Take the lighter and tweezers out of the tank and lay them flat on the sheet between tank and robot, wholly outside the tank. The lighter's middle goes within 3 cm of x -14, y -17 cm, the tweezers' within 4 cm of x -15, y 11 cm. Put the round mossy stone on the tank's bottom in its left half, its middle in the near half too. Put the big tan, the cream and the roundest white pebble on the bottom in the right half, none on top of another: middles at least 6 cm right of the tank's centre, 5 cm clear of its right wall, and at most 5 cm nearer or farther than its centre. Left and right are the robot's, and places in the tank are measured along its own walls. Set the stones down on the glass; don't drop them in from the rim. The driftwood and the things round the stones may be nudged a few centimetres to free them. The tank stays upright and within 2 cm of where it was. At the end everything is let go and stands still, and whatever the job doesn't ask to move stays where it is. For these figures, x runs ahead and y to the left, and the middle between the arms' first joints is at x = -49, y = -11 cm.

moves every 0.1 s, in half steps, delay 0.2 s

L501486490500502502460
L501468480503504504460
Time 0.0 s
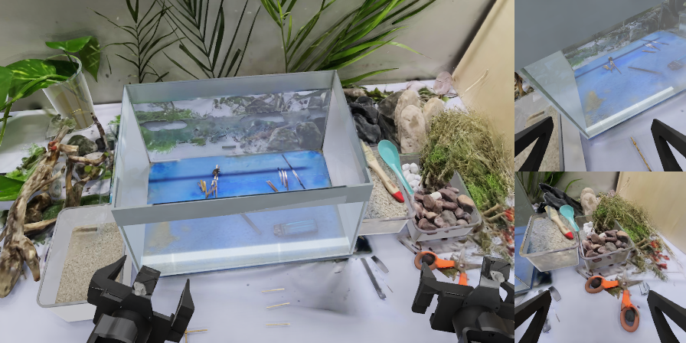C552 R582659324514539591599500484099e575667207 L464655322514534593592529475099e424662211

L513430478510518513467
L523408477515530524487
L536394495523546533500
L556390510527560535500
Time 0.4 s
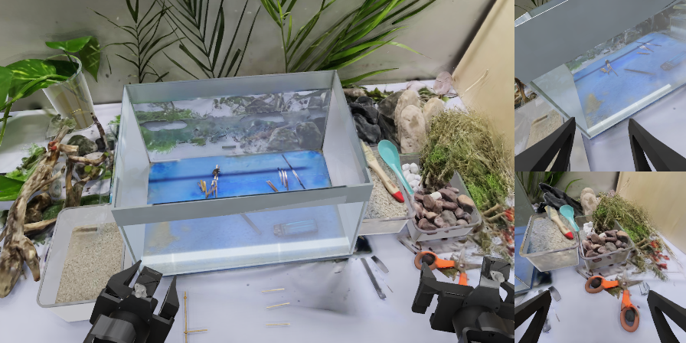C552 R582659324514539591599500484099e575667207 L465651320517535592590532472053e422661211

L552394527531566538500
L550410529527566537500
L547428536523566533500
L546438544519566532500
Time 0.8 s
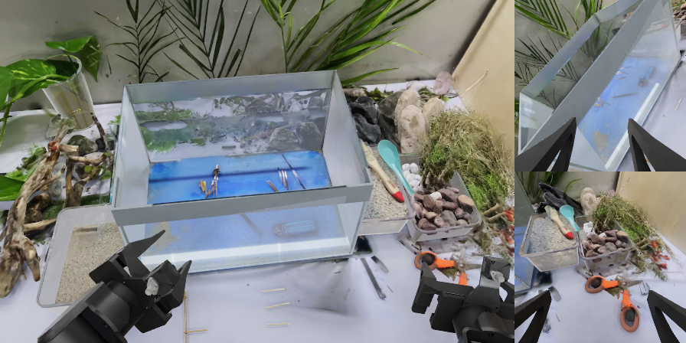C552 R582659324514539591599500484099e575667207 L475633320545529584563556447052e402652230

L540450553515564532500
L541452561512564529500
L540460571502558530500
L541464577494554533500
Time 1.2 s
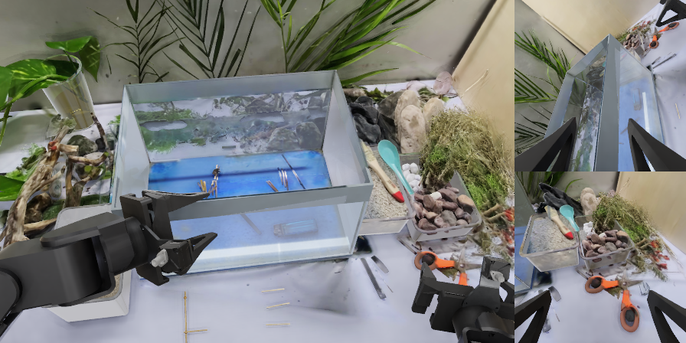C552 R582659324514539591599500484099e575667207 L489618326580533551510576435052e393630264

L543472589485542534500
L549484592475532538500
L541504589465512541500
L532512588462496544500e585346591
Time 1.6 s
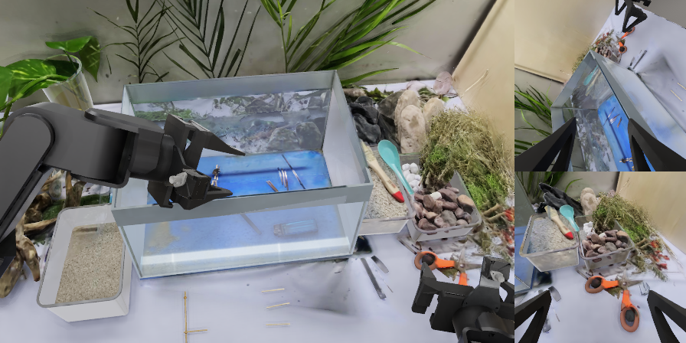C552 R582659324514539591599500484099e575667207 L497612338581557516465568436052e403609292

L517536578462486548500e578346568
L508542572462480546500
L509560563466476545500
L514564555466472543500
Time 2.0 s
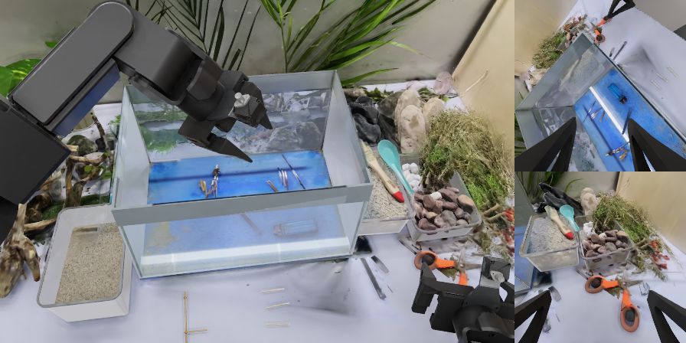C552 R582659324514539591599500484099e575667207 L504615352561579498449537422052e421583310

L515582548472472544500
L518594544475470542500
L529616520482472531500e629520511
L533630508491476523500
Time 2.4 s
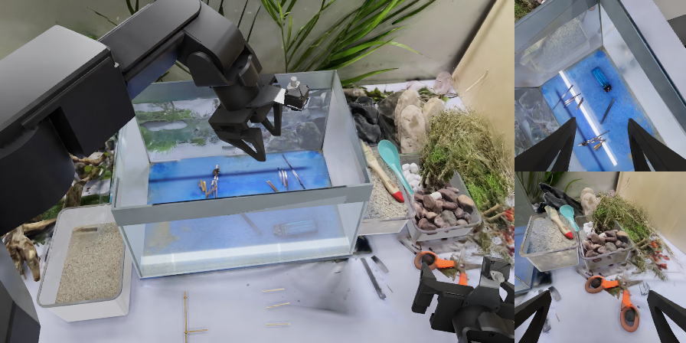C552 R582659324514539591599500484099e575667207 L509629360539591485458503409052e444570317

L530628482493488509500
L530628472496492503500
L530592468
L532564467497502496500
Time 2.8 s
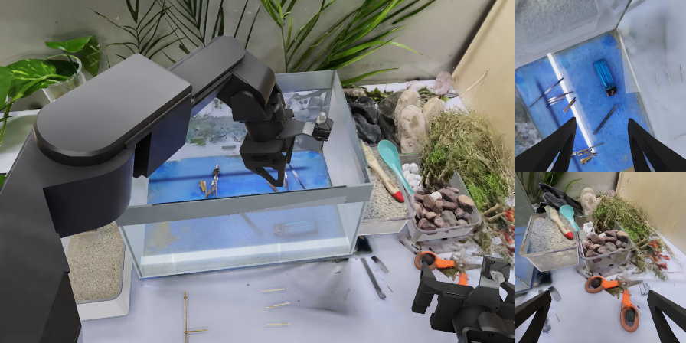C552 R582659324514539591599500484099e575667207 L514652363529595487474495404052e461576318

L527548478
L521546473497504496500
L519538477
L515532480
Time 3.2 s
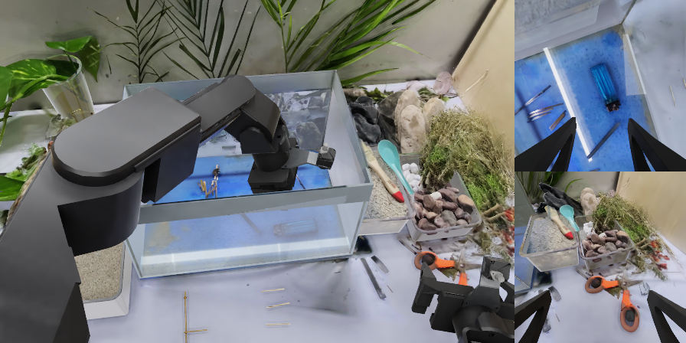C552 R582659324514539591599500484099e575667207 L517663361530595488476495403052e462584318

L514524484
L514522486
L509516491
L505512491
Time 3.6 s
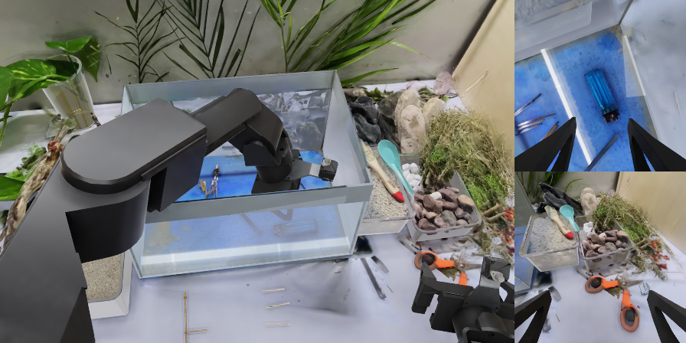C552 R582659324514539591599500484099e575667207 L518668359531594488475495403052e463587318

L507508491
L507508489
L507508489
L509508489
L507506491
L505502495
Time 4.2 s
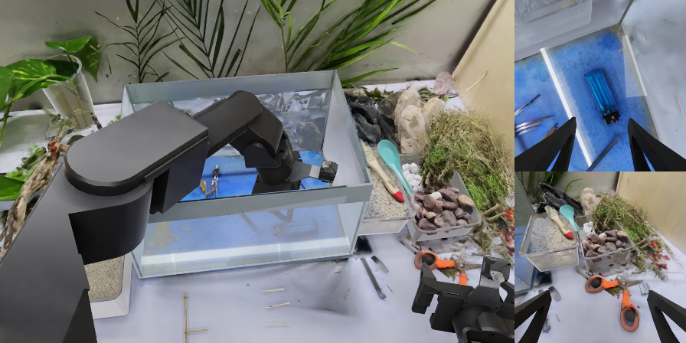C552 R582659324514539591599500484099e575667207 L519669359531594488475495403052e463588317

L502500498
hold
hold
L497516496
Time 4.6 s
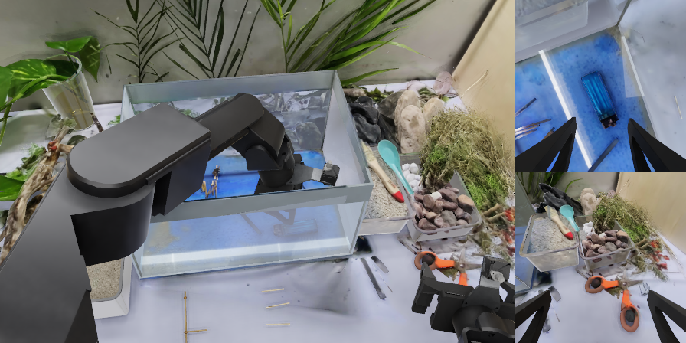C552 R582659324514539591599500484099e575667207 L519670358531594487474495403052e464588317

L497530494
L497542490
L497544492
L495536497
L494530499
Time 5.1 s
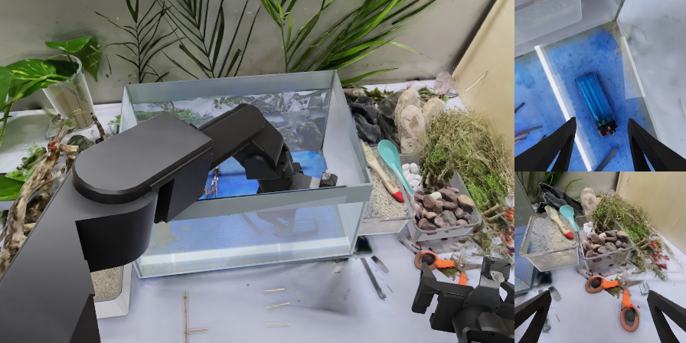C552 R582659324514539591599500484099e575667207 L519675356532594486474495404052e464591317

L492526501
L494522501
L496518501
L496516503
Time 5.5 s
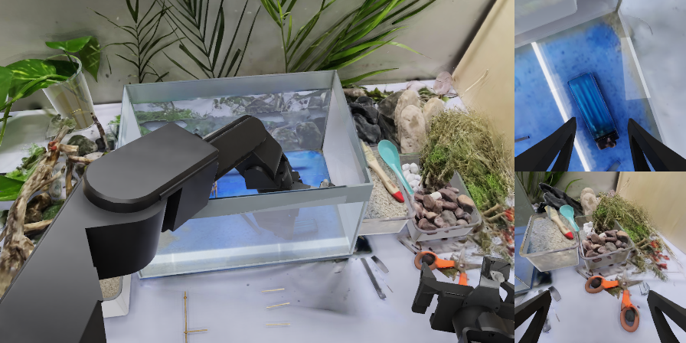C552 R582659324514539591599500484099e575667207 L520680356533594486474495404052e466594316

L494514503
L494512503e500508498
L494508501
hold
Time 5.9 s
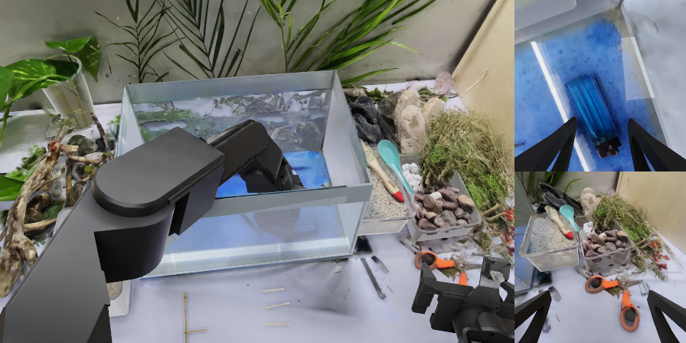C552 R582659324514539591599500484099e575667207 L519683356531594487474495404052e468596316

hold
hold
L498502500500500500492
L498502500500500500492
L498502500500500500485
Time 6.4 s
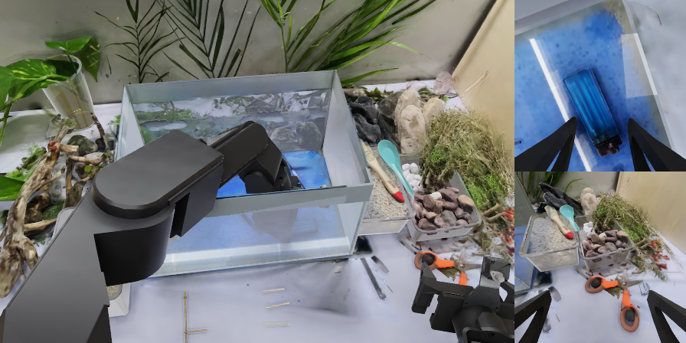C552 R582659324514539591599500484099e575667207 L519684356531594487474495404050e468596316

L498502500500500500485
L498502500500500500485
L498500500502500500485
L498502500502500502485
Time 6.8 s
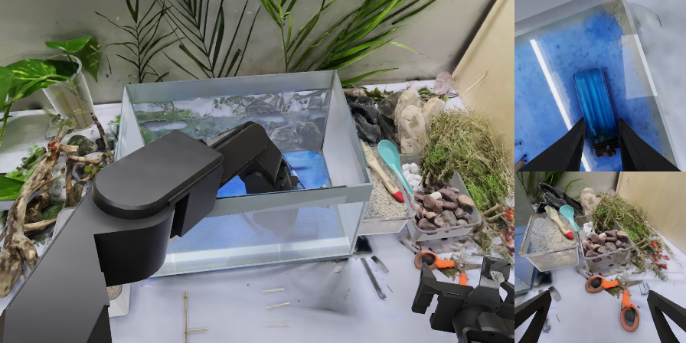C552 R582659324514539591599500484099e575667207 L519684356531594487474495404032e468596316

L498500500500500500485
L498500500500500500492
L498500500500500500492
L498500500500500500492
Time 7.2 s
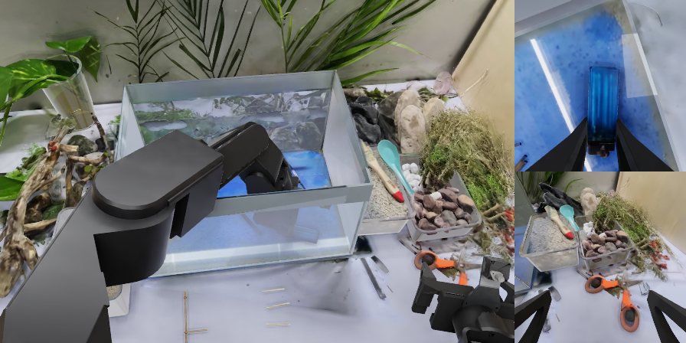C552 R582659324514539591599500484099e575667207 L519684356531594487474495404026e468596316

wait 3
L498484500
L498466500
L499430506497496492490
L502400514496492486490
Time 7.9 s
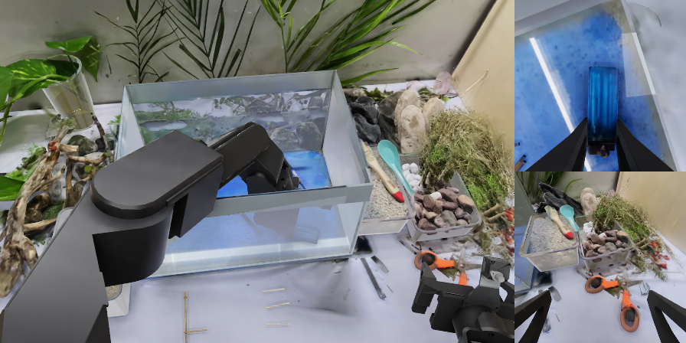C552 R582659324514539591599500484099e575667207 L519684355530595486474494404026e466596316

L500360528497488478490
L502340532492482471490
L502338526490478471490
L501344522490476473490e419460495
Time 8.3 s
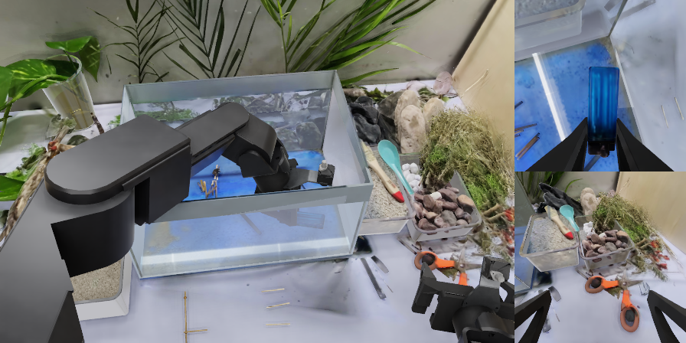C552 R582659324514539591599500484099e575667207 L520666354542589481481488402026e455591317

L505346493496486486490e418452491
L515346474501488496490
L522364428519508524490
L524388394531524548490
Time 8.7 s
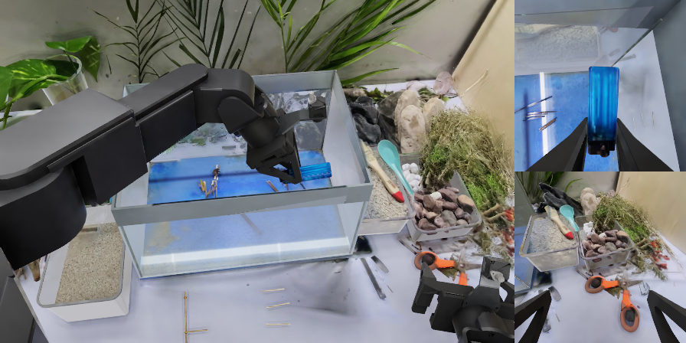C552 R582659324514539591599500484099e575667207 L520639357555582484499481402026e441582316

L533446360533536538490
L534500354533538522490
L525564361517532506490
L518592380507526493490e488572504
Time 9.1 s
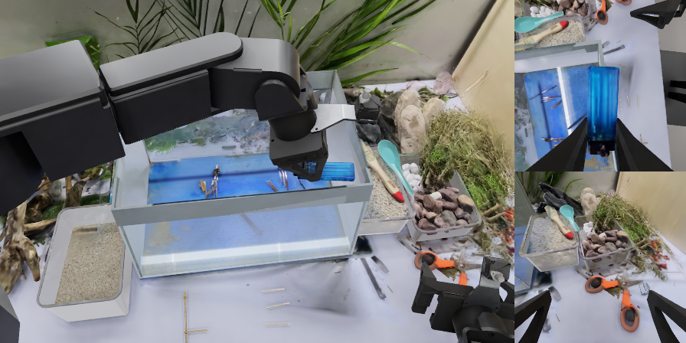C552 R582659324514539591599500484099e575667207 L524622340533594498493501400026e437567315

L507620404495512495490e490602503
L504626415487504496490
L509620434488502500490
L508624442488502504490
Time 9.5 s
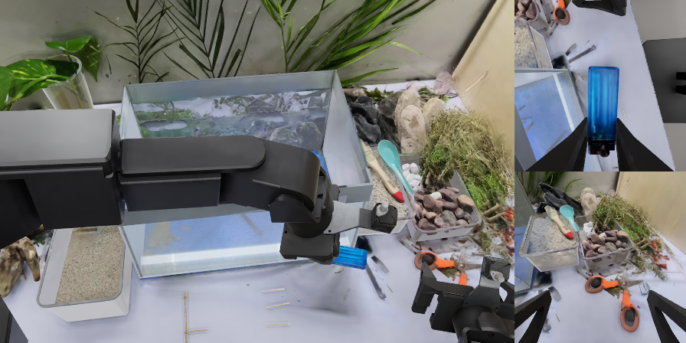C552 R582659324514539591599500484099e575667207 L528643319535594499481506402026e436580316

L510620454489500506490
L513610464491500505490e529586488
L510588486e522570487
L509574491494498503490
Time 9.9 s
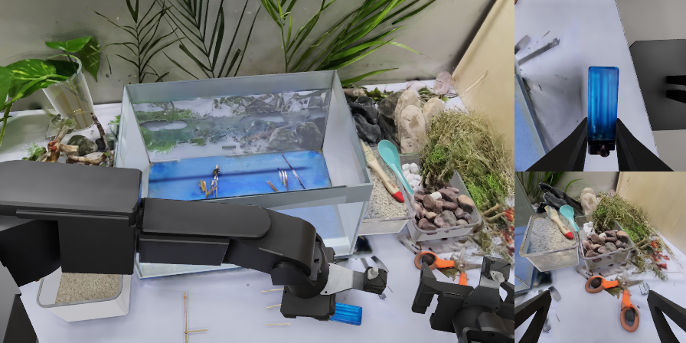C552 R582659324514539591599500484099e575667207 L529666309534594492481498402026e439595315

L508548501
L509538507
L504534501
L504532497498500502490
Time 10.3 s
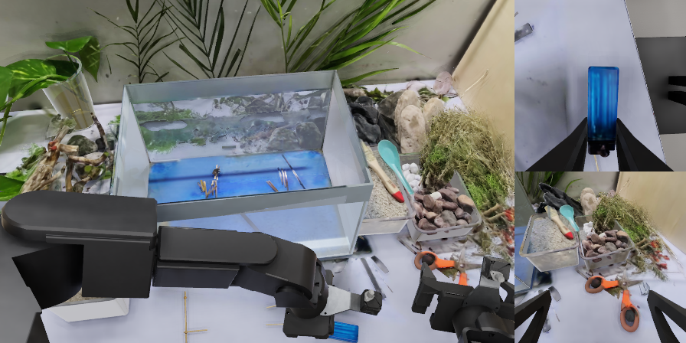C552 R582659324514539591599500484099e575667207 L530679307533594490482496402026e442605313

L506522501
L506518503
L506510503
L506504501
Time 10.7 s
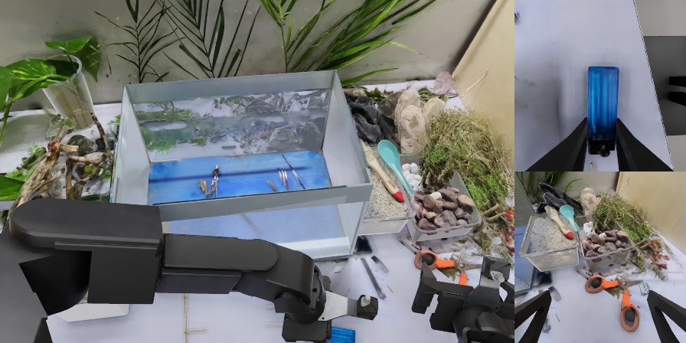C552 R582659324514539591599500484099e575667207 L530684307533594489483495402026e443608312

L506502501e504508497
L506502501e504508497
L508502499
L508498503
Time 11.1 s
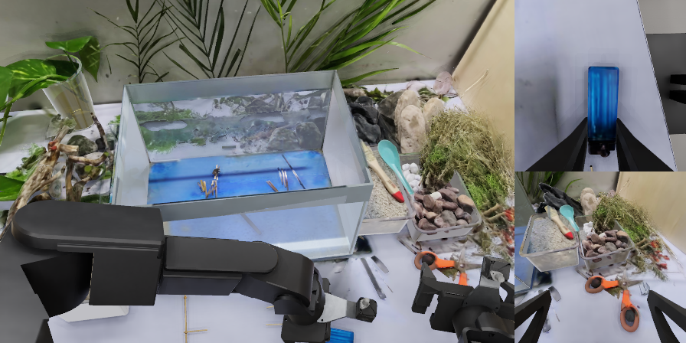C552 R582659324514539591599500484099e575667207 L529685307532594489482495402026e443608312

L506498503
L506498503
hold
hold
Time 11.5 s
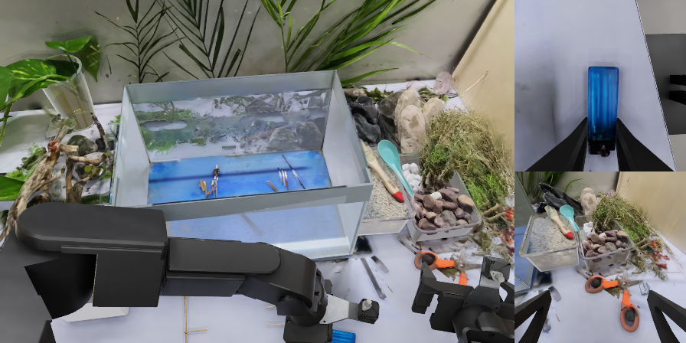C552 R582659324514539591599500484099e575667207 L530686306531594489482494402026e444609312

hold
hold
hold
L498500500500500500517
L498500500500500500517
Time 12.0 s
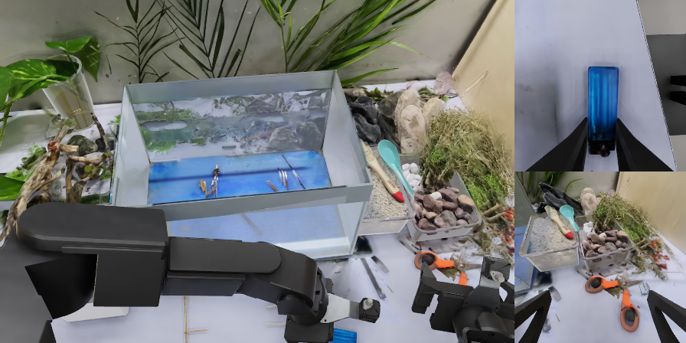C552 R582659324514539591599500484099e575667207 L531686307532594489482495402026e444609312

L498500500500500500512
hold
hold
hold
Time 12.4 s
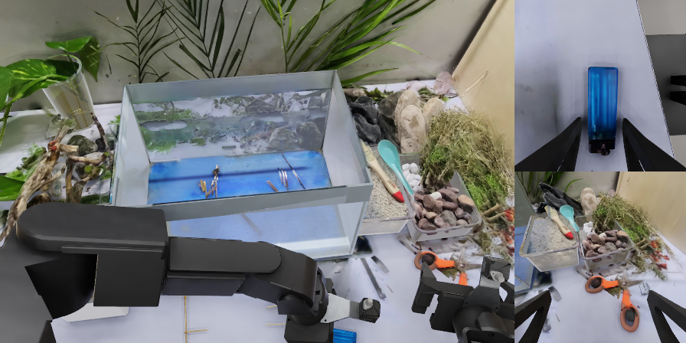C552 R582659324514539591599500484099e575667207 L531686307532594489481495402041e444609312

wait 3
L498482500
L498464500
L497428506508500497500
L490402516513500494500
L481368535525504491500
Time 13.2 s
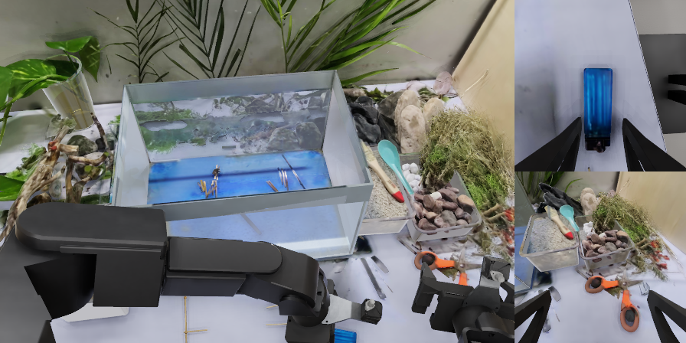C552 R582659324514539591599500484099e575667207 L531684305531594488481494402041e444609312

L475358542533506491500
L468356549543512490500e435430499
L465360555549514489500e432436491
L464366559549518491500
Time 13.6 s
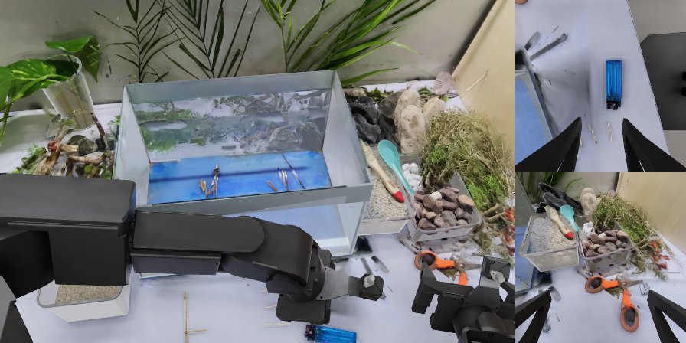C552 R582659324514539591599500484099e575667207 L527664310534594501480508402041e436598313

L465364567554526497500
L469368583552530499500
L468378589549532501500
L459408613535524503500e463440481
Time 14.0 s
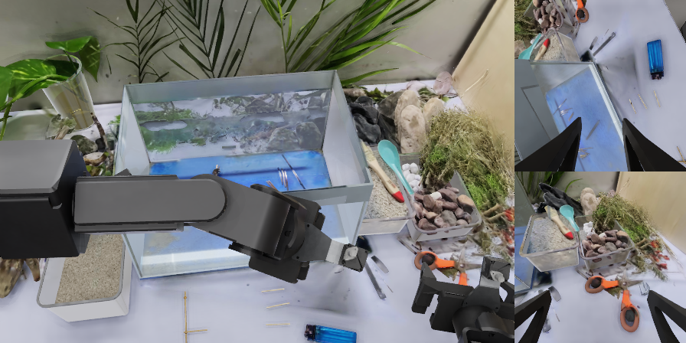C552 R582659324514539591599500484099e575667207 L521636324542586531464547419041e424583312

L450434636523518503500e470462484
L442488647499500496500
L435526642481488493500
L433568628470482500500
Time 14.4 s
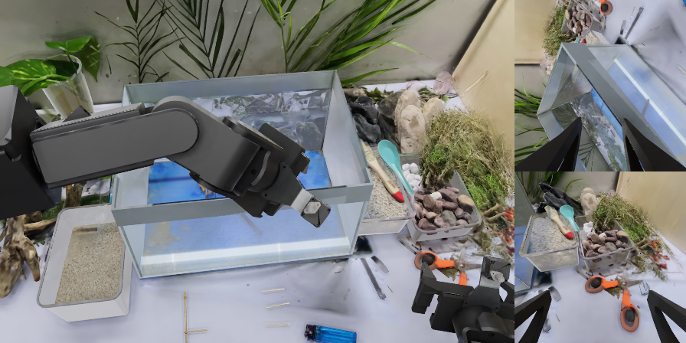C552 R582659324514539591599500484099e575667207 L516622339549579537446561442041e419572310

L437594612460480505500
L456622579458488518500
L467634555458494530500
L479624527467502539500
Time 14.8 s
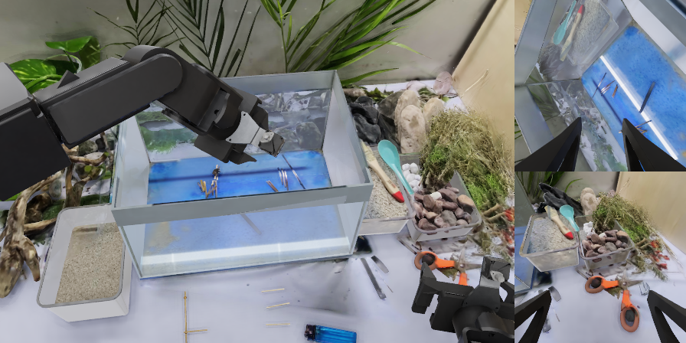C552 R582659324514539591599500484099e575667207 L503634364549585521450546427041e424573311

L483612510476506544500e641520525
L491590493483510535500e613524513
L499576490489506526500
L493556495495504519500
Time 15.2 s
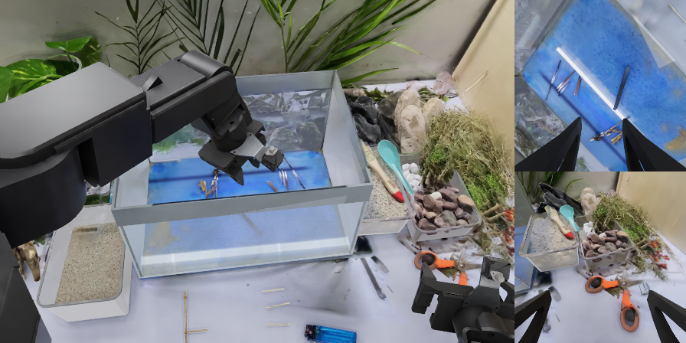C552 R582659324514539591599500484099e575667207 L499657367525597498438515423041e448577318

L495544497498502512500
L498534498499502508500
L502528498499502506500
L502522500
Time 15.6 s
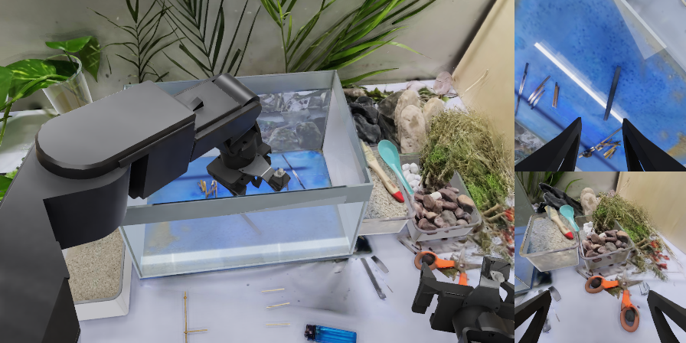C552 R582659324514539591599500484099e575667207 L499668366514599493434504425041e459581318

L504516499
L500510500
L500506502
L504502501
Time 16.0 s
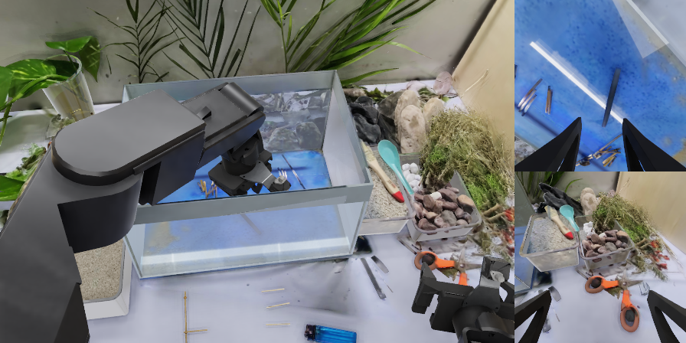C552 R582659324514539591599500484099e575667207 L499672366513599493434503425041e462583318

L504502499
L504502499
L506502497
L504502499
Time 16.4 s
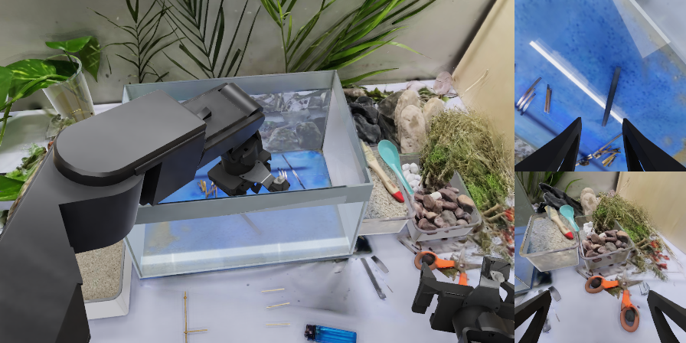C552 R582659324514539591599500484099e575667207 L498672366513599493434503425041e462583318

hold
hold
hold
hold
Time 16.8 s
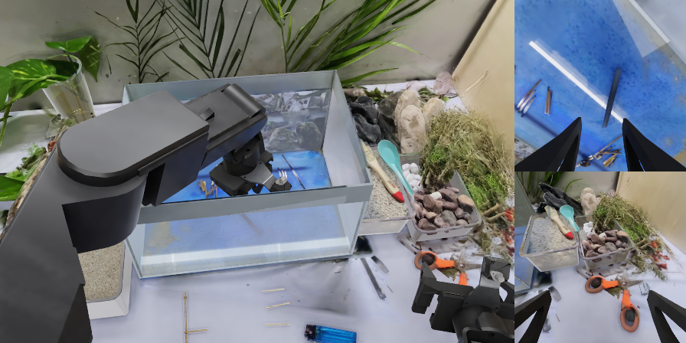C552 R582659324514539591599500484099e575667207 L499672366512599493434503425041e463584318

L497516494500500500492
L495530491500500500492
L492540485498500498487
L490540487498500498492
L489532493
L489528495
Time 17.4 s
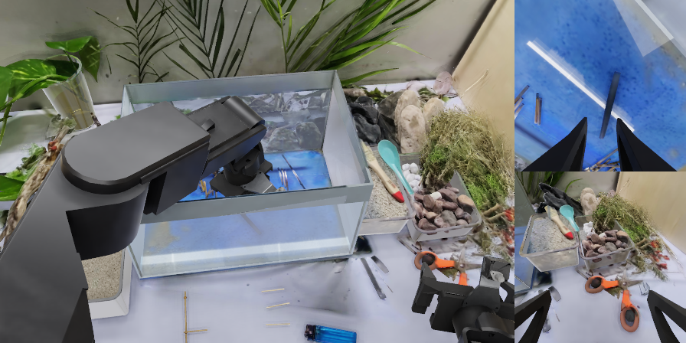C552 R582659324514539591599500484099e575667207 L499678364512599493433503426027e463587318

L486522500
L486518502
L490514503
L494512503
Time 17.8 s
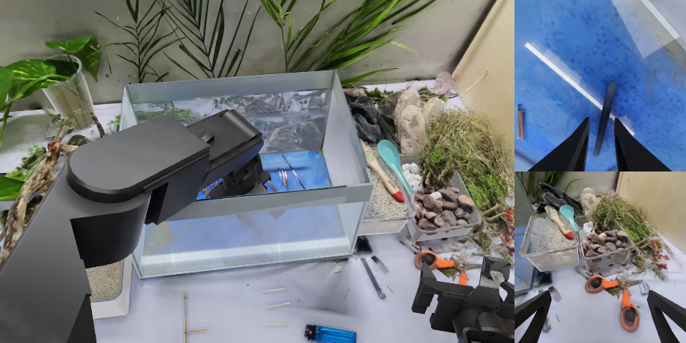C552 R582659324514539591599500484099e575667207 L498683363513599493433503426024e463590317

L500510500
L500510500
L502510498
L500510498
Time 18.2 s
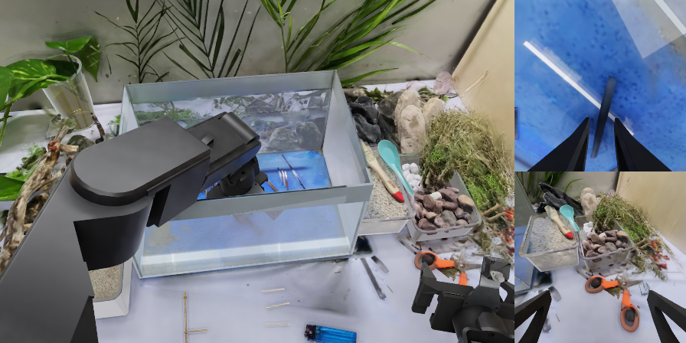C552 R582659324514539591599500484099e575667207 L497684364513599492434503425025e464591317

L502510498
L502510498
L500510498
L500510498
L502510498
L500510498
L499510496
L500510498
L502510498
L500510498
L500510498
L500510498502502502492
L500510498502502500492
L502510498502502500486
L502510500502502498488
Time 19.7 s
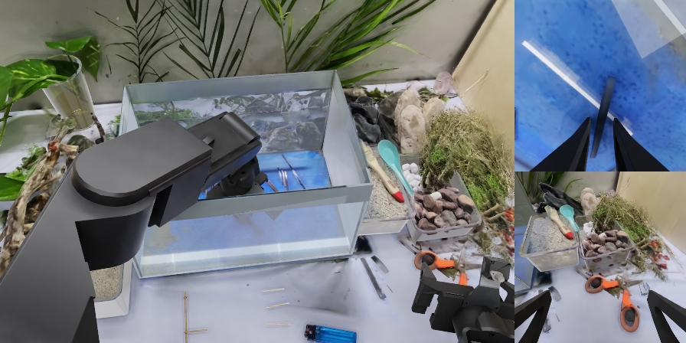C552 R582659324514539591599500484099e575667207 L497684363512599492434502425022e464591317

L505508503504502497491e500506498
L499508496500500498494
L501508496500500498495
L500508498500500500495
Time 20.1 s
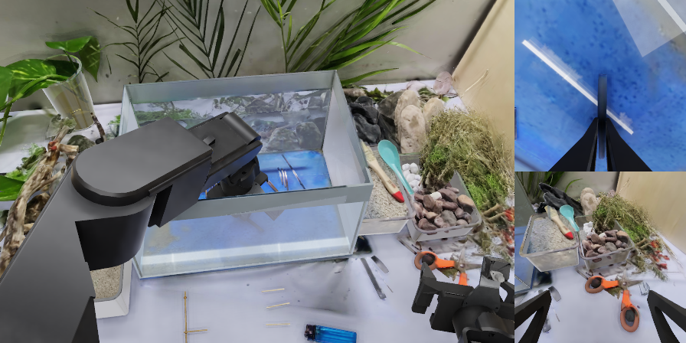C552 R582659324514539591599500484099e575667207 L497685364511599493433502425008e464591317

L500508498
L499508496
L501508496
L501508496
L501508496
L501508496
L501508496
L501508496
L501508496
L501508496
L501508496
L501508496
L501508496
L502492498
L500474498500500498493
L496436503501496490494
L495406507502490482494
L478364529507478465494
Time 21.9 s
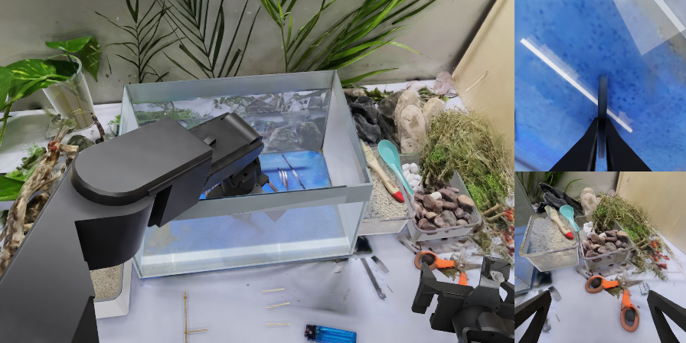C552 R582659324514539591599500484099e575667207 L498684362511599492434501425007e461590317

L476344534509468450494
L462346515511466450494
L460354500512466452494
L463360467514480468494
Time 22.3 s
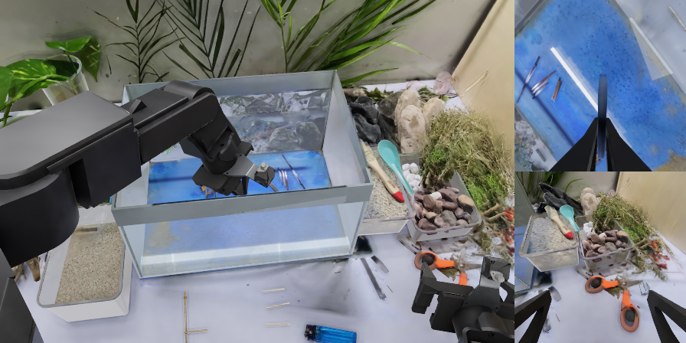C552 R582659324514539591599500484099e575667207 L496665364532595496448514416007e441584317

L460370441514490488494
L468382412517504506494e401464443
L467380406521510519494e420446446
L473396391522514527494
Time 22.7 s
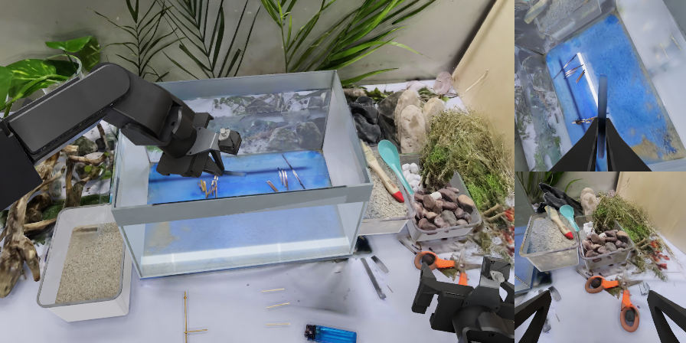C552 R582659324514539591599500484099e575667207 L486640357548587511471528409007e411580305

L468420381526516541494
L465482365521518548494
L469524365521518550494
L469568377507518537494
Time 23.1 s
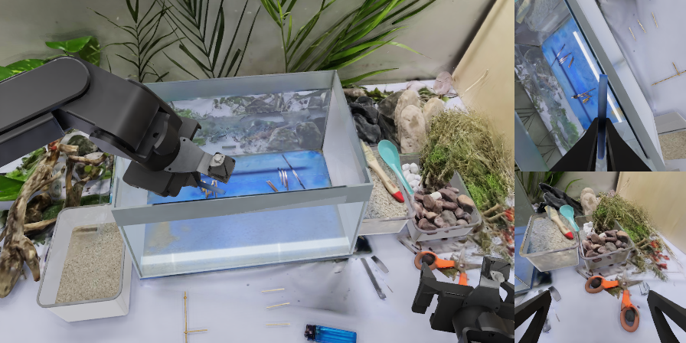C552 R582659324514539591599500484099e575667207 L480624338526594522460532414007e400570298

L469592391497522525494
L457612425486518514494
L452626430471518506494
L450622456470514500494
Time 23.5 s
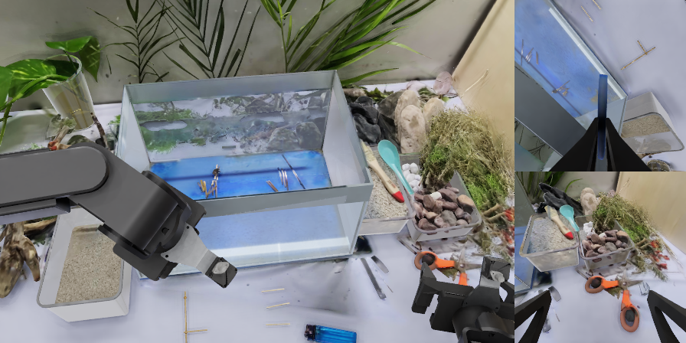C552 R582659324514539591599500484099e575667207 L475638318507596526442525422007e399571297

L450624471469512496494
L454612486473506498494
L463596493480502499494
L477572507490498497494
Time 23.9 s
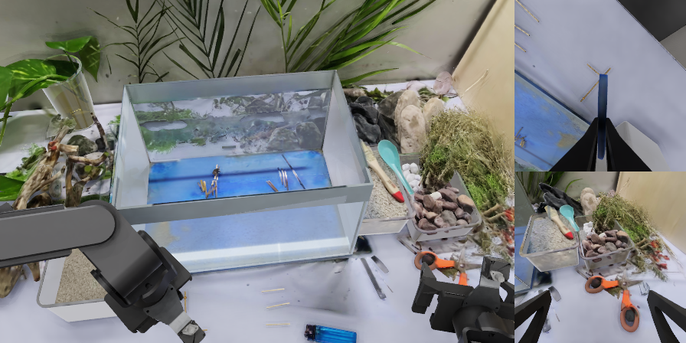C552 R582659324514539591599500484099e575667207 L468664307509600502430508429007e397585295

L484560504492498497494e501548490
L493544505e501538492
L503534504496498499494
L503524506
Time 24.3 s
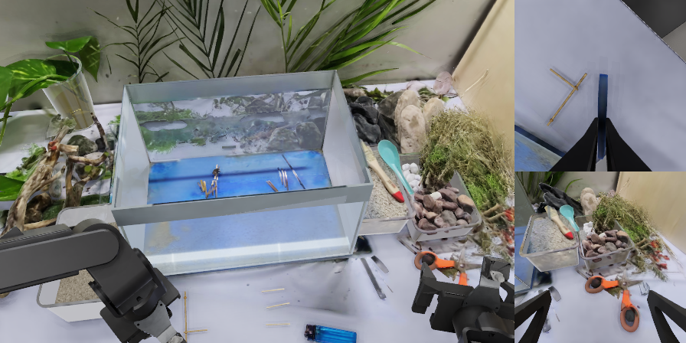C552 R582659324514539591599500484099e575667207 L463678307510599494429503430007e397594293

L501520510
L499514504
L503512504
L503504506
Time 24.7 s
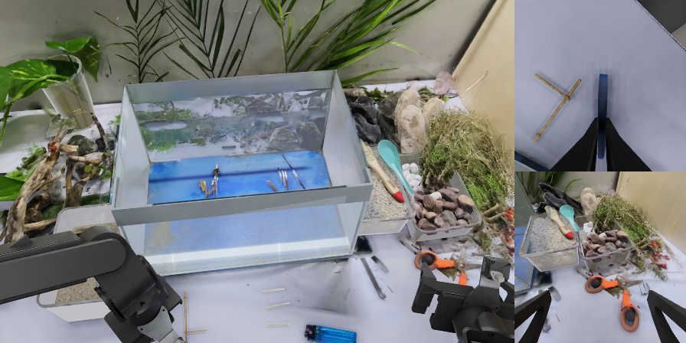C552 R582659324514539591599500484099e575667207 L462685306510599491429501430007e398598293

L503500504
L503498504
L503498504
L503498504
L503498504
L503498504
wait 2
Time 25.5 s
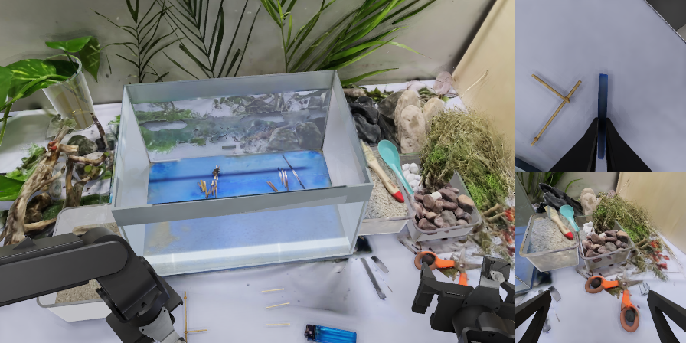C552 R582659324514539591599500484099e575667207 L463686307511599492429502430007e398599294

hold
L500500500500500500516
L500500500500500500516
L498500500500500500513
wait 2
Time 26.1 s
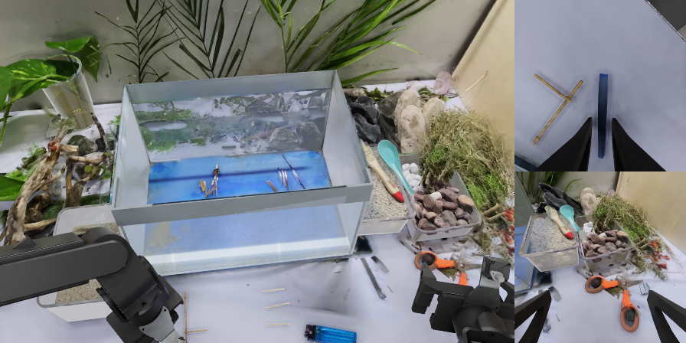C552 R582659324514539591599500484099e575667207 L463686307511599492429502430019e398599294

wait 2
L500484498500498498500
L497466496502496498500
L490436501505480491500
L479412507508464487500
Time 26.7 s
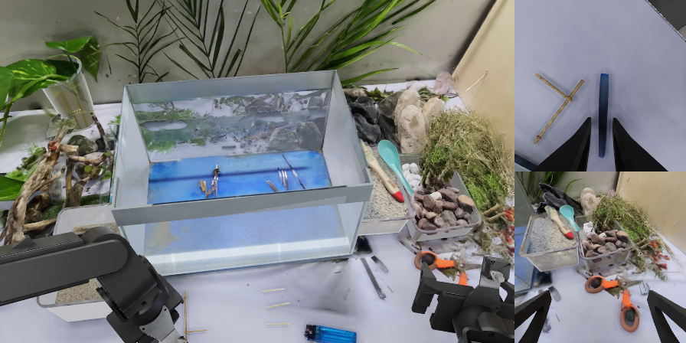C552 R582659324514539591599500484099e575667207 L463685307511599492430502429021e397598293

L463406525514446482500
L467414527515436476500
L462430519513434476500
L462442515511434476500
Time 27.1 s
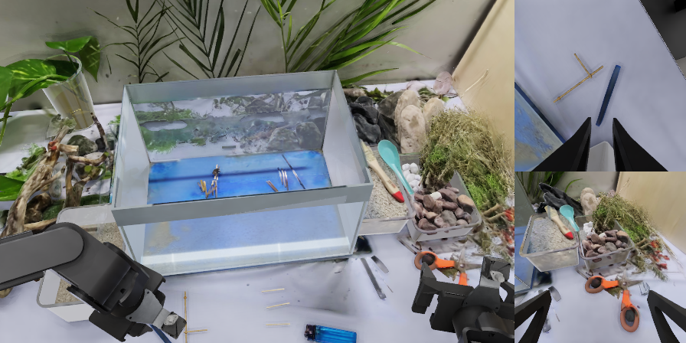C552 R582659324514539591599500484099e575667207 L461671309524597502457513411021e387592284

L463456509507434475500
L463458511507434475500
L462460515507434475500
L464462515507436475500e474486443
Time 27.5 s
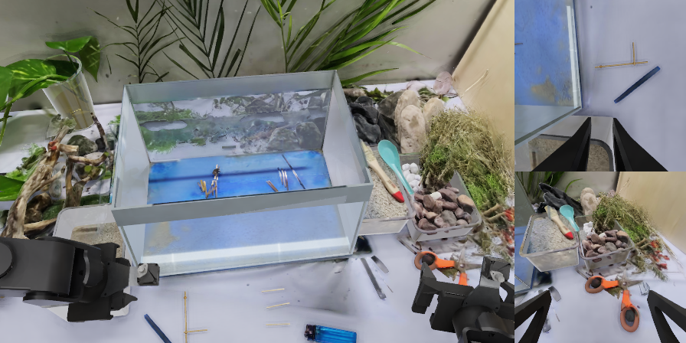C552 R582659324514539591599500484099e575667207 L454660317535590526511524404021e376586269

L461462522507436475500e479490452
L459462528506436473500
L448454550507434475500
L440454563503434475500
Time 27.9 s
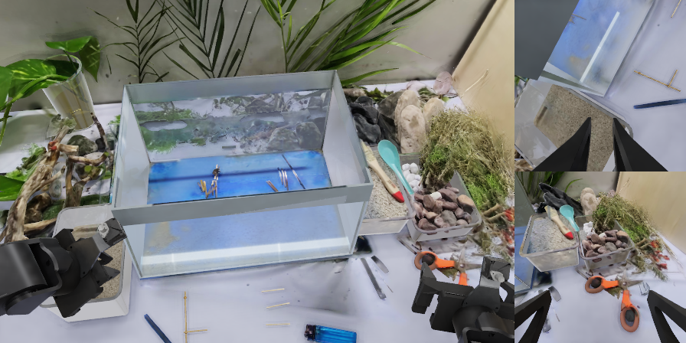C552 R582659324514539591599500484099e575667207 L446653324533581549561522424021e372584260

L435460584501432478500
L433466600501430480500
L449476600503430477500
L468474593505432475500
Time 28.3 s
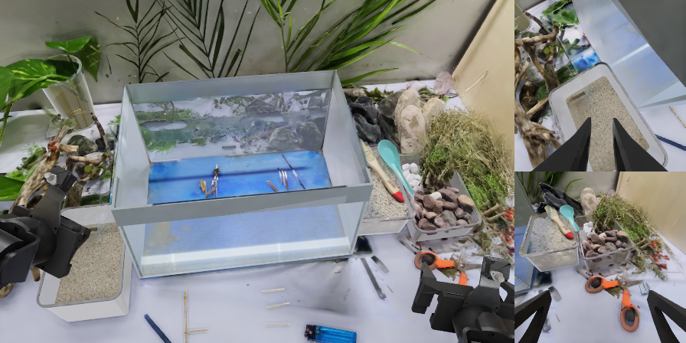C552 R582659324514539591599500484099e575667207 L433647337517576562593508465021e372585259

L473482580507434475500
L475484580509432475500e544572555
L479490569505440477500e548572552
L486502560505446477500
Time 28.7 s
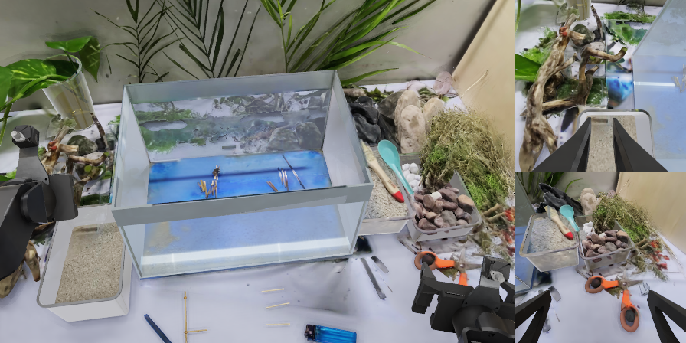C552 R582659324514539591599500484099e575667207 L423644353494574567598492517021e378595269

L480514543502456484500
L483514539502466486500
L486514530501472490500
L490516528499478490500
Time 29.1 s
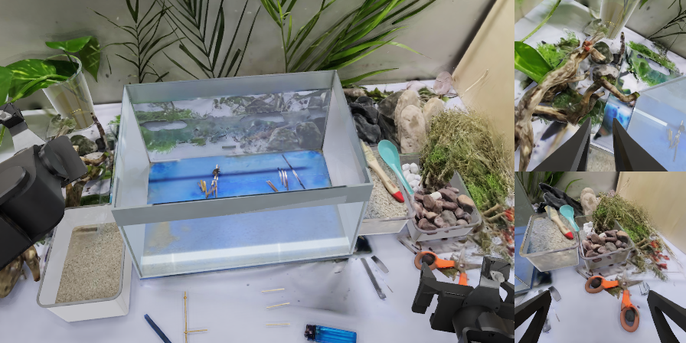C552 R582659324514539591599500484099e575667207 L420643364480573566584478550021e387606278

L495516523499486492500
L491510519501488494500
L494510515499494496500
L499512510
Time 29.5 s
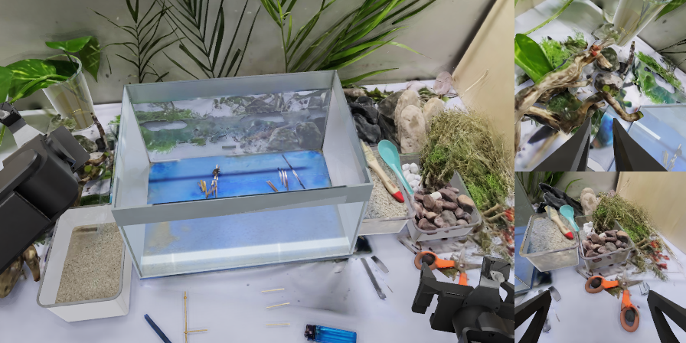C552 R582659324514539591599500484099e575667207 L417646369475573563575474561021e391611281

L501510504
L504504501
L506502501
L506502501
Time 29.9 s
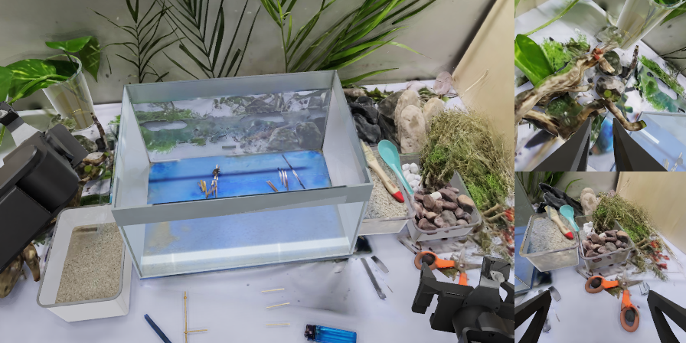C552 R582659324514539591599500484099e575667207 L416647371474574562573474563021e392612282

L506502501
L506502501
L506500501
L504500501
hold
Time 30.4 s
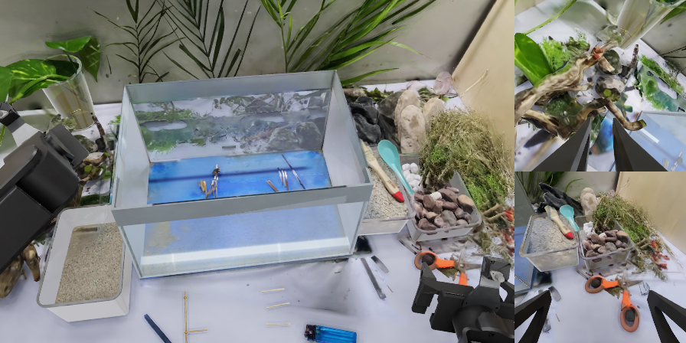C552 R582659324514539591599500484099e575667207 L416648371474574562573473563021e393612282

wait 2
L498510512500498500492
L495520523500498500492
L492530531500498500488
L487532536500498500491
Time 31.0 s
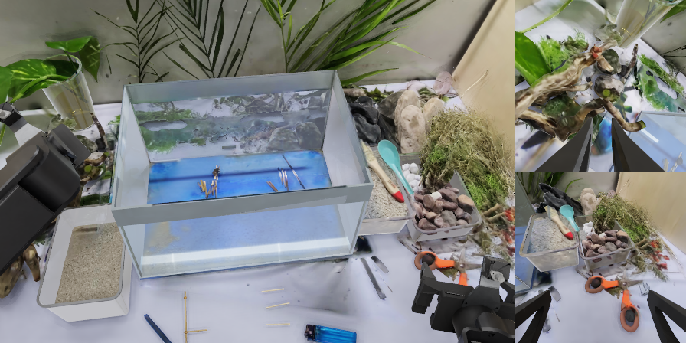C552 R582659324514539591599500484099e575667207 L417649372475574562573473562016e393613283

L483534537498496500494
L483530537
L485524540
L485524540
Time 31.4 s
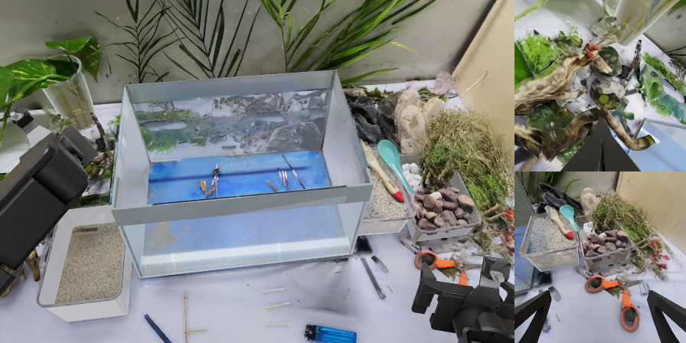C552 R582659324514539591599500484099e575667207 L416657379476575561573473562000e398615285

L483524539
L481522537
L483520535
L484520532
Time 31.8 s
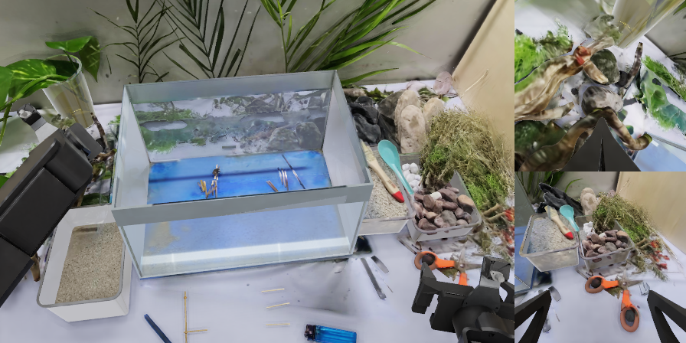C552 R582659324514539591599500484099e575667207 L415663385476575561573472562000e402617289

L486518530
L484518530
L484516530
L486516528
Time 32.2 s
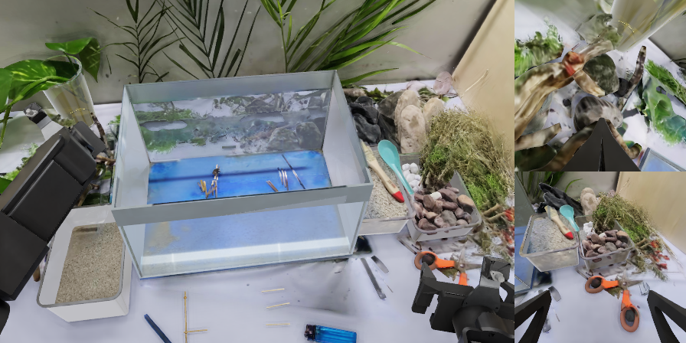C552 R582659324514539591599500484099e575667207 L413668392476575561573472563000e407617293

L487512524e527500517
L487508520
L492508515
L491504511
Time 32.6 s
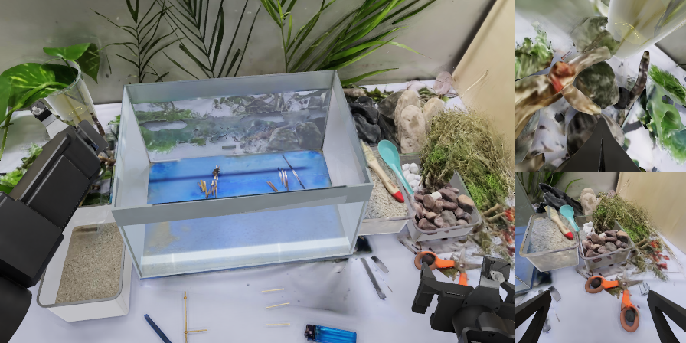C552 R582659324514539591599500484099e575667207 L412672397474575562574474562000e412617297

L493502509
L495502507
L495500505
L496498503
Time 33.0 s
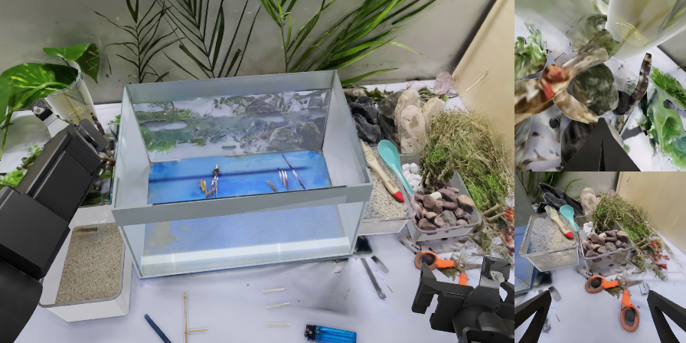C552 R582659324514539591599500484099e575667207 L411674399475575561573473563000e415616299

L496496501
L496496503
L496496503
L496496501
L496496501
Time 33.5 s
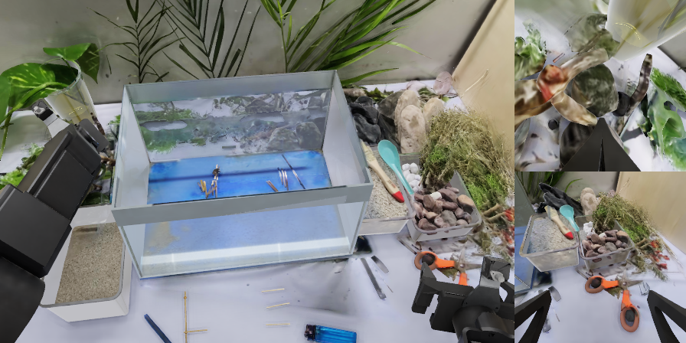C552 R582659324514539591599500484099e575667207 L411674400475575561573473563000e416616299

L498496502
L498496502
hold
hold
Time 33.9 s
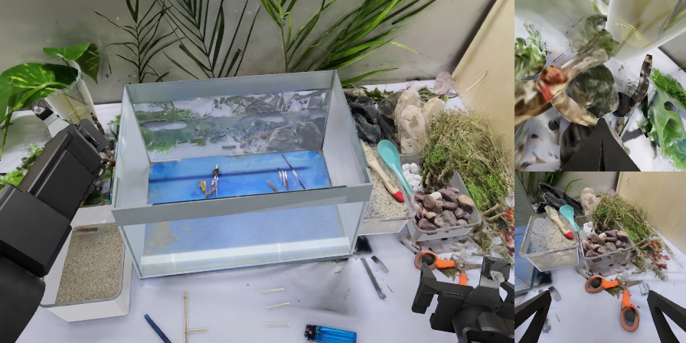C552 R582659324514539591599500484099e575667207 L411674400475575561573473563000e416616299

hold
L505496507502500500540
L512494513502500500540
L512498511498500500540
L505502507498498502540
L501502508498498502533
L501506506496498501519
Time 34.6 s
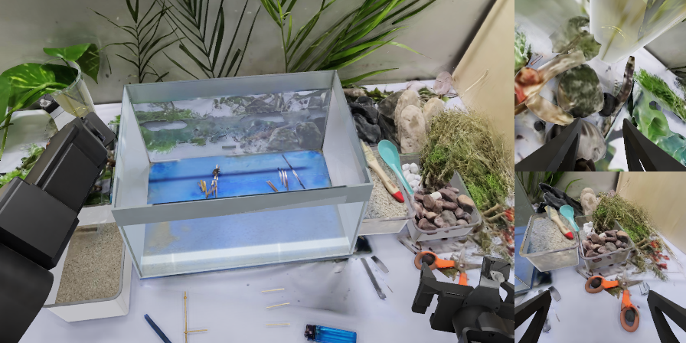C552 R582659324514539591599500484099e575667207 L415672403476574563574472561048e419614301

L488510498496496503506
L484514490
L482516484
L477516481
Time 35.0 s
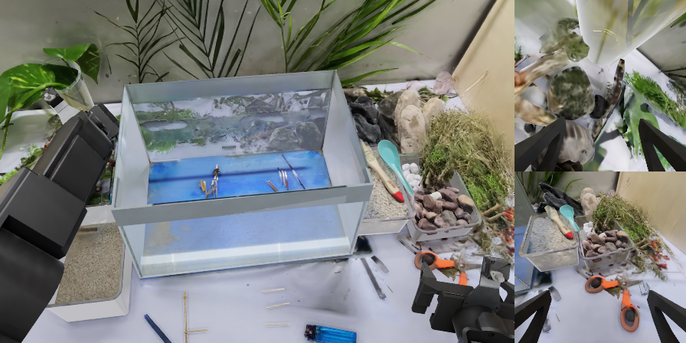C552 R582659324514539591599500484099e575667207 L416670405476574563573471562073e421613304

L479514483
L473516479
L468520476
L464522473
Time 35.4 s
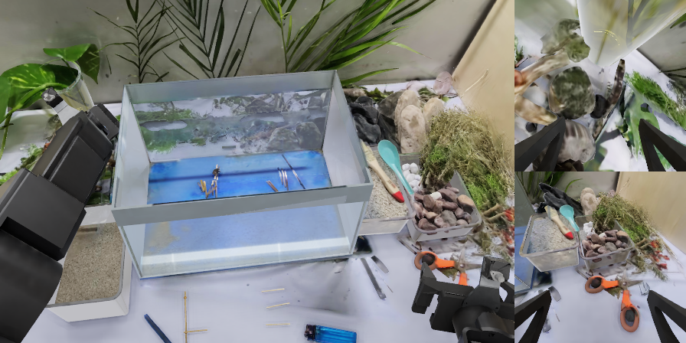C552 R582659324514539591599500484099e575667207 L416670405476574563573471562074e421613303

L462522471
L460524471
L460526471
L460528471494496501500
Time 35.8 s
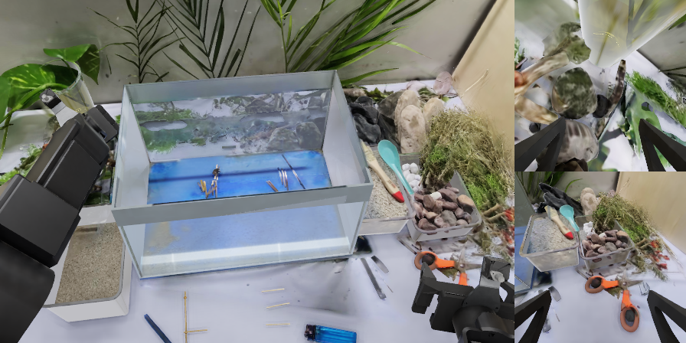C552 R582659324514539591599500484099e575667207 L416670404476573565574471560074e418614301

L460530471494496501500
L457530470494494501500
L462530471494494501500
L464530473494494503500
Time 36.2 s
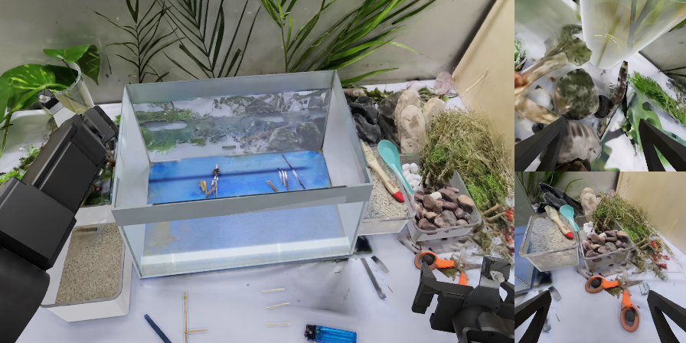C552 R582659324514539591599500484099e575667207 L415669403477572565575471559074e417615301

L466530474494494503500
L468530476492496501500
L470530476492496501500
L468528476494494503500
L469528478494494503500
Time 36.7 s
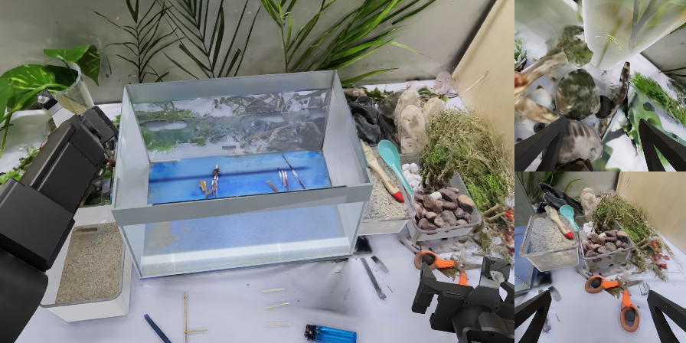C552 R582659324514539591599500484099e575667207 L415669403477572565575470560074e417615300

L468528476494496503500
L471528478494496501500
L470528476494496501500
L471528478494496503500
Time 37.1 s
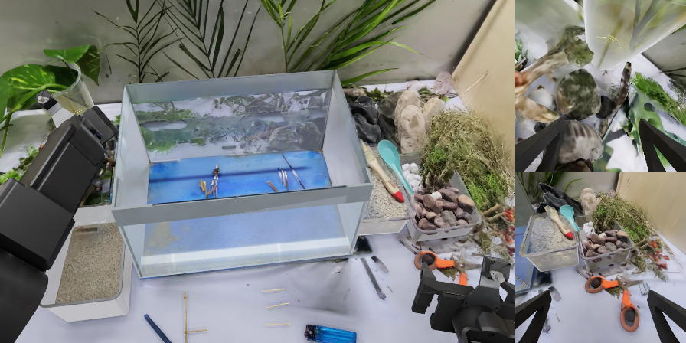C552 R582659324514539591599500484099e575667207 L414670403477572565575471560074e417615300

L471528478494496503500
L471526478494494503500
L471526480494494501500
L473526479494496501500
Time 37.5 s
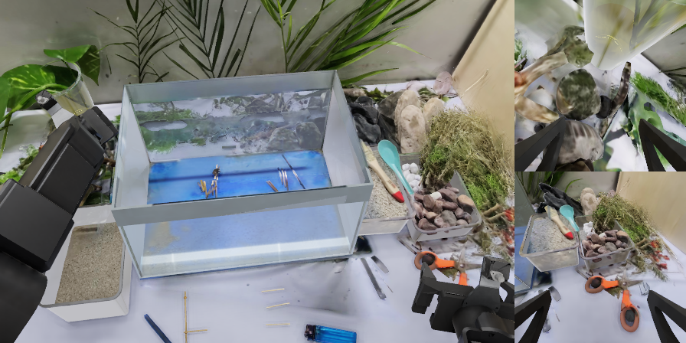C552 R582659324514539591599500484099e575667207 L414670403477572565575470559074e416615300

L473526479494496501500
L473526479494494501500
L473526479494494501500
L473526479494496503500
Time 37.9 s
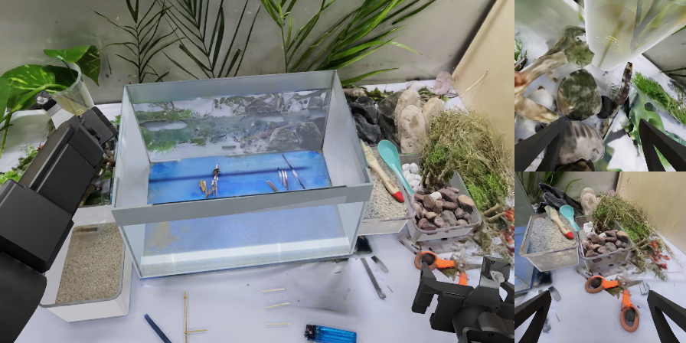C552 R582659324514539591599500484099e575667207 L414670403477572565575470559074e416615300

L475526479494496503500
L473524479494496503500
L473526479492496501500
L473524481494494501500
L473524481494494503500
L475526481494494503500
L477524481494496501500
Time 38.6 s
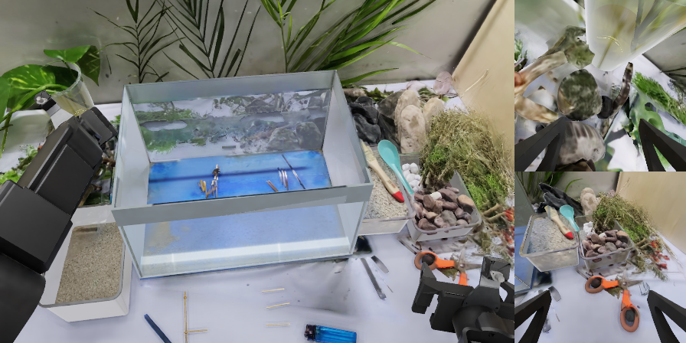C552 R582659324514539591599500484099e575667207 L414670403477572565575470559073e416615300

L477524481494496501500
L477524483494496501500
L479524483494496501500
L477524481494496501500
L477524481494496501500
L477524481494496501500
L477524483494496501500
L477524483494496501500
L477526481494496501500
L485516482494496503500
L492510483494496503500
L502498486
L515484492
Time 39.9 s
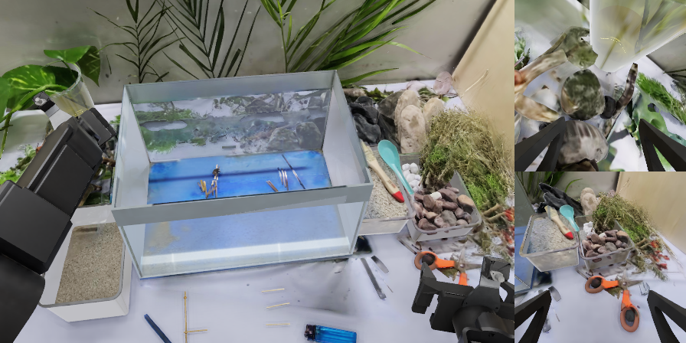C552 R582659324514539591599500484099e575667207 L413670402475573564574471561073e416615299

L529468504508508499500
L542466508512512498500
L522484497510510499500
L505494491508508499500
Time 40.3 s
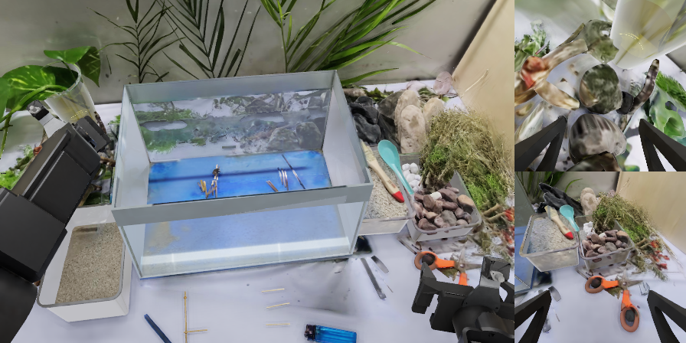C552 R582659324514539591599500484099e575667207 L411672397473575561572474564074e413617297

L497494505510508499500
L503492520512508498500
L505500524508504497500
L505506524
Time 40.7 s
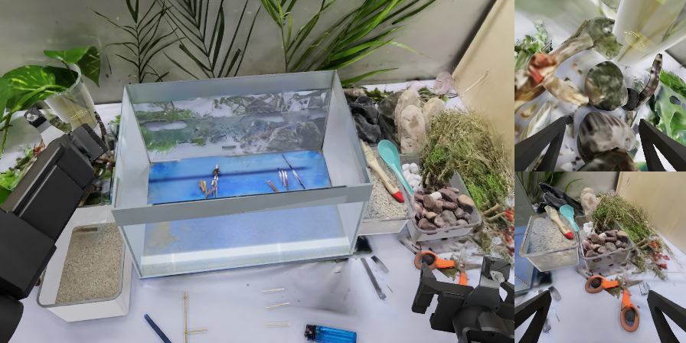C552 R582659324514539591599500484099e575667207 L409673395474572565575473560074e410619294

L505506520
L504510516
L506508513
L505508509
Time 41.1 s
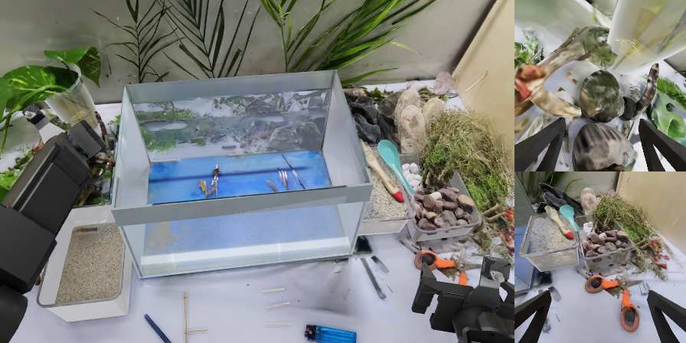C552 R582659324514539591599500484099e575667207 L408673398476570567576471558073e411618295

L507504507
L507504505
L506504503
L506502503
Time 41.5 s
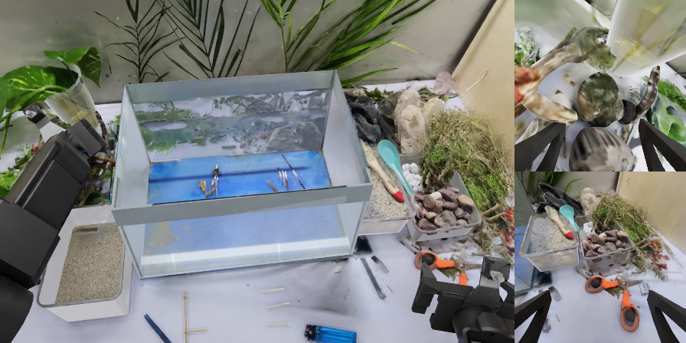C552 R582659324514539591599500484099e575667207 L408674400476570567576470558073e412618296

L508502503
L509502505
L511504505
L509502505
L508502503
L506502503
L509502505
L511502505
L508502503
L507510507
L510516511502502500500
L506522511
L500500500500500500500
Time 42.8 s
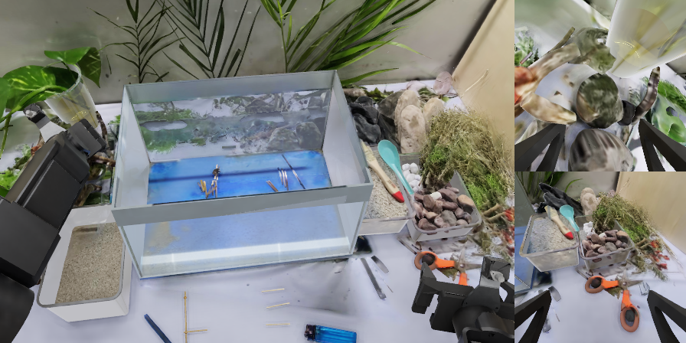C552 R582659324514539591599500484099e575667207 L407674400476570567576470558073e413618296

L500500500500500500500
L513484504506506501500
L508484503
L509486505
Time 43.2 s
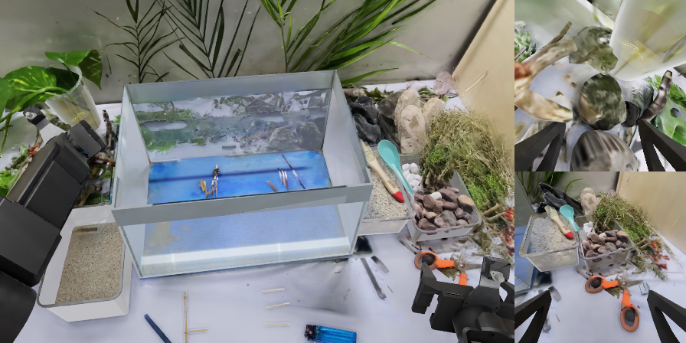C552 R582659324514539591599500484099e575667207 L407676400476570567576470558073e413618297

L511486509
L511486509
L511486509
L509486509
L509488507
L509490507
L509492507
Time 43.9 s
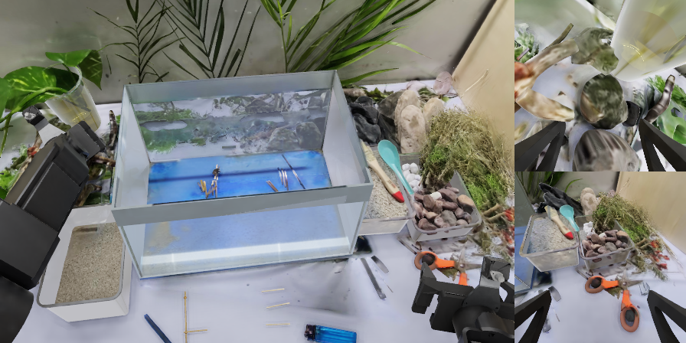C552 R582659324514539591599500484099e575667207 L407675400475569567576471558074e412618296

L509494505
L509494505
L507496505
L505496503
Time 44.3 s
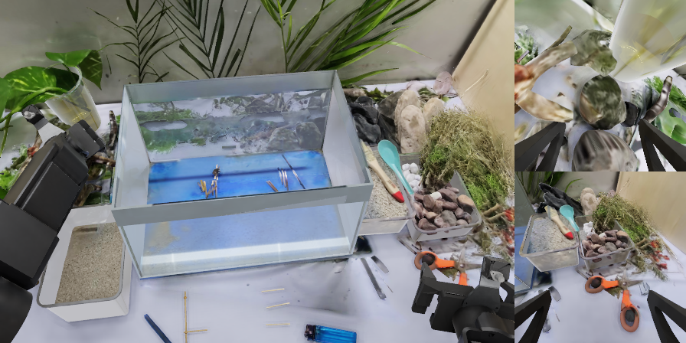C552 R582659324514539591599500484099e575667207 L407674400475569568576470558074e412618296

L504498501
L506492497
L509484493
L508478487
L501480480
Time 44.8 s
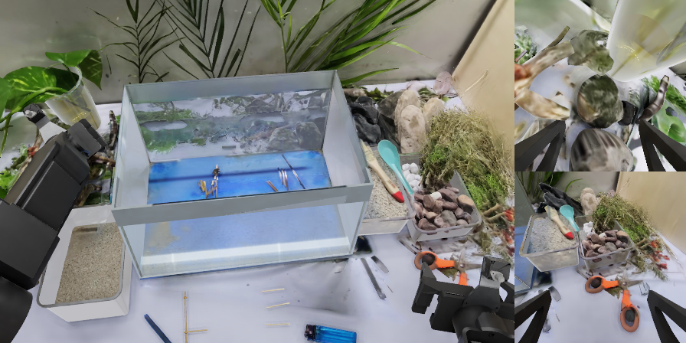C552 R582659324514539591599500484099e575667207 L408674400475569568576470558074e412618296

L499484478
L504482483
L504486485
L502490486
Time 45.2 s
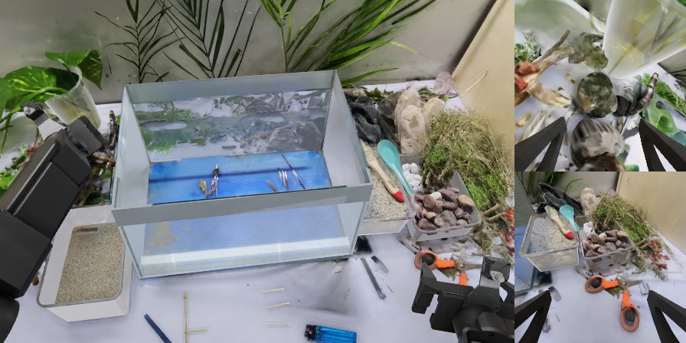C552 R582659324514539591599500484099e575667207 L410669397475569568576470557074e408618293

L498494486
L496496488
L495500493
L491504493
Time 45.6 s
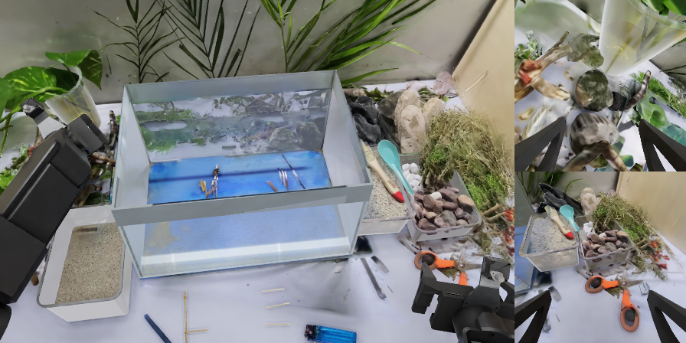C552 R582659324514539591599500484099e575667207 L411666396476568569577470557074e407618292

L491506493
L491506493
L491506493
L491506493
L491506495
L495504497
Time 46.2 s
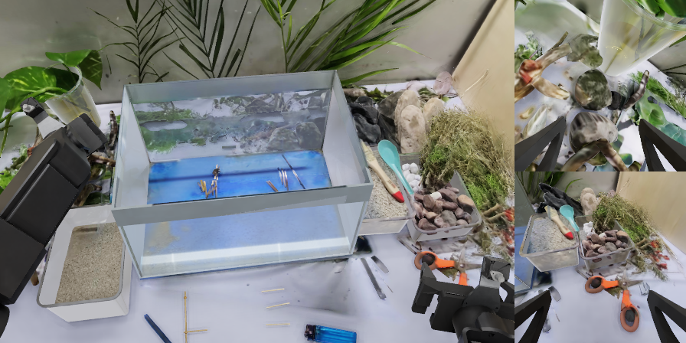C552 R582659324514539591599500484099e575667207 L411666395476568569577470557074e406618291

L498502498
hold
hold
hold
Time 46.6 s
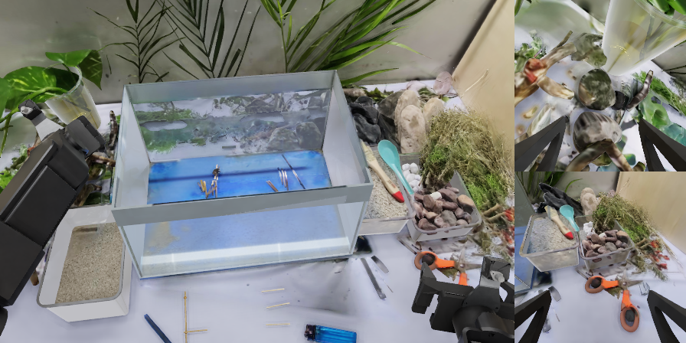C552 R582659324514539591599500484099e575667207 L411666395476569569576470557074e406619291

L500500500500500500492
L500500500500500500492
L500500500500500500485
L500500500500500500485
L500500500500500500485
L500500500500500500485
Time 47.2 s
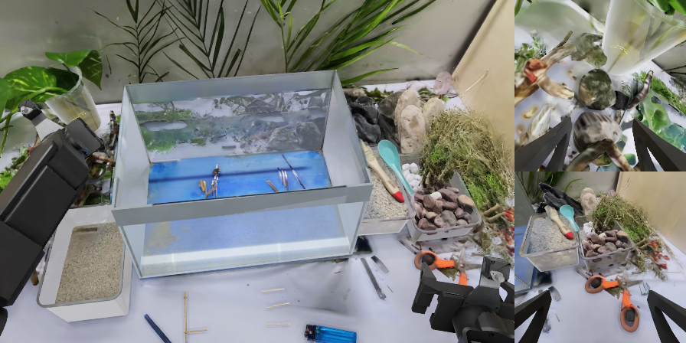C552 R582659324514539591599500484099e575667207 L410666395476569569576470557061e406619291

L500500500500500500485
L500500500500500500485
L500500500500500500485
L500500500500500500485
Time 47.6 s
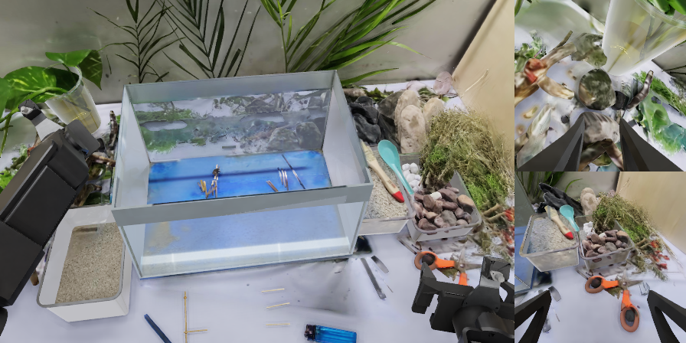C552 R582659324514539591599500484099e575667207 L410666395476569569576470557032e406619291

L500500500500500500486
L500500500500500500489
L500500500500500500492
hold
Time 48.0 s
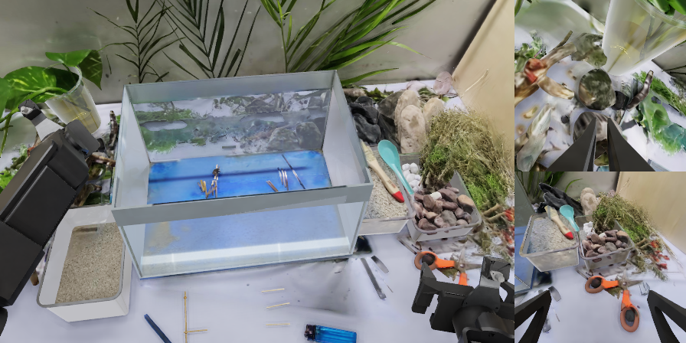C552 R582659324514539591599500484099e575667207 L410666395476569569576470557007e406619291

hold
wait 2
L497506496496506501500
L495510495492510503500
L486518490489514508500
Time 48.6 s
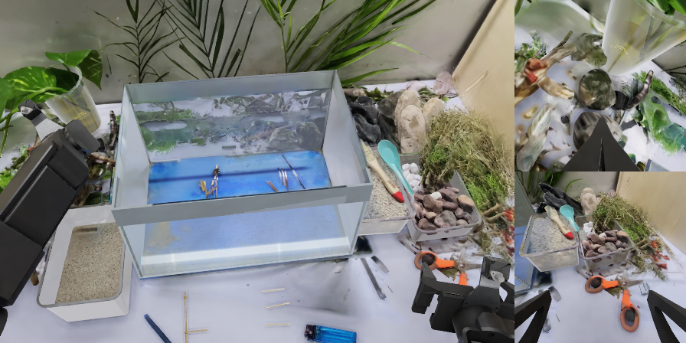C552 R582659324514539591599500484099e575667207 L410666395476569569576470557000e406619291

L490524489487520510500
L488524489489520512500
L488524489492520513500
L508518487495514511500
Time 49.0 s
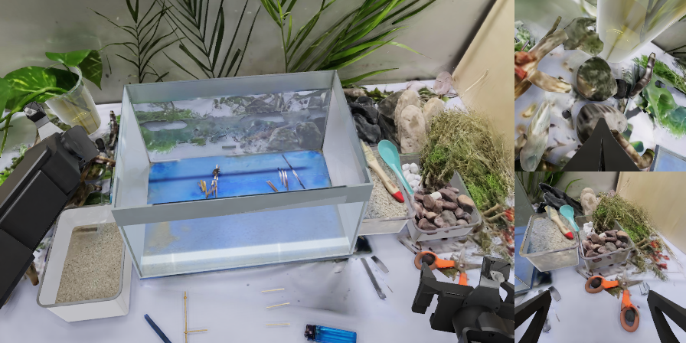C552 R582659324514539591599500484099e575667207 L412670393485573566584474548000e403617290

L528516484497508508500
L550510485499508504500
L561502490500506502500
L555492492
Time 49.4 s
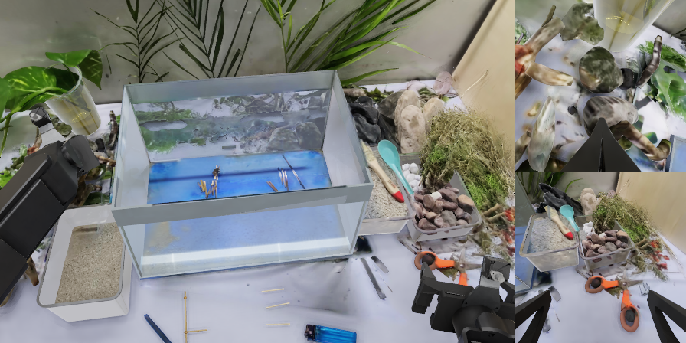C552 R582659324514539591599500484099e575667207 L412673390485575565588480543000e402616289

L550486493
L527478502502500500500
L499472510504494497500
L481474523505484493500
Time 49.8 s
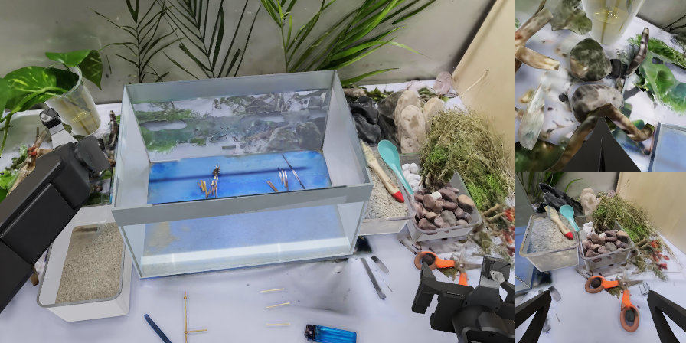C552 R582659324514539591599500484099e575667207 L418671388485575565588481543000e402617288

L474480530505478491500
L474486534505476491500
L494492533505480491500e536512523
L508500527505486491500e535514519
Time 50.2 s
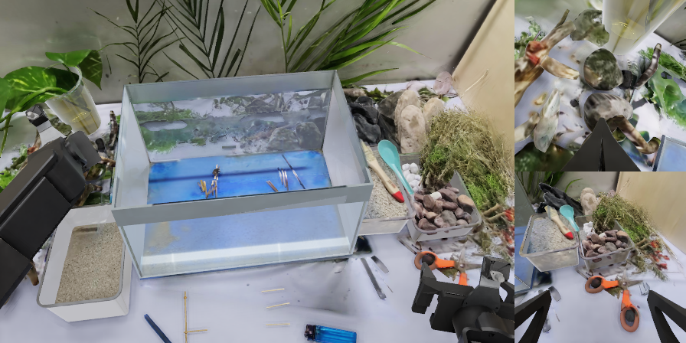C552 R582659324514539591599500484099e575667207 L411669389479574564582478552000e402617289

L509502523503488492500
L506502517501490494500
L507494519503492495500
L517492518
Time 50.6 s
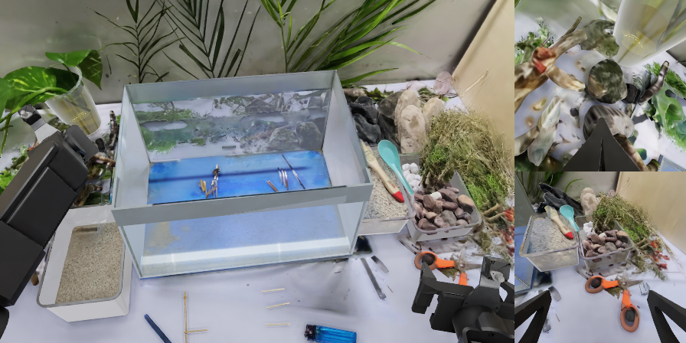C552 R582659324514539591599500484099e575667207 L409670392476574563575474560000e406619291

L518492514
L520490513
L520488513
L520488513
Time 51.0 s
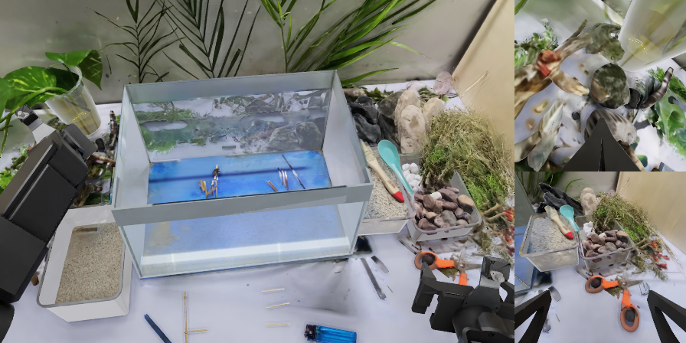C552 R582659324514539591599500484099e575667207 L408670393474574562573473562000e407619292

L520488513
L518492512
L509498505
hold
hold
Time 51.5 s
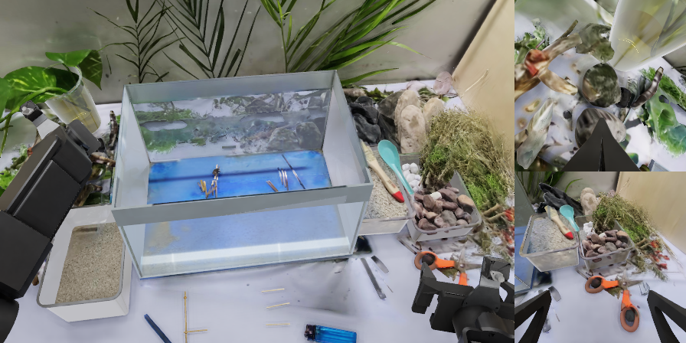C552 R582659324514539591599500484099e575667207 L410669394476574563574472562000e408619293

hold
L499510508502500502540
L498520516504500501540
L498530516502498500540
L496530515500498500540
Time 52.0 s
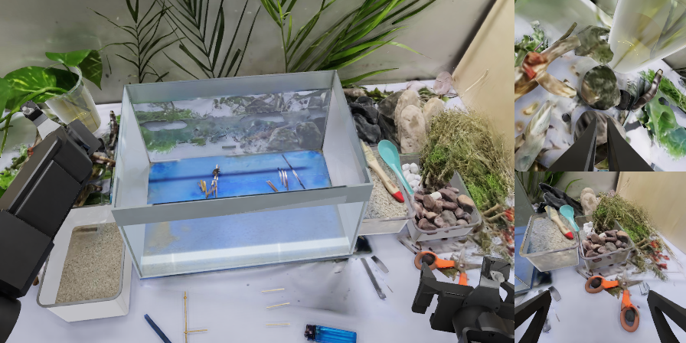C552 R582659324514539591599500484099e575667207 L410669396475572564574471561020e409619293

L492526513498498500531
L488524514500496502517
L488522514500498502505
L491526509
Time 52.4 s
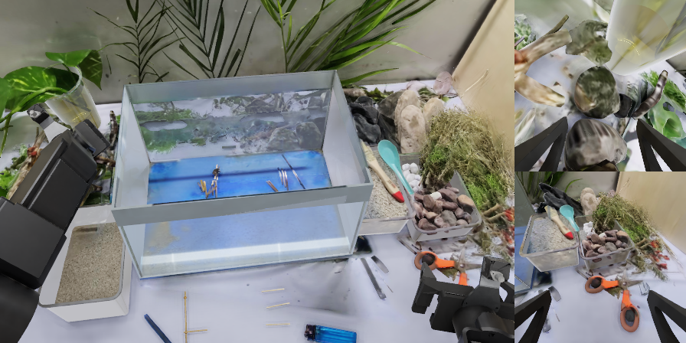C552 R582659324514539591599500484099e575667207 L410674399475571566574470561071e414619296

L489522508
L489520508
L491518507
L491516505
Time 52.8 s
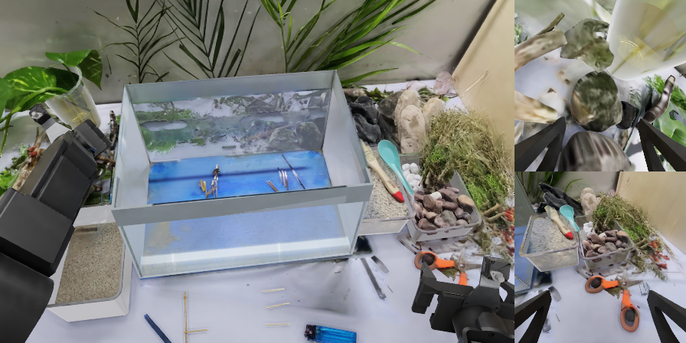C552 R582659324514539591599500484099e575667207 L409678402475571566573469561073e418617300

L490514503
L490514501
L494512501
L494508501
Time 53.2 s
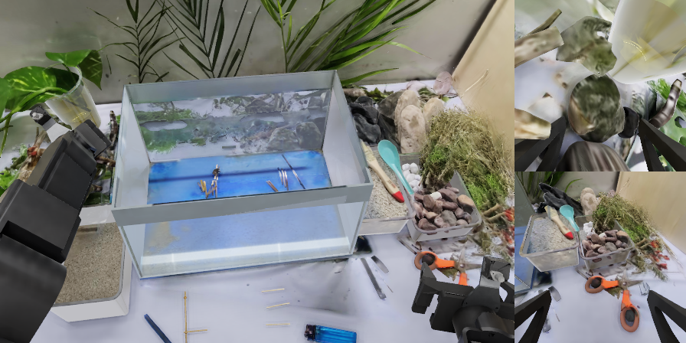C552 R582659324514539591599500484099e575667207 L408680404475571566573469561073e422615303

L496508499
L494510497
L494510497
L495510495
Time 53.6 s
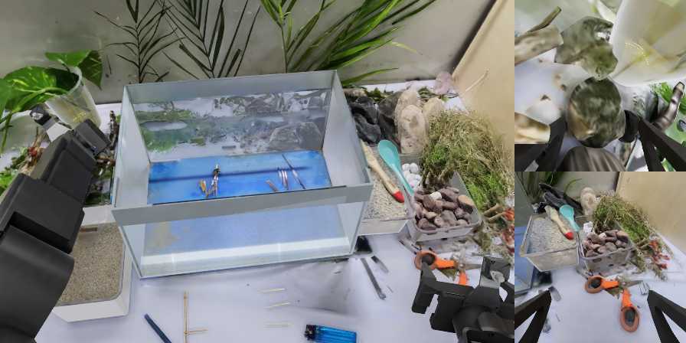C552 R582659324514539591599500484099e575667207 L407680405476571566572468561074e424613304

L495510495
L495510495
L495512493
L495510493
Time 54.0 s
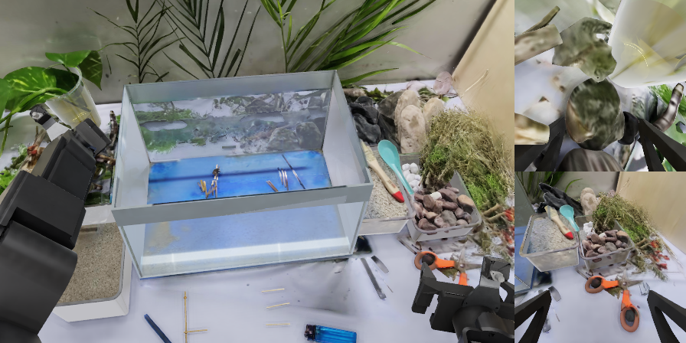C552 R582659324514539591599500484099e575667207 L407680405476571566572468561074e425612305

L495510495
L498504498
L495508495
L497504496
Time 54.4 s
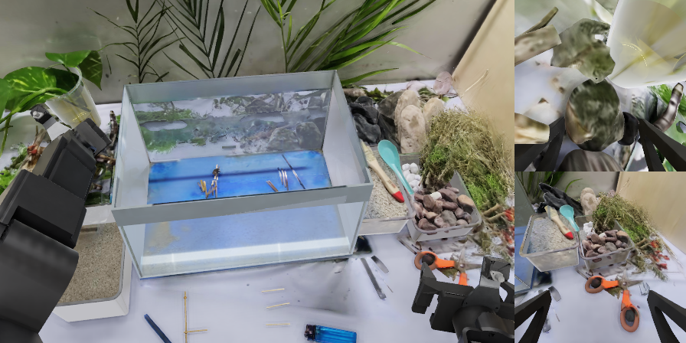C552 R582659324514539591599500484099e575667207 L407680406475571566573469561074e425612306

L497502496
L498502498
hold
L498504498
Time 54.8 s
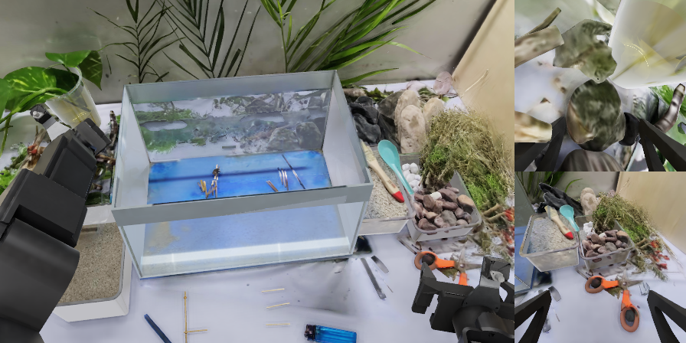C552 R582659324514539591599500484099e575667207 L407680405474571566573469562074e426612306

L498504498
L497504496
L497504496
hold
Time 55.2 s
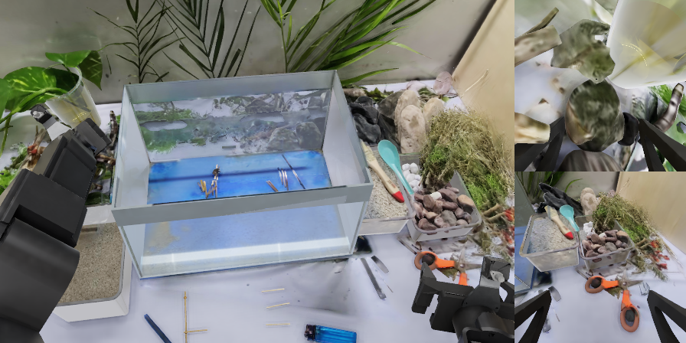C552 R582659324514539591599500484099e575667207 L407680406475571566573469561074e426612306

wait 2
L497504496498500500500
L499504494496502501500
L499504494494504503500
L503504495496506503500
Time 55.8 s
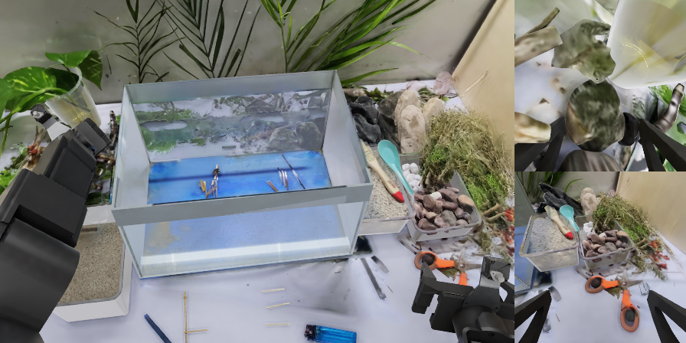C552 R582659324514539591599500484099e575667207 L407680405475571566573469561074e426612306

L499504494496506501500
L495506493494506501500
L495504497496504503500
L492504497496502503500
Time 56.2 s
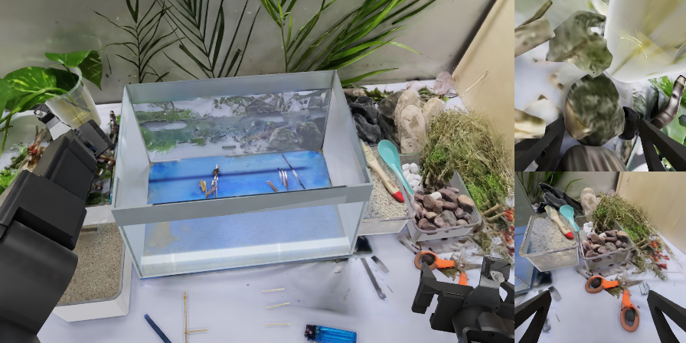C552 R582659324514539591599500484099e575667207 L408681405477573564576472559074e425612305

L492504497
L485502494
L487502494
L489502495
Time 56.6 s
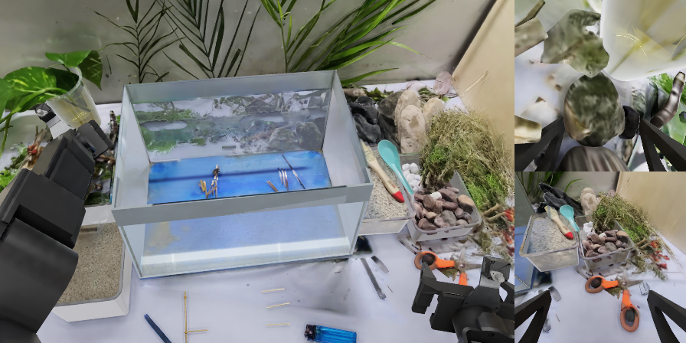C552 R582659324514539591599500484099e575667207 L408681405478573564578473557075e426612306

L493502495
L489502495
L494502497
L494502497
L491502495
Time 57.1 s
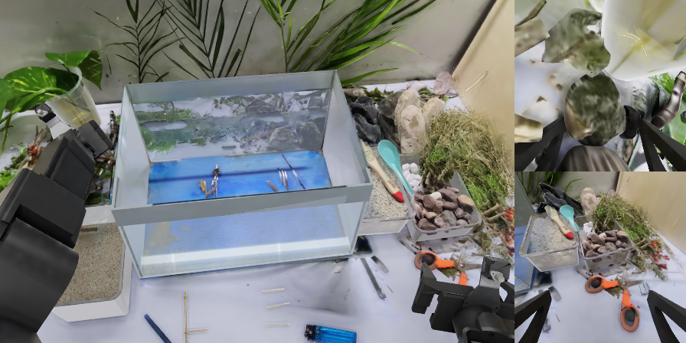C552 R582659324514539591599500484099e575667207 L408681405478574564578473557075e426611306

L491502495
L494502497
L496502499
L495502497
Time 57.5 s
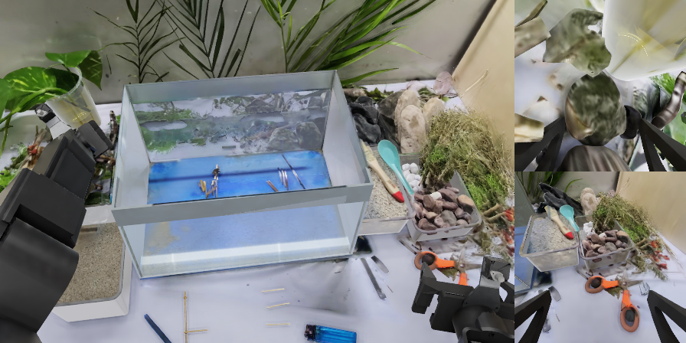C552 R582659324514539591599500484099e575667207 L408681405478574564577474558075e426611306

L491502495
L496502499
L496502499
L494502497
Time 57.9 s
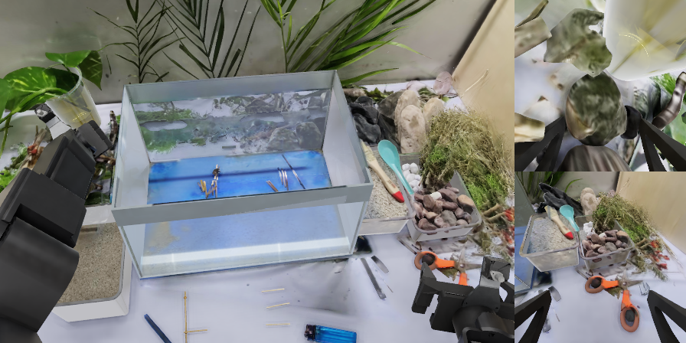C552 R582659324514539591599500484099e575667207 L408681405478574564577474558075e426611306

L493502495
L494502497
hold
L495502497
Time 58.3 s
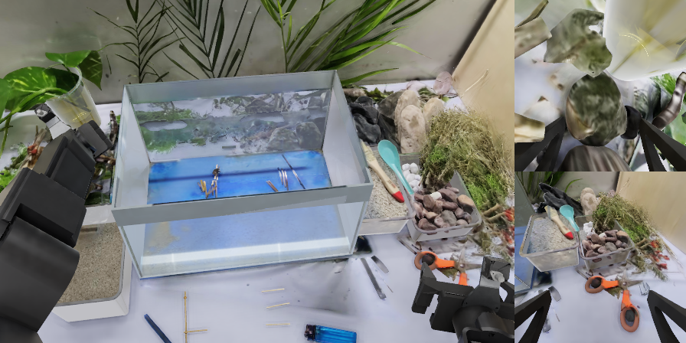C552 R582659324514539591599500484099e575667207 L408681405478574564577474558075e426611306

L494502497
hold
L497502496
L494500497
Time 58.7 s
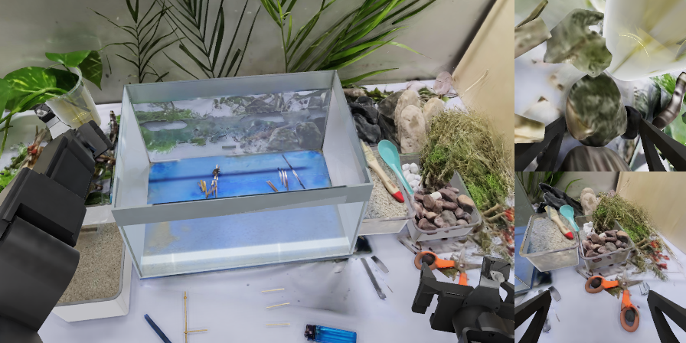C552 R582659324514539591599500484099e575667207 L408681405478574564577474558075e426611306

hold
hold
L495504497
L493504495
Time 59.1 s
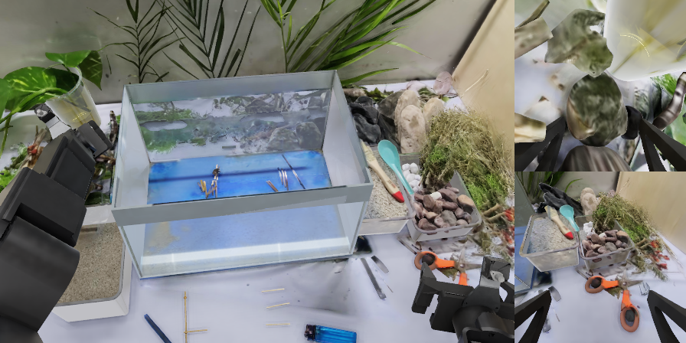C552 R582659324514539591599500484099e575667207 L408681405477574563577474558075e426611306

L491506493
L489508493
L489508493
L489508491
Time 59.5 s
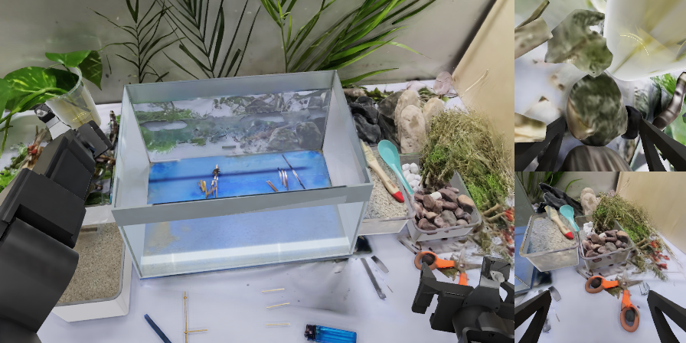C552 R582659324514539591599500484099e575667207 L408681405478574564577474558075e426611306

L489508491
L489508491
L489508491
L489508491
L489508491
L491508491
L489508491
L489508493
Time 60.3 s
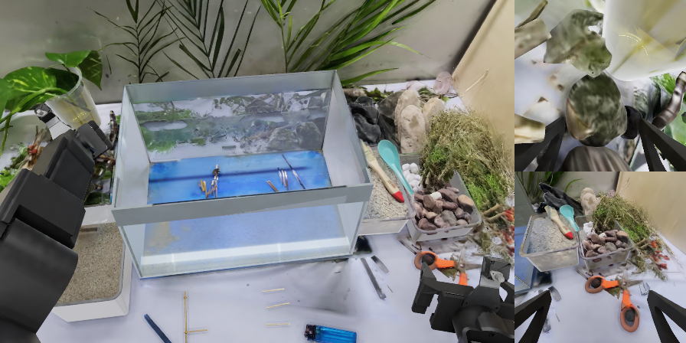C552 R582659324514539591599500484099e575667207 L408681405478574564578474557075e425612306

L489508491
L489508491
L489508491
L489508491498498498495
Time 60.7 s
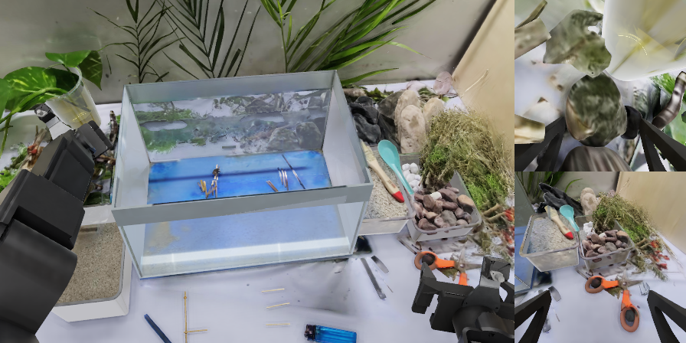C552 R582659324514539591599500484099e575667207 L408681405478573564578474557075e425612306

L489508491498498498495
L489508491498498500493
L487508492498498500493
L487508492498498500493
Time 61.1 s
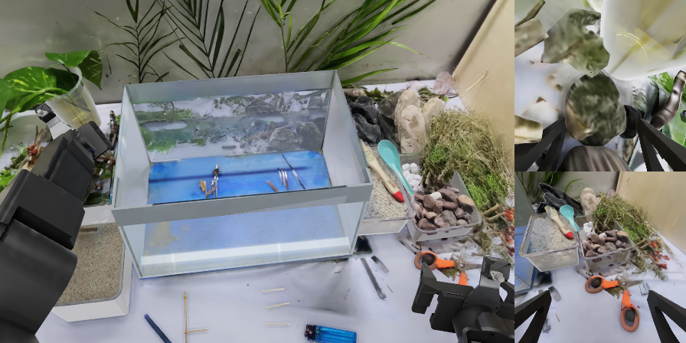C552 R582659324514539591599500484099e575667207 L408681405479574564578473556071e425612306

L487508492498496500494
L489508491
L489508491
L491508491
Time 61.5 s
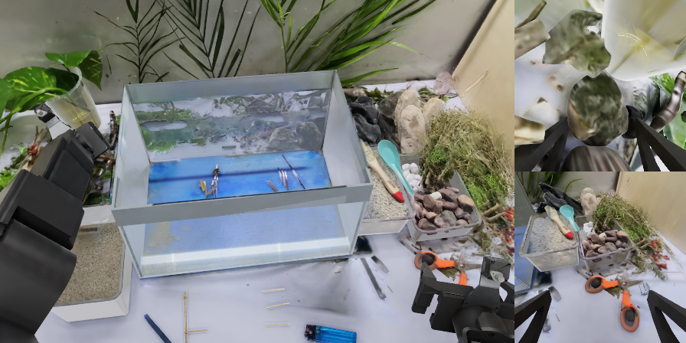C552 R582659324514539591599500484099e575667207 L408681405479574564578473557066e425612306

L491508491
L491508493
L491508493
L493508493
L493508493
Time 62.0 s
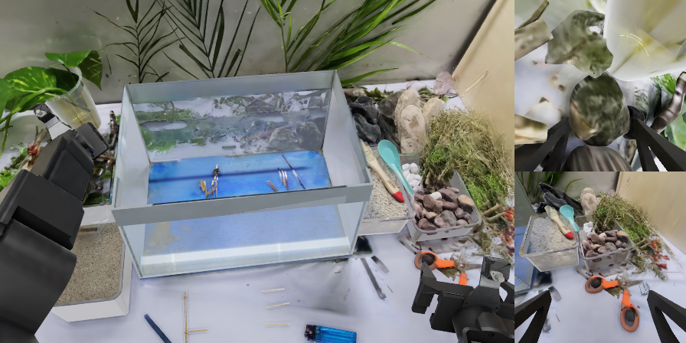C552 R582659324514539591599500484099e575667207 L408681405478574564578474557064e425612306

L493508493
L491508493
L493508493
L493508493
L493508493
L491508493
L491508493
L491508493
L493508493498498498494
L493508491498498498494
L491508493498498500494
L491508493498498500487
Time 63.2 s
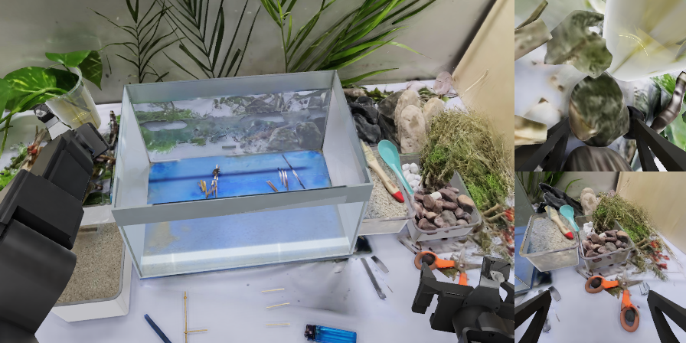C552 R582659324514539591599500484099e575667207 L408681405478574564578473557063e425612306

L493510493498498498487
L495508493498498500487
L495508493498498500487
L497508492498498498494
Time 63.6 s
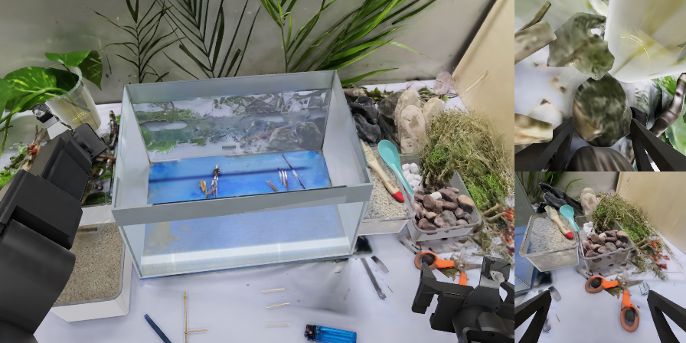C552 R582659324514539591599500484099e575667207 L407681405478573564578473557056e425612306

L497510492498498498494
L495508495498498500494
L497508494498498500504
L497510492
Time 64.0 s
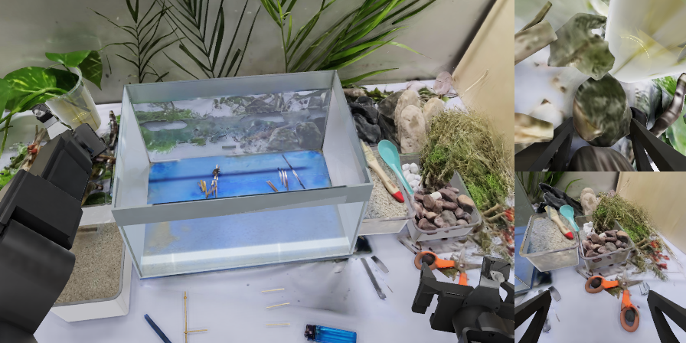C552 R582659324514539591599500484099e575667207 L407681405478573564578474557056e425612305

L497510492
L497508492
L497508494
L497510494
L497510494
L497510492
L497510492
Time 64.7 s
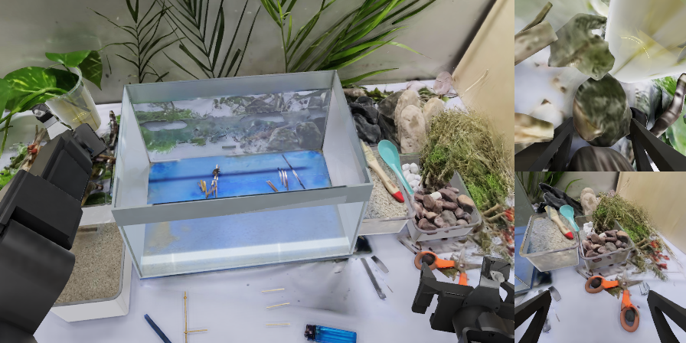C552 R582659324514539591599500484099e575667207 L407681405478573564578474557056e425612305

L497508494
L497508492
L497510492
L500500498
L504494501
L506488503498502500500
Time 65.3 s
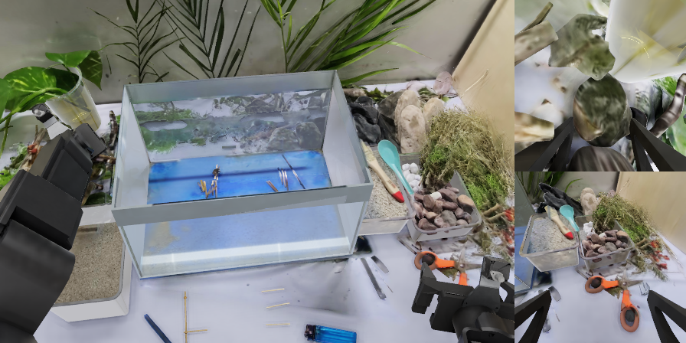C552 R582659324514539591599500484099e575667207 L407681405478573564578474557056e425612305

L511480505500504502500
L513476508503506504500
L518472512503510506504
L522466513503510506500
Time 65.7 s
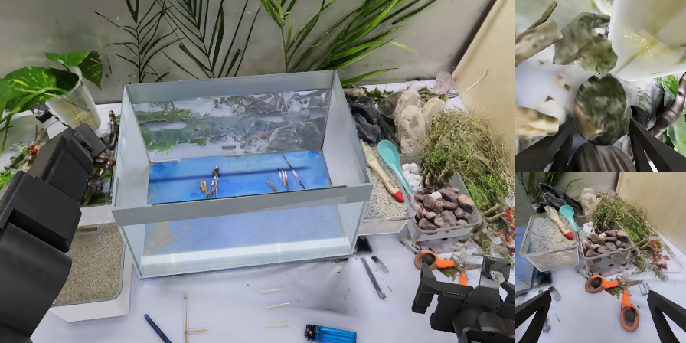C552 R582659324514539591599500484099e575667207 L407681404477575562577475558054e424612305

L527462517506512503504
L529458518507512505504
L529454518507512505504
L533450520508514503500
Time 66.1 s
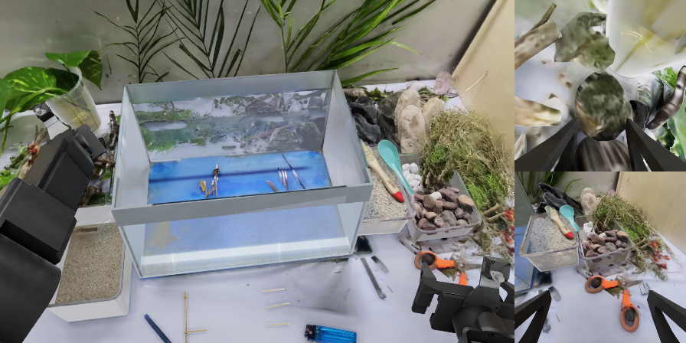C552 R582659324514539591599500484099e575667207 L407680402476575562580479556047e420614302

L500500500500500500500
L500500500500500500500
L504496501
L510494503
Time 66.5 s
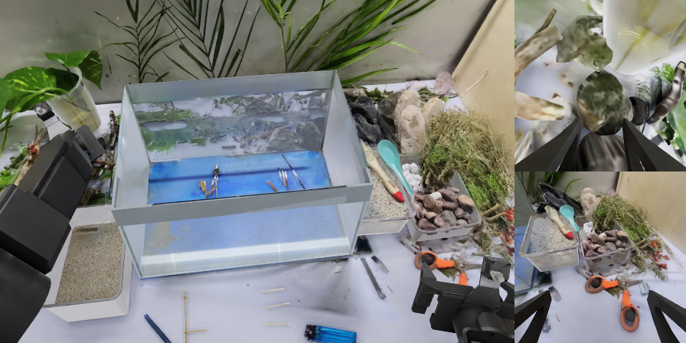C552 R582659324514539591599500484099e575667207 L408679401476574562582481554042e417615300

L513496504
L513496504
L513496504
L513496504
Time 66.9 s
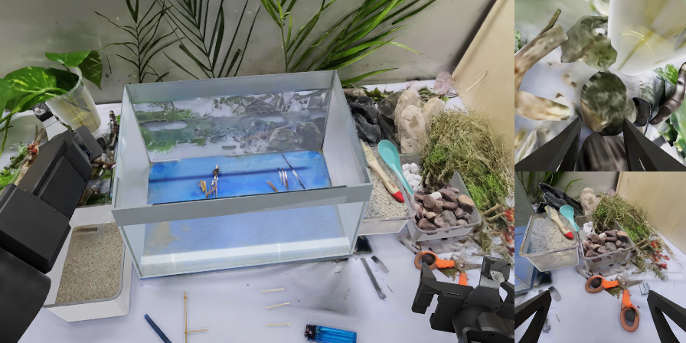C552 R582659324514539591599500484099e575667207 L407679401475575562581482555042e417615300

L511494505
L511494507
L511496507
L512492502
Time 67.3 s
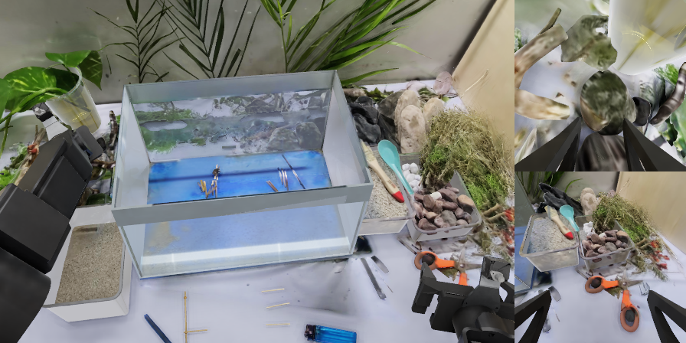C552 R582659324514539591599500484099e575667207 L407679401475575561581482555042e417615300

L508486499
L514482496
L511474494502504500500
L515466490502508500500
L514458488502510502500
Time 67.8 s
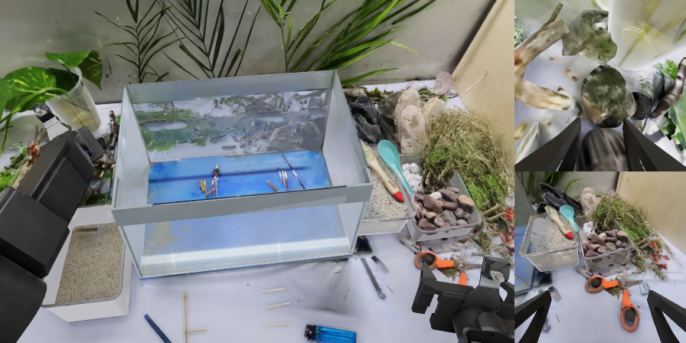C552 R582659324514539591599500484099e575667207 L408678399475576560581482556042e416616299

L516452488502514502500
L522446485502518502500
L522444481503522504500
L523444477501524504500
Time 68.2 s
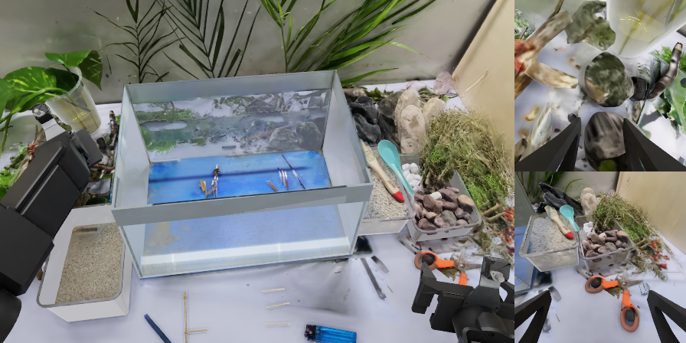C552 R582659324514539591599500484099e575667207 L410675393479579558584484552042e409617294

L521446477499526504500
L521450479501530504500
L516460484501526504500
L509470489501522504500
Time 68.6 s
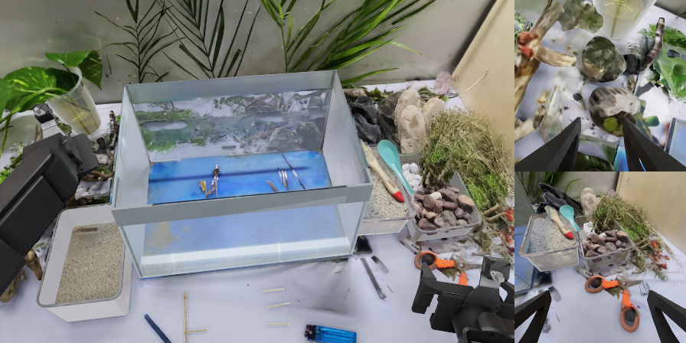C552 R582659324514539591599500484099e575667207 L414670386487582556591488539042e400614289

L510474497503518504500
L504476499502512502500
L503478504502510502500
L501480506502508502500
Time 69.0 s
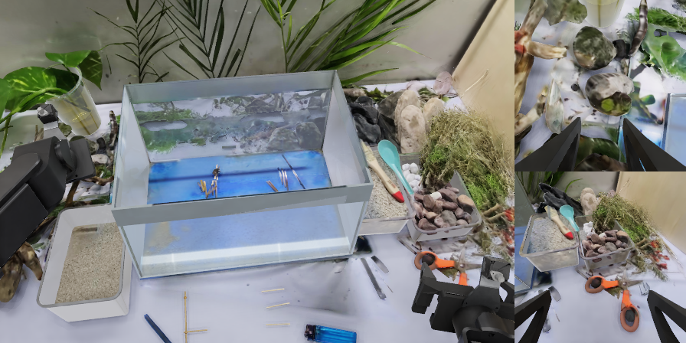C552 R582659324514539591599500484099e575667207 L415668382493583555596491527042e396612285

L501478508504506501500
L499476510506502501500
L498474512506502501500
L502474512506502501500
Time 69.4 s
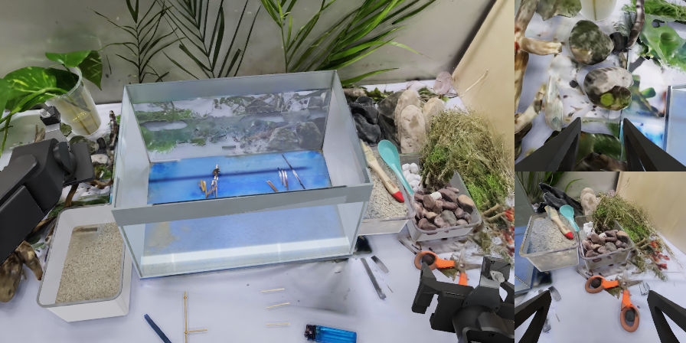C552 R582659324514539591599500484099e575667207 L416669381495584553597492523042e395611285

L500474512506502501500
L500474512506502501500
L500478512506500499500e500502498
L501484510
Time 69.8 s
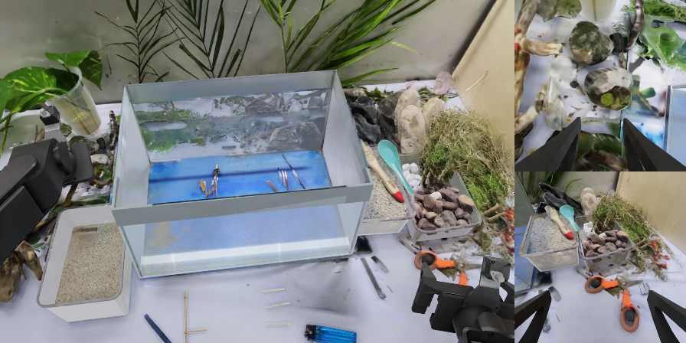C552 R582659324514539591599500484099e575667207 L416669381495584554597492522042e394611285

L507488507
L508496503
L506496503
L505498503
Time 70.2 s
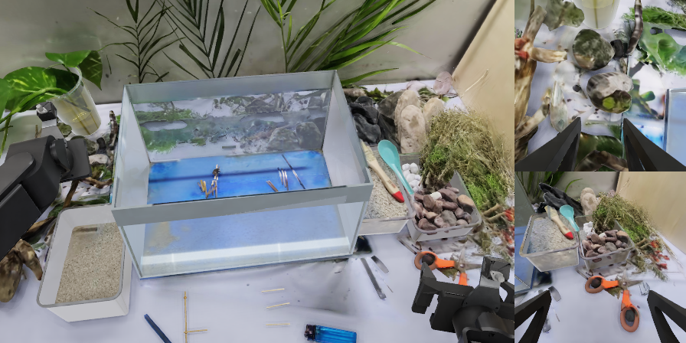C552 R582659324514539591599500484099e575667207 L415667382494583555597492522042e394611284

hold
hold
hold
hold
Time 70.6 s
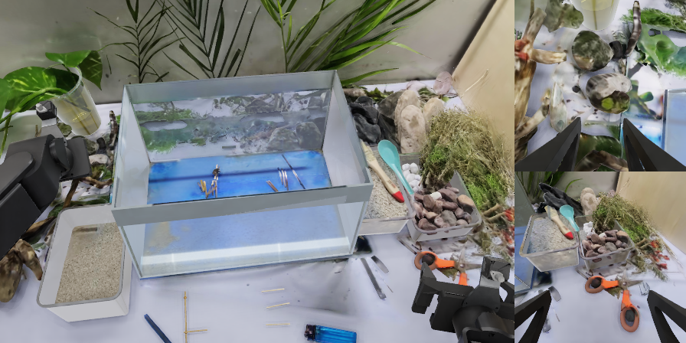C552 R582659324514539591599500484099e575667207 L415666382494583556597492522042e394611284

hold
L497504510502494498528
L497506519501488496528
L496514533501478494517
L496518543505472491500
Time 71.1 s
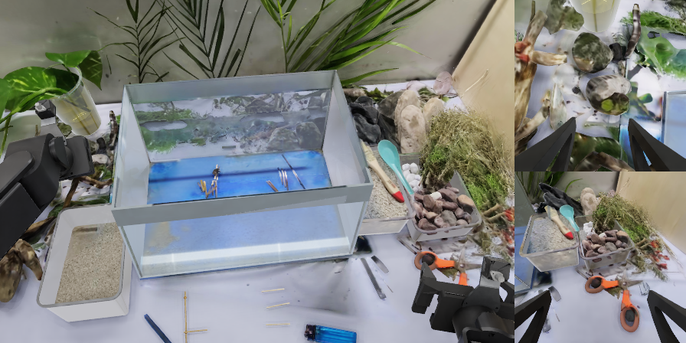C552 R582659324514539591599500484099e575667207 L415666383494583556597491524059e395612285

L495510551507470489500
L490512546505470489500
L486516542505472491500
L489518538507474491500
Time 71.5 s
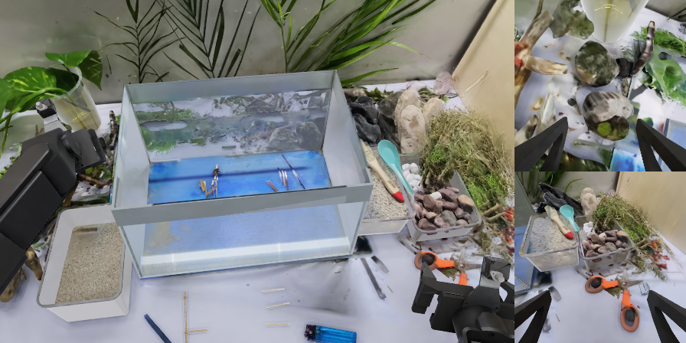C552 R582659324514539591599500484099e575667207 L414670390488581557591486540069e403615291

L490520532507476493500
L490522530507478493500
L491520523505482495500
L492516517503486495500
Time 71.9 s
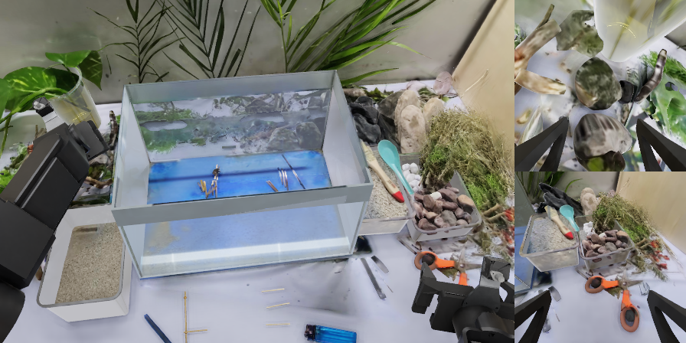C552 R582659324514539591599500484099e575667207 L411673397481578560582479553069e411616296

L496512513504492497500
L495508511504494497500
L499506508
L501502508502496498500
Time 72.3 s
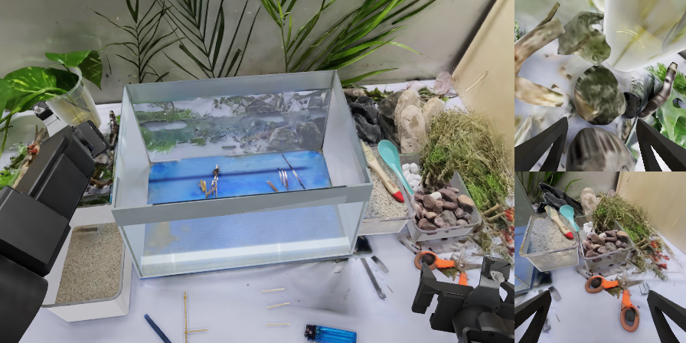C552 R582659324514539591599500484099e575667207 L410677400478576561578476558069e416617299

L503498508
L507496507
L507494507
L505494507
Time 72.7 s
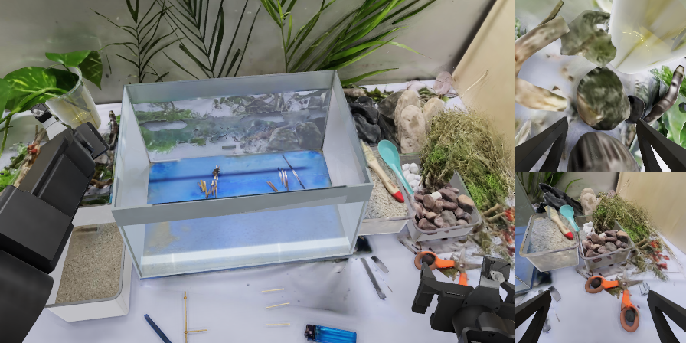C552 R582659324514539591599500484099e575667207 L409678400476576561577476559069e418617300

L507494507
L507494505
L502498502
hold
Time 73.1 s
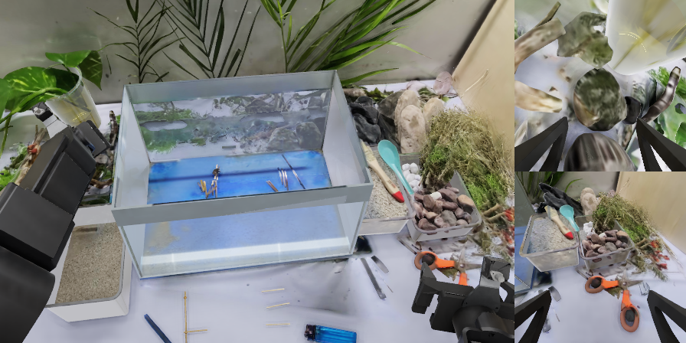C552 R582659324514539591599500484099e575667207 L409678401477575561577475559069e418616300

hold
L497504505
L495508507504498499500
L493512505
L492516503502500500500
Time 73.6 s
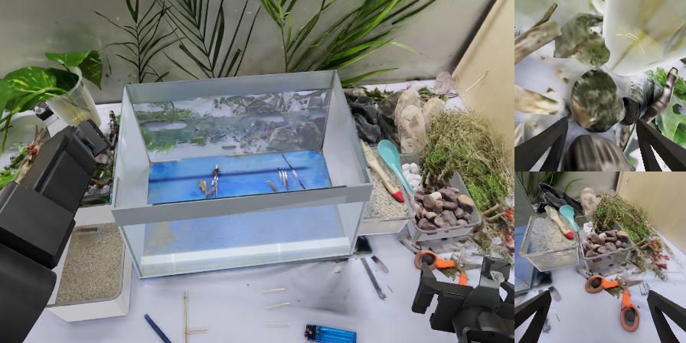C552 R582659324514539591599500484099e575667207 L409677402477575562577474559069e419616301

L490514503
L490512503500498500500
L492512503502496502500
L494510503
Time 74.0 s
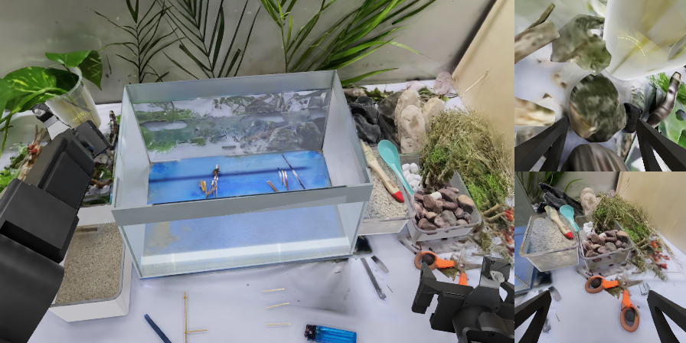C552 R582659324514539591599500484099e575667207 L408679404477573564577473558069e421615303

L496512501
L494508501
L494506499
L494506497
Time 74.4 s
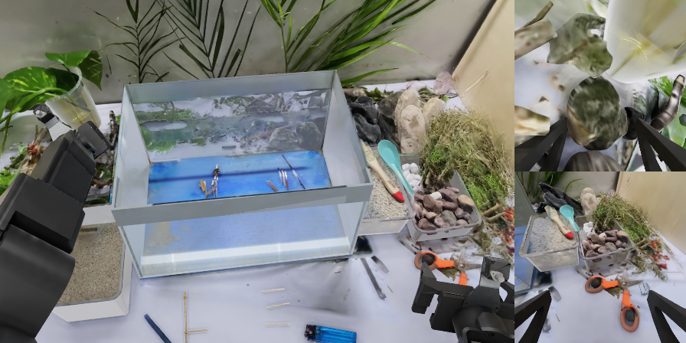C552 R582659324514539591599500484099e575667207 L408681405476572565576472559069e424613305

L496506499500500500500
hold
hold
hold
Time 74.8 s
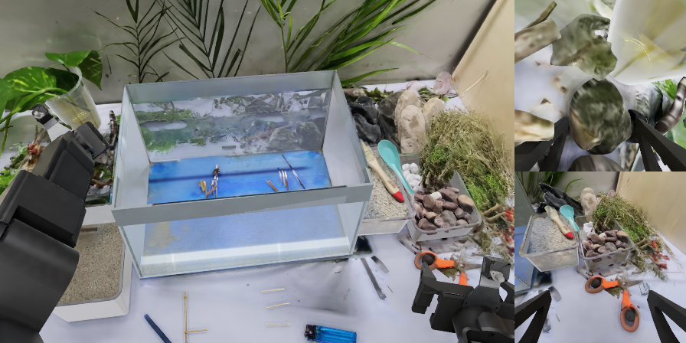C552 R582659324514539591599500484099e575667207 L407681405476572565576472559069e426612306

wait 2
L502502500
L500504500
L500504500500502498500
L498504498e498500498
L496502499
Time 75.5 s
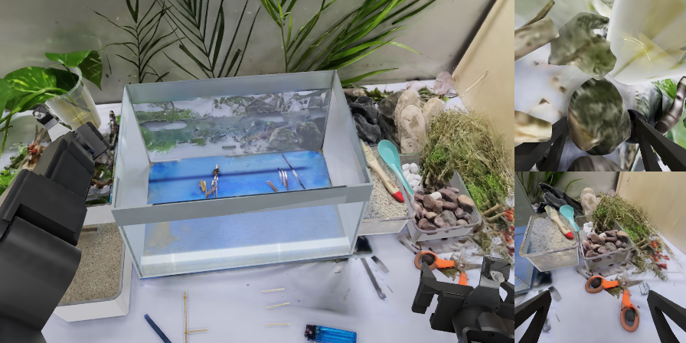C552 R582659324514539591599500484099e575667207 L407682405477572565576471558069e426612306

L499504496
hold
hold
L496500499
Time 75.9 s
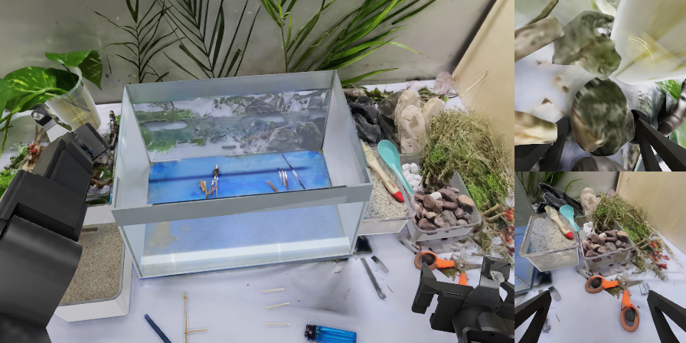C552 R582659324514539591599500484099e575667207 L407682405477572565575471559069e426612306

L494500497
L496500499
Le500496502
L495504497
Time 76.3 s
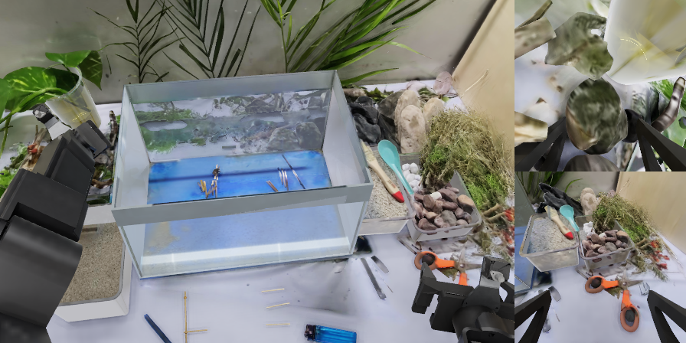C552 R582659324514539591599500484099e575667207 L408681406478572565575470559069e426612306

L494502497
L495502497
L498504498
hold
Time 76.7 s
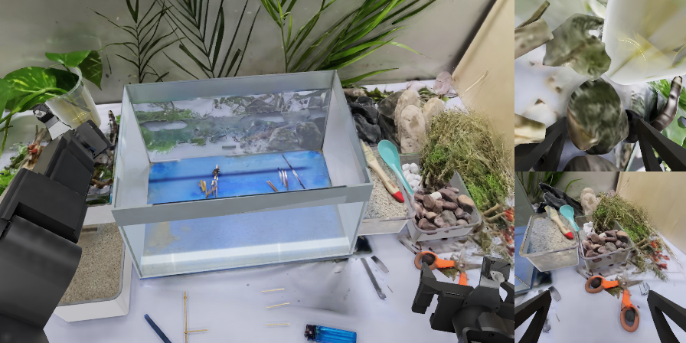C552 R582659324514539591599500484099e575667207 L408681406478572566576470558069e426611306

L494502497
hold
L502496502
L502498502
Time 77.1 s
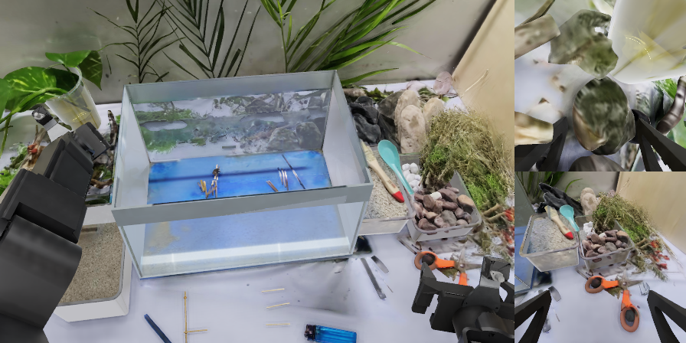C552 R582659324514539591599500484099e575667207 L407682405478572565576471558069e426611306

L507494507
hold
L493504495
L498502498
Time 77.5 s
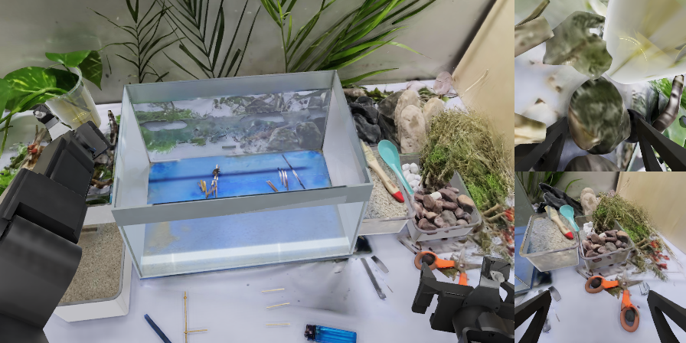C552 R582659324514539591599500484099e575667207 L408682405478572566576470558069e426611306

hold
hold
L498502498
hold
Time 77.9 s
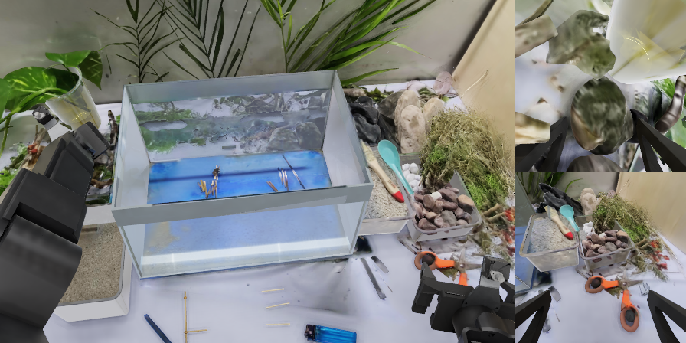C552 R582659324514539591599500484099e575667207 L407682405478572565576471558069e426611306

L498502498500500500493
L498500498500500500493
L500498502500500500486
L505496503502502500486
L495502497498498500486e495504497
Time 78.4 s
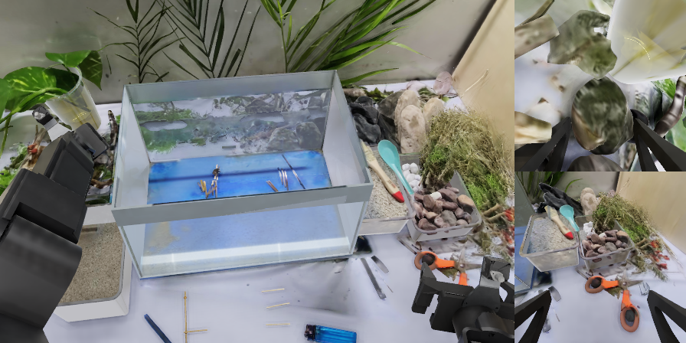C552 R582659324514539591599500484099e575667207 L407682405478572565576471558061e426611306

L502498502500500500493
L506502501503498494493
L504502499500502502493
L505496503e500496502
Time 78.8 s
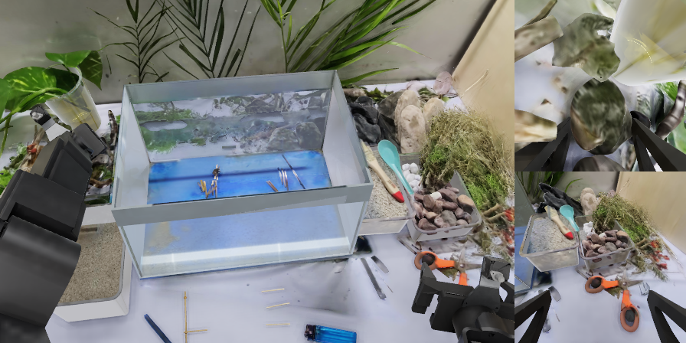C552 R582659324514539591599500484099e575667207 L407682405477573565575470559059e426612306

L505498503e502494502
hold
hold
hold
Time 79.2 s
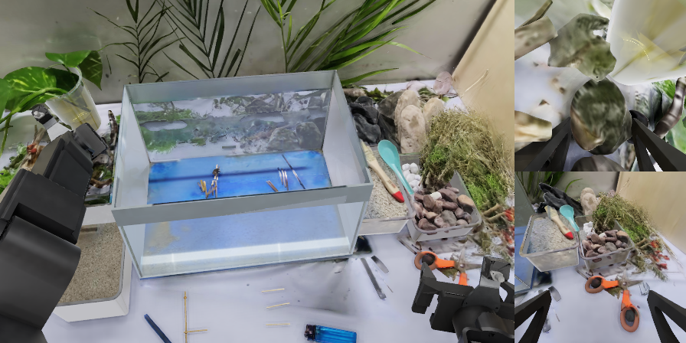C552 R582659324514539591599500484099e575667207 L407681405477572566576471558059e426611306

hold
L502498500
L502496500
L503490504
L500488502
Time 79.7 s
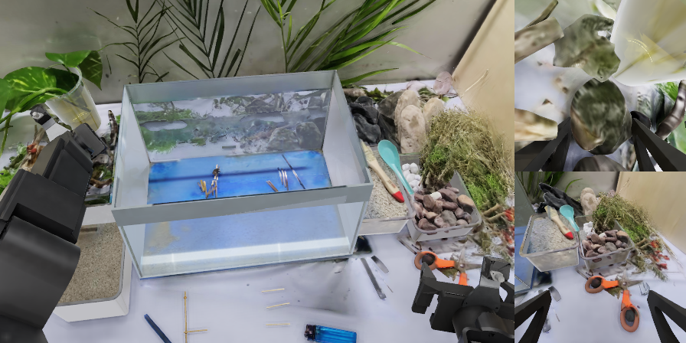C552 R582659324514539591599500484099e575667207 L407682405477572565575471559059e426612306

L498486500502498498490
L496482501502496498490
L498478500502494498490
L498474502502492498490
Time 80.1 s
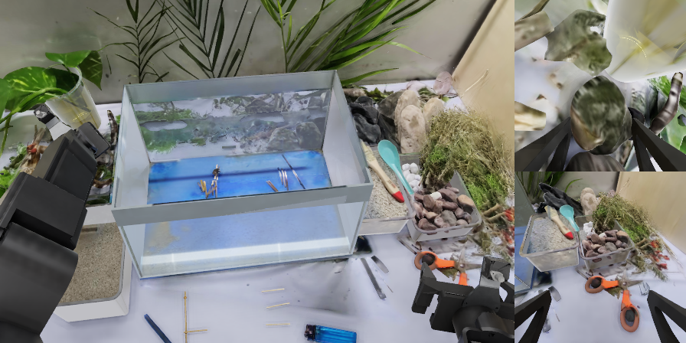C552 R582659324514539591599500484099e575667207 L409681405477573564575471560059e425613305

L500466502501490496490
L502462500501488494490
L506452501505488491490
L504450497503486492490
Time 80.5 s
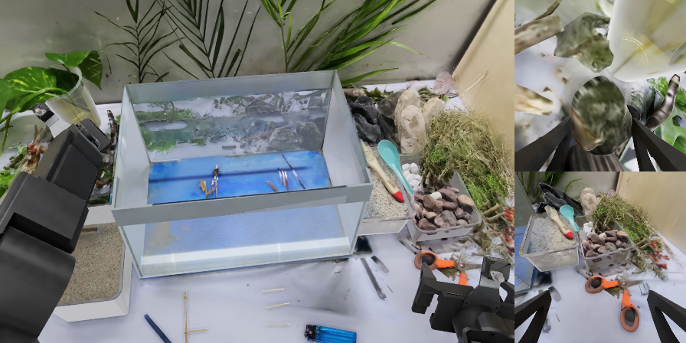C552 R582659324514539591599500484099e575667207 L410678404474575561570471565059e424614304

L503444494501488494490
L507438493499490494490
L509436493501498496490
L509442491501502496490
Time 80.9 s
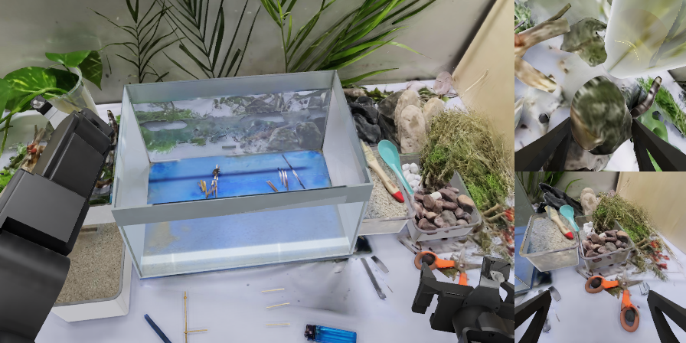C552 R582659324514539591599500484099e575667207 L413672402472577557562469572059e422615303

L499452490
L494464487503504504490
L494476487
L493480491
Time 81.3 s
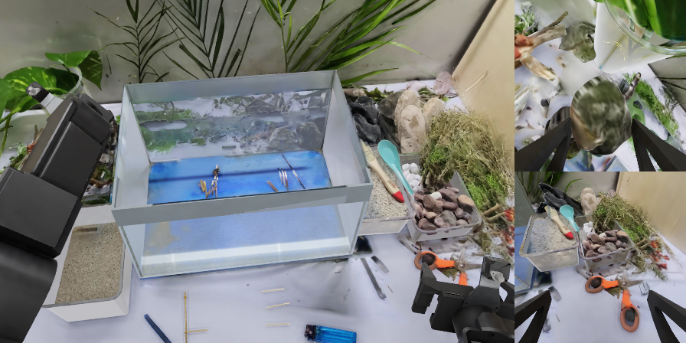C552 R582659324514539591599500484099e575667207 L417661400476579557560467573059e419614302

L489482493502502502490
L487484494
L483490492
L483494494
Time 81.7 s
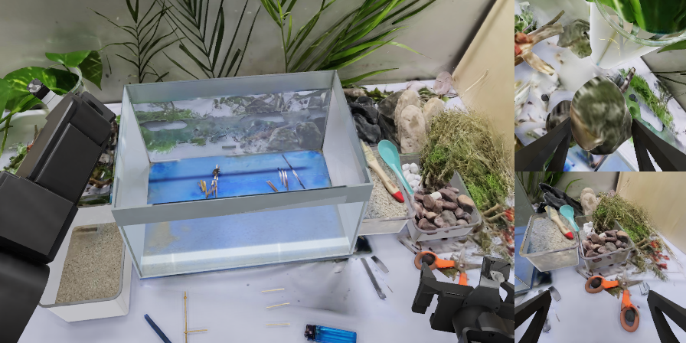C552 R582659324514539591599500484099e575667207 L419659399477579557562466571059e417615300

L485496494
L483496494
L483496496
L481496497
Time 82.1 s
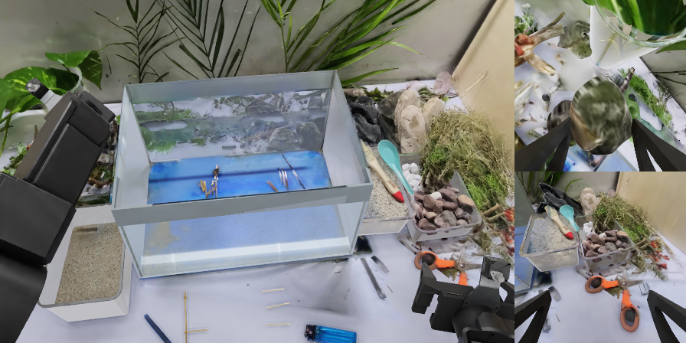C552 R582659324514539591599500484099e575667207 L419658398477578558562466571059e416615300

L485496496
L494498497
hold
hold
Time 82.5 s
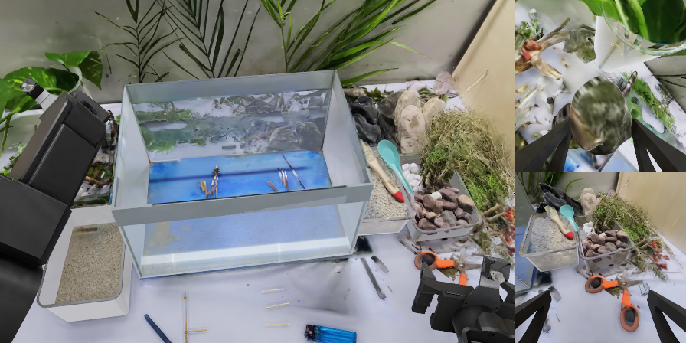C552 R582659324514539591599500484099e575667207 L417658398476578558562466571059e415615299

hold
hold
R500500500500500500460 L501492496500502502490
R500500500500500500460 L501484492
R500500500500500500460 L500466486501506504490
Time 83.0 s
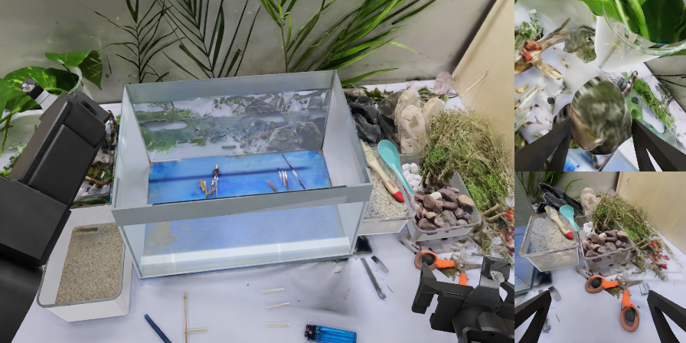C552 R582659324514539591599500484099e575667207 L417658398476578558562467571059e415615299

R500500500500500500477 L500452482501510508490
R500500500500500500493 L502436484502522516490
L508428483501532520490
L510424486502540526490
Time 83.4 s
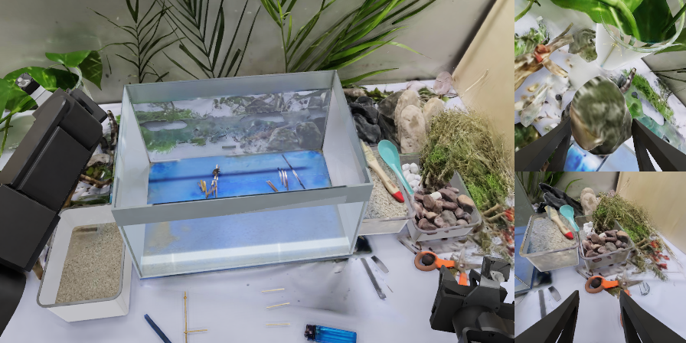C552 R582659324514539591599500484041e575667207 L417652394476578557567470568059e410612297

L514412496504546530490
L520398501504552532490
L524398501502556532490
L536398499500560532490
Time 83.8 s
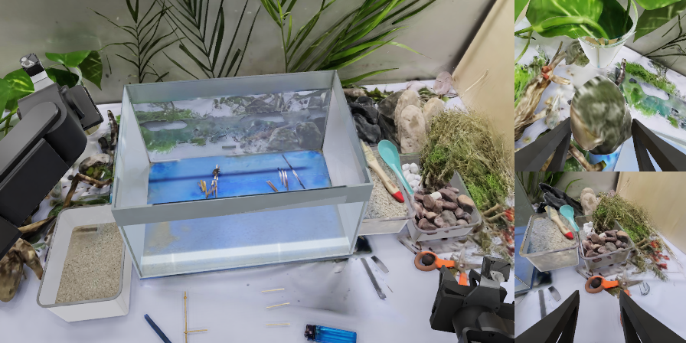C552 R582659324514539591599500484041e575667207 L419642390480576562589487544059e400604293

L544394498498562533490e474440489
L568392497500566528490e486448498
L584396496501566520490
L598416497505568520490
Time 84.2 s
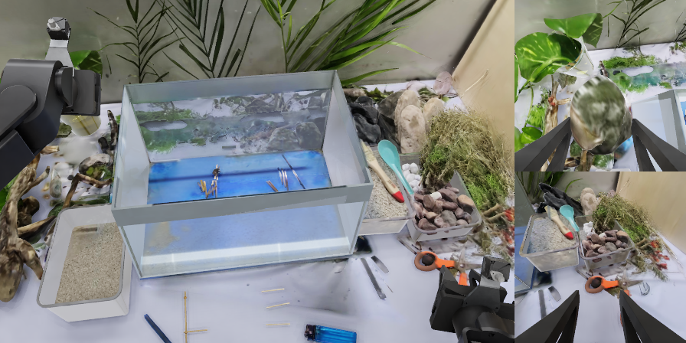C552 R582659324514539591599500484041e575667207 L428626388493576564599511498059e394592291

L602440496508568517490
R506500513499492496500 L604494492510568517490
R512502527499482492500 L604522494514566514490
R531504552498468482500 L602554492512568514490
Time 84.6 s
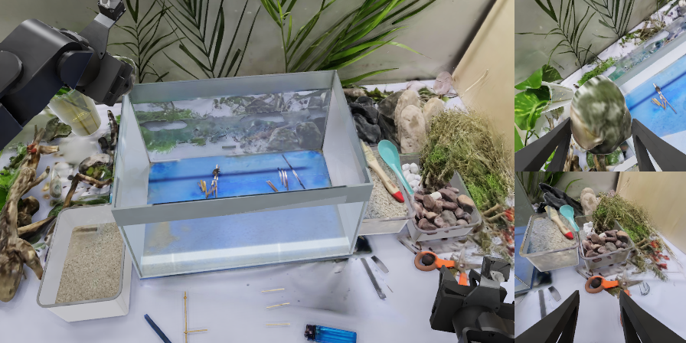C552 R582659324514539591599500484041e575667207 L445614386511575565586525455059e393585292

R542506569496460474500 L597574489510568515490e536526529
R554512581489452465500 L572596480500564516490e539528531
R550516588485442462500 L564608469488564514490
R558514585482444458500 L545602463477558521490
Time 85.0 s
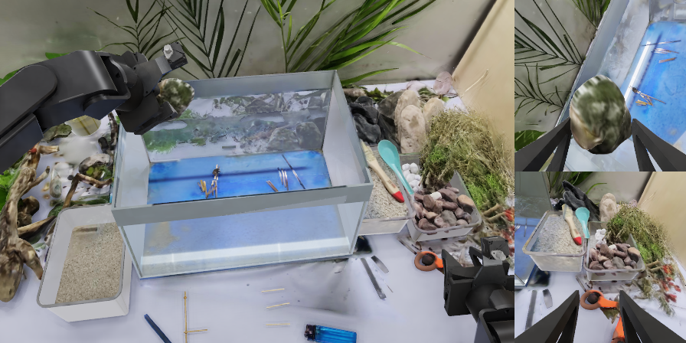C552 R584658334494539592598487513041e594661216 L467626381539572557541542419059e398586296

R563514578478448457500 L536598457467554525490
R550516568476448455500 L527586460465550525490
R551512566475452453500 L521578465463542525490
R548508554473456451500 L513574476469532522490
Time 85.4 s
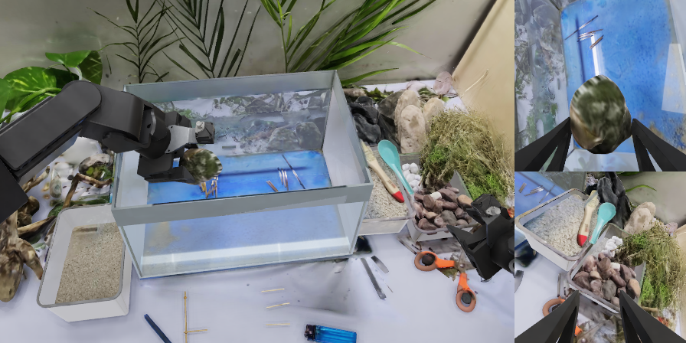C552 R589659347470552580579466552041e616644234 L475649369545586523496528404059e407589303

R545504548471458450500 L512572484474522518490
R536500539471460448500 L509554495483510510490
R531498536470462446500 L510546499491504505490
R512500529471460448500 L504540499495502505492
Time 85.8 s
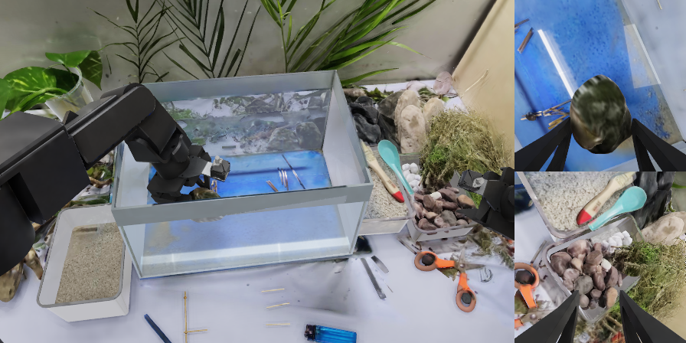C552 R594660358467576556537456582041e623621258 L477666360533594491466503406059e425590312

R499500524470460446500 L506536497494500503493
R502500516475466449500 L510534497
R500500500500500500500 L500500500500500500500
R500500500500500500500 L500500500
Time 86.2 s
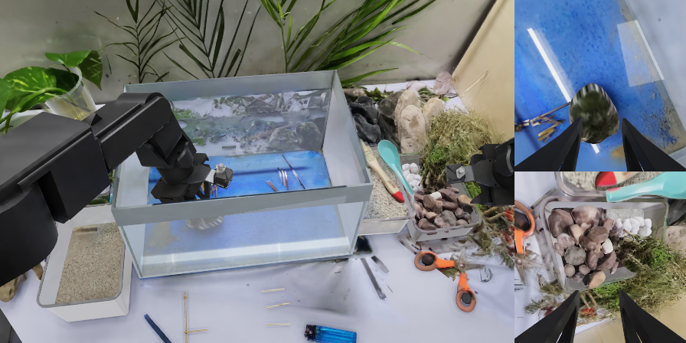C552 R599660363491595530491469595041e616598279 L477673360530594486463498407039e432591314

R518512487493496493500 L506498501
R510504499495498491500
R493486511
R495490507
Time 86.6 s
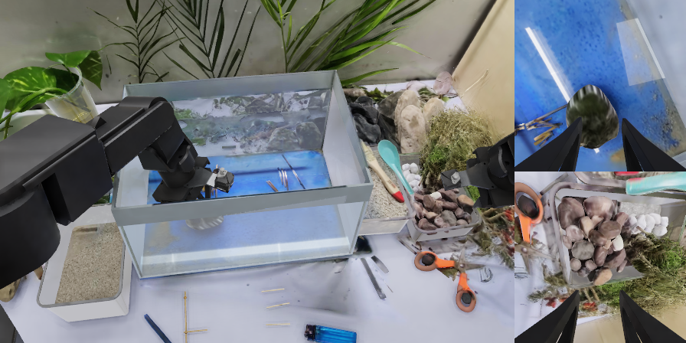C552 R601662362495596526487474596041e614595282 L477674359529594486462498407039e433591314

R493494507
R493494507
R495494507499496494500 L500500502498500500540
R499498506496492486500 L500500502498500500540
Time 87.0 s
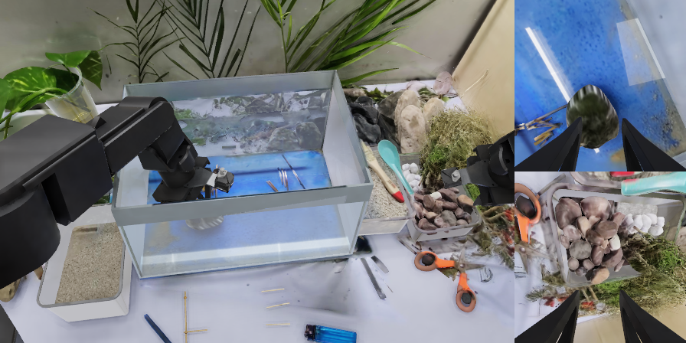C552 R600661362495596527487473595041e613594282 L477674359530594486462498407039e433591314

R503502508491488477500 L495500509500498502527
R503506506486486472500 L495502509500500500508
R505506505488486471500 L494504513
R507504505491488475500 L496506515e536480511
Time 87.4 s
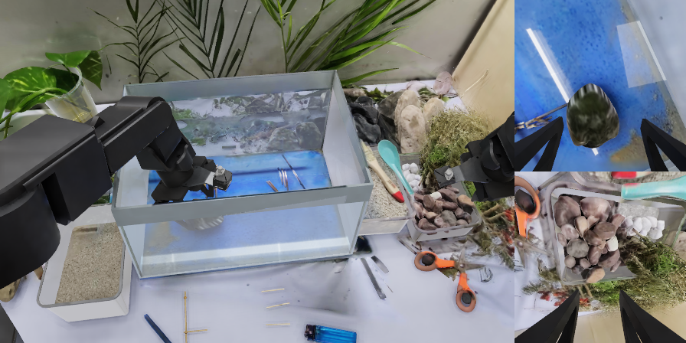C552 R599660364502597523478478595041e609591286 L476674360531594485464497407078e433591314

R512506502493492479500 L504506518e542482512
R512504502494494483500 L502506518
R508502501494494489500e476480515 L508514513
R508500503496496488500 L511518505
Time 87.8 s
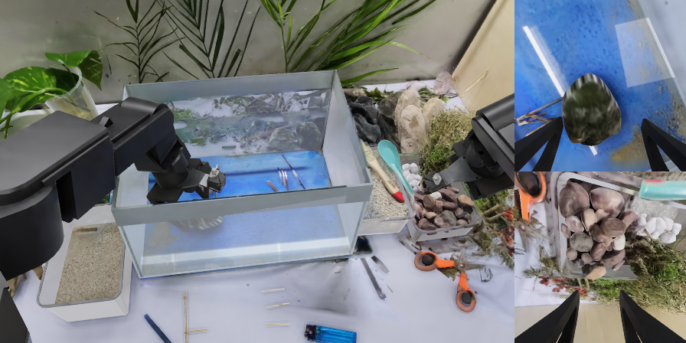C552 R599661365514597518469487594041e603587291 L474677361531594484463496407079e437590315

R510498503496498488500 L512520498
R508502501497498490500 L514518496
R506502499499498494500 L513520492
R506498501 L511522490
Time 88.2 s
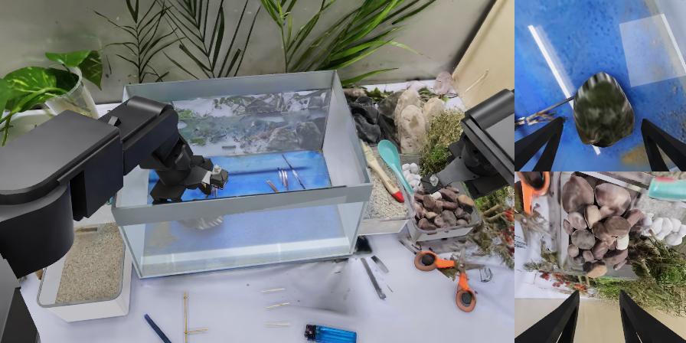C552 R600662365520597515465492593041e598584294 L475678364531594486464499407079e440590316

R506498499 L509514493
R506500499 L507510493
R506500499 L507508493
R504500499 L509508493
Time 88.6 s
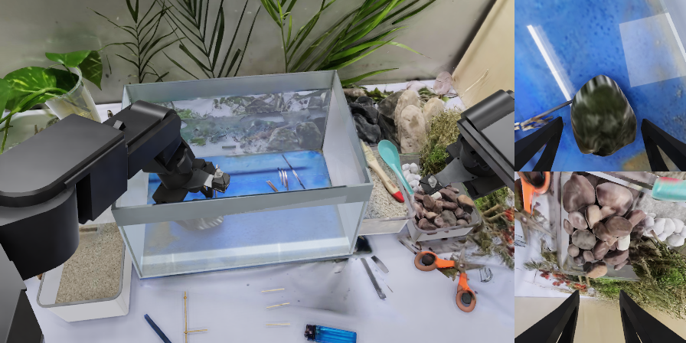C552 R600662365521597515464493593041e598584294 L475680364531594486464498407079e441592316

L509508493
L511508492
L507506495
L504502497
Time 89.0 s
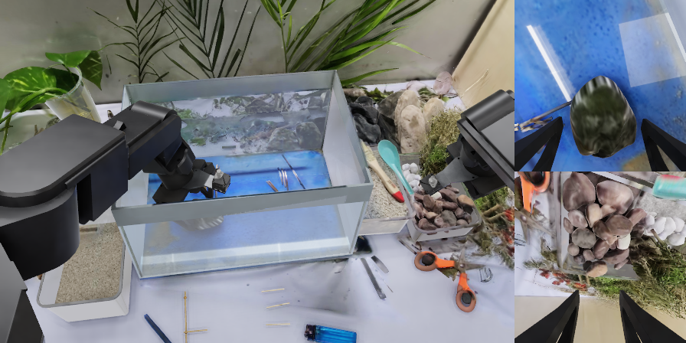C552 R600662365521597515464493593041e598584294 L476681363531594486464498407079e442592316

hold
hold
L498500500500500502492
L500500500500500502492
L502500500500500500485
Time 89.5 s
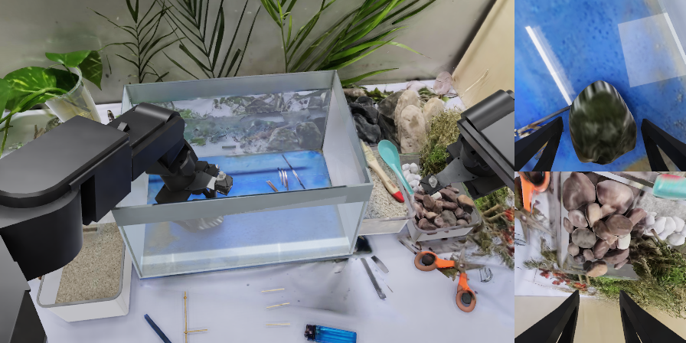C552 R600662365521596515464493593041e598584294 L476681363531594485463498407078e442592316

L504500499500500498485
L502500500500500500485
L502500500500500500485
L504500499500500498492
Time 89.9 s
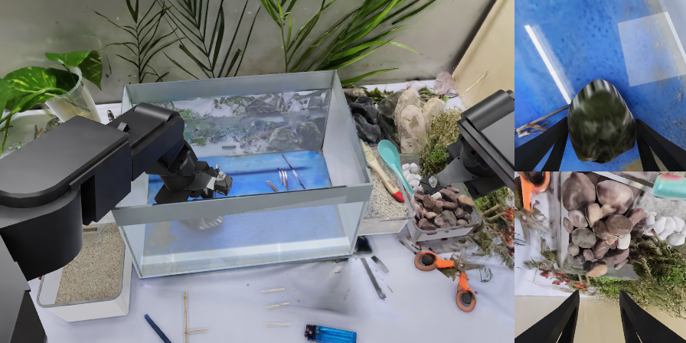C552 R600662365521596515464493593041e598584294 L476681363530594485463497407066e442592316

L504500499500500500492
L502500500500500500492
hold
hold
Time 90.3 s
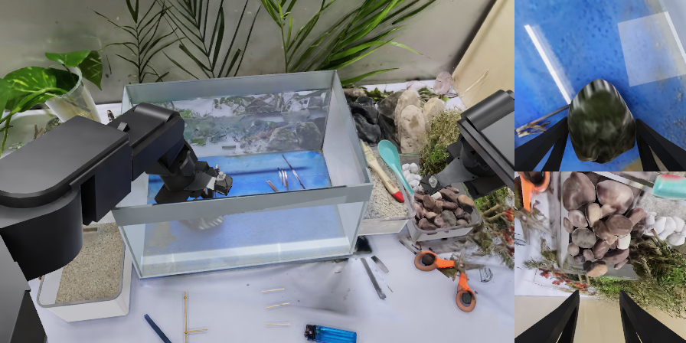C552 R600662365521596515464493593041e598584294 L476681363530594485463497407066e442592316

hold
L502488500
L502478498
L498474498
L501472494
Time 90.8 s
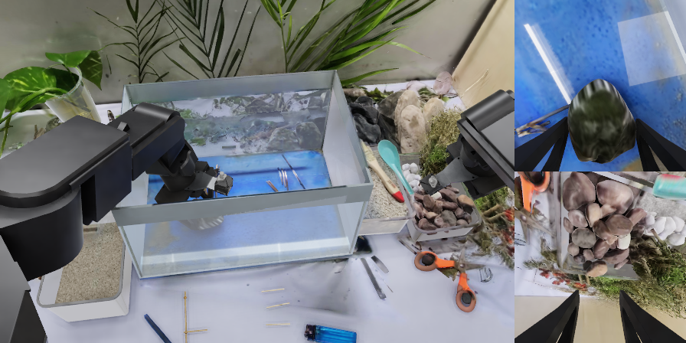C552 R600662365521596515464493593041e598584294 L476681363529595486463497407066e442592316

L492486501
L484498504
L485504506
L483506506
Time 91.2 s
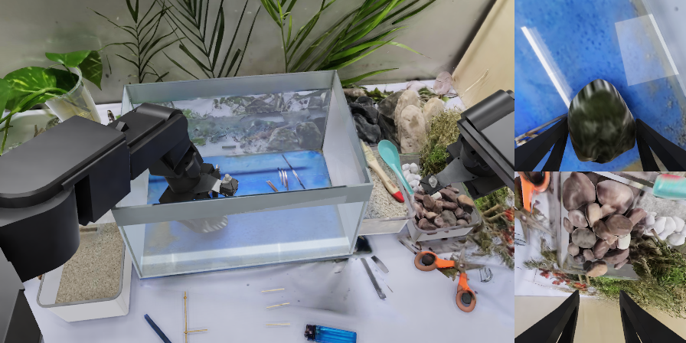C552 R600662365521596515464493593041e598584294 L479680361529594484462496408066e441592316

L484506504
L483504506
L483500506e500488502
L485498506e500488502
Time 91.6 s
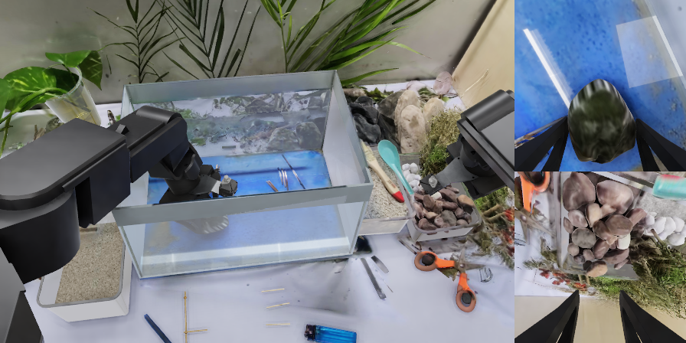C552 R600662365521596515464493593041e598584294 L479681361531594484462497408066e441593316

L481500507
L485498506
L485498506
L485498506
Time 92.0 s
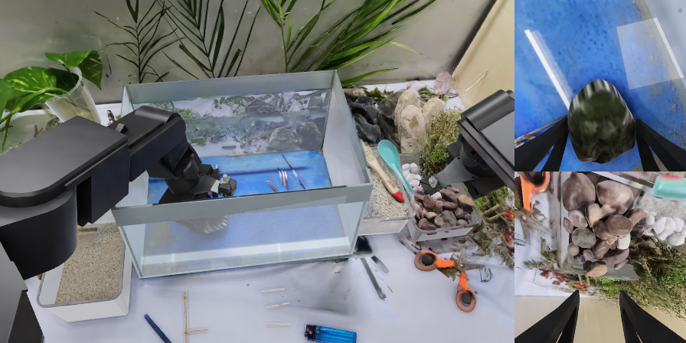C552 R600662365521596515464493593041e598584294 L479681361532593484463497407066e442592316

L489498506
L489498506
L491498505
L490498503
L491498505
L490500503
L490500503
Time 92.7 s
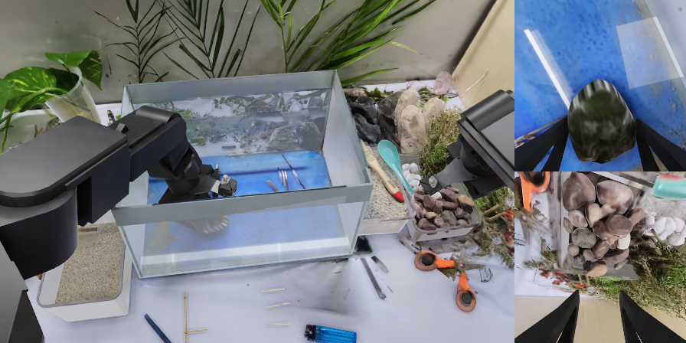C552 R600662365521596515464493593041e598584294 L479681361531594484462497407066e442592316

L490500503
L490500503
L492500503
L492500503
L492500503
L492502501500498502514
L492502501500498502513
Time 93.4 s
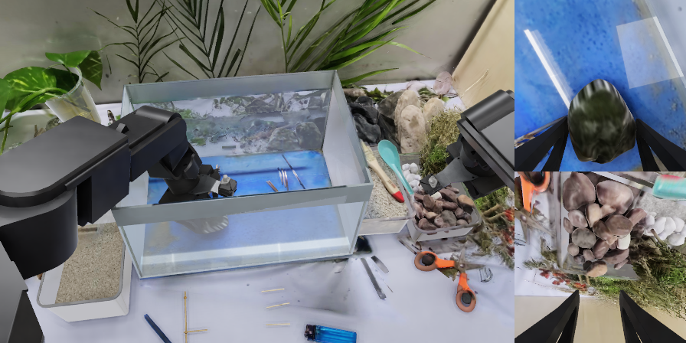C552 R600662365521596515464493593041e598584294 L479681361531594484462497407066e442592316

L498498500500498498510
L502496500
L502496500
L504498499
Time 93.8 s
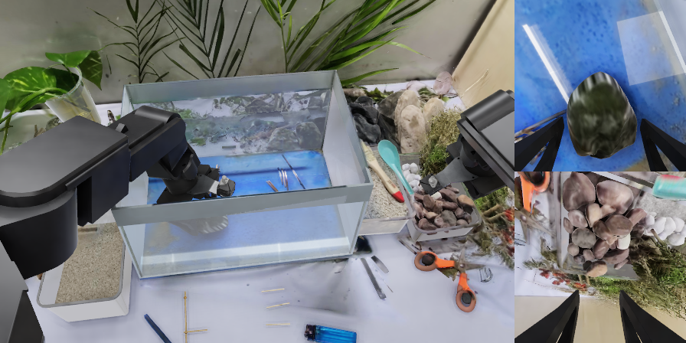C552 R600662365521596515464493593041e598584294 L477682361529595485463497407077e442592316

L504498497
hold
hold
L504484497
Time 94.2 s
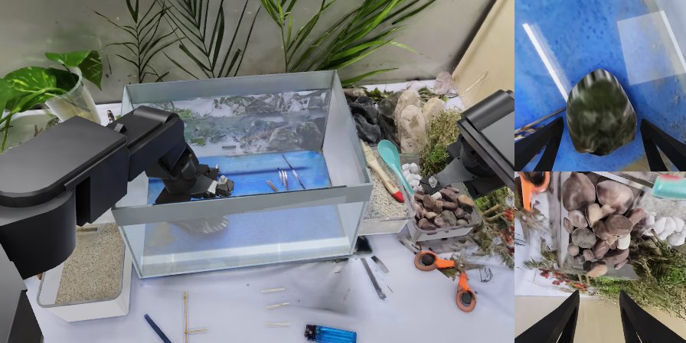C552 R600662365521596515464493593041e598584294 L476682361529595486463497407077e441592316

L506468497
L506438501506504497500
L512408511512506496500
L512376516522506495500
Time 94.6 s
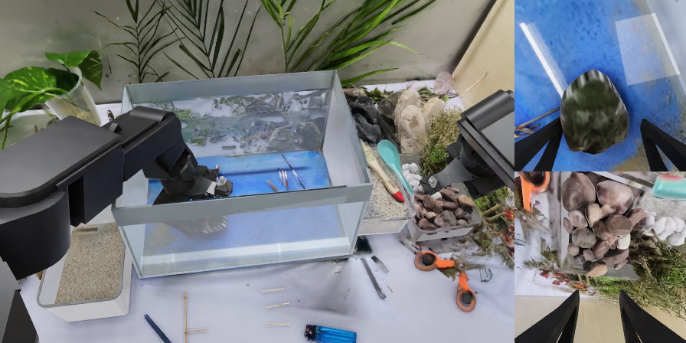C552 R600662365521596515464493593041e598584294 L476681360529595484464495407077e439591315

L516364516528506496500
L503358510534504497500
L497358506538498499500
L477362493543490502500
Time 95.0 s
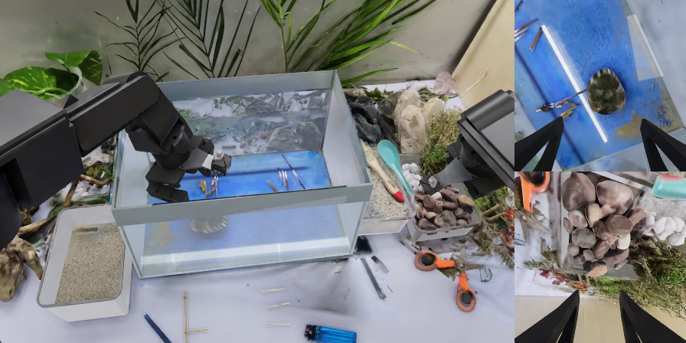C552 R600662365521596515464493593041e598584294 L476658363528596498463509407078e424580311

Re494488503 L464366487547482504500
Re494488503 L450378471545476504500
R508492501 L444388463545470502500
R509504507 L448410459539472503500
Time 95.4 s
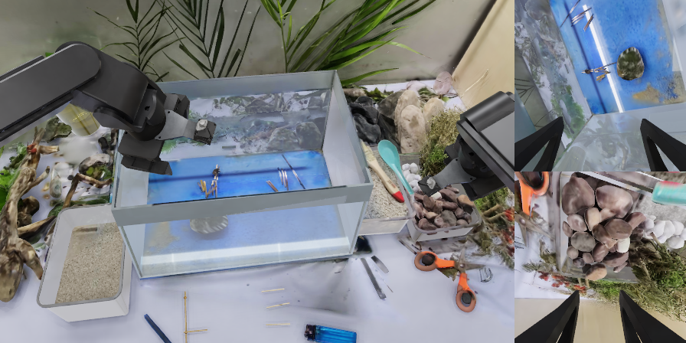C552 R599663365521597515464493593041e597584294 L468632365522592532478537410078e405570301

R511522505500500500500 L452428458533476502500
R522542499 L465446466526480500500
R520554499496504499500 L468456472522482501500
R511558492494504499500 L475464479516486502500
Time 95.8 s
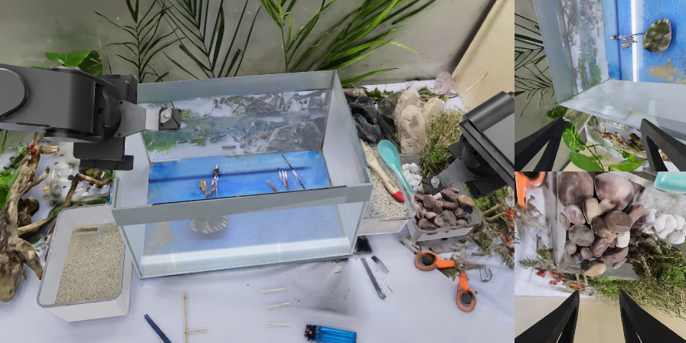C552 R601663366521596516463492593041e597584295 L456617360510582556497557418078e390567288

R511552492494504497500 L477470483514488500500
R511538494 L483476490512490500500e485510482
R512530496 L486480490510492501500e488510486
R505526495 L493490493506494499500
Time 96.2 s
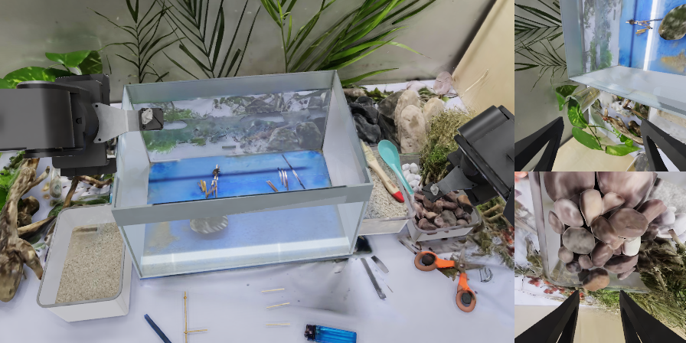C552 R604670367521597515464494593041e591587297 L449610356501574567507567426078e384567280

R505526493 L491502491502496502500
R501522494 L493502495
R499518494 L497504496
R499514494 L502504498
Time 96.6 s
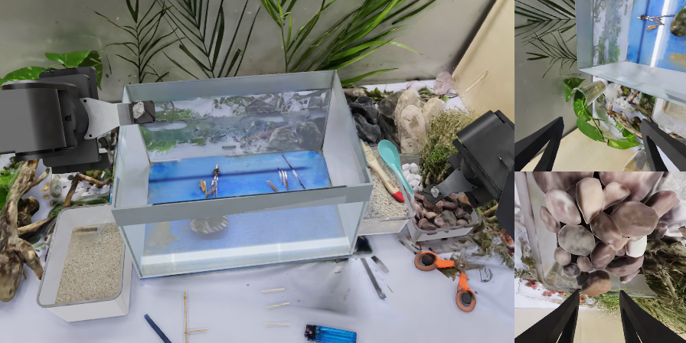C552 R605673368522597514464494593041e589589298 L447607355498571570511570429078e382567278

R497514494 L502504498
R497514494 L502504498
R497514494 L502504498
R495512495
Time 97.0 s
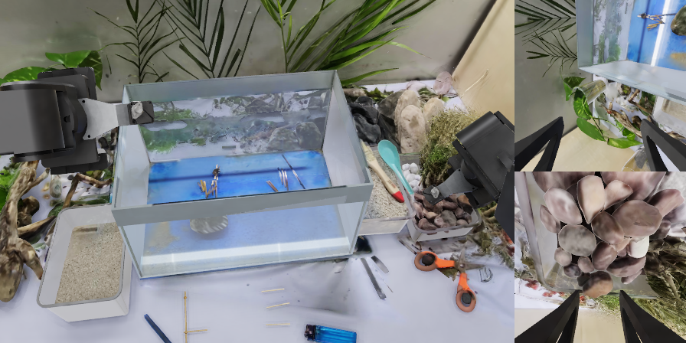C552 R605673367522596514465494593041e588589298 L446607355498571570511570429078e382568278

R495510495
R495510497
R495510497
R497510496
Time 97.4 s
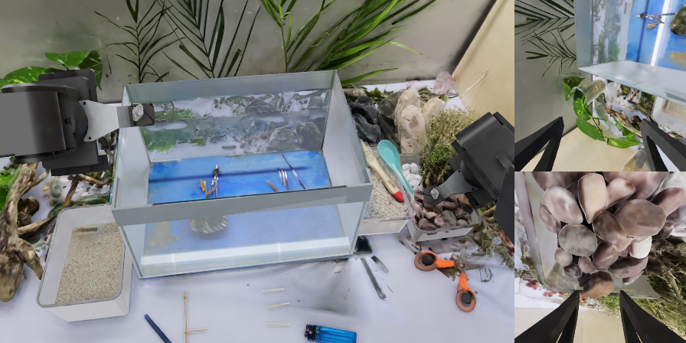C552 R605673367523596514465495593041e588589298 L446607354498571570511570429078e382568278

R497510494
R497510496
R495510495
R497510496
R495510497
R497510496
R495502497
R496494499
R492494497
R488496498
R486498498
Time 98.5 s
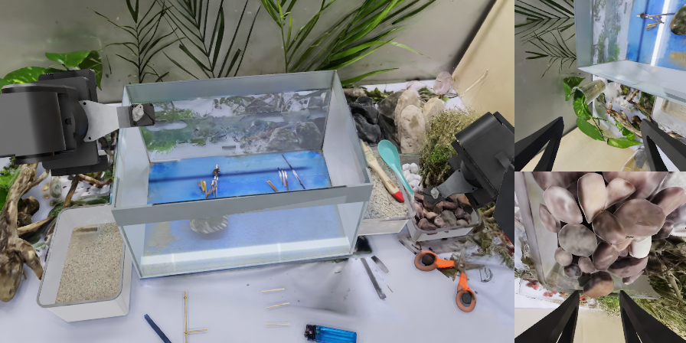C552 R605673367523596514465495594041e588589298 L446607354498571570511570429078e382568278

R490500501
R494504501
R496506501
R502506498
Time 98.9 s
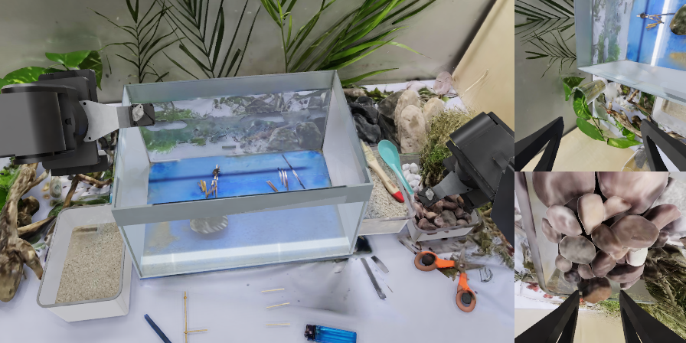C552 R603673367524596514464496593041e588589298 L446607354498571570511570429078e382568278

R504502497
R504502497
R504502497
R504502497
R504502497
R504502497
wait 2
R498502498500500500492
R498502498500500500492
R496502501500498502484
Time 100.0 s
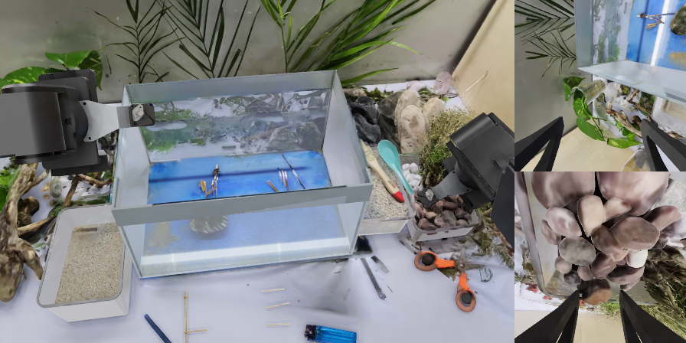C552 R603674367523596514464495593039e588590298 L446607354498571570511570429078e382568278

R498502500500498502484
R500502500500498500484
R502502498500500498484
R502502498500500498492
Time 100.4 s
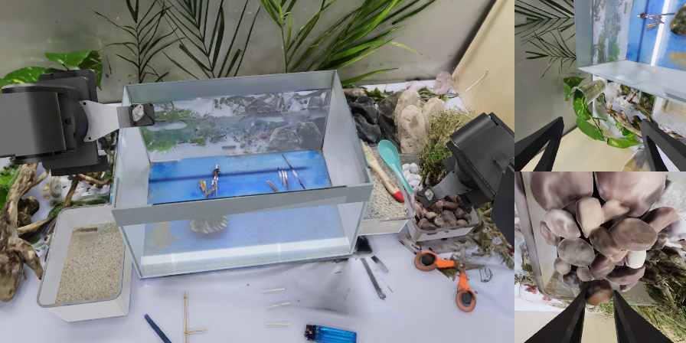C552 R603674367522596514464495593028e588590298 L446607354498571570511570429078e382568278

R500502498500500500492
R500502498498500500492
hold
hold
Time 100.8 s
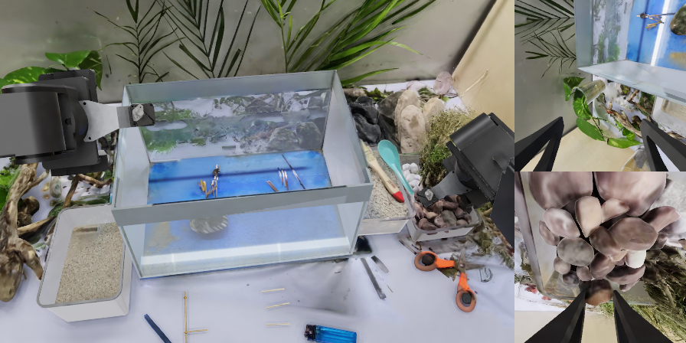C552 R603674367523596514464495593028e588590298 L446607354498571570511570429078e382568278

hold
hold
R500484498500500500490
R501470496
R484434500507498507490
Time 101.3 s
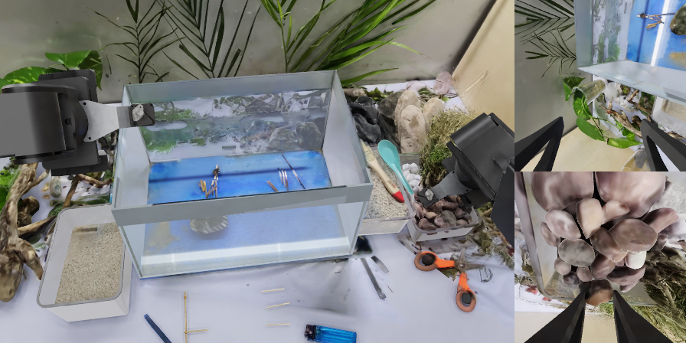C552 R603674367522597514464495593028e588590298 L446607354498571570511570429078e382568278

R477402507514496512490
R449364523528492524490
R425350530538492529490
R403354529545488534490
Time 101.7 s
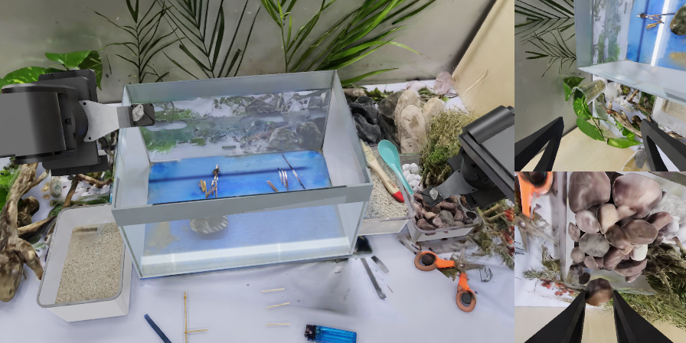C552 R601666364518597515466492594028e599586293 L446607354498571570511570429078e382568278

R395362529548486538490
R388380520550486538490
R390398511549488532490
R385402504550488525490e522542473
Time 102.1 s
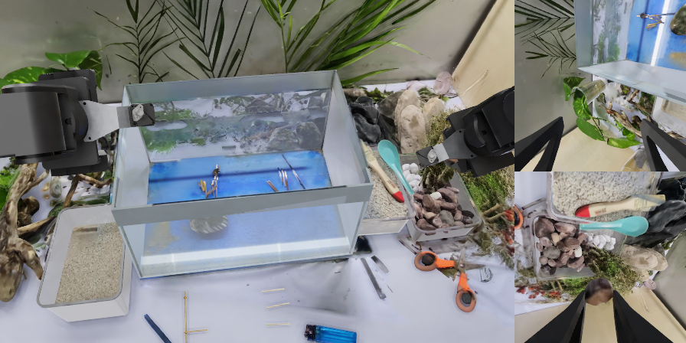C552 R586643368498592540467462586028e613584284 L446607354498571570511570429078e382568278

R381396502553490521490e508538485
R374406493548490510490
R367424486541492504490
R346460493518490498490
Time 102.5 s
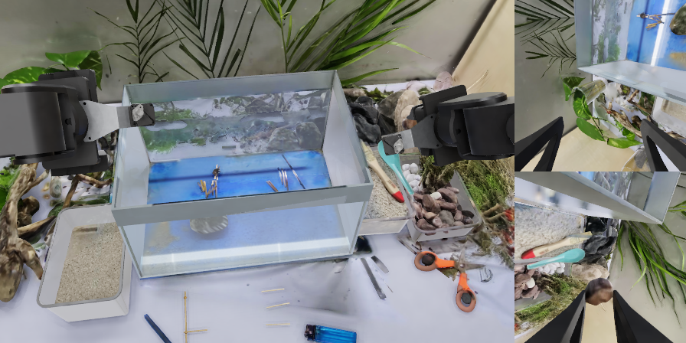C552 R563624370481568571474427563027e616595279 L446607354498571570511570429078e382568278

R332488499497488492490
R355528518472492490490
R393560533454500486490
R435582539451508482490
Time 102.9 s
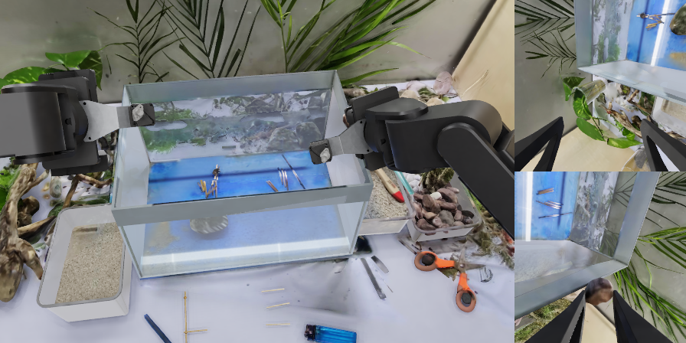C552 R540621368480562576470423556027e607601285 L446607354498571570511570429078e382568278

R452596531451508481490
R470614516457508482490
R480614515467508480490
R493602511477506483490
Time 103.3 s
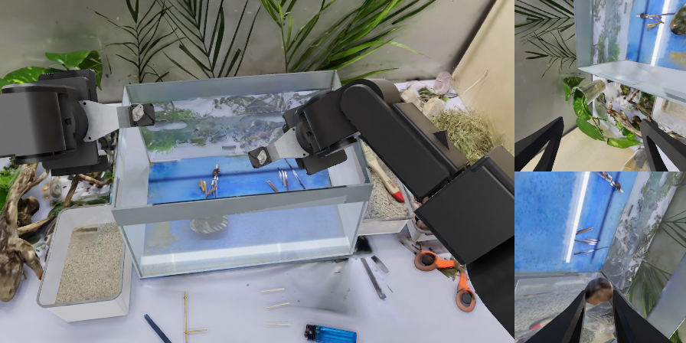C552 R521640370486587548461451578027e582597299 L446607354498571570511570429078e382568278

R499586510486508486490
R503562510493506491490
R505554507495504493490
R505544505499502494490
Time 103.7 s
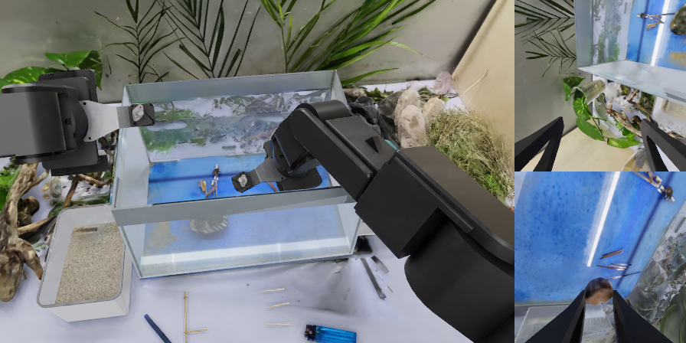C552 R516664370495595530460470587027e563596302 L446607354498571570511570429078e382568278

R505534503499502494490
R501520506
R499512508
R499506508
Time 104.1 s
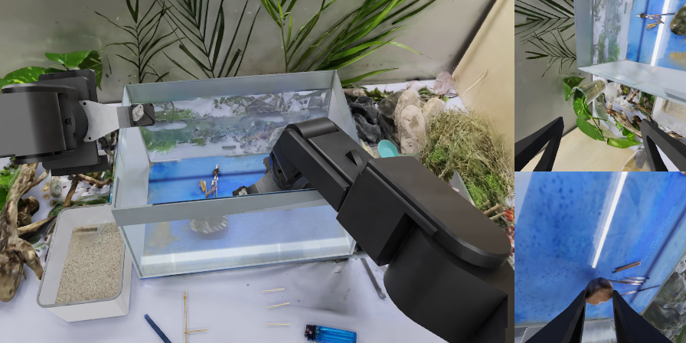C552 R517675370497596527460474588027e556598302 L446607354498571570511570429078e382568278

R499506506
R501502506
R503502504
R503502504
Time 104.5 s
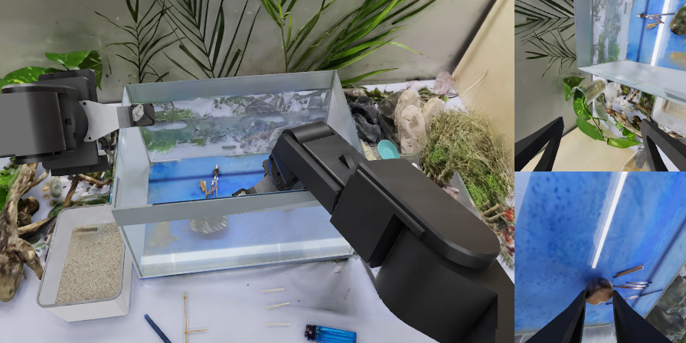C552 R516677370497596527460474588027e554598302 L446607354498571570511570429078e382568278

R503502504
R503502504
R503502504
hold
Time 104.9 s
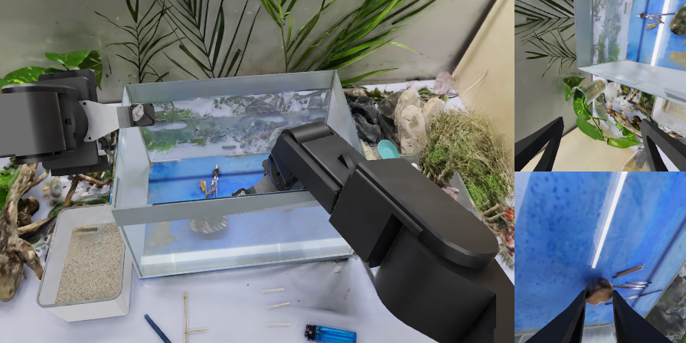C552 R516677370497596527460474588027e553598302 L446607354498571570511570429078e382568278

hold
R503502504
R502500502
hold
R502502502502500498514
R502502502500500498511
R502500500500500498507
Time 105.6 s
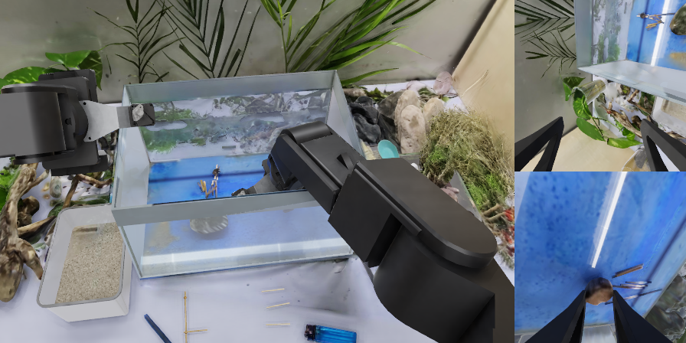C552 R516677371498596527460474588027e553598302 L446607354498571570511570429078e382568278

R503494506
R499494504
R499494504
R501494504
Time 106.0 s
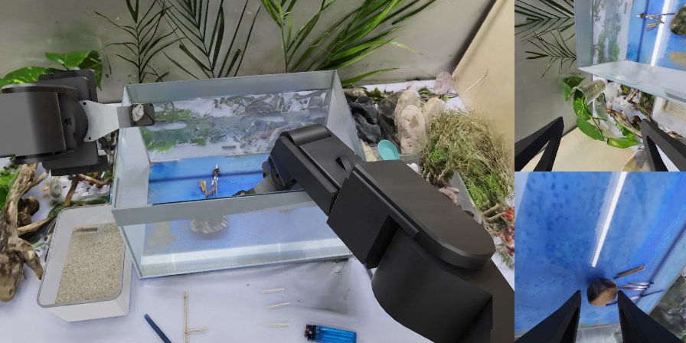C552 R516678370498596528460474588037e552598302 L446607354498571570511570429078e382568278

R501494504
R500476502
R500460500
R490424501501496510500
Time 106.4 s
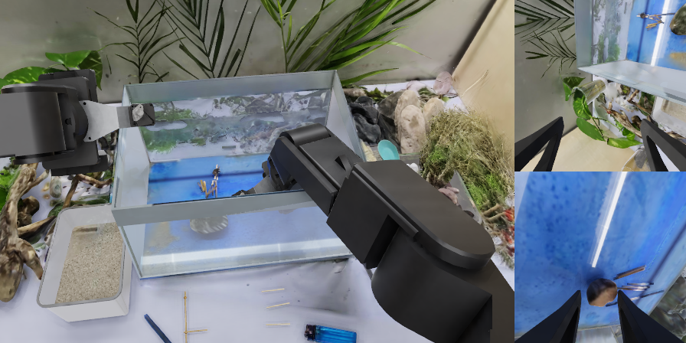C552 R517678370500596527460475588037e553598302 L446607354498571570511570429078e382568278

R499392508502496512500
R515360518504494516500
R515346520503492520500
R523342521503488522500
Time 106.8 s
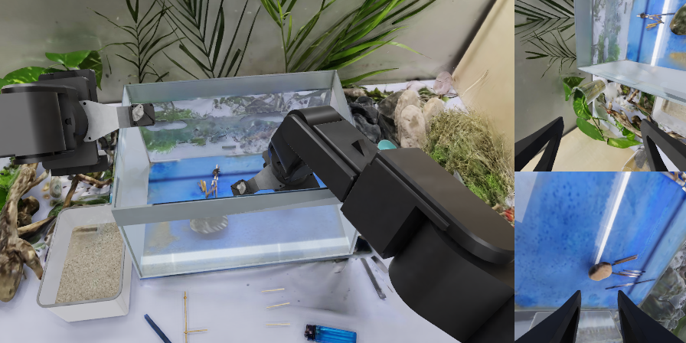C552 R516669368498597524460477589037e558596303 L446607354498571570511570429078e382568278

R535344521503486520500
R561354518505484509500
R581368515510484497500e548374483
R609406503512480486500e569392472
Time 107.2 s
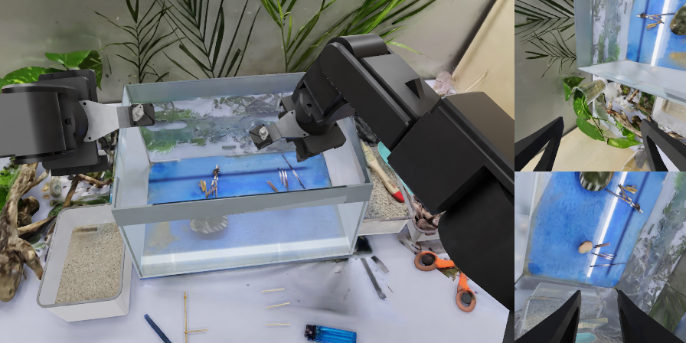C552 R521638370480596520456473585037e570578303 L446607354498571570511570429078e382568278

R635438496517478473500
R638502487512486486500
R627546485510490499500
R619582484501496506500
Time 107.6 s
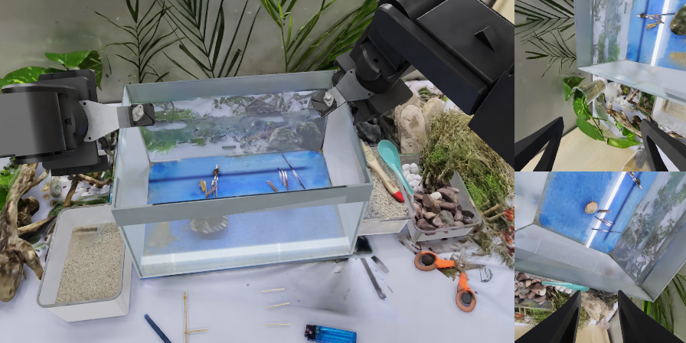C552 R542621372484595526444470577037e583561298 L446607354498571570511570429078e382568278

R612604480495500507500
R605612486492502497500
R607608485488504489500
R600598490487506478500
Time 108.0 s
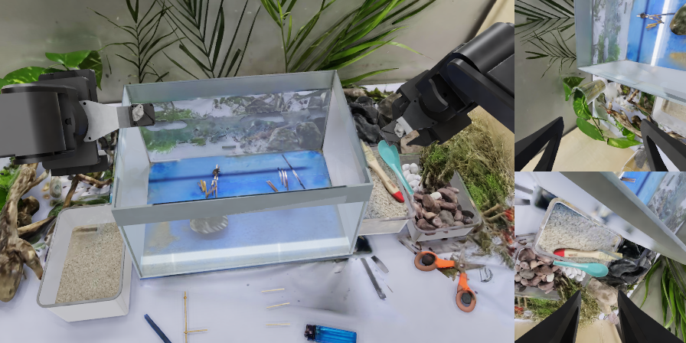C552 R565635371481594529442466574037e598566293 L446607354498571570511570429078e382568278

R600590492485508468500
R572574496488506469500
R536562499488502473500
R516550500491500481500
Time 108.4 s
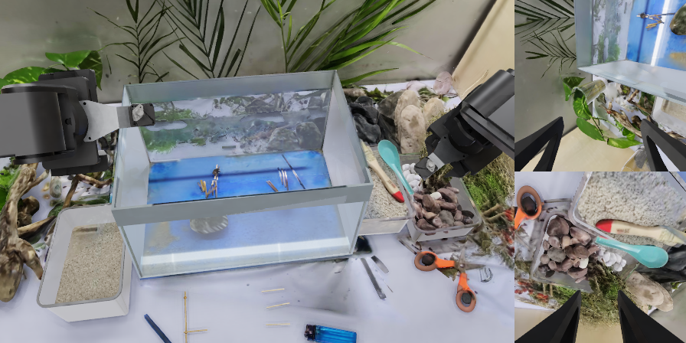C552 R585653370499598521441483579037e597572295 L446607354498571570511570429078e382568278

R518544500494500487500
R518536498497500490500
R514530498497502494500
R502526500
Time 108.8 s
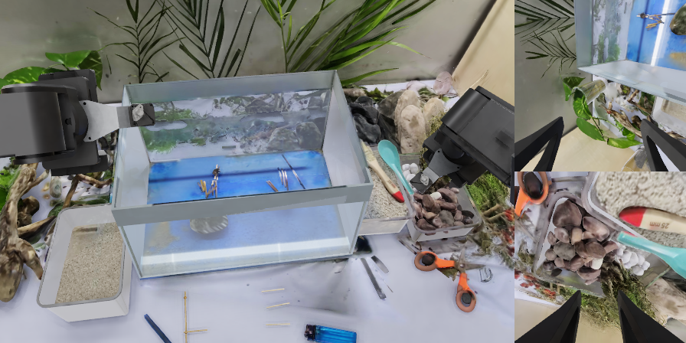C552 R590661370511598516439494579037e589577298 L446607354498571570511570429078e382568278

R498522500
R500516498
R500510498
R498506498
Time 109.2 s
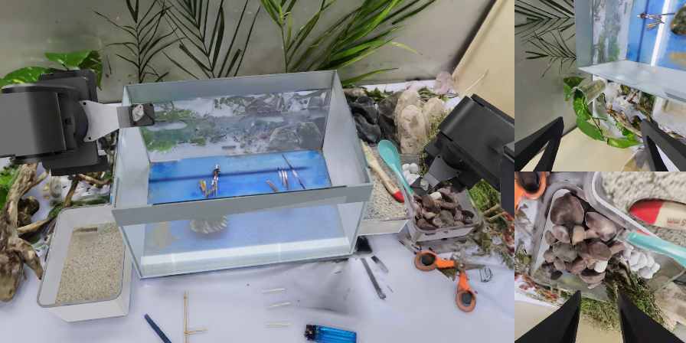C552 R591665370513598515440495580037e587579299 L446607354498571570511570429078e382568278

R496506499
R494508497
R494508497
R494506497
R496504499
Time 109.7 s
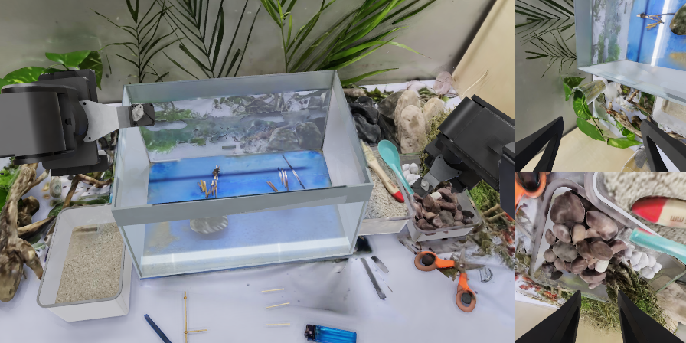C552 R592665370513598515440496580037e586580299 L446607354498571570511570429078e382568278

R496502499
hold
hold
hold
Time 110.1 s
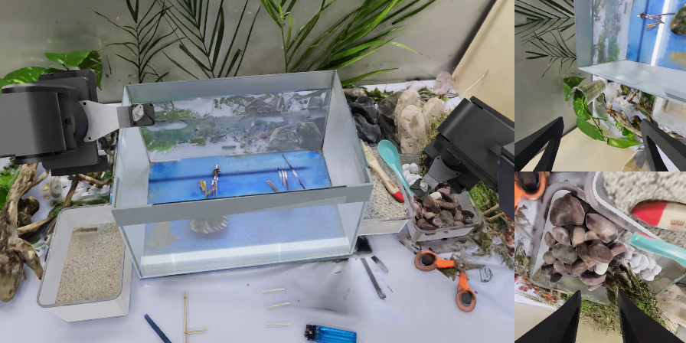C552 R591666370513598515440496580037e586581299 L446607354498571570511570429078e382568278

R500516502500500498492
R501532506500500498492
R503544508500500498491
R511544507500502498495
R517530508
R519520507502506498500
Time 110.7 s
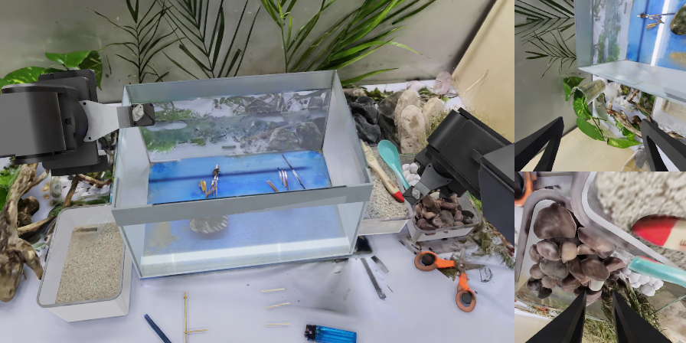C552 R589671371512598515438496578027e582584300 L446607354498571570511570429078e382568278

R515512508
R514516500
R512518496
R511520492
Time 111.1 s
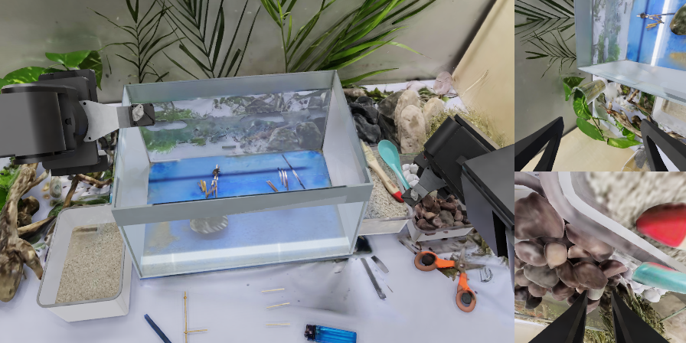C552 R590675373512598516439495579024e577589301 L446607354498571570511570429078e382568278

R511520490
R509518489
R509518489
R507518489
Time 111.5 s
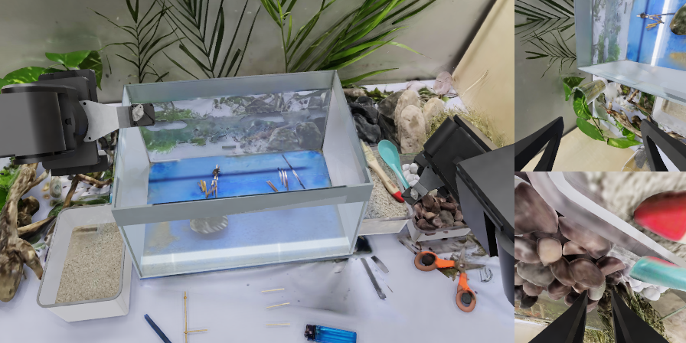C552 R591676374512598517439494579024e575590302 L446607354498571570511570429078e382568278

R506518487
R504516487
R504514487
R499504496
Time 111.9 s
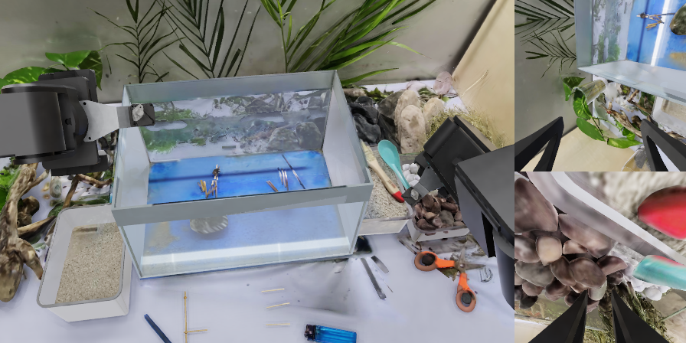C552 R591677374513598516439495579024e574591302 L446607354498571570511570429078e382568278

hold
hold
hold
R500502498498500500492
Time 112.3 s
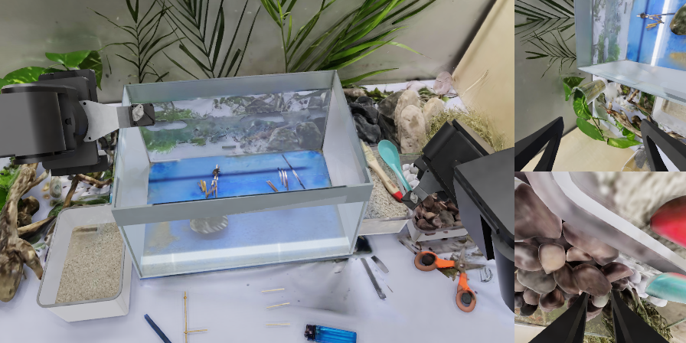C552 R591678373513598516439495579024e574592302 L446607354498571570511570429078e382568278

R500502498498500500492
R502502498500500500487
R502502498500500500488
R498500498500500502489
R496500501500500502493
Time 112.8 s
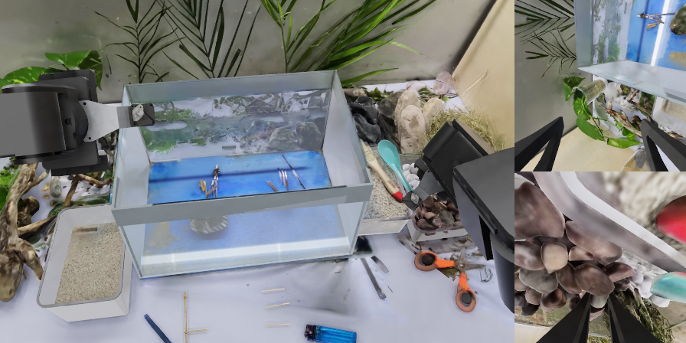C552 R592678373514598515439496579017e574592302 L446607354498571570511570429078e382568278

R496500501500498502493
R498500500500500502493
hold
hold
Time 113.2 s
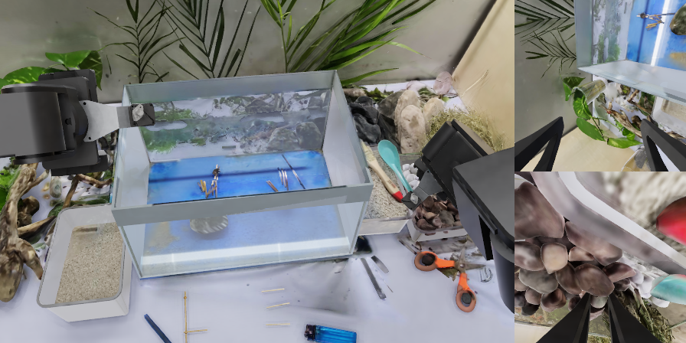C552 R592678373514598515439496579017e574592302 L446607354498571570511570429078e382568278

hold
R498490498
R497478496
R493450493503500508490
R491420495508500511490
R475376497517502524490
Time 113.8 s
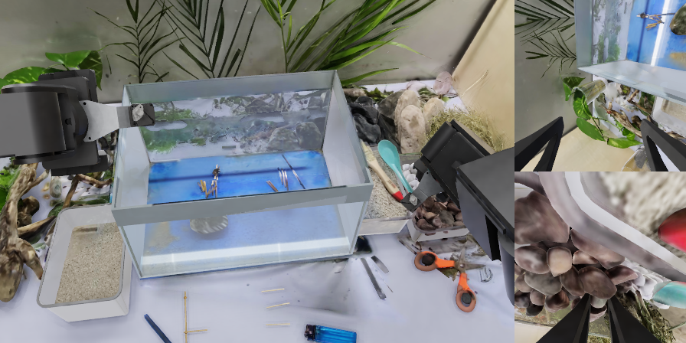C552 R591678371515598514440497580017e578589301 L446607354498571570511570429078e382568278

R462342503527504535490
R441332498535504550490
R432338491540510559490
R419348485543510563490e622522404
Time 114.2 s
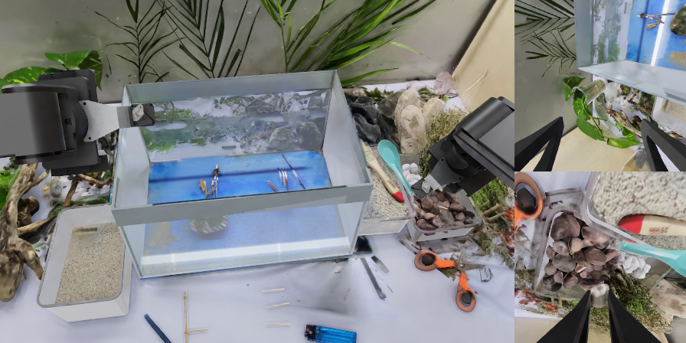C552 R587659368498597524447479582017e600579293 L446607354498571570511570429078e382568278

R413358482541510561490e593550414
R394382476532510558490
R389388485527512549490
R380402496513514533490
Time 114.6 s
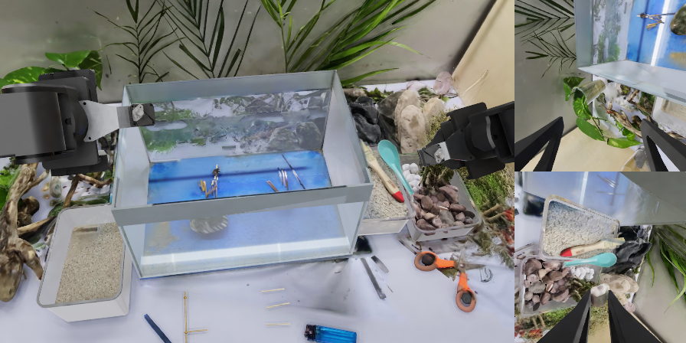C552 R571634365465580549474441577017e621582277 L446607354498571570511570429078e382568278

R375422503500514516490
R357456516488510500490
R351484518476506487490
R382524536468506470490
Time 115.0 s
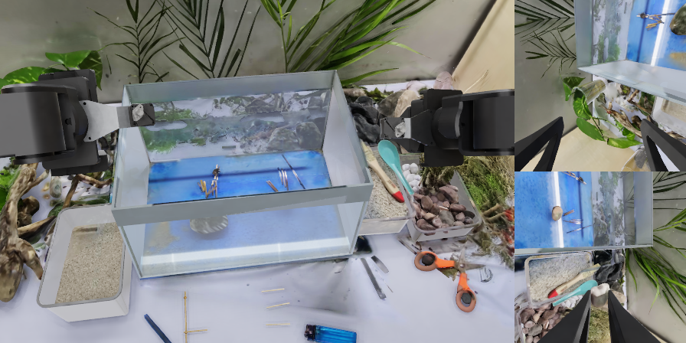C552 R555622363459571558497436576017e621590277 L446607354498571570511570429078e382568278

R414550552466510460490
R453586551470506462490e358478568
R480608545477500467490
R509620539484502474490
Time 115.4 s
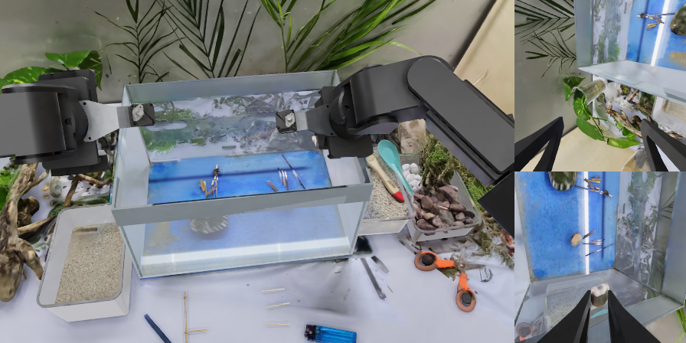C552 R528630365474588540489456589017e595586296 L446607354498571570511570429078e382568278

R524634531489500475490
R525622519492500483490
R516602514496500486490
R516574516500498488490
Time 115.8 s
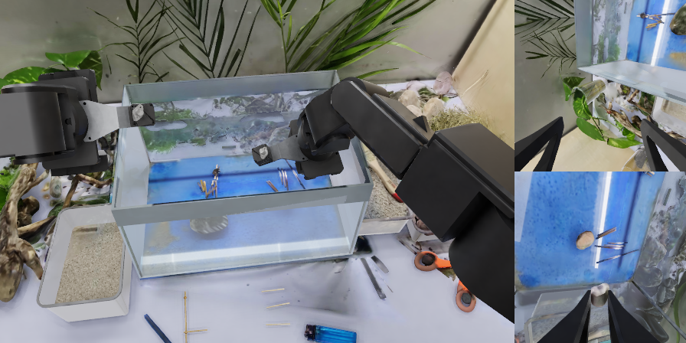C552 R524659371490596527475472593017e570589303 L446607354498571570511570429078e382568278

R518556516501502490490
R516536516503504494490
R514526514503504495490
R514516512
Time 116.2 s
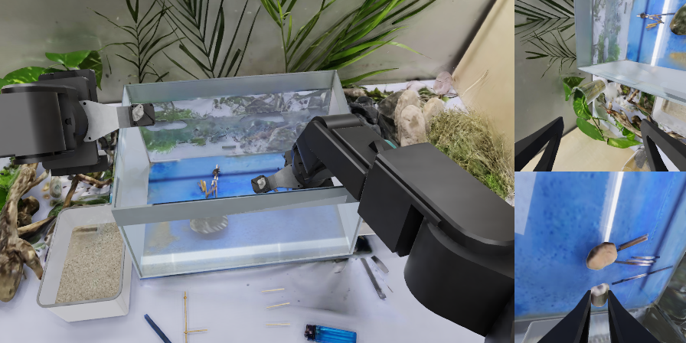C552 R525676372495597524471475593017e557593303 L446607354498571570511570429078e382568278

R510508513
R506500515
R508504511
R511504507
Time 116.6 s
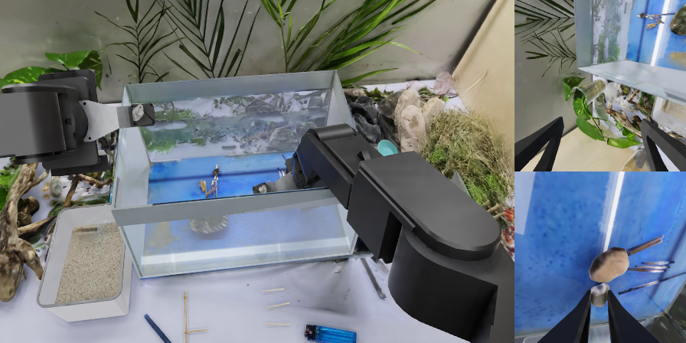C552 R525681372495597525472475593017e553595303 L446607354498571570511570429078e382568278

R511504505
R510504503
R510504503
R510502503
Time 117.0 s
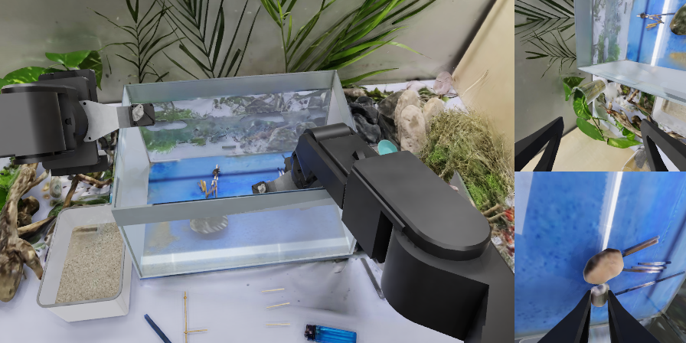C552 R525681373495597525472474592017e550595303 L446607354498571570511570429078e382568278

R510502503
R510502503
R510502503
R510502503
R510502503
R510502503
R510502503
R510502503
R510502503500500498514
R510502503500500498511
R510502503501502496508
R503488508
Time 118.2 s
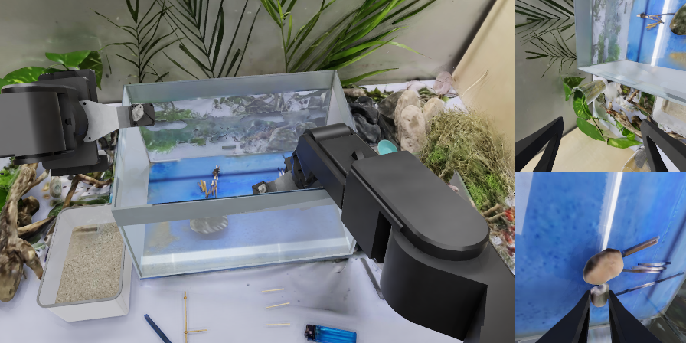C552 R525682373495597525472475592022e550595303 L446607354498571570511570429078e382568278

R497484508
R493486507e494492501
R495486509e492492501
R512488511503498494500
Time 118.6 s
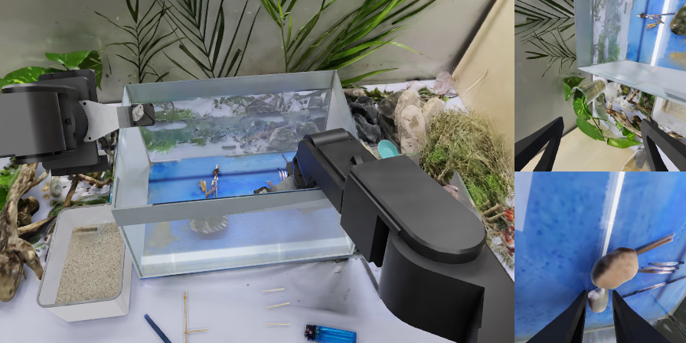C552 R526684372496597525472475593026e550596303 L446607354498571570511570429078e382568278

R497478505
R500470500
R496436503501502504500
R500412502501504506500
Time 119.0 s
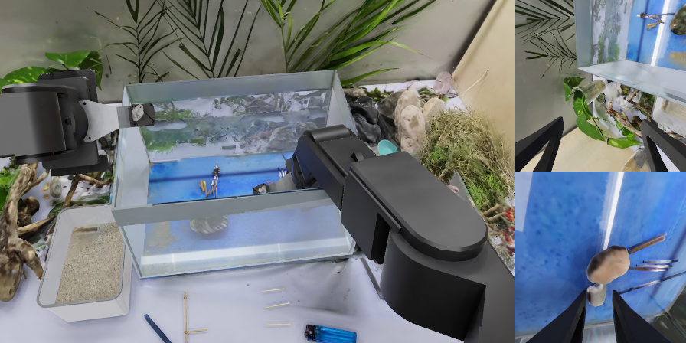C552 R526681373498597525472475593026e551594303 L446607354498571570511570429078e382568278

R499378510501510510500
R491362511500514514500
R495354519502522516500
R503358522500528518500e540470497
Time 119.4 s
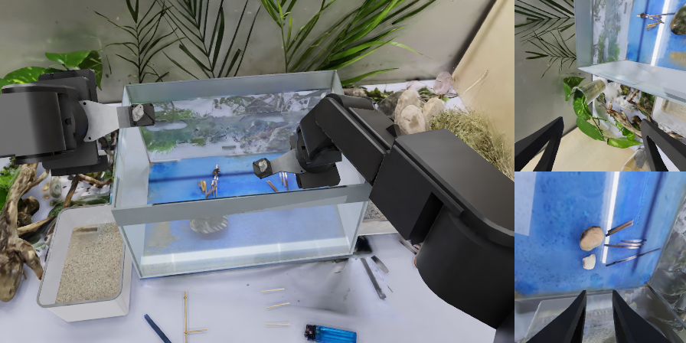C552 R526663373497597524480476595026e563588304 L446607354498571570511570429078e382568278

R528366524499536520500
R538372525496544527500
R591400528497554521500
R623426526497562521500
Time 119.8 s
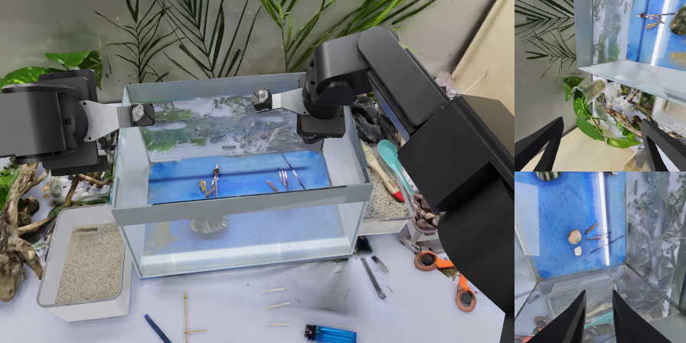C552 R525634376489596524503476597026e572582303 L446607354498571570511570429078e382568278

R642492517503560520500
R631540510509556521500
R611600497511554519500
R596622495515554518500
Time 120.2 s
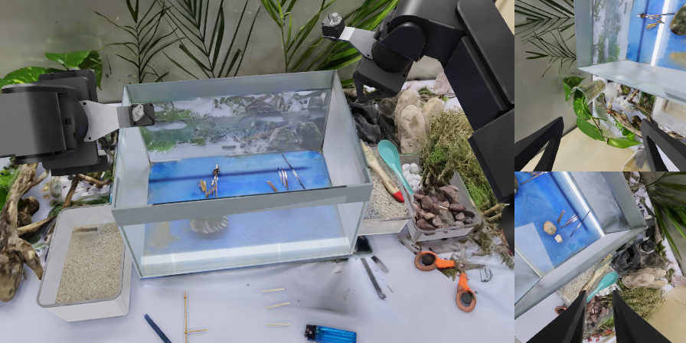C552 R549620382486594532549479585026e587584298 L446607354498571570511570429078e382568278

R580624491517556518500
R572620492517558518500
R558614494514552516500
R552610493508546513500
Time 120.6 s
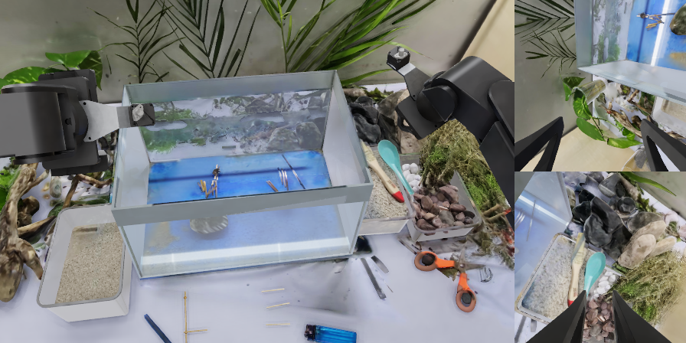C552 R570641384491587549584480551026e602603288 L446607354498571570511570429078e382568278

R540590497505536509500
R528578500503526508500
R520570499499518506500
R508568497497512505500
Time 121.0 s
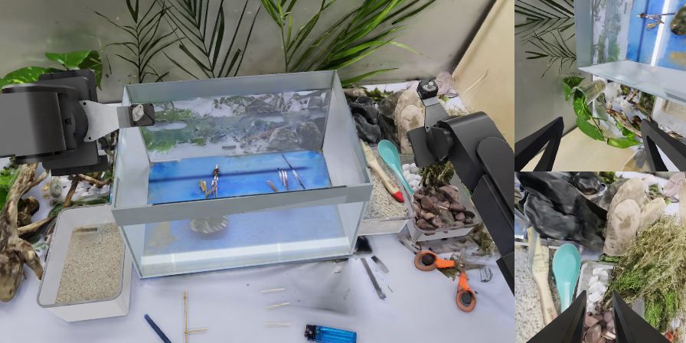C552 R580655385500582558596484523026e603615282 L446607354498571570511570429078e382568278

R502558498496508503500
R502552498496506501500
R499544496496504501500
R497540494
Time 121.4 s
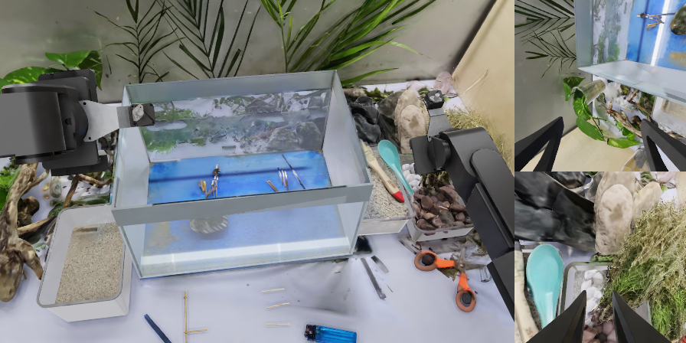C552 R584663387503580560598488512026e601618282 L446607354498571570511570429078e382568278

R495534495
R495528493
R493522493
R493520493
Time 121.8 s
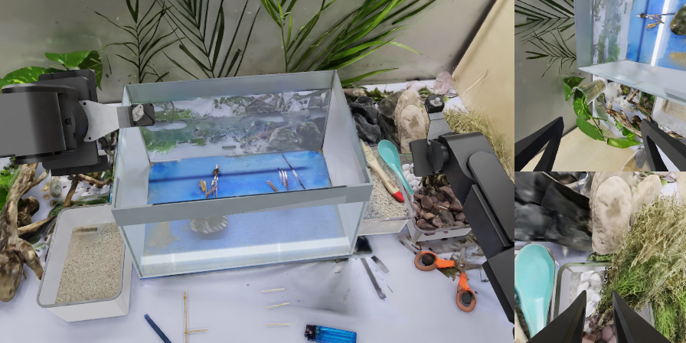C552 R585666387503580560599488510026e600618283 L446607354498571570511570429078e382568278

R493520493
R493520493
R493520493
R495516495
R500508498
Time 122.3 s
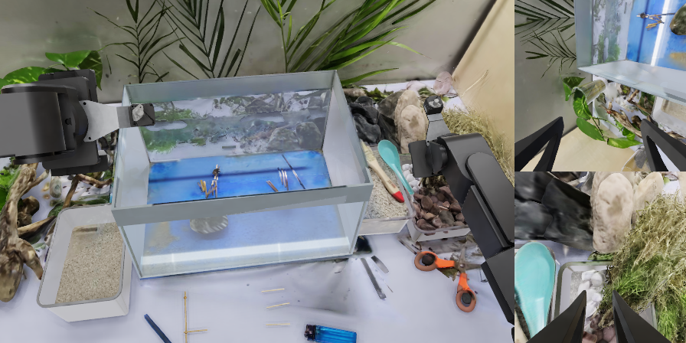C552 R585667387503580560599488510026e599619283 L446607354498571570511570429078e382568278

hold
hold
hold
hold
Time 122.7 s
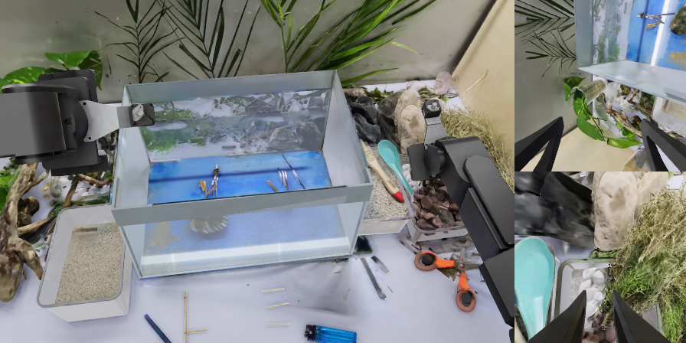C552 R585669387503581559599488510026e598619283 L446607354498571570511570429078e382568278

R497510505498500498494
R495518507496500501494
R497522508
R506514513498502500500
R525500509
R536490501
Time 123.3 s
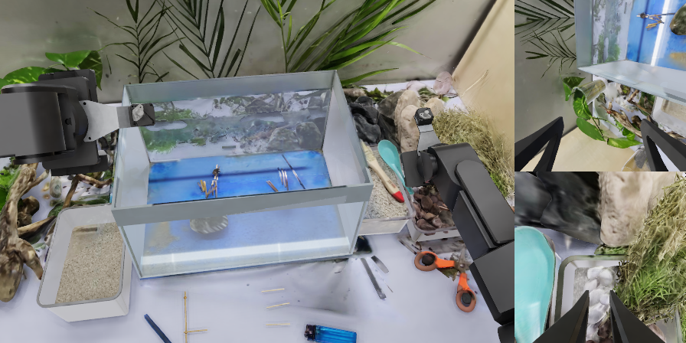C552 R583675387503583556599489511021e596620284 L446607354498571570511570429078e382568278

R546484496
R554484495
R537486505
R517486518
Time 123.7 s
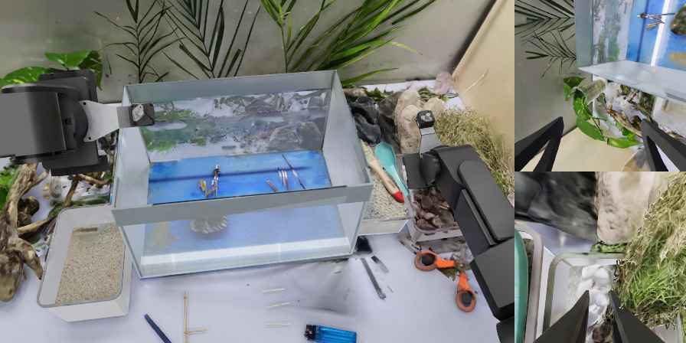C552 R585677386502583555599489513021e596619285 L446607354498571570511570429078e382568278

R503488522
R503486522
R502486518
R502484514
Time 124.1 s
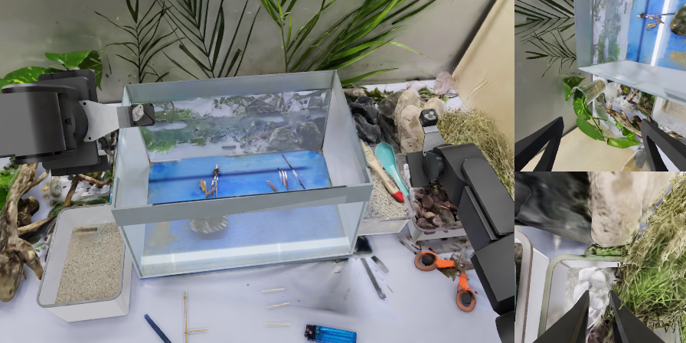C552 R586677388502583556599489512021e595617286 L446607354498571570511570429078e382568278

R504484512
R506482511
R505482509
R505482509
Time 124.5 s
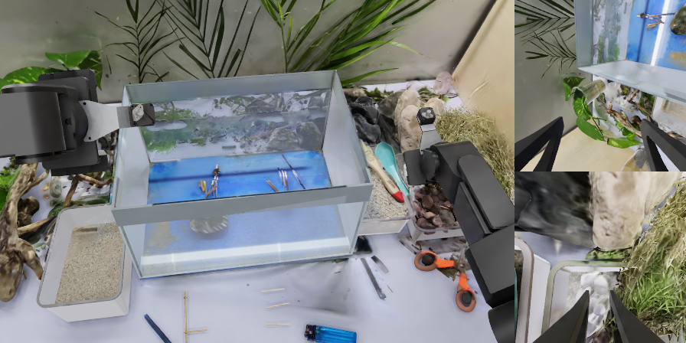C552 R585677389503583555599489511021e593616288 L446607354498571570511570429078e382568278

R505482509
R505482509
R505482509
R505486507
R505492503
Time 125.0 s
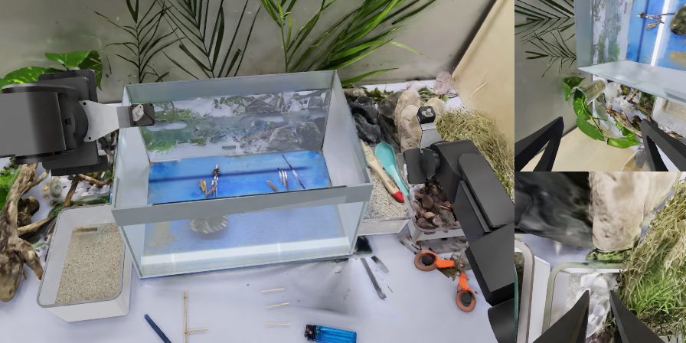C552 R586676390503583556599489511021e593616288 L446607354498571570511570429078e382568278

R502496502
hold
hold
R503506506504500499500
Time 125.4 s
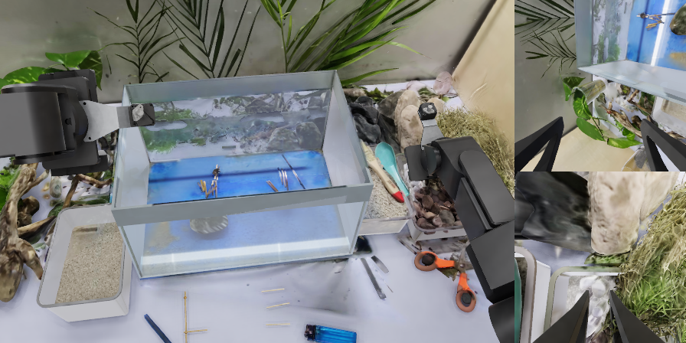C552 R586675390503583556599489511021e593615288 L446607354498571570511570429078e382568278

R504510512506500499500
R505520507
R506526503500502498500
R510528499
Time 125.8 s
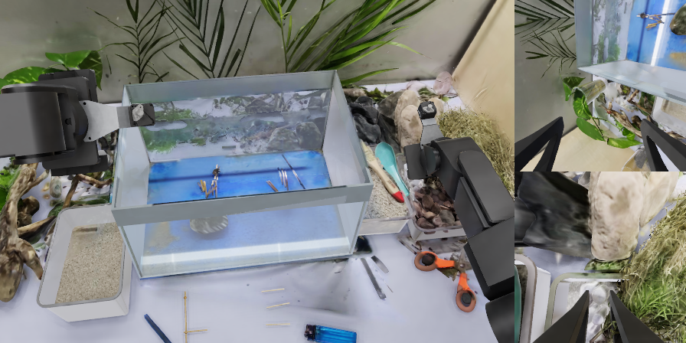C552 R585675392502580559599489511021e591614289 L446607354498571570511570429078e382568278

R511528492
R513524490
R511526488
R511524488
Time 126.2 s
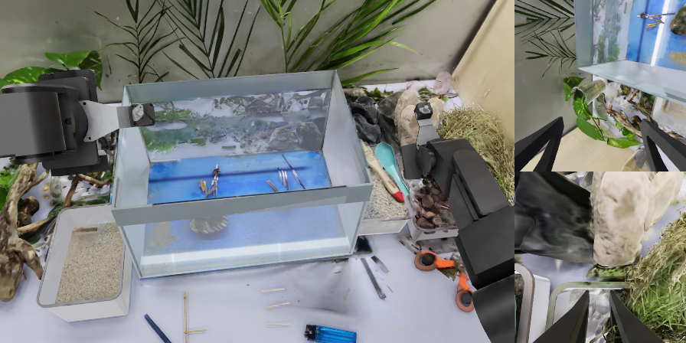C552 R585677394502579561599489511021e588612292 L446607354498571570511570429078e382568278

R513522488
R510522486
R510522486
R508520487
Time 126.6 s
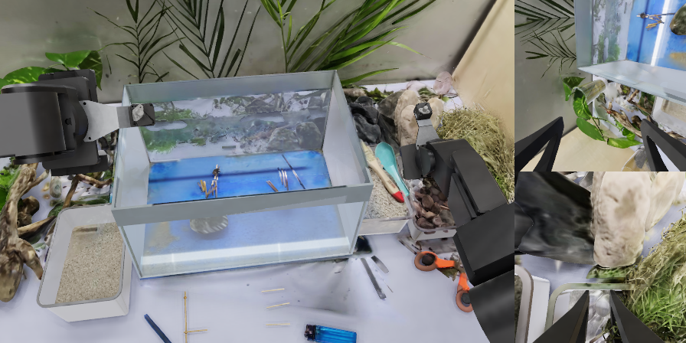C552 R584677394502579561599489511021e587611292 L446607354498571570511570429078e382568278

R507520489
R505518491
R507516489
R509516489e505510493
R505516491
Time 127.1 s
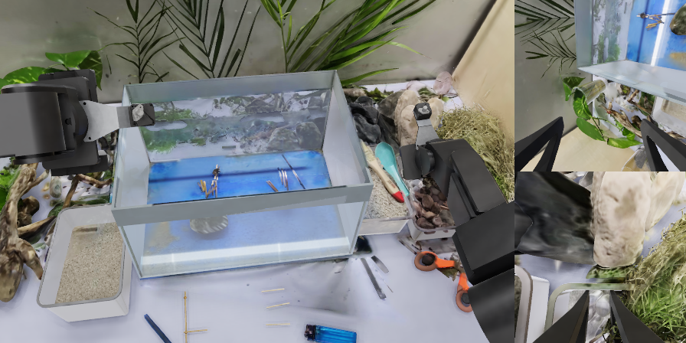C552 R585677395502579561599489511021e587611293 L446607354498571570511570429078e382568278

R503516490
R503516490
R503516492
R503516492
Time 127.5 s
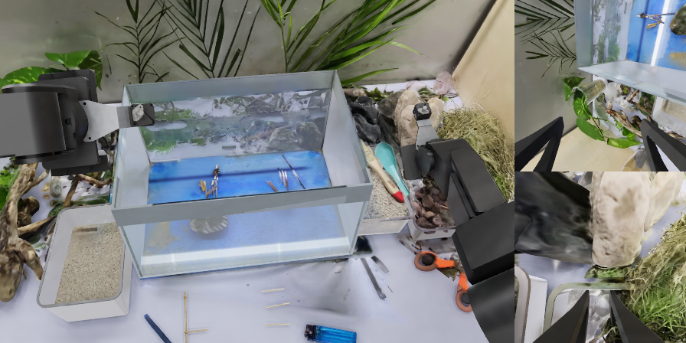C552 R585677394503579561599487511021e587611293 L446607354498571570511570429078e382568278

R505514491
R503514492
R503514492
R503514492
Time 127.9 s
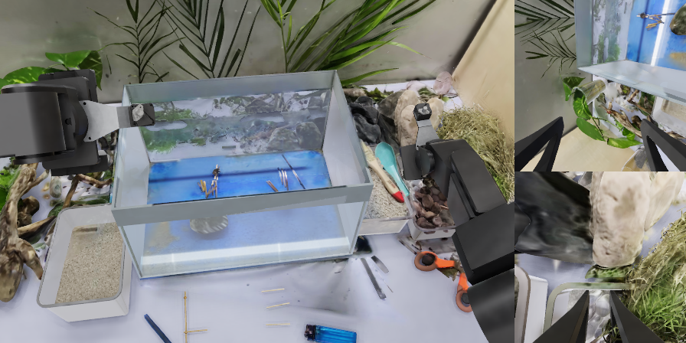C552 R585678394503579561599488511020e587612293 L446607354498571570511570429078e382568278

R503514492
R503512492
R503512492
R503514492
R503512494
R503512492
R503512492
R505502491
R505490489
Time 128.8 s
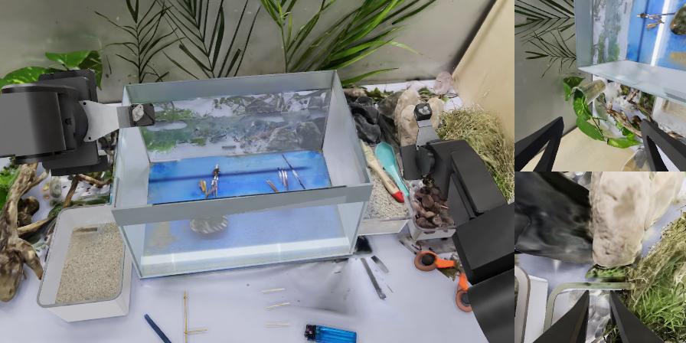C552 R585678394503579561599488511020e587612292 L446607354498571570511570429078e382568278

R505490491
R504492499
R501498504
R499504506
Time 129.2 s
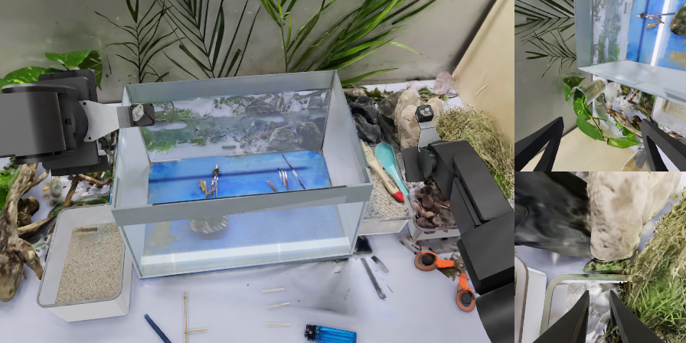C552 R586678393504581559599488511020e589614290 L446607354498571570511570429078e382568278

R501504504
R504506499
R502506500
R500506500
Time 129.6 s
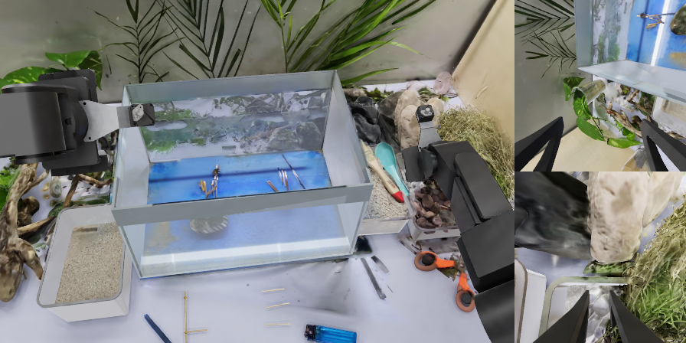C552 R586678393503580560599488511020e589613291 L446607354498571570511570429078e382568278

R504506497
R502506498
R500504498
R500504498
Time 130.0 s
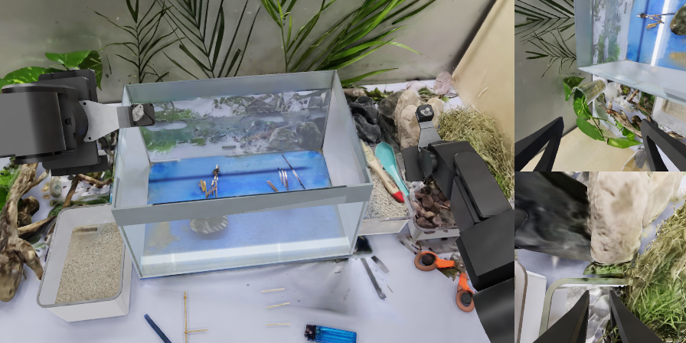C552 R586678394503580561599488511020e588613291 L446607354498571570511570429078e382568278

R500506498
R500506498
R500506498
R502506498
R502504498
R502504498
R500506498
R500496498
R500488498
R500486498
R500484500
R502486500
R504486499
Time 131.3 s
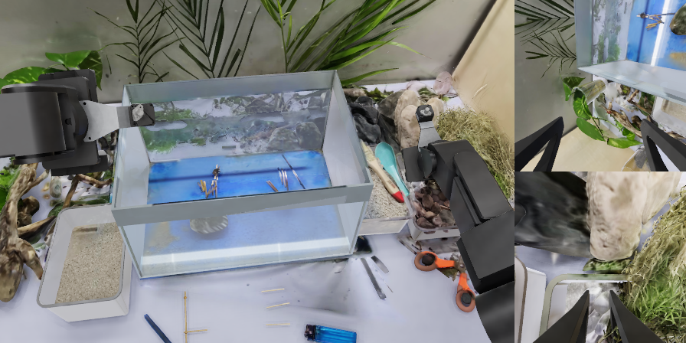C552 R586678392504581559599488510020e589614290 L446607354498571570511570429078e382568278

R502488502
R501486506
R501486506
R503486506
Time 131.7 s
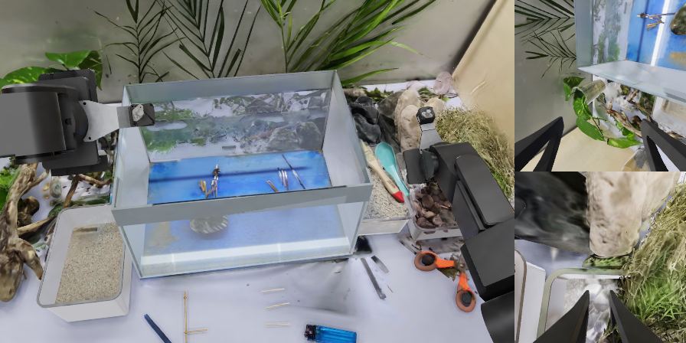C552 R586678391504581559599488511020e591615289 L446607354498571570511570429078e382568278

R501486506
R501486506
R501486506
R503488506
R503490506
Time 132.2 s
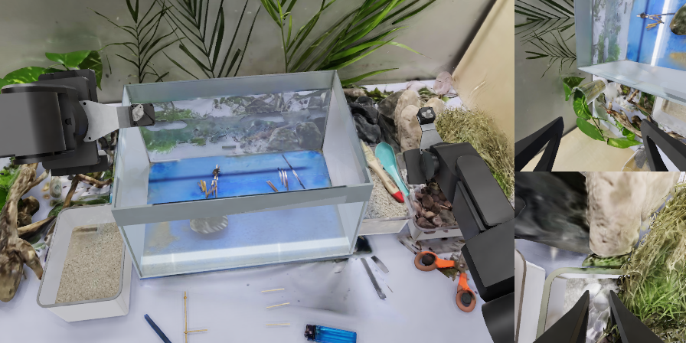C552 R586678391504581559599488511020e591616289 L446607354498571570511570429078e382568278

R503490506
R501490506
R501490506
R501490504
R501494504
R501494504
R498496502
R496494503
R498496502
R498496502
R498496502
R498496502
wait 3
R498496502
R500502502
R500508502
R500508500
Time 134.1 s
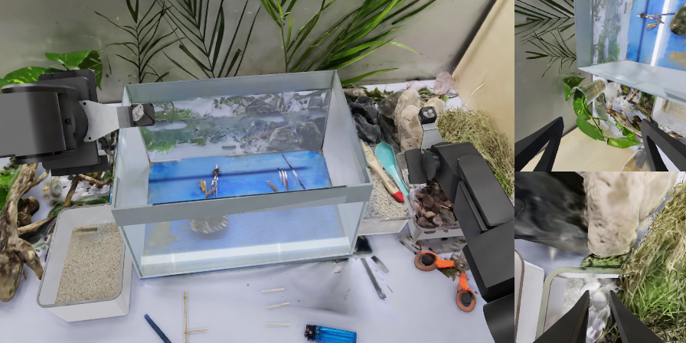C552 R587677391504581559599488511020e592616289 L446607354498571570511570429078e382568278

R500510498
R496512499
R495514497
R494514497
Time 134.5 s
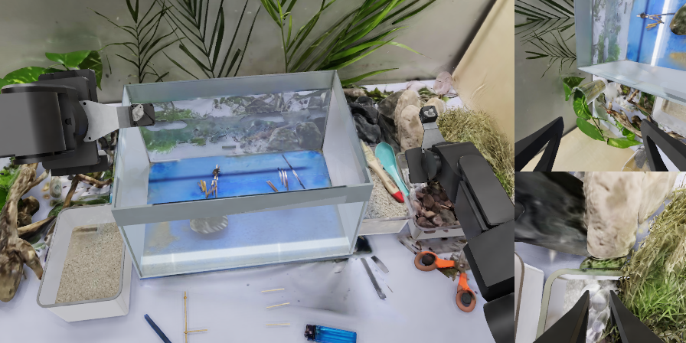C552 R587677392503580560599488511020e592615289 L446607354498571570511570429078e382568278

R492514497
R493514495
R493514495
R491514495
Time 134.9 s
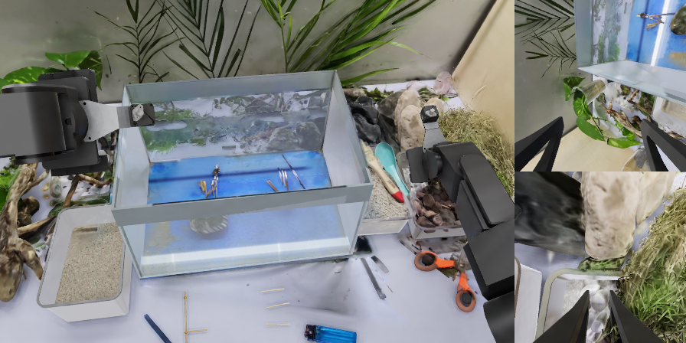C552 R587677392503580560599488511020e591615289 L446607354498571570511570429078e382568278

R495514495
R501512494
R499510496
R499508496
R501506496
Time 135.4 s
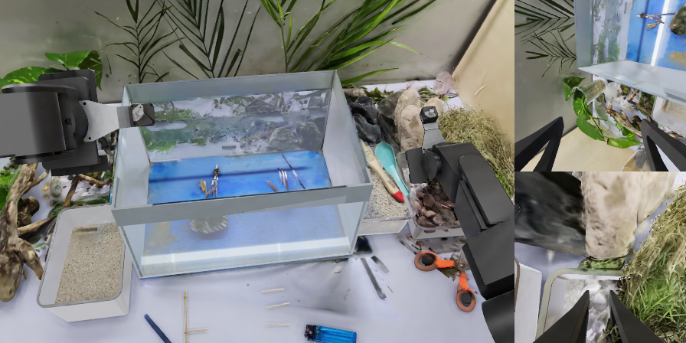C552 R587677392503580560599488511020e591615289 L446607354498571570511570429078e382568278

R500504498
hold
hold
R500504498
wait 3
R500502500
R502504498
R502506498
R500508498
R499508496
R503506495
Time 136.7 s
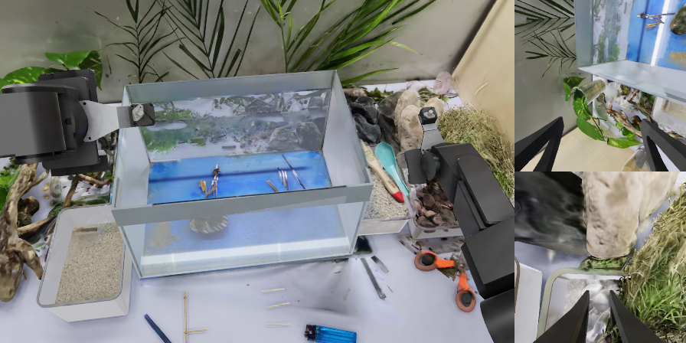C552 R587678392503580560599488511020e591615289 L446607354498571570511570429078e382568278

R501506496
R497506496
R497506496
R499506496
R497506496
R498506498
R498504498
R501506496
R502504498
R496504499
R498504498
R502504498
R502504498500500500495
R500504498500500500495
R500504498500500500493
R498502498500500500493
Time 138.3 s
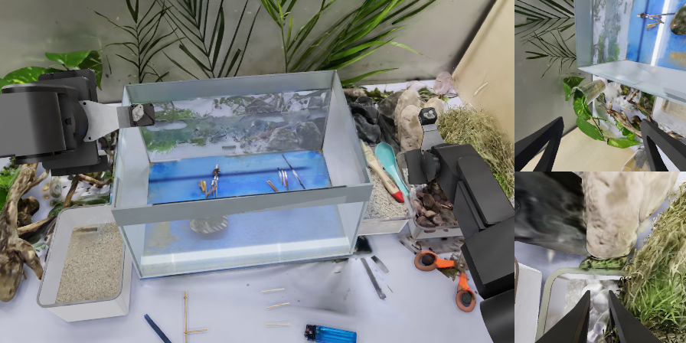C552 R587678392503580560599488510018e591615289 L446607354498571570511570429078e382568278

R498500500500500500495
R498500500500498500495
R500500500500498500507
hold
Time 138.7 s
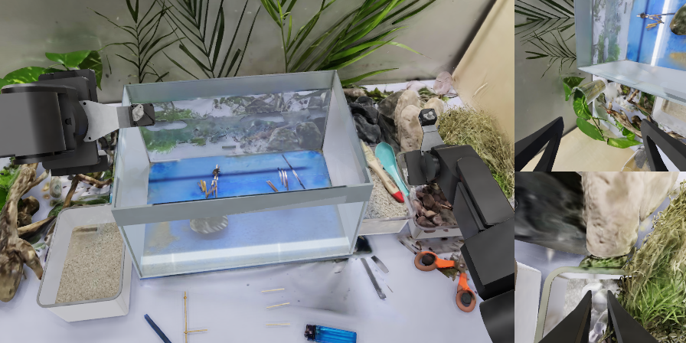C552 R587679392503580560599488510016e591615289 L446607354498571570511570429078e382568278

hold
hold
R500490498
R500480498
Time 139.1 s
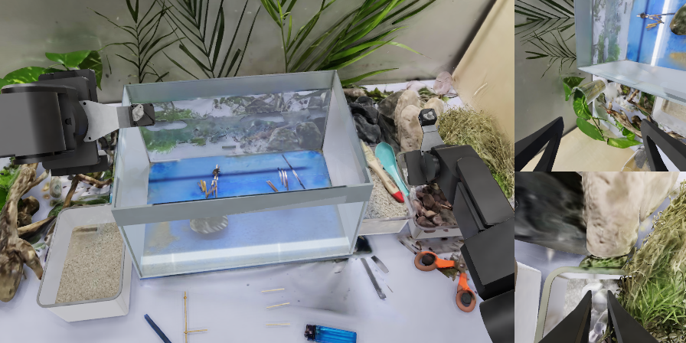C552 R587679392503580560599488510016e591615289 L446607354498571570511570429078e382568278

R497464496
R498448498
R482410498507488495500
R464372501507478489500
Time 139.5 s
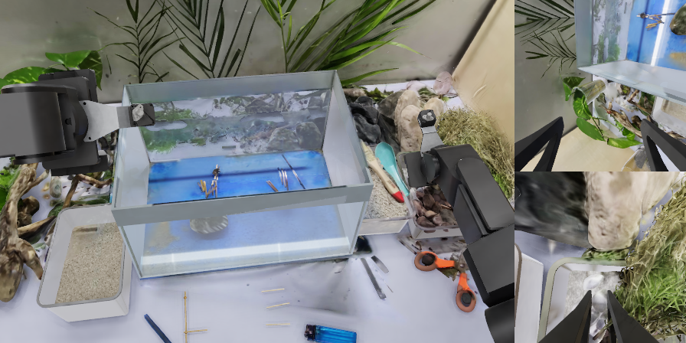C552 R587678389505583556599487511016e593617287 L446607354498571570511570429078e382568278

R435340513509460479500
R415332516508448469500
R404320523509442464500
R408316523511438462500
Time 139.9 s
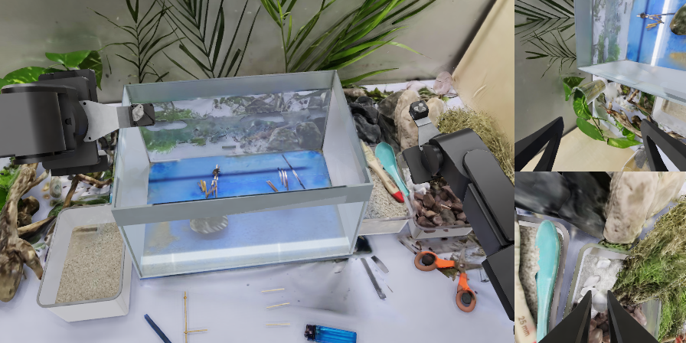C552 R581666383505586551593478529016e600616284 L446607354498571570511570429078e382568278

R411328514513438462500
R408340507515438462500
R396352496521436463500e487430526
R391354489526436466500e487436522
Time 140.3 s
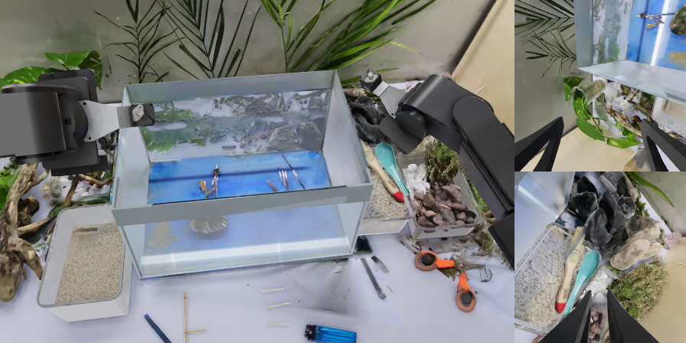C552 R564640384505585552563457564016e599602290 L446607354498571570511570429078e382568278

R359390475514430482500
R344414469503428490500
R370484465481440495500
R401542469468452490500
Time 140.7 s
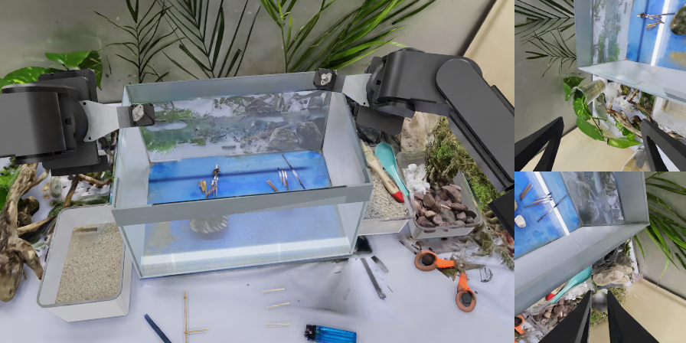C552 R545624379496582557518444581016e596592294 L446607354498571570511570429078e382568278

R446590477465468483500
R469604478470476476500
R479606481478480475500
R479616479479482477500
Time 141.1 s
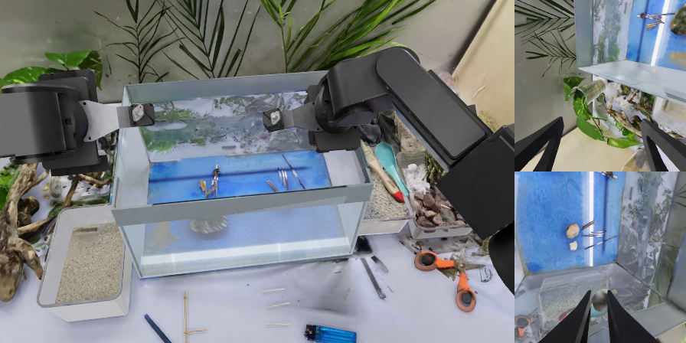C552 R527638371488593534484464592016e582588300 L446607354498571570511570429078e382568278

R481610478483484482500
R484594486488488486500
R491566495494492489500
R492548501497496492500
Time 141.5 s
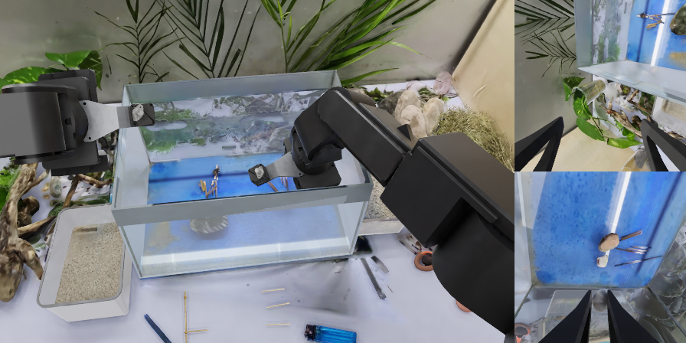C552 R524663365499598519467482593016e567591303 L446607354498571570511570429078e382568278

R490532503
R493524507501498496500
R491516507
R487508506
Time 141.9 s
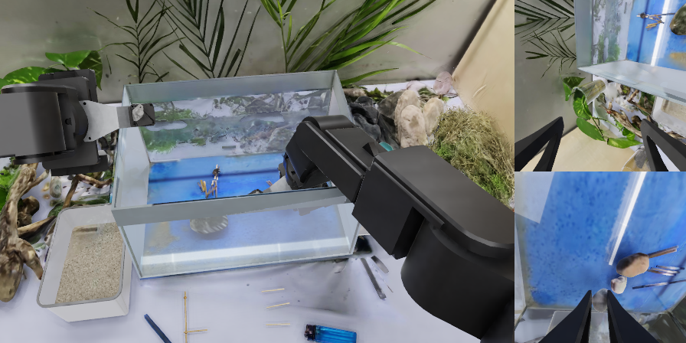C552 R525676364503599515464488592016e558594303 L446607354498571570511570429078e382568278

R487502506
R489500508
R491498507
R495496505
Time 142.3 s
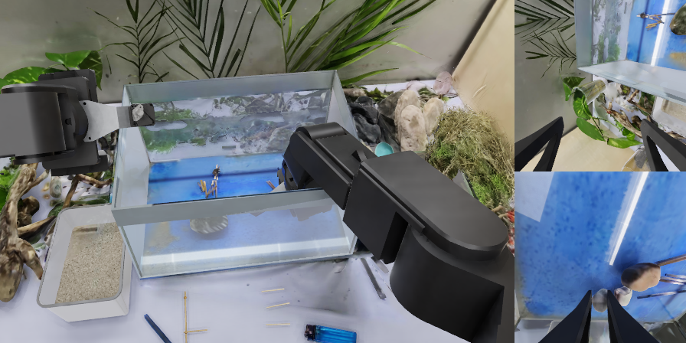C552 R524680364504599515463488592015e554595303 L446607354498571570511570429078e382568278

R497496505
R497496505
R497496505
R497494505
R497496505
R497496505
R497494505
R496494503
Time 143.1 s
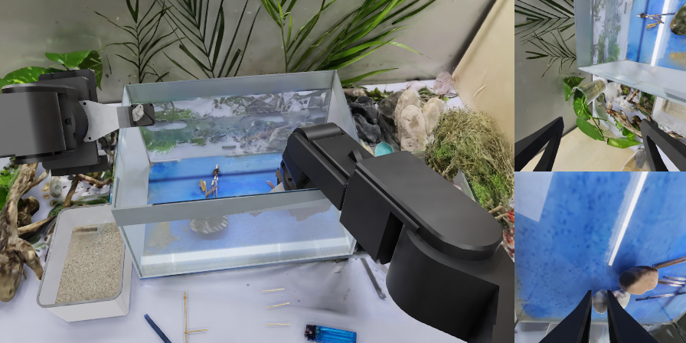C552 R524680364504599515463487592015e553595303 L446607354498571570511570429078e382568278

R496494503
R494496501
R494494501
R494496501
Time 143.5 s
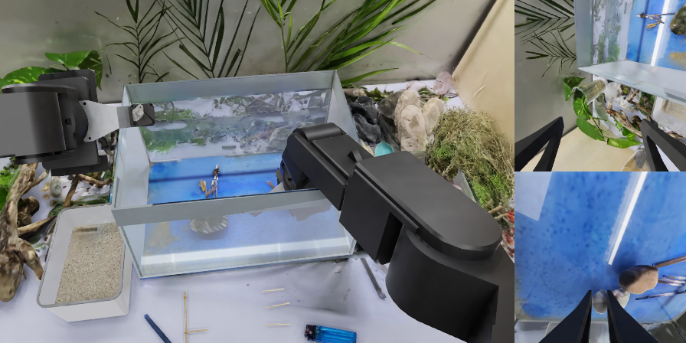C552 R524680364505599516463487592015e553595303 L446607354498571570511570429078e382568278

R496496503500500502514
R496496503500500502512
R498496502500500500507
R498496502
R498496502
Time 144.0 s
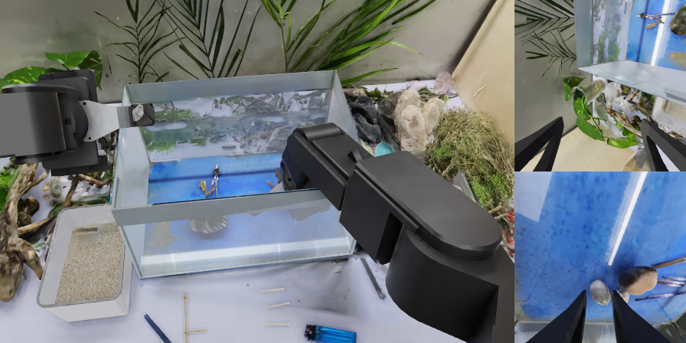C552 R524680364504599515463487592026e553595303 L446607354498571570511570429078e382568278

R498496502
R496480503
R496466501500500502500
R491432505502504514500
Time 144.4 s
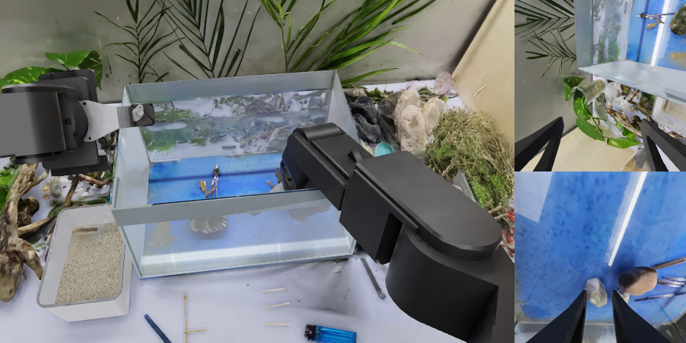C552 R524680364505599515463487592026e554595303 L446607354498571570511570429078e382568278

R492400515505508520500
R509370525510516529500
R507356523513522539500
R514352512522520539500
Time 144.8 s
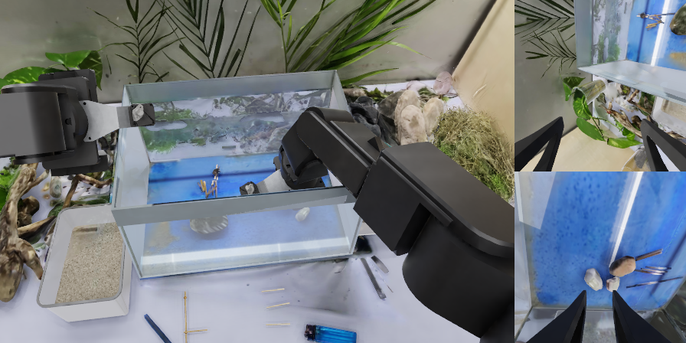C552 R521671363500599514467486593026e560593303 L446607354498571570511570429078e382568278

R524352501527520533500
R533364475533514522500
R540382456536510509500
R538402442533504502500
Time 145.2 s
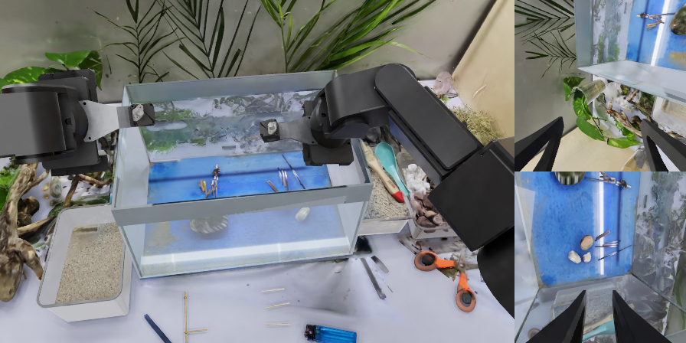C552 R524642367481594528491470595026e583593299 L446607354498571570511570429078e382568278

R538410442533502493500
R531432447527500492500
R528450452521498491500e556470470
R525466462515500492500e547460475
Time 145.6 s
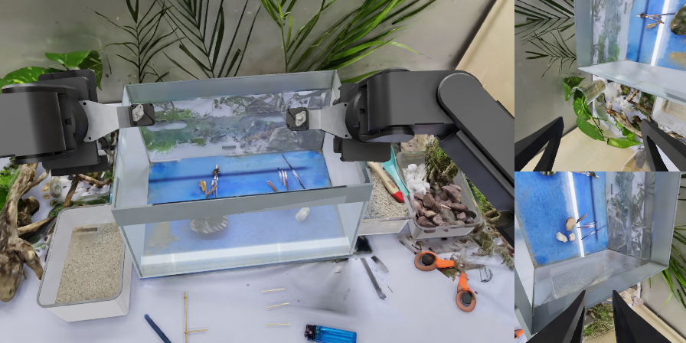C552 R535620359485584553499447585026e602594290 L446607354498571570511570429078e382568278

R530468470514498488500
R519466479513498492500
R516474482511500494500
R514478486509500495500e524456487
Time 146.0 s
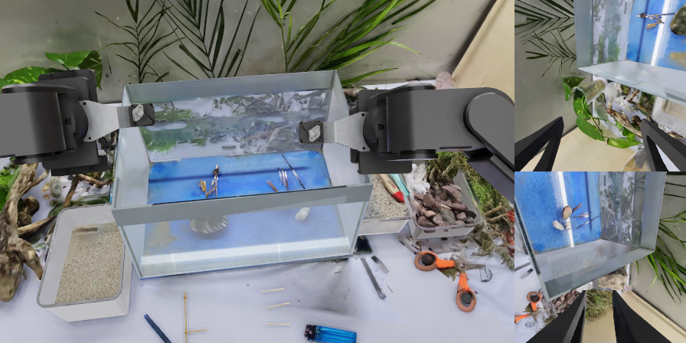C552 R539614353490579560497439580026e609590286 L446607354498571570511570429078e382568278

R517480490507500495500e524448487
R521482493505500491500
R509490493
R503496494
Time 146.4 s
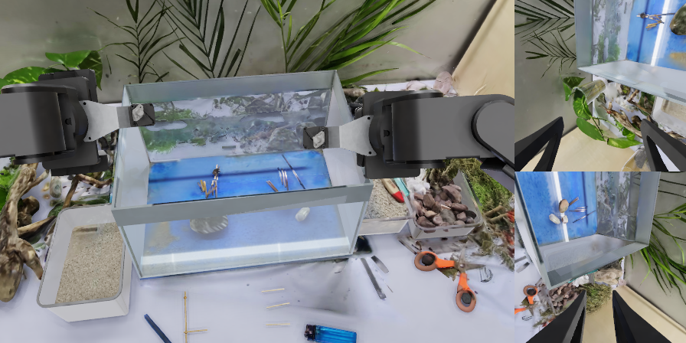C552 R540612351493577563495436577026e612585285 L446607354498571570511570429078e382568278

R503494494
R503494495
R503494495
R506494497
R506496497
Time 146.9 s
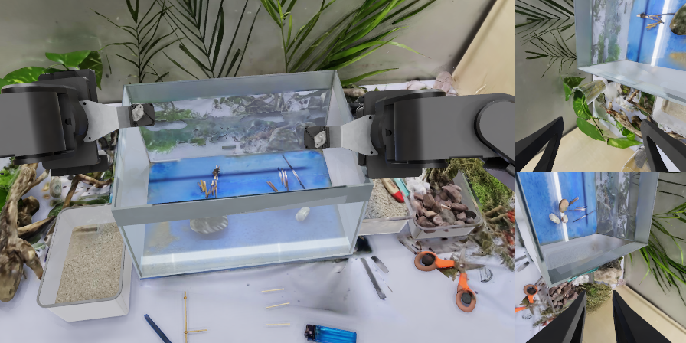C552 R541611351493577564495436577026e612584285 L446607354498571570511570429078e382568278

hold
hold
hold
hold
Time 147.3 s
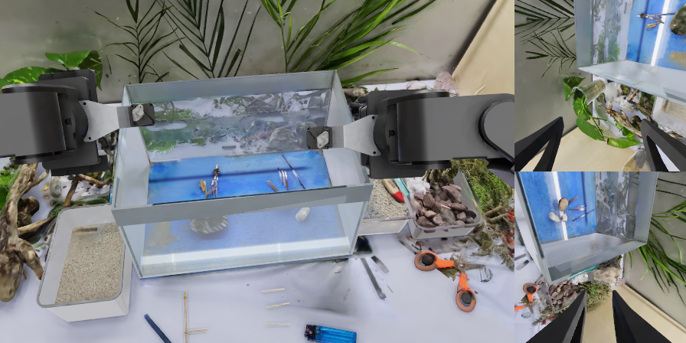C552 R541611350493577564495436576026e613584284 L446607354498571570511570429078e382568278

hold
hold
hold
hold
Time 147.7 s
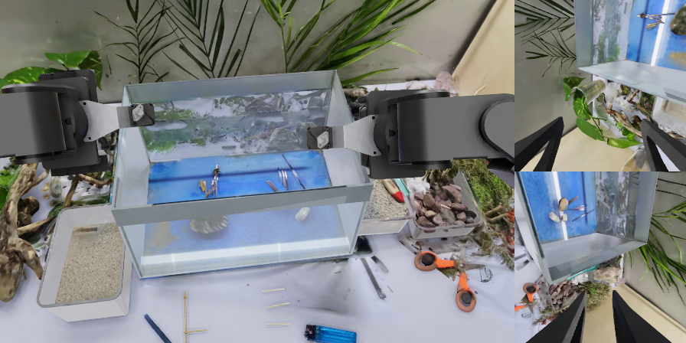C552 R541611350493577564495436576026e613583284 L446607354498571570511570429078e382568278

hold
hold
hold
hold
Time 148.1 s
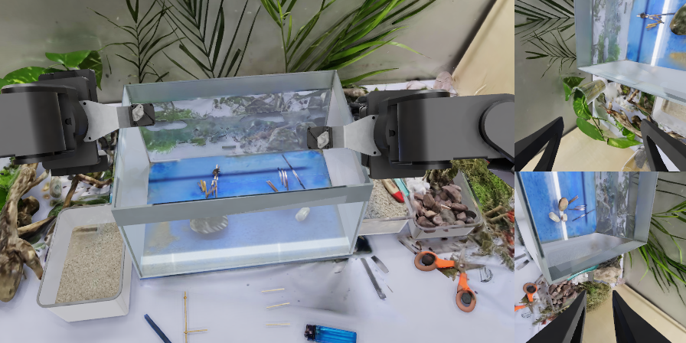C552 R541611350493577564495436576026e613583284 L446607354498571570511570429078e382568278

hold
hold
hold
hold
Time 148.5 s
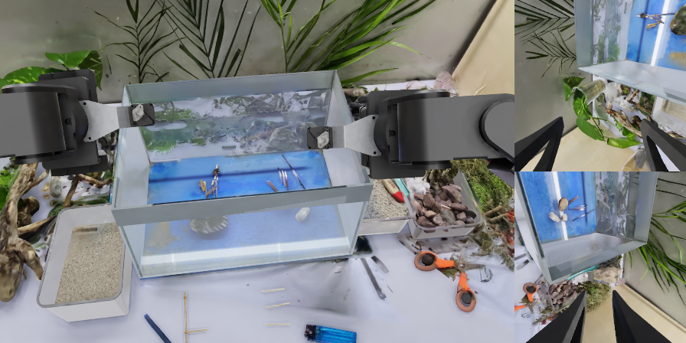C552 R541611350493577564495436576026e613583284 L446607354498571570511570429078e382568278

done
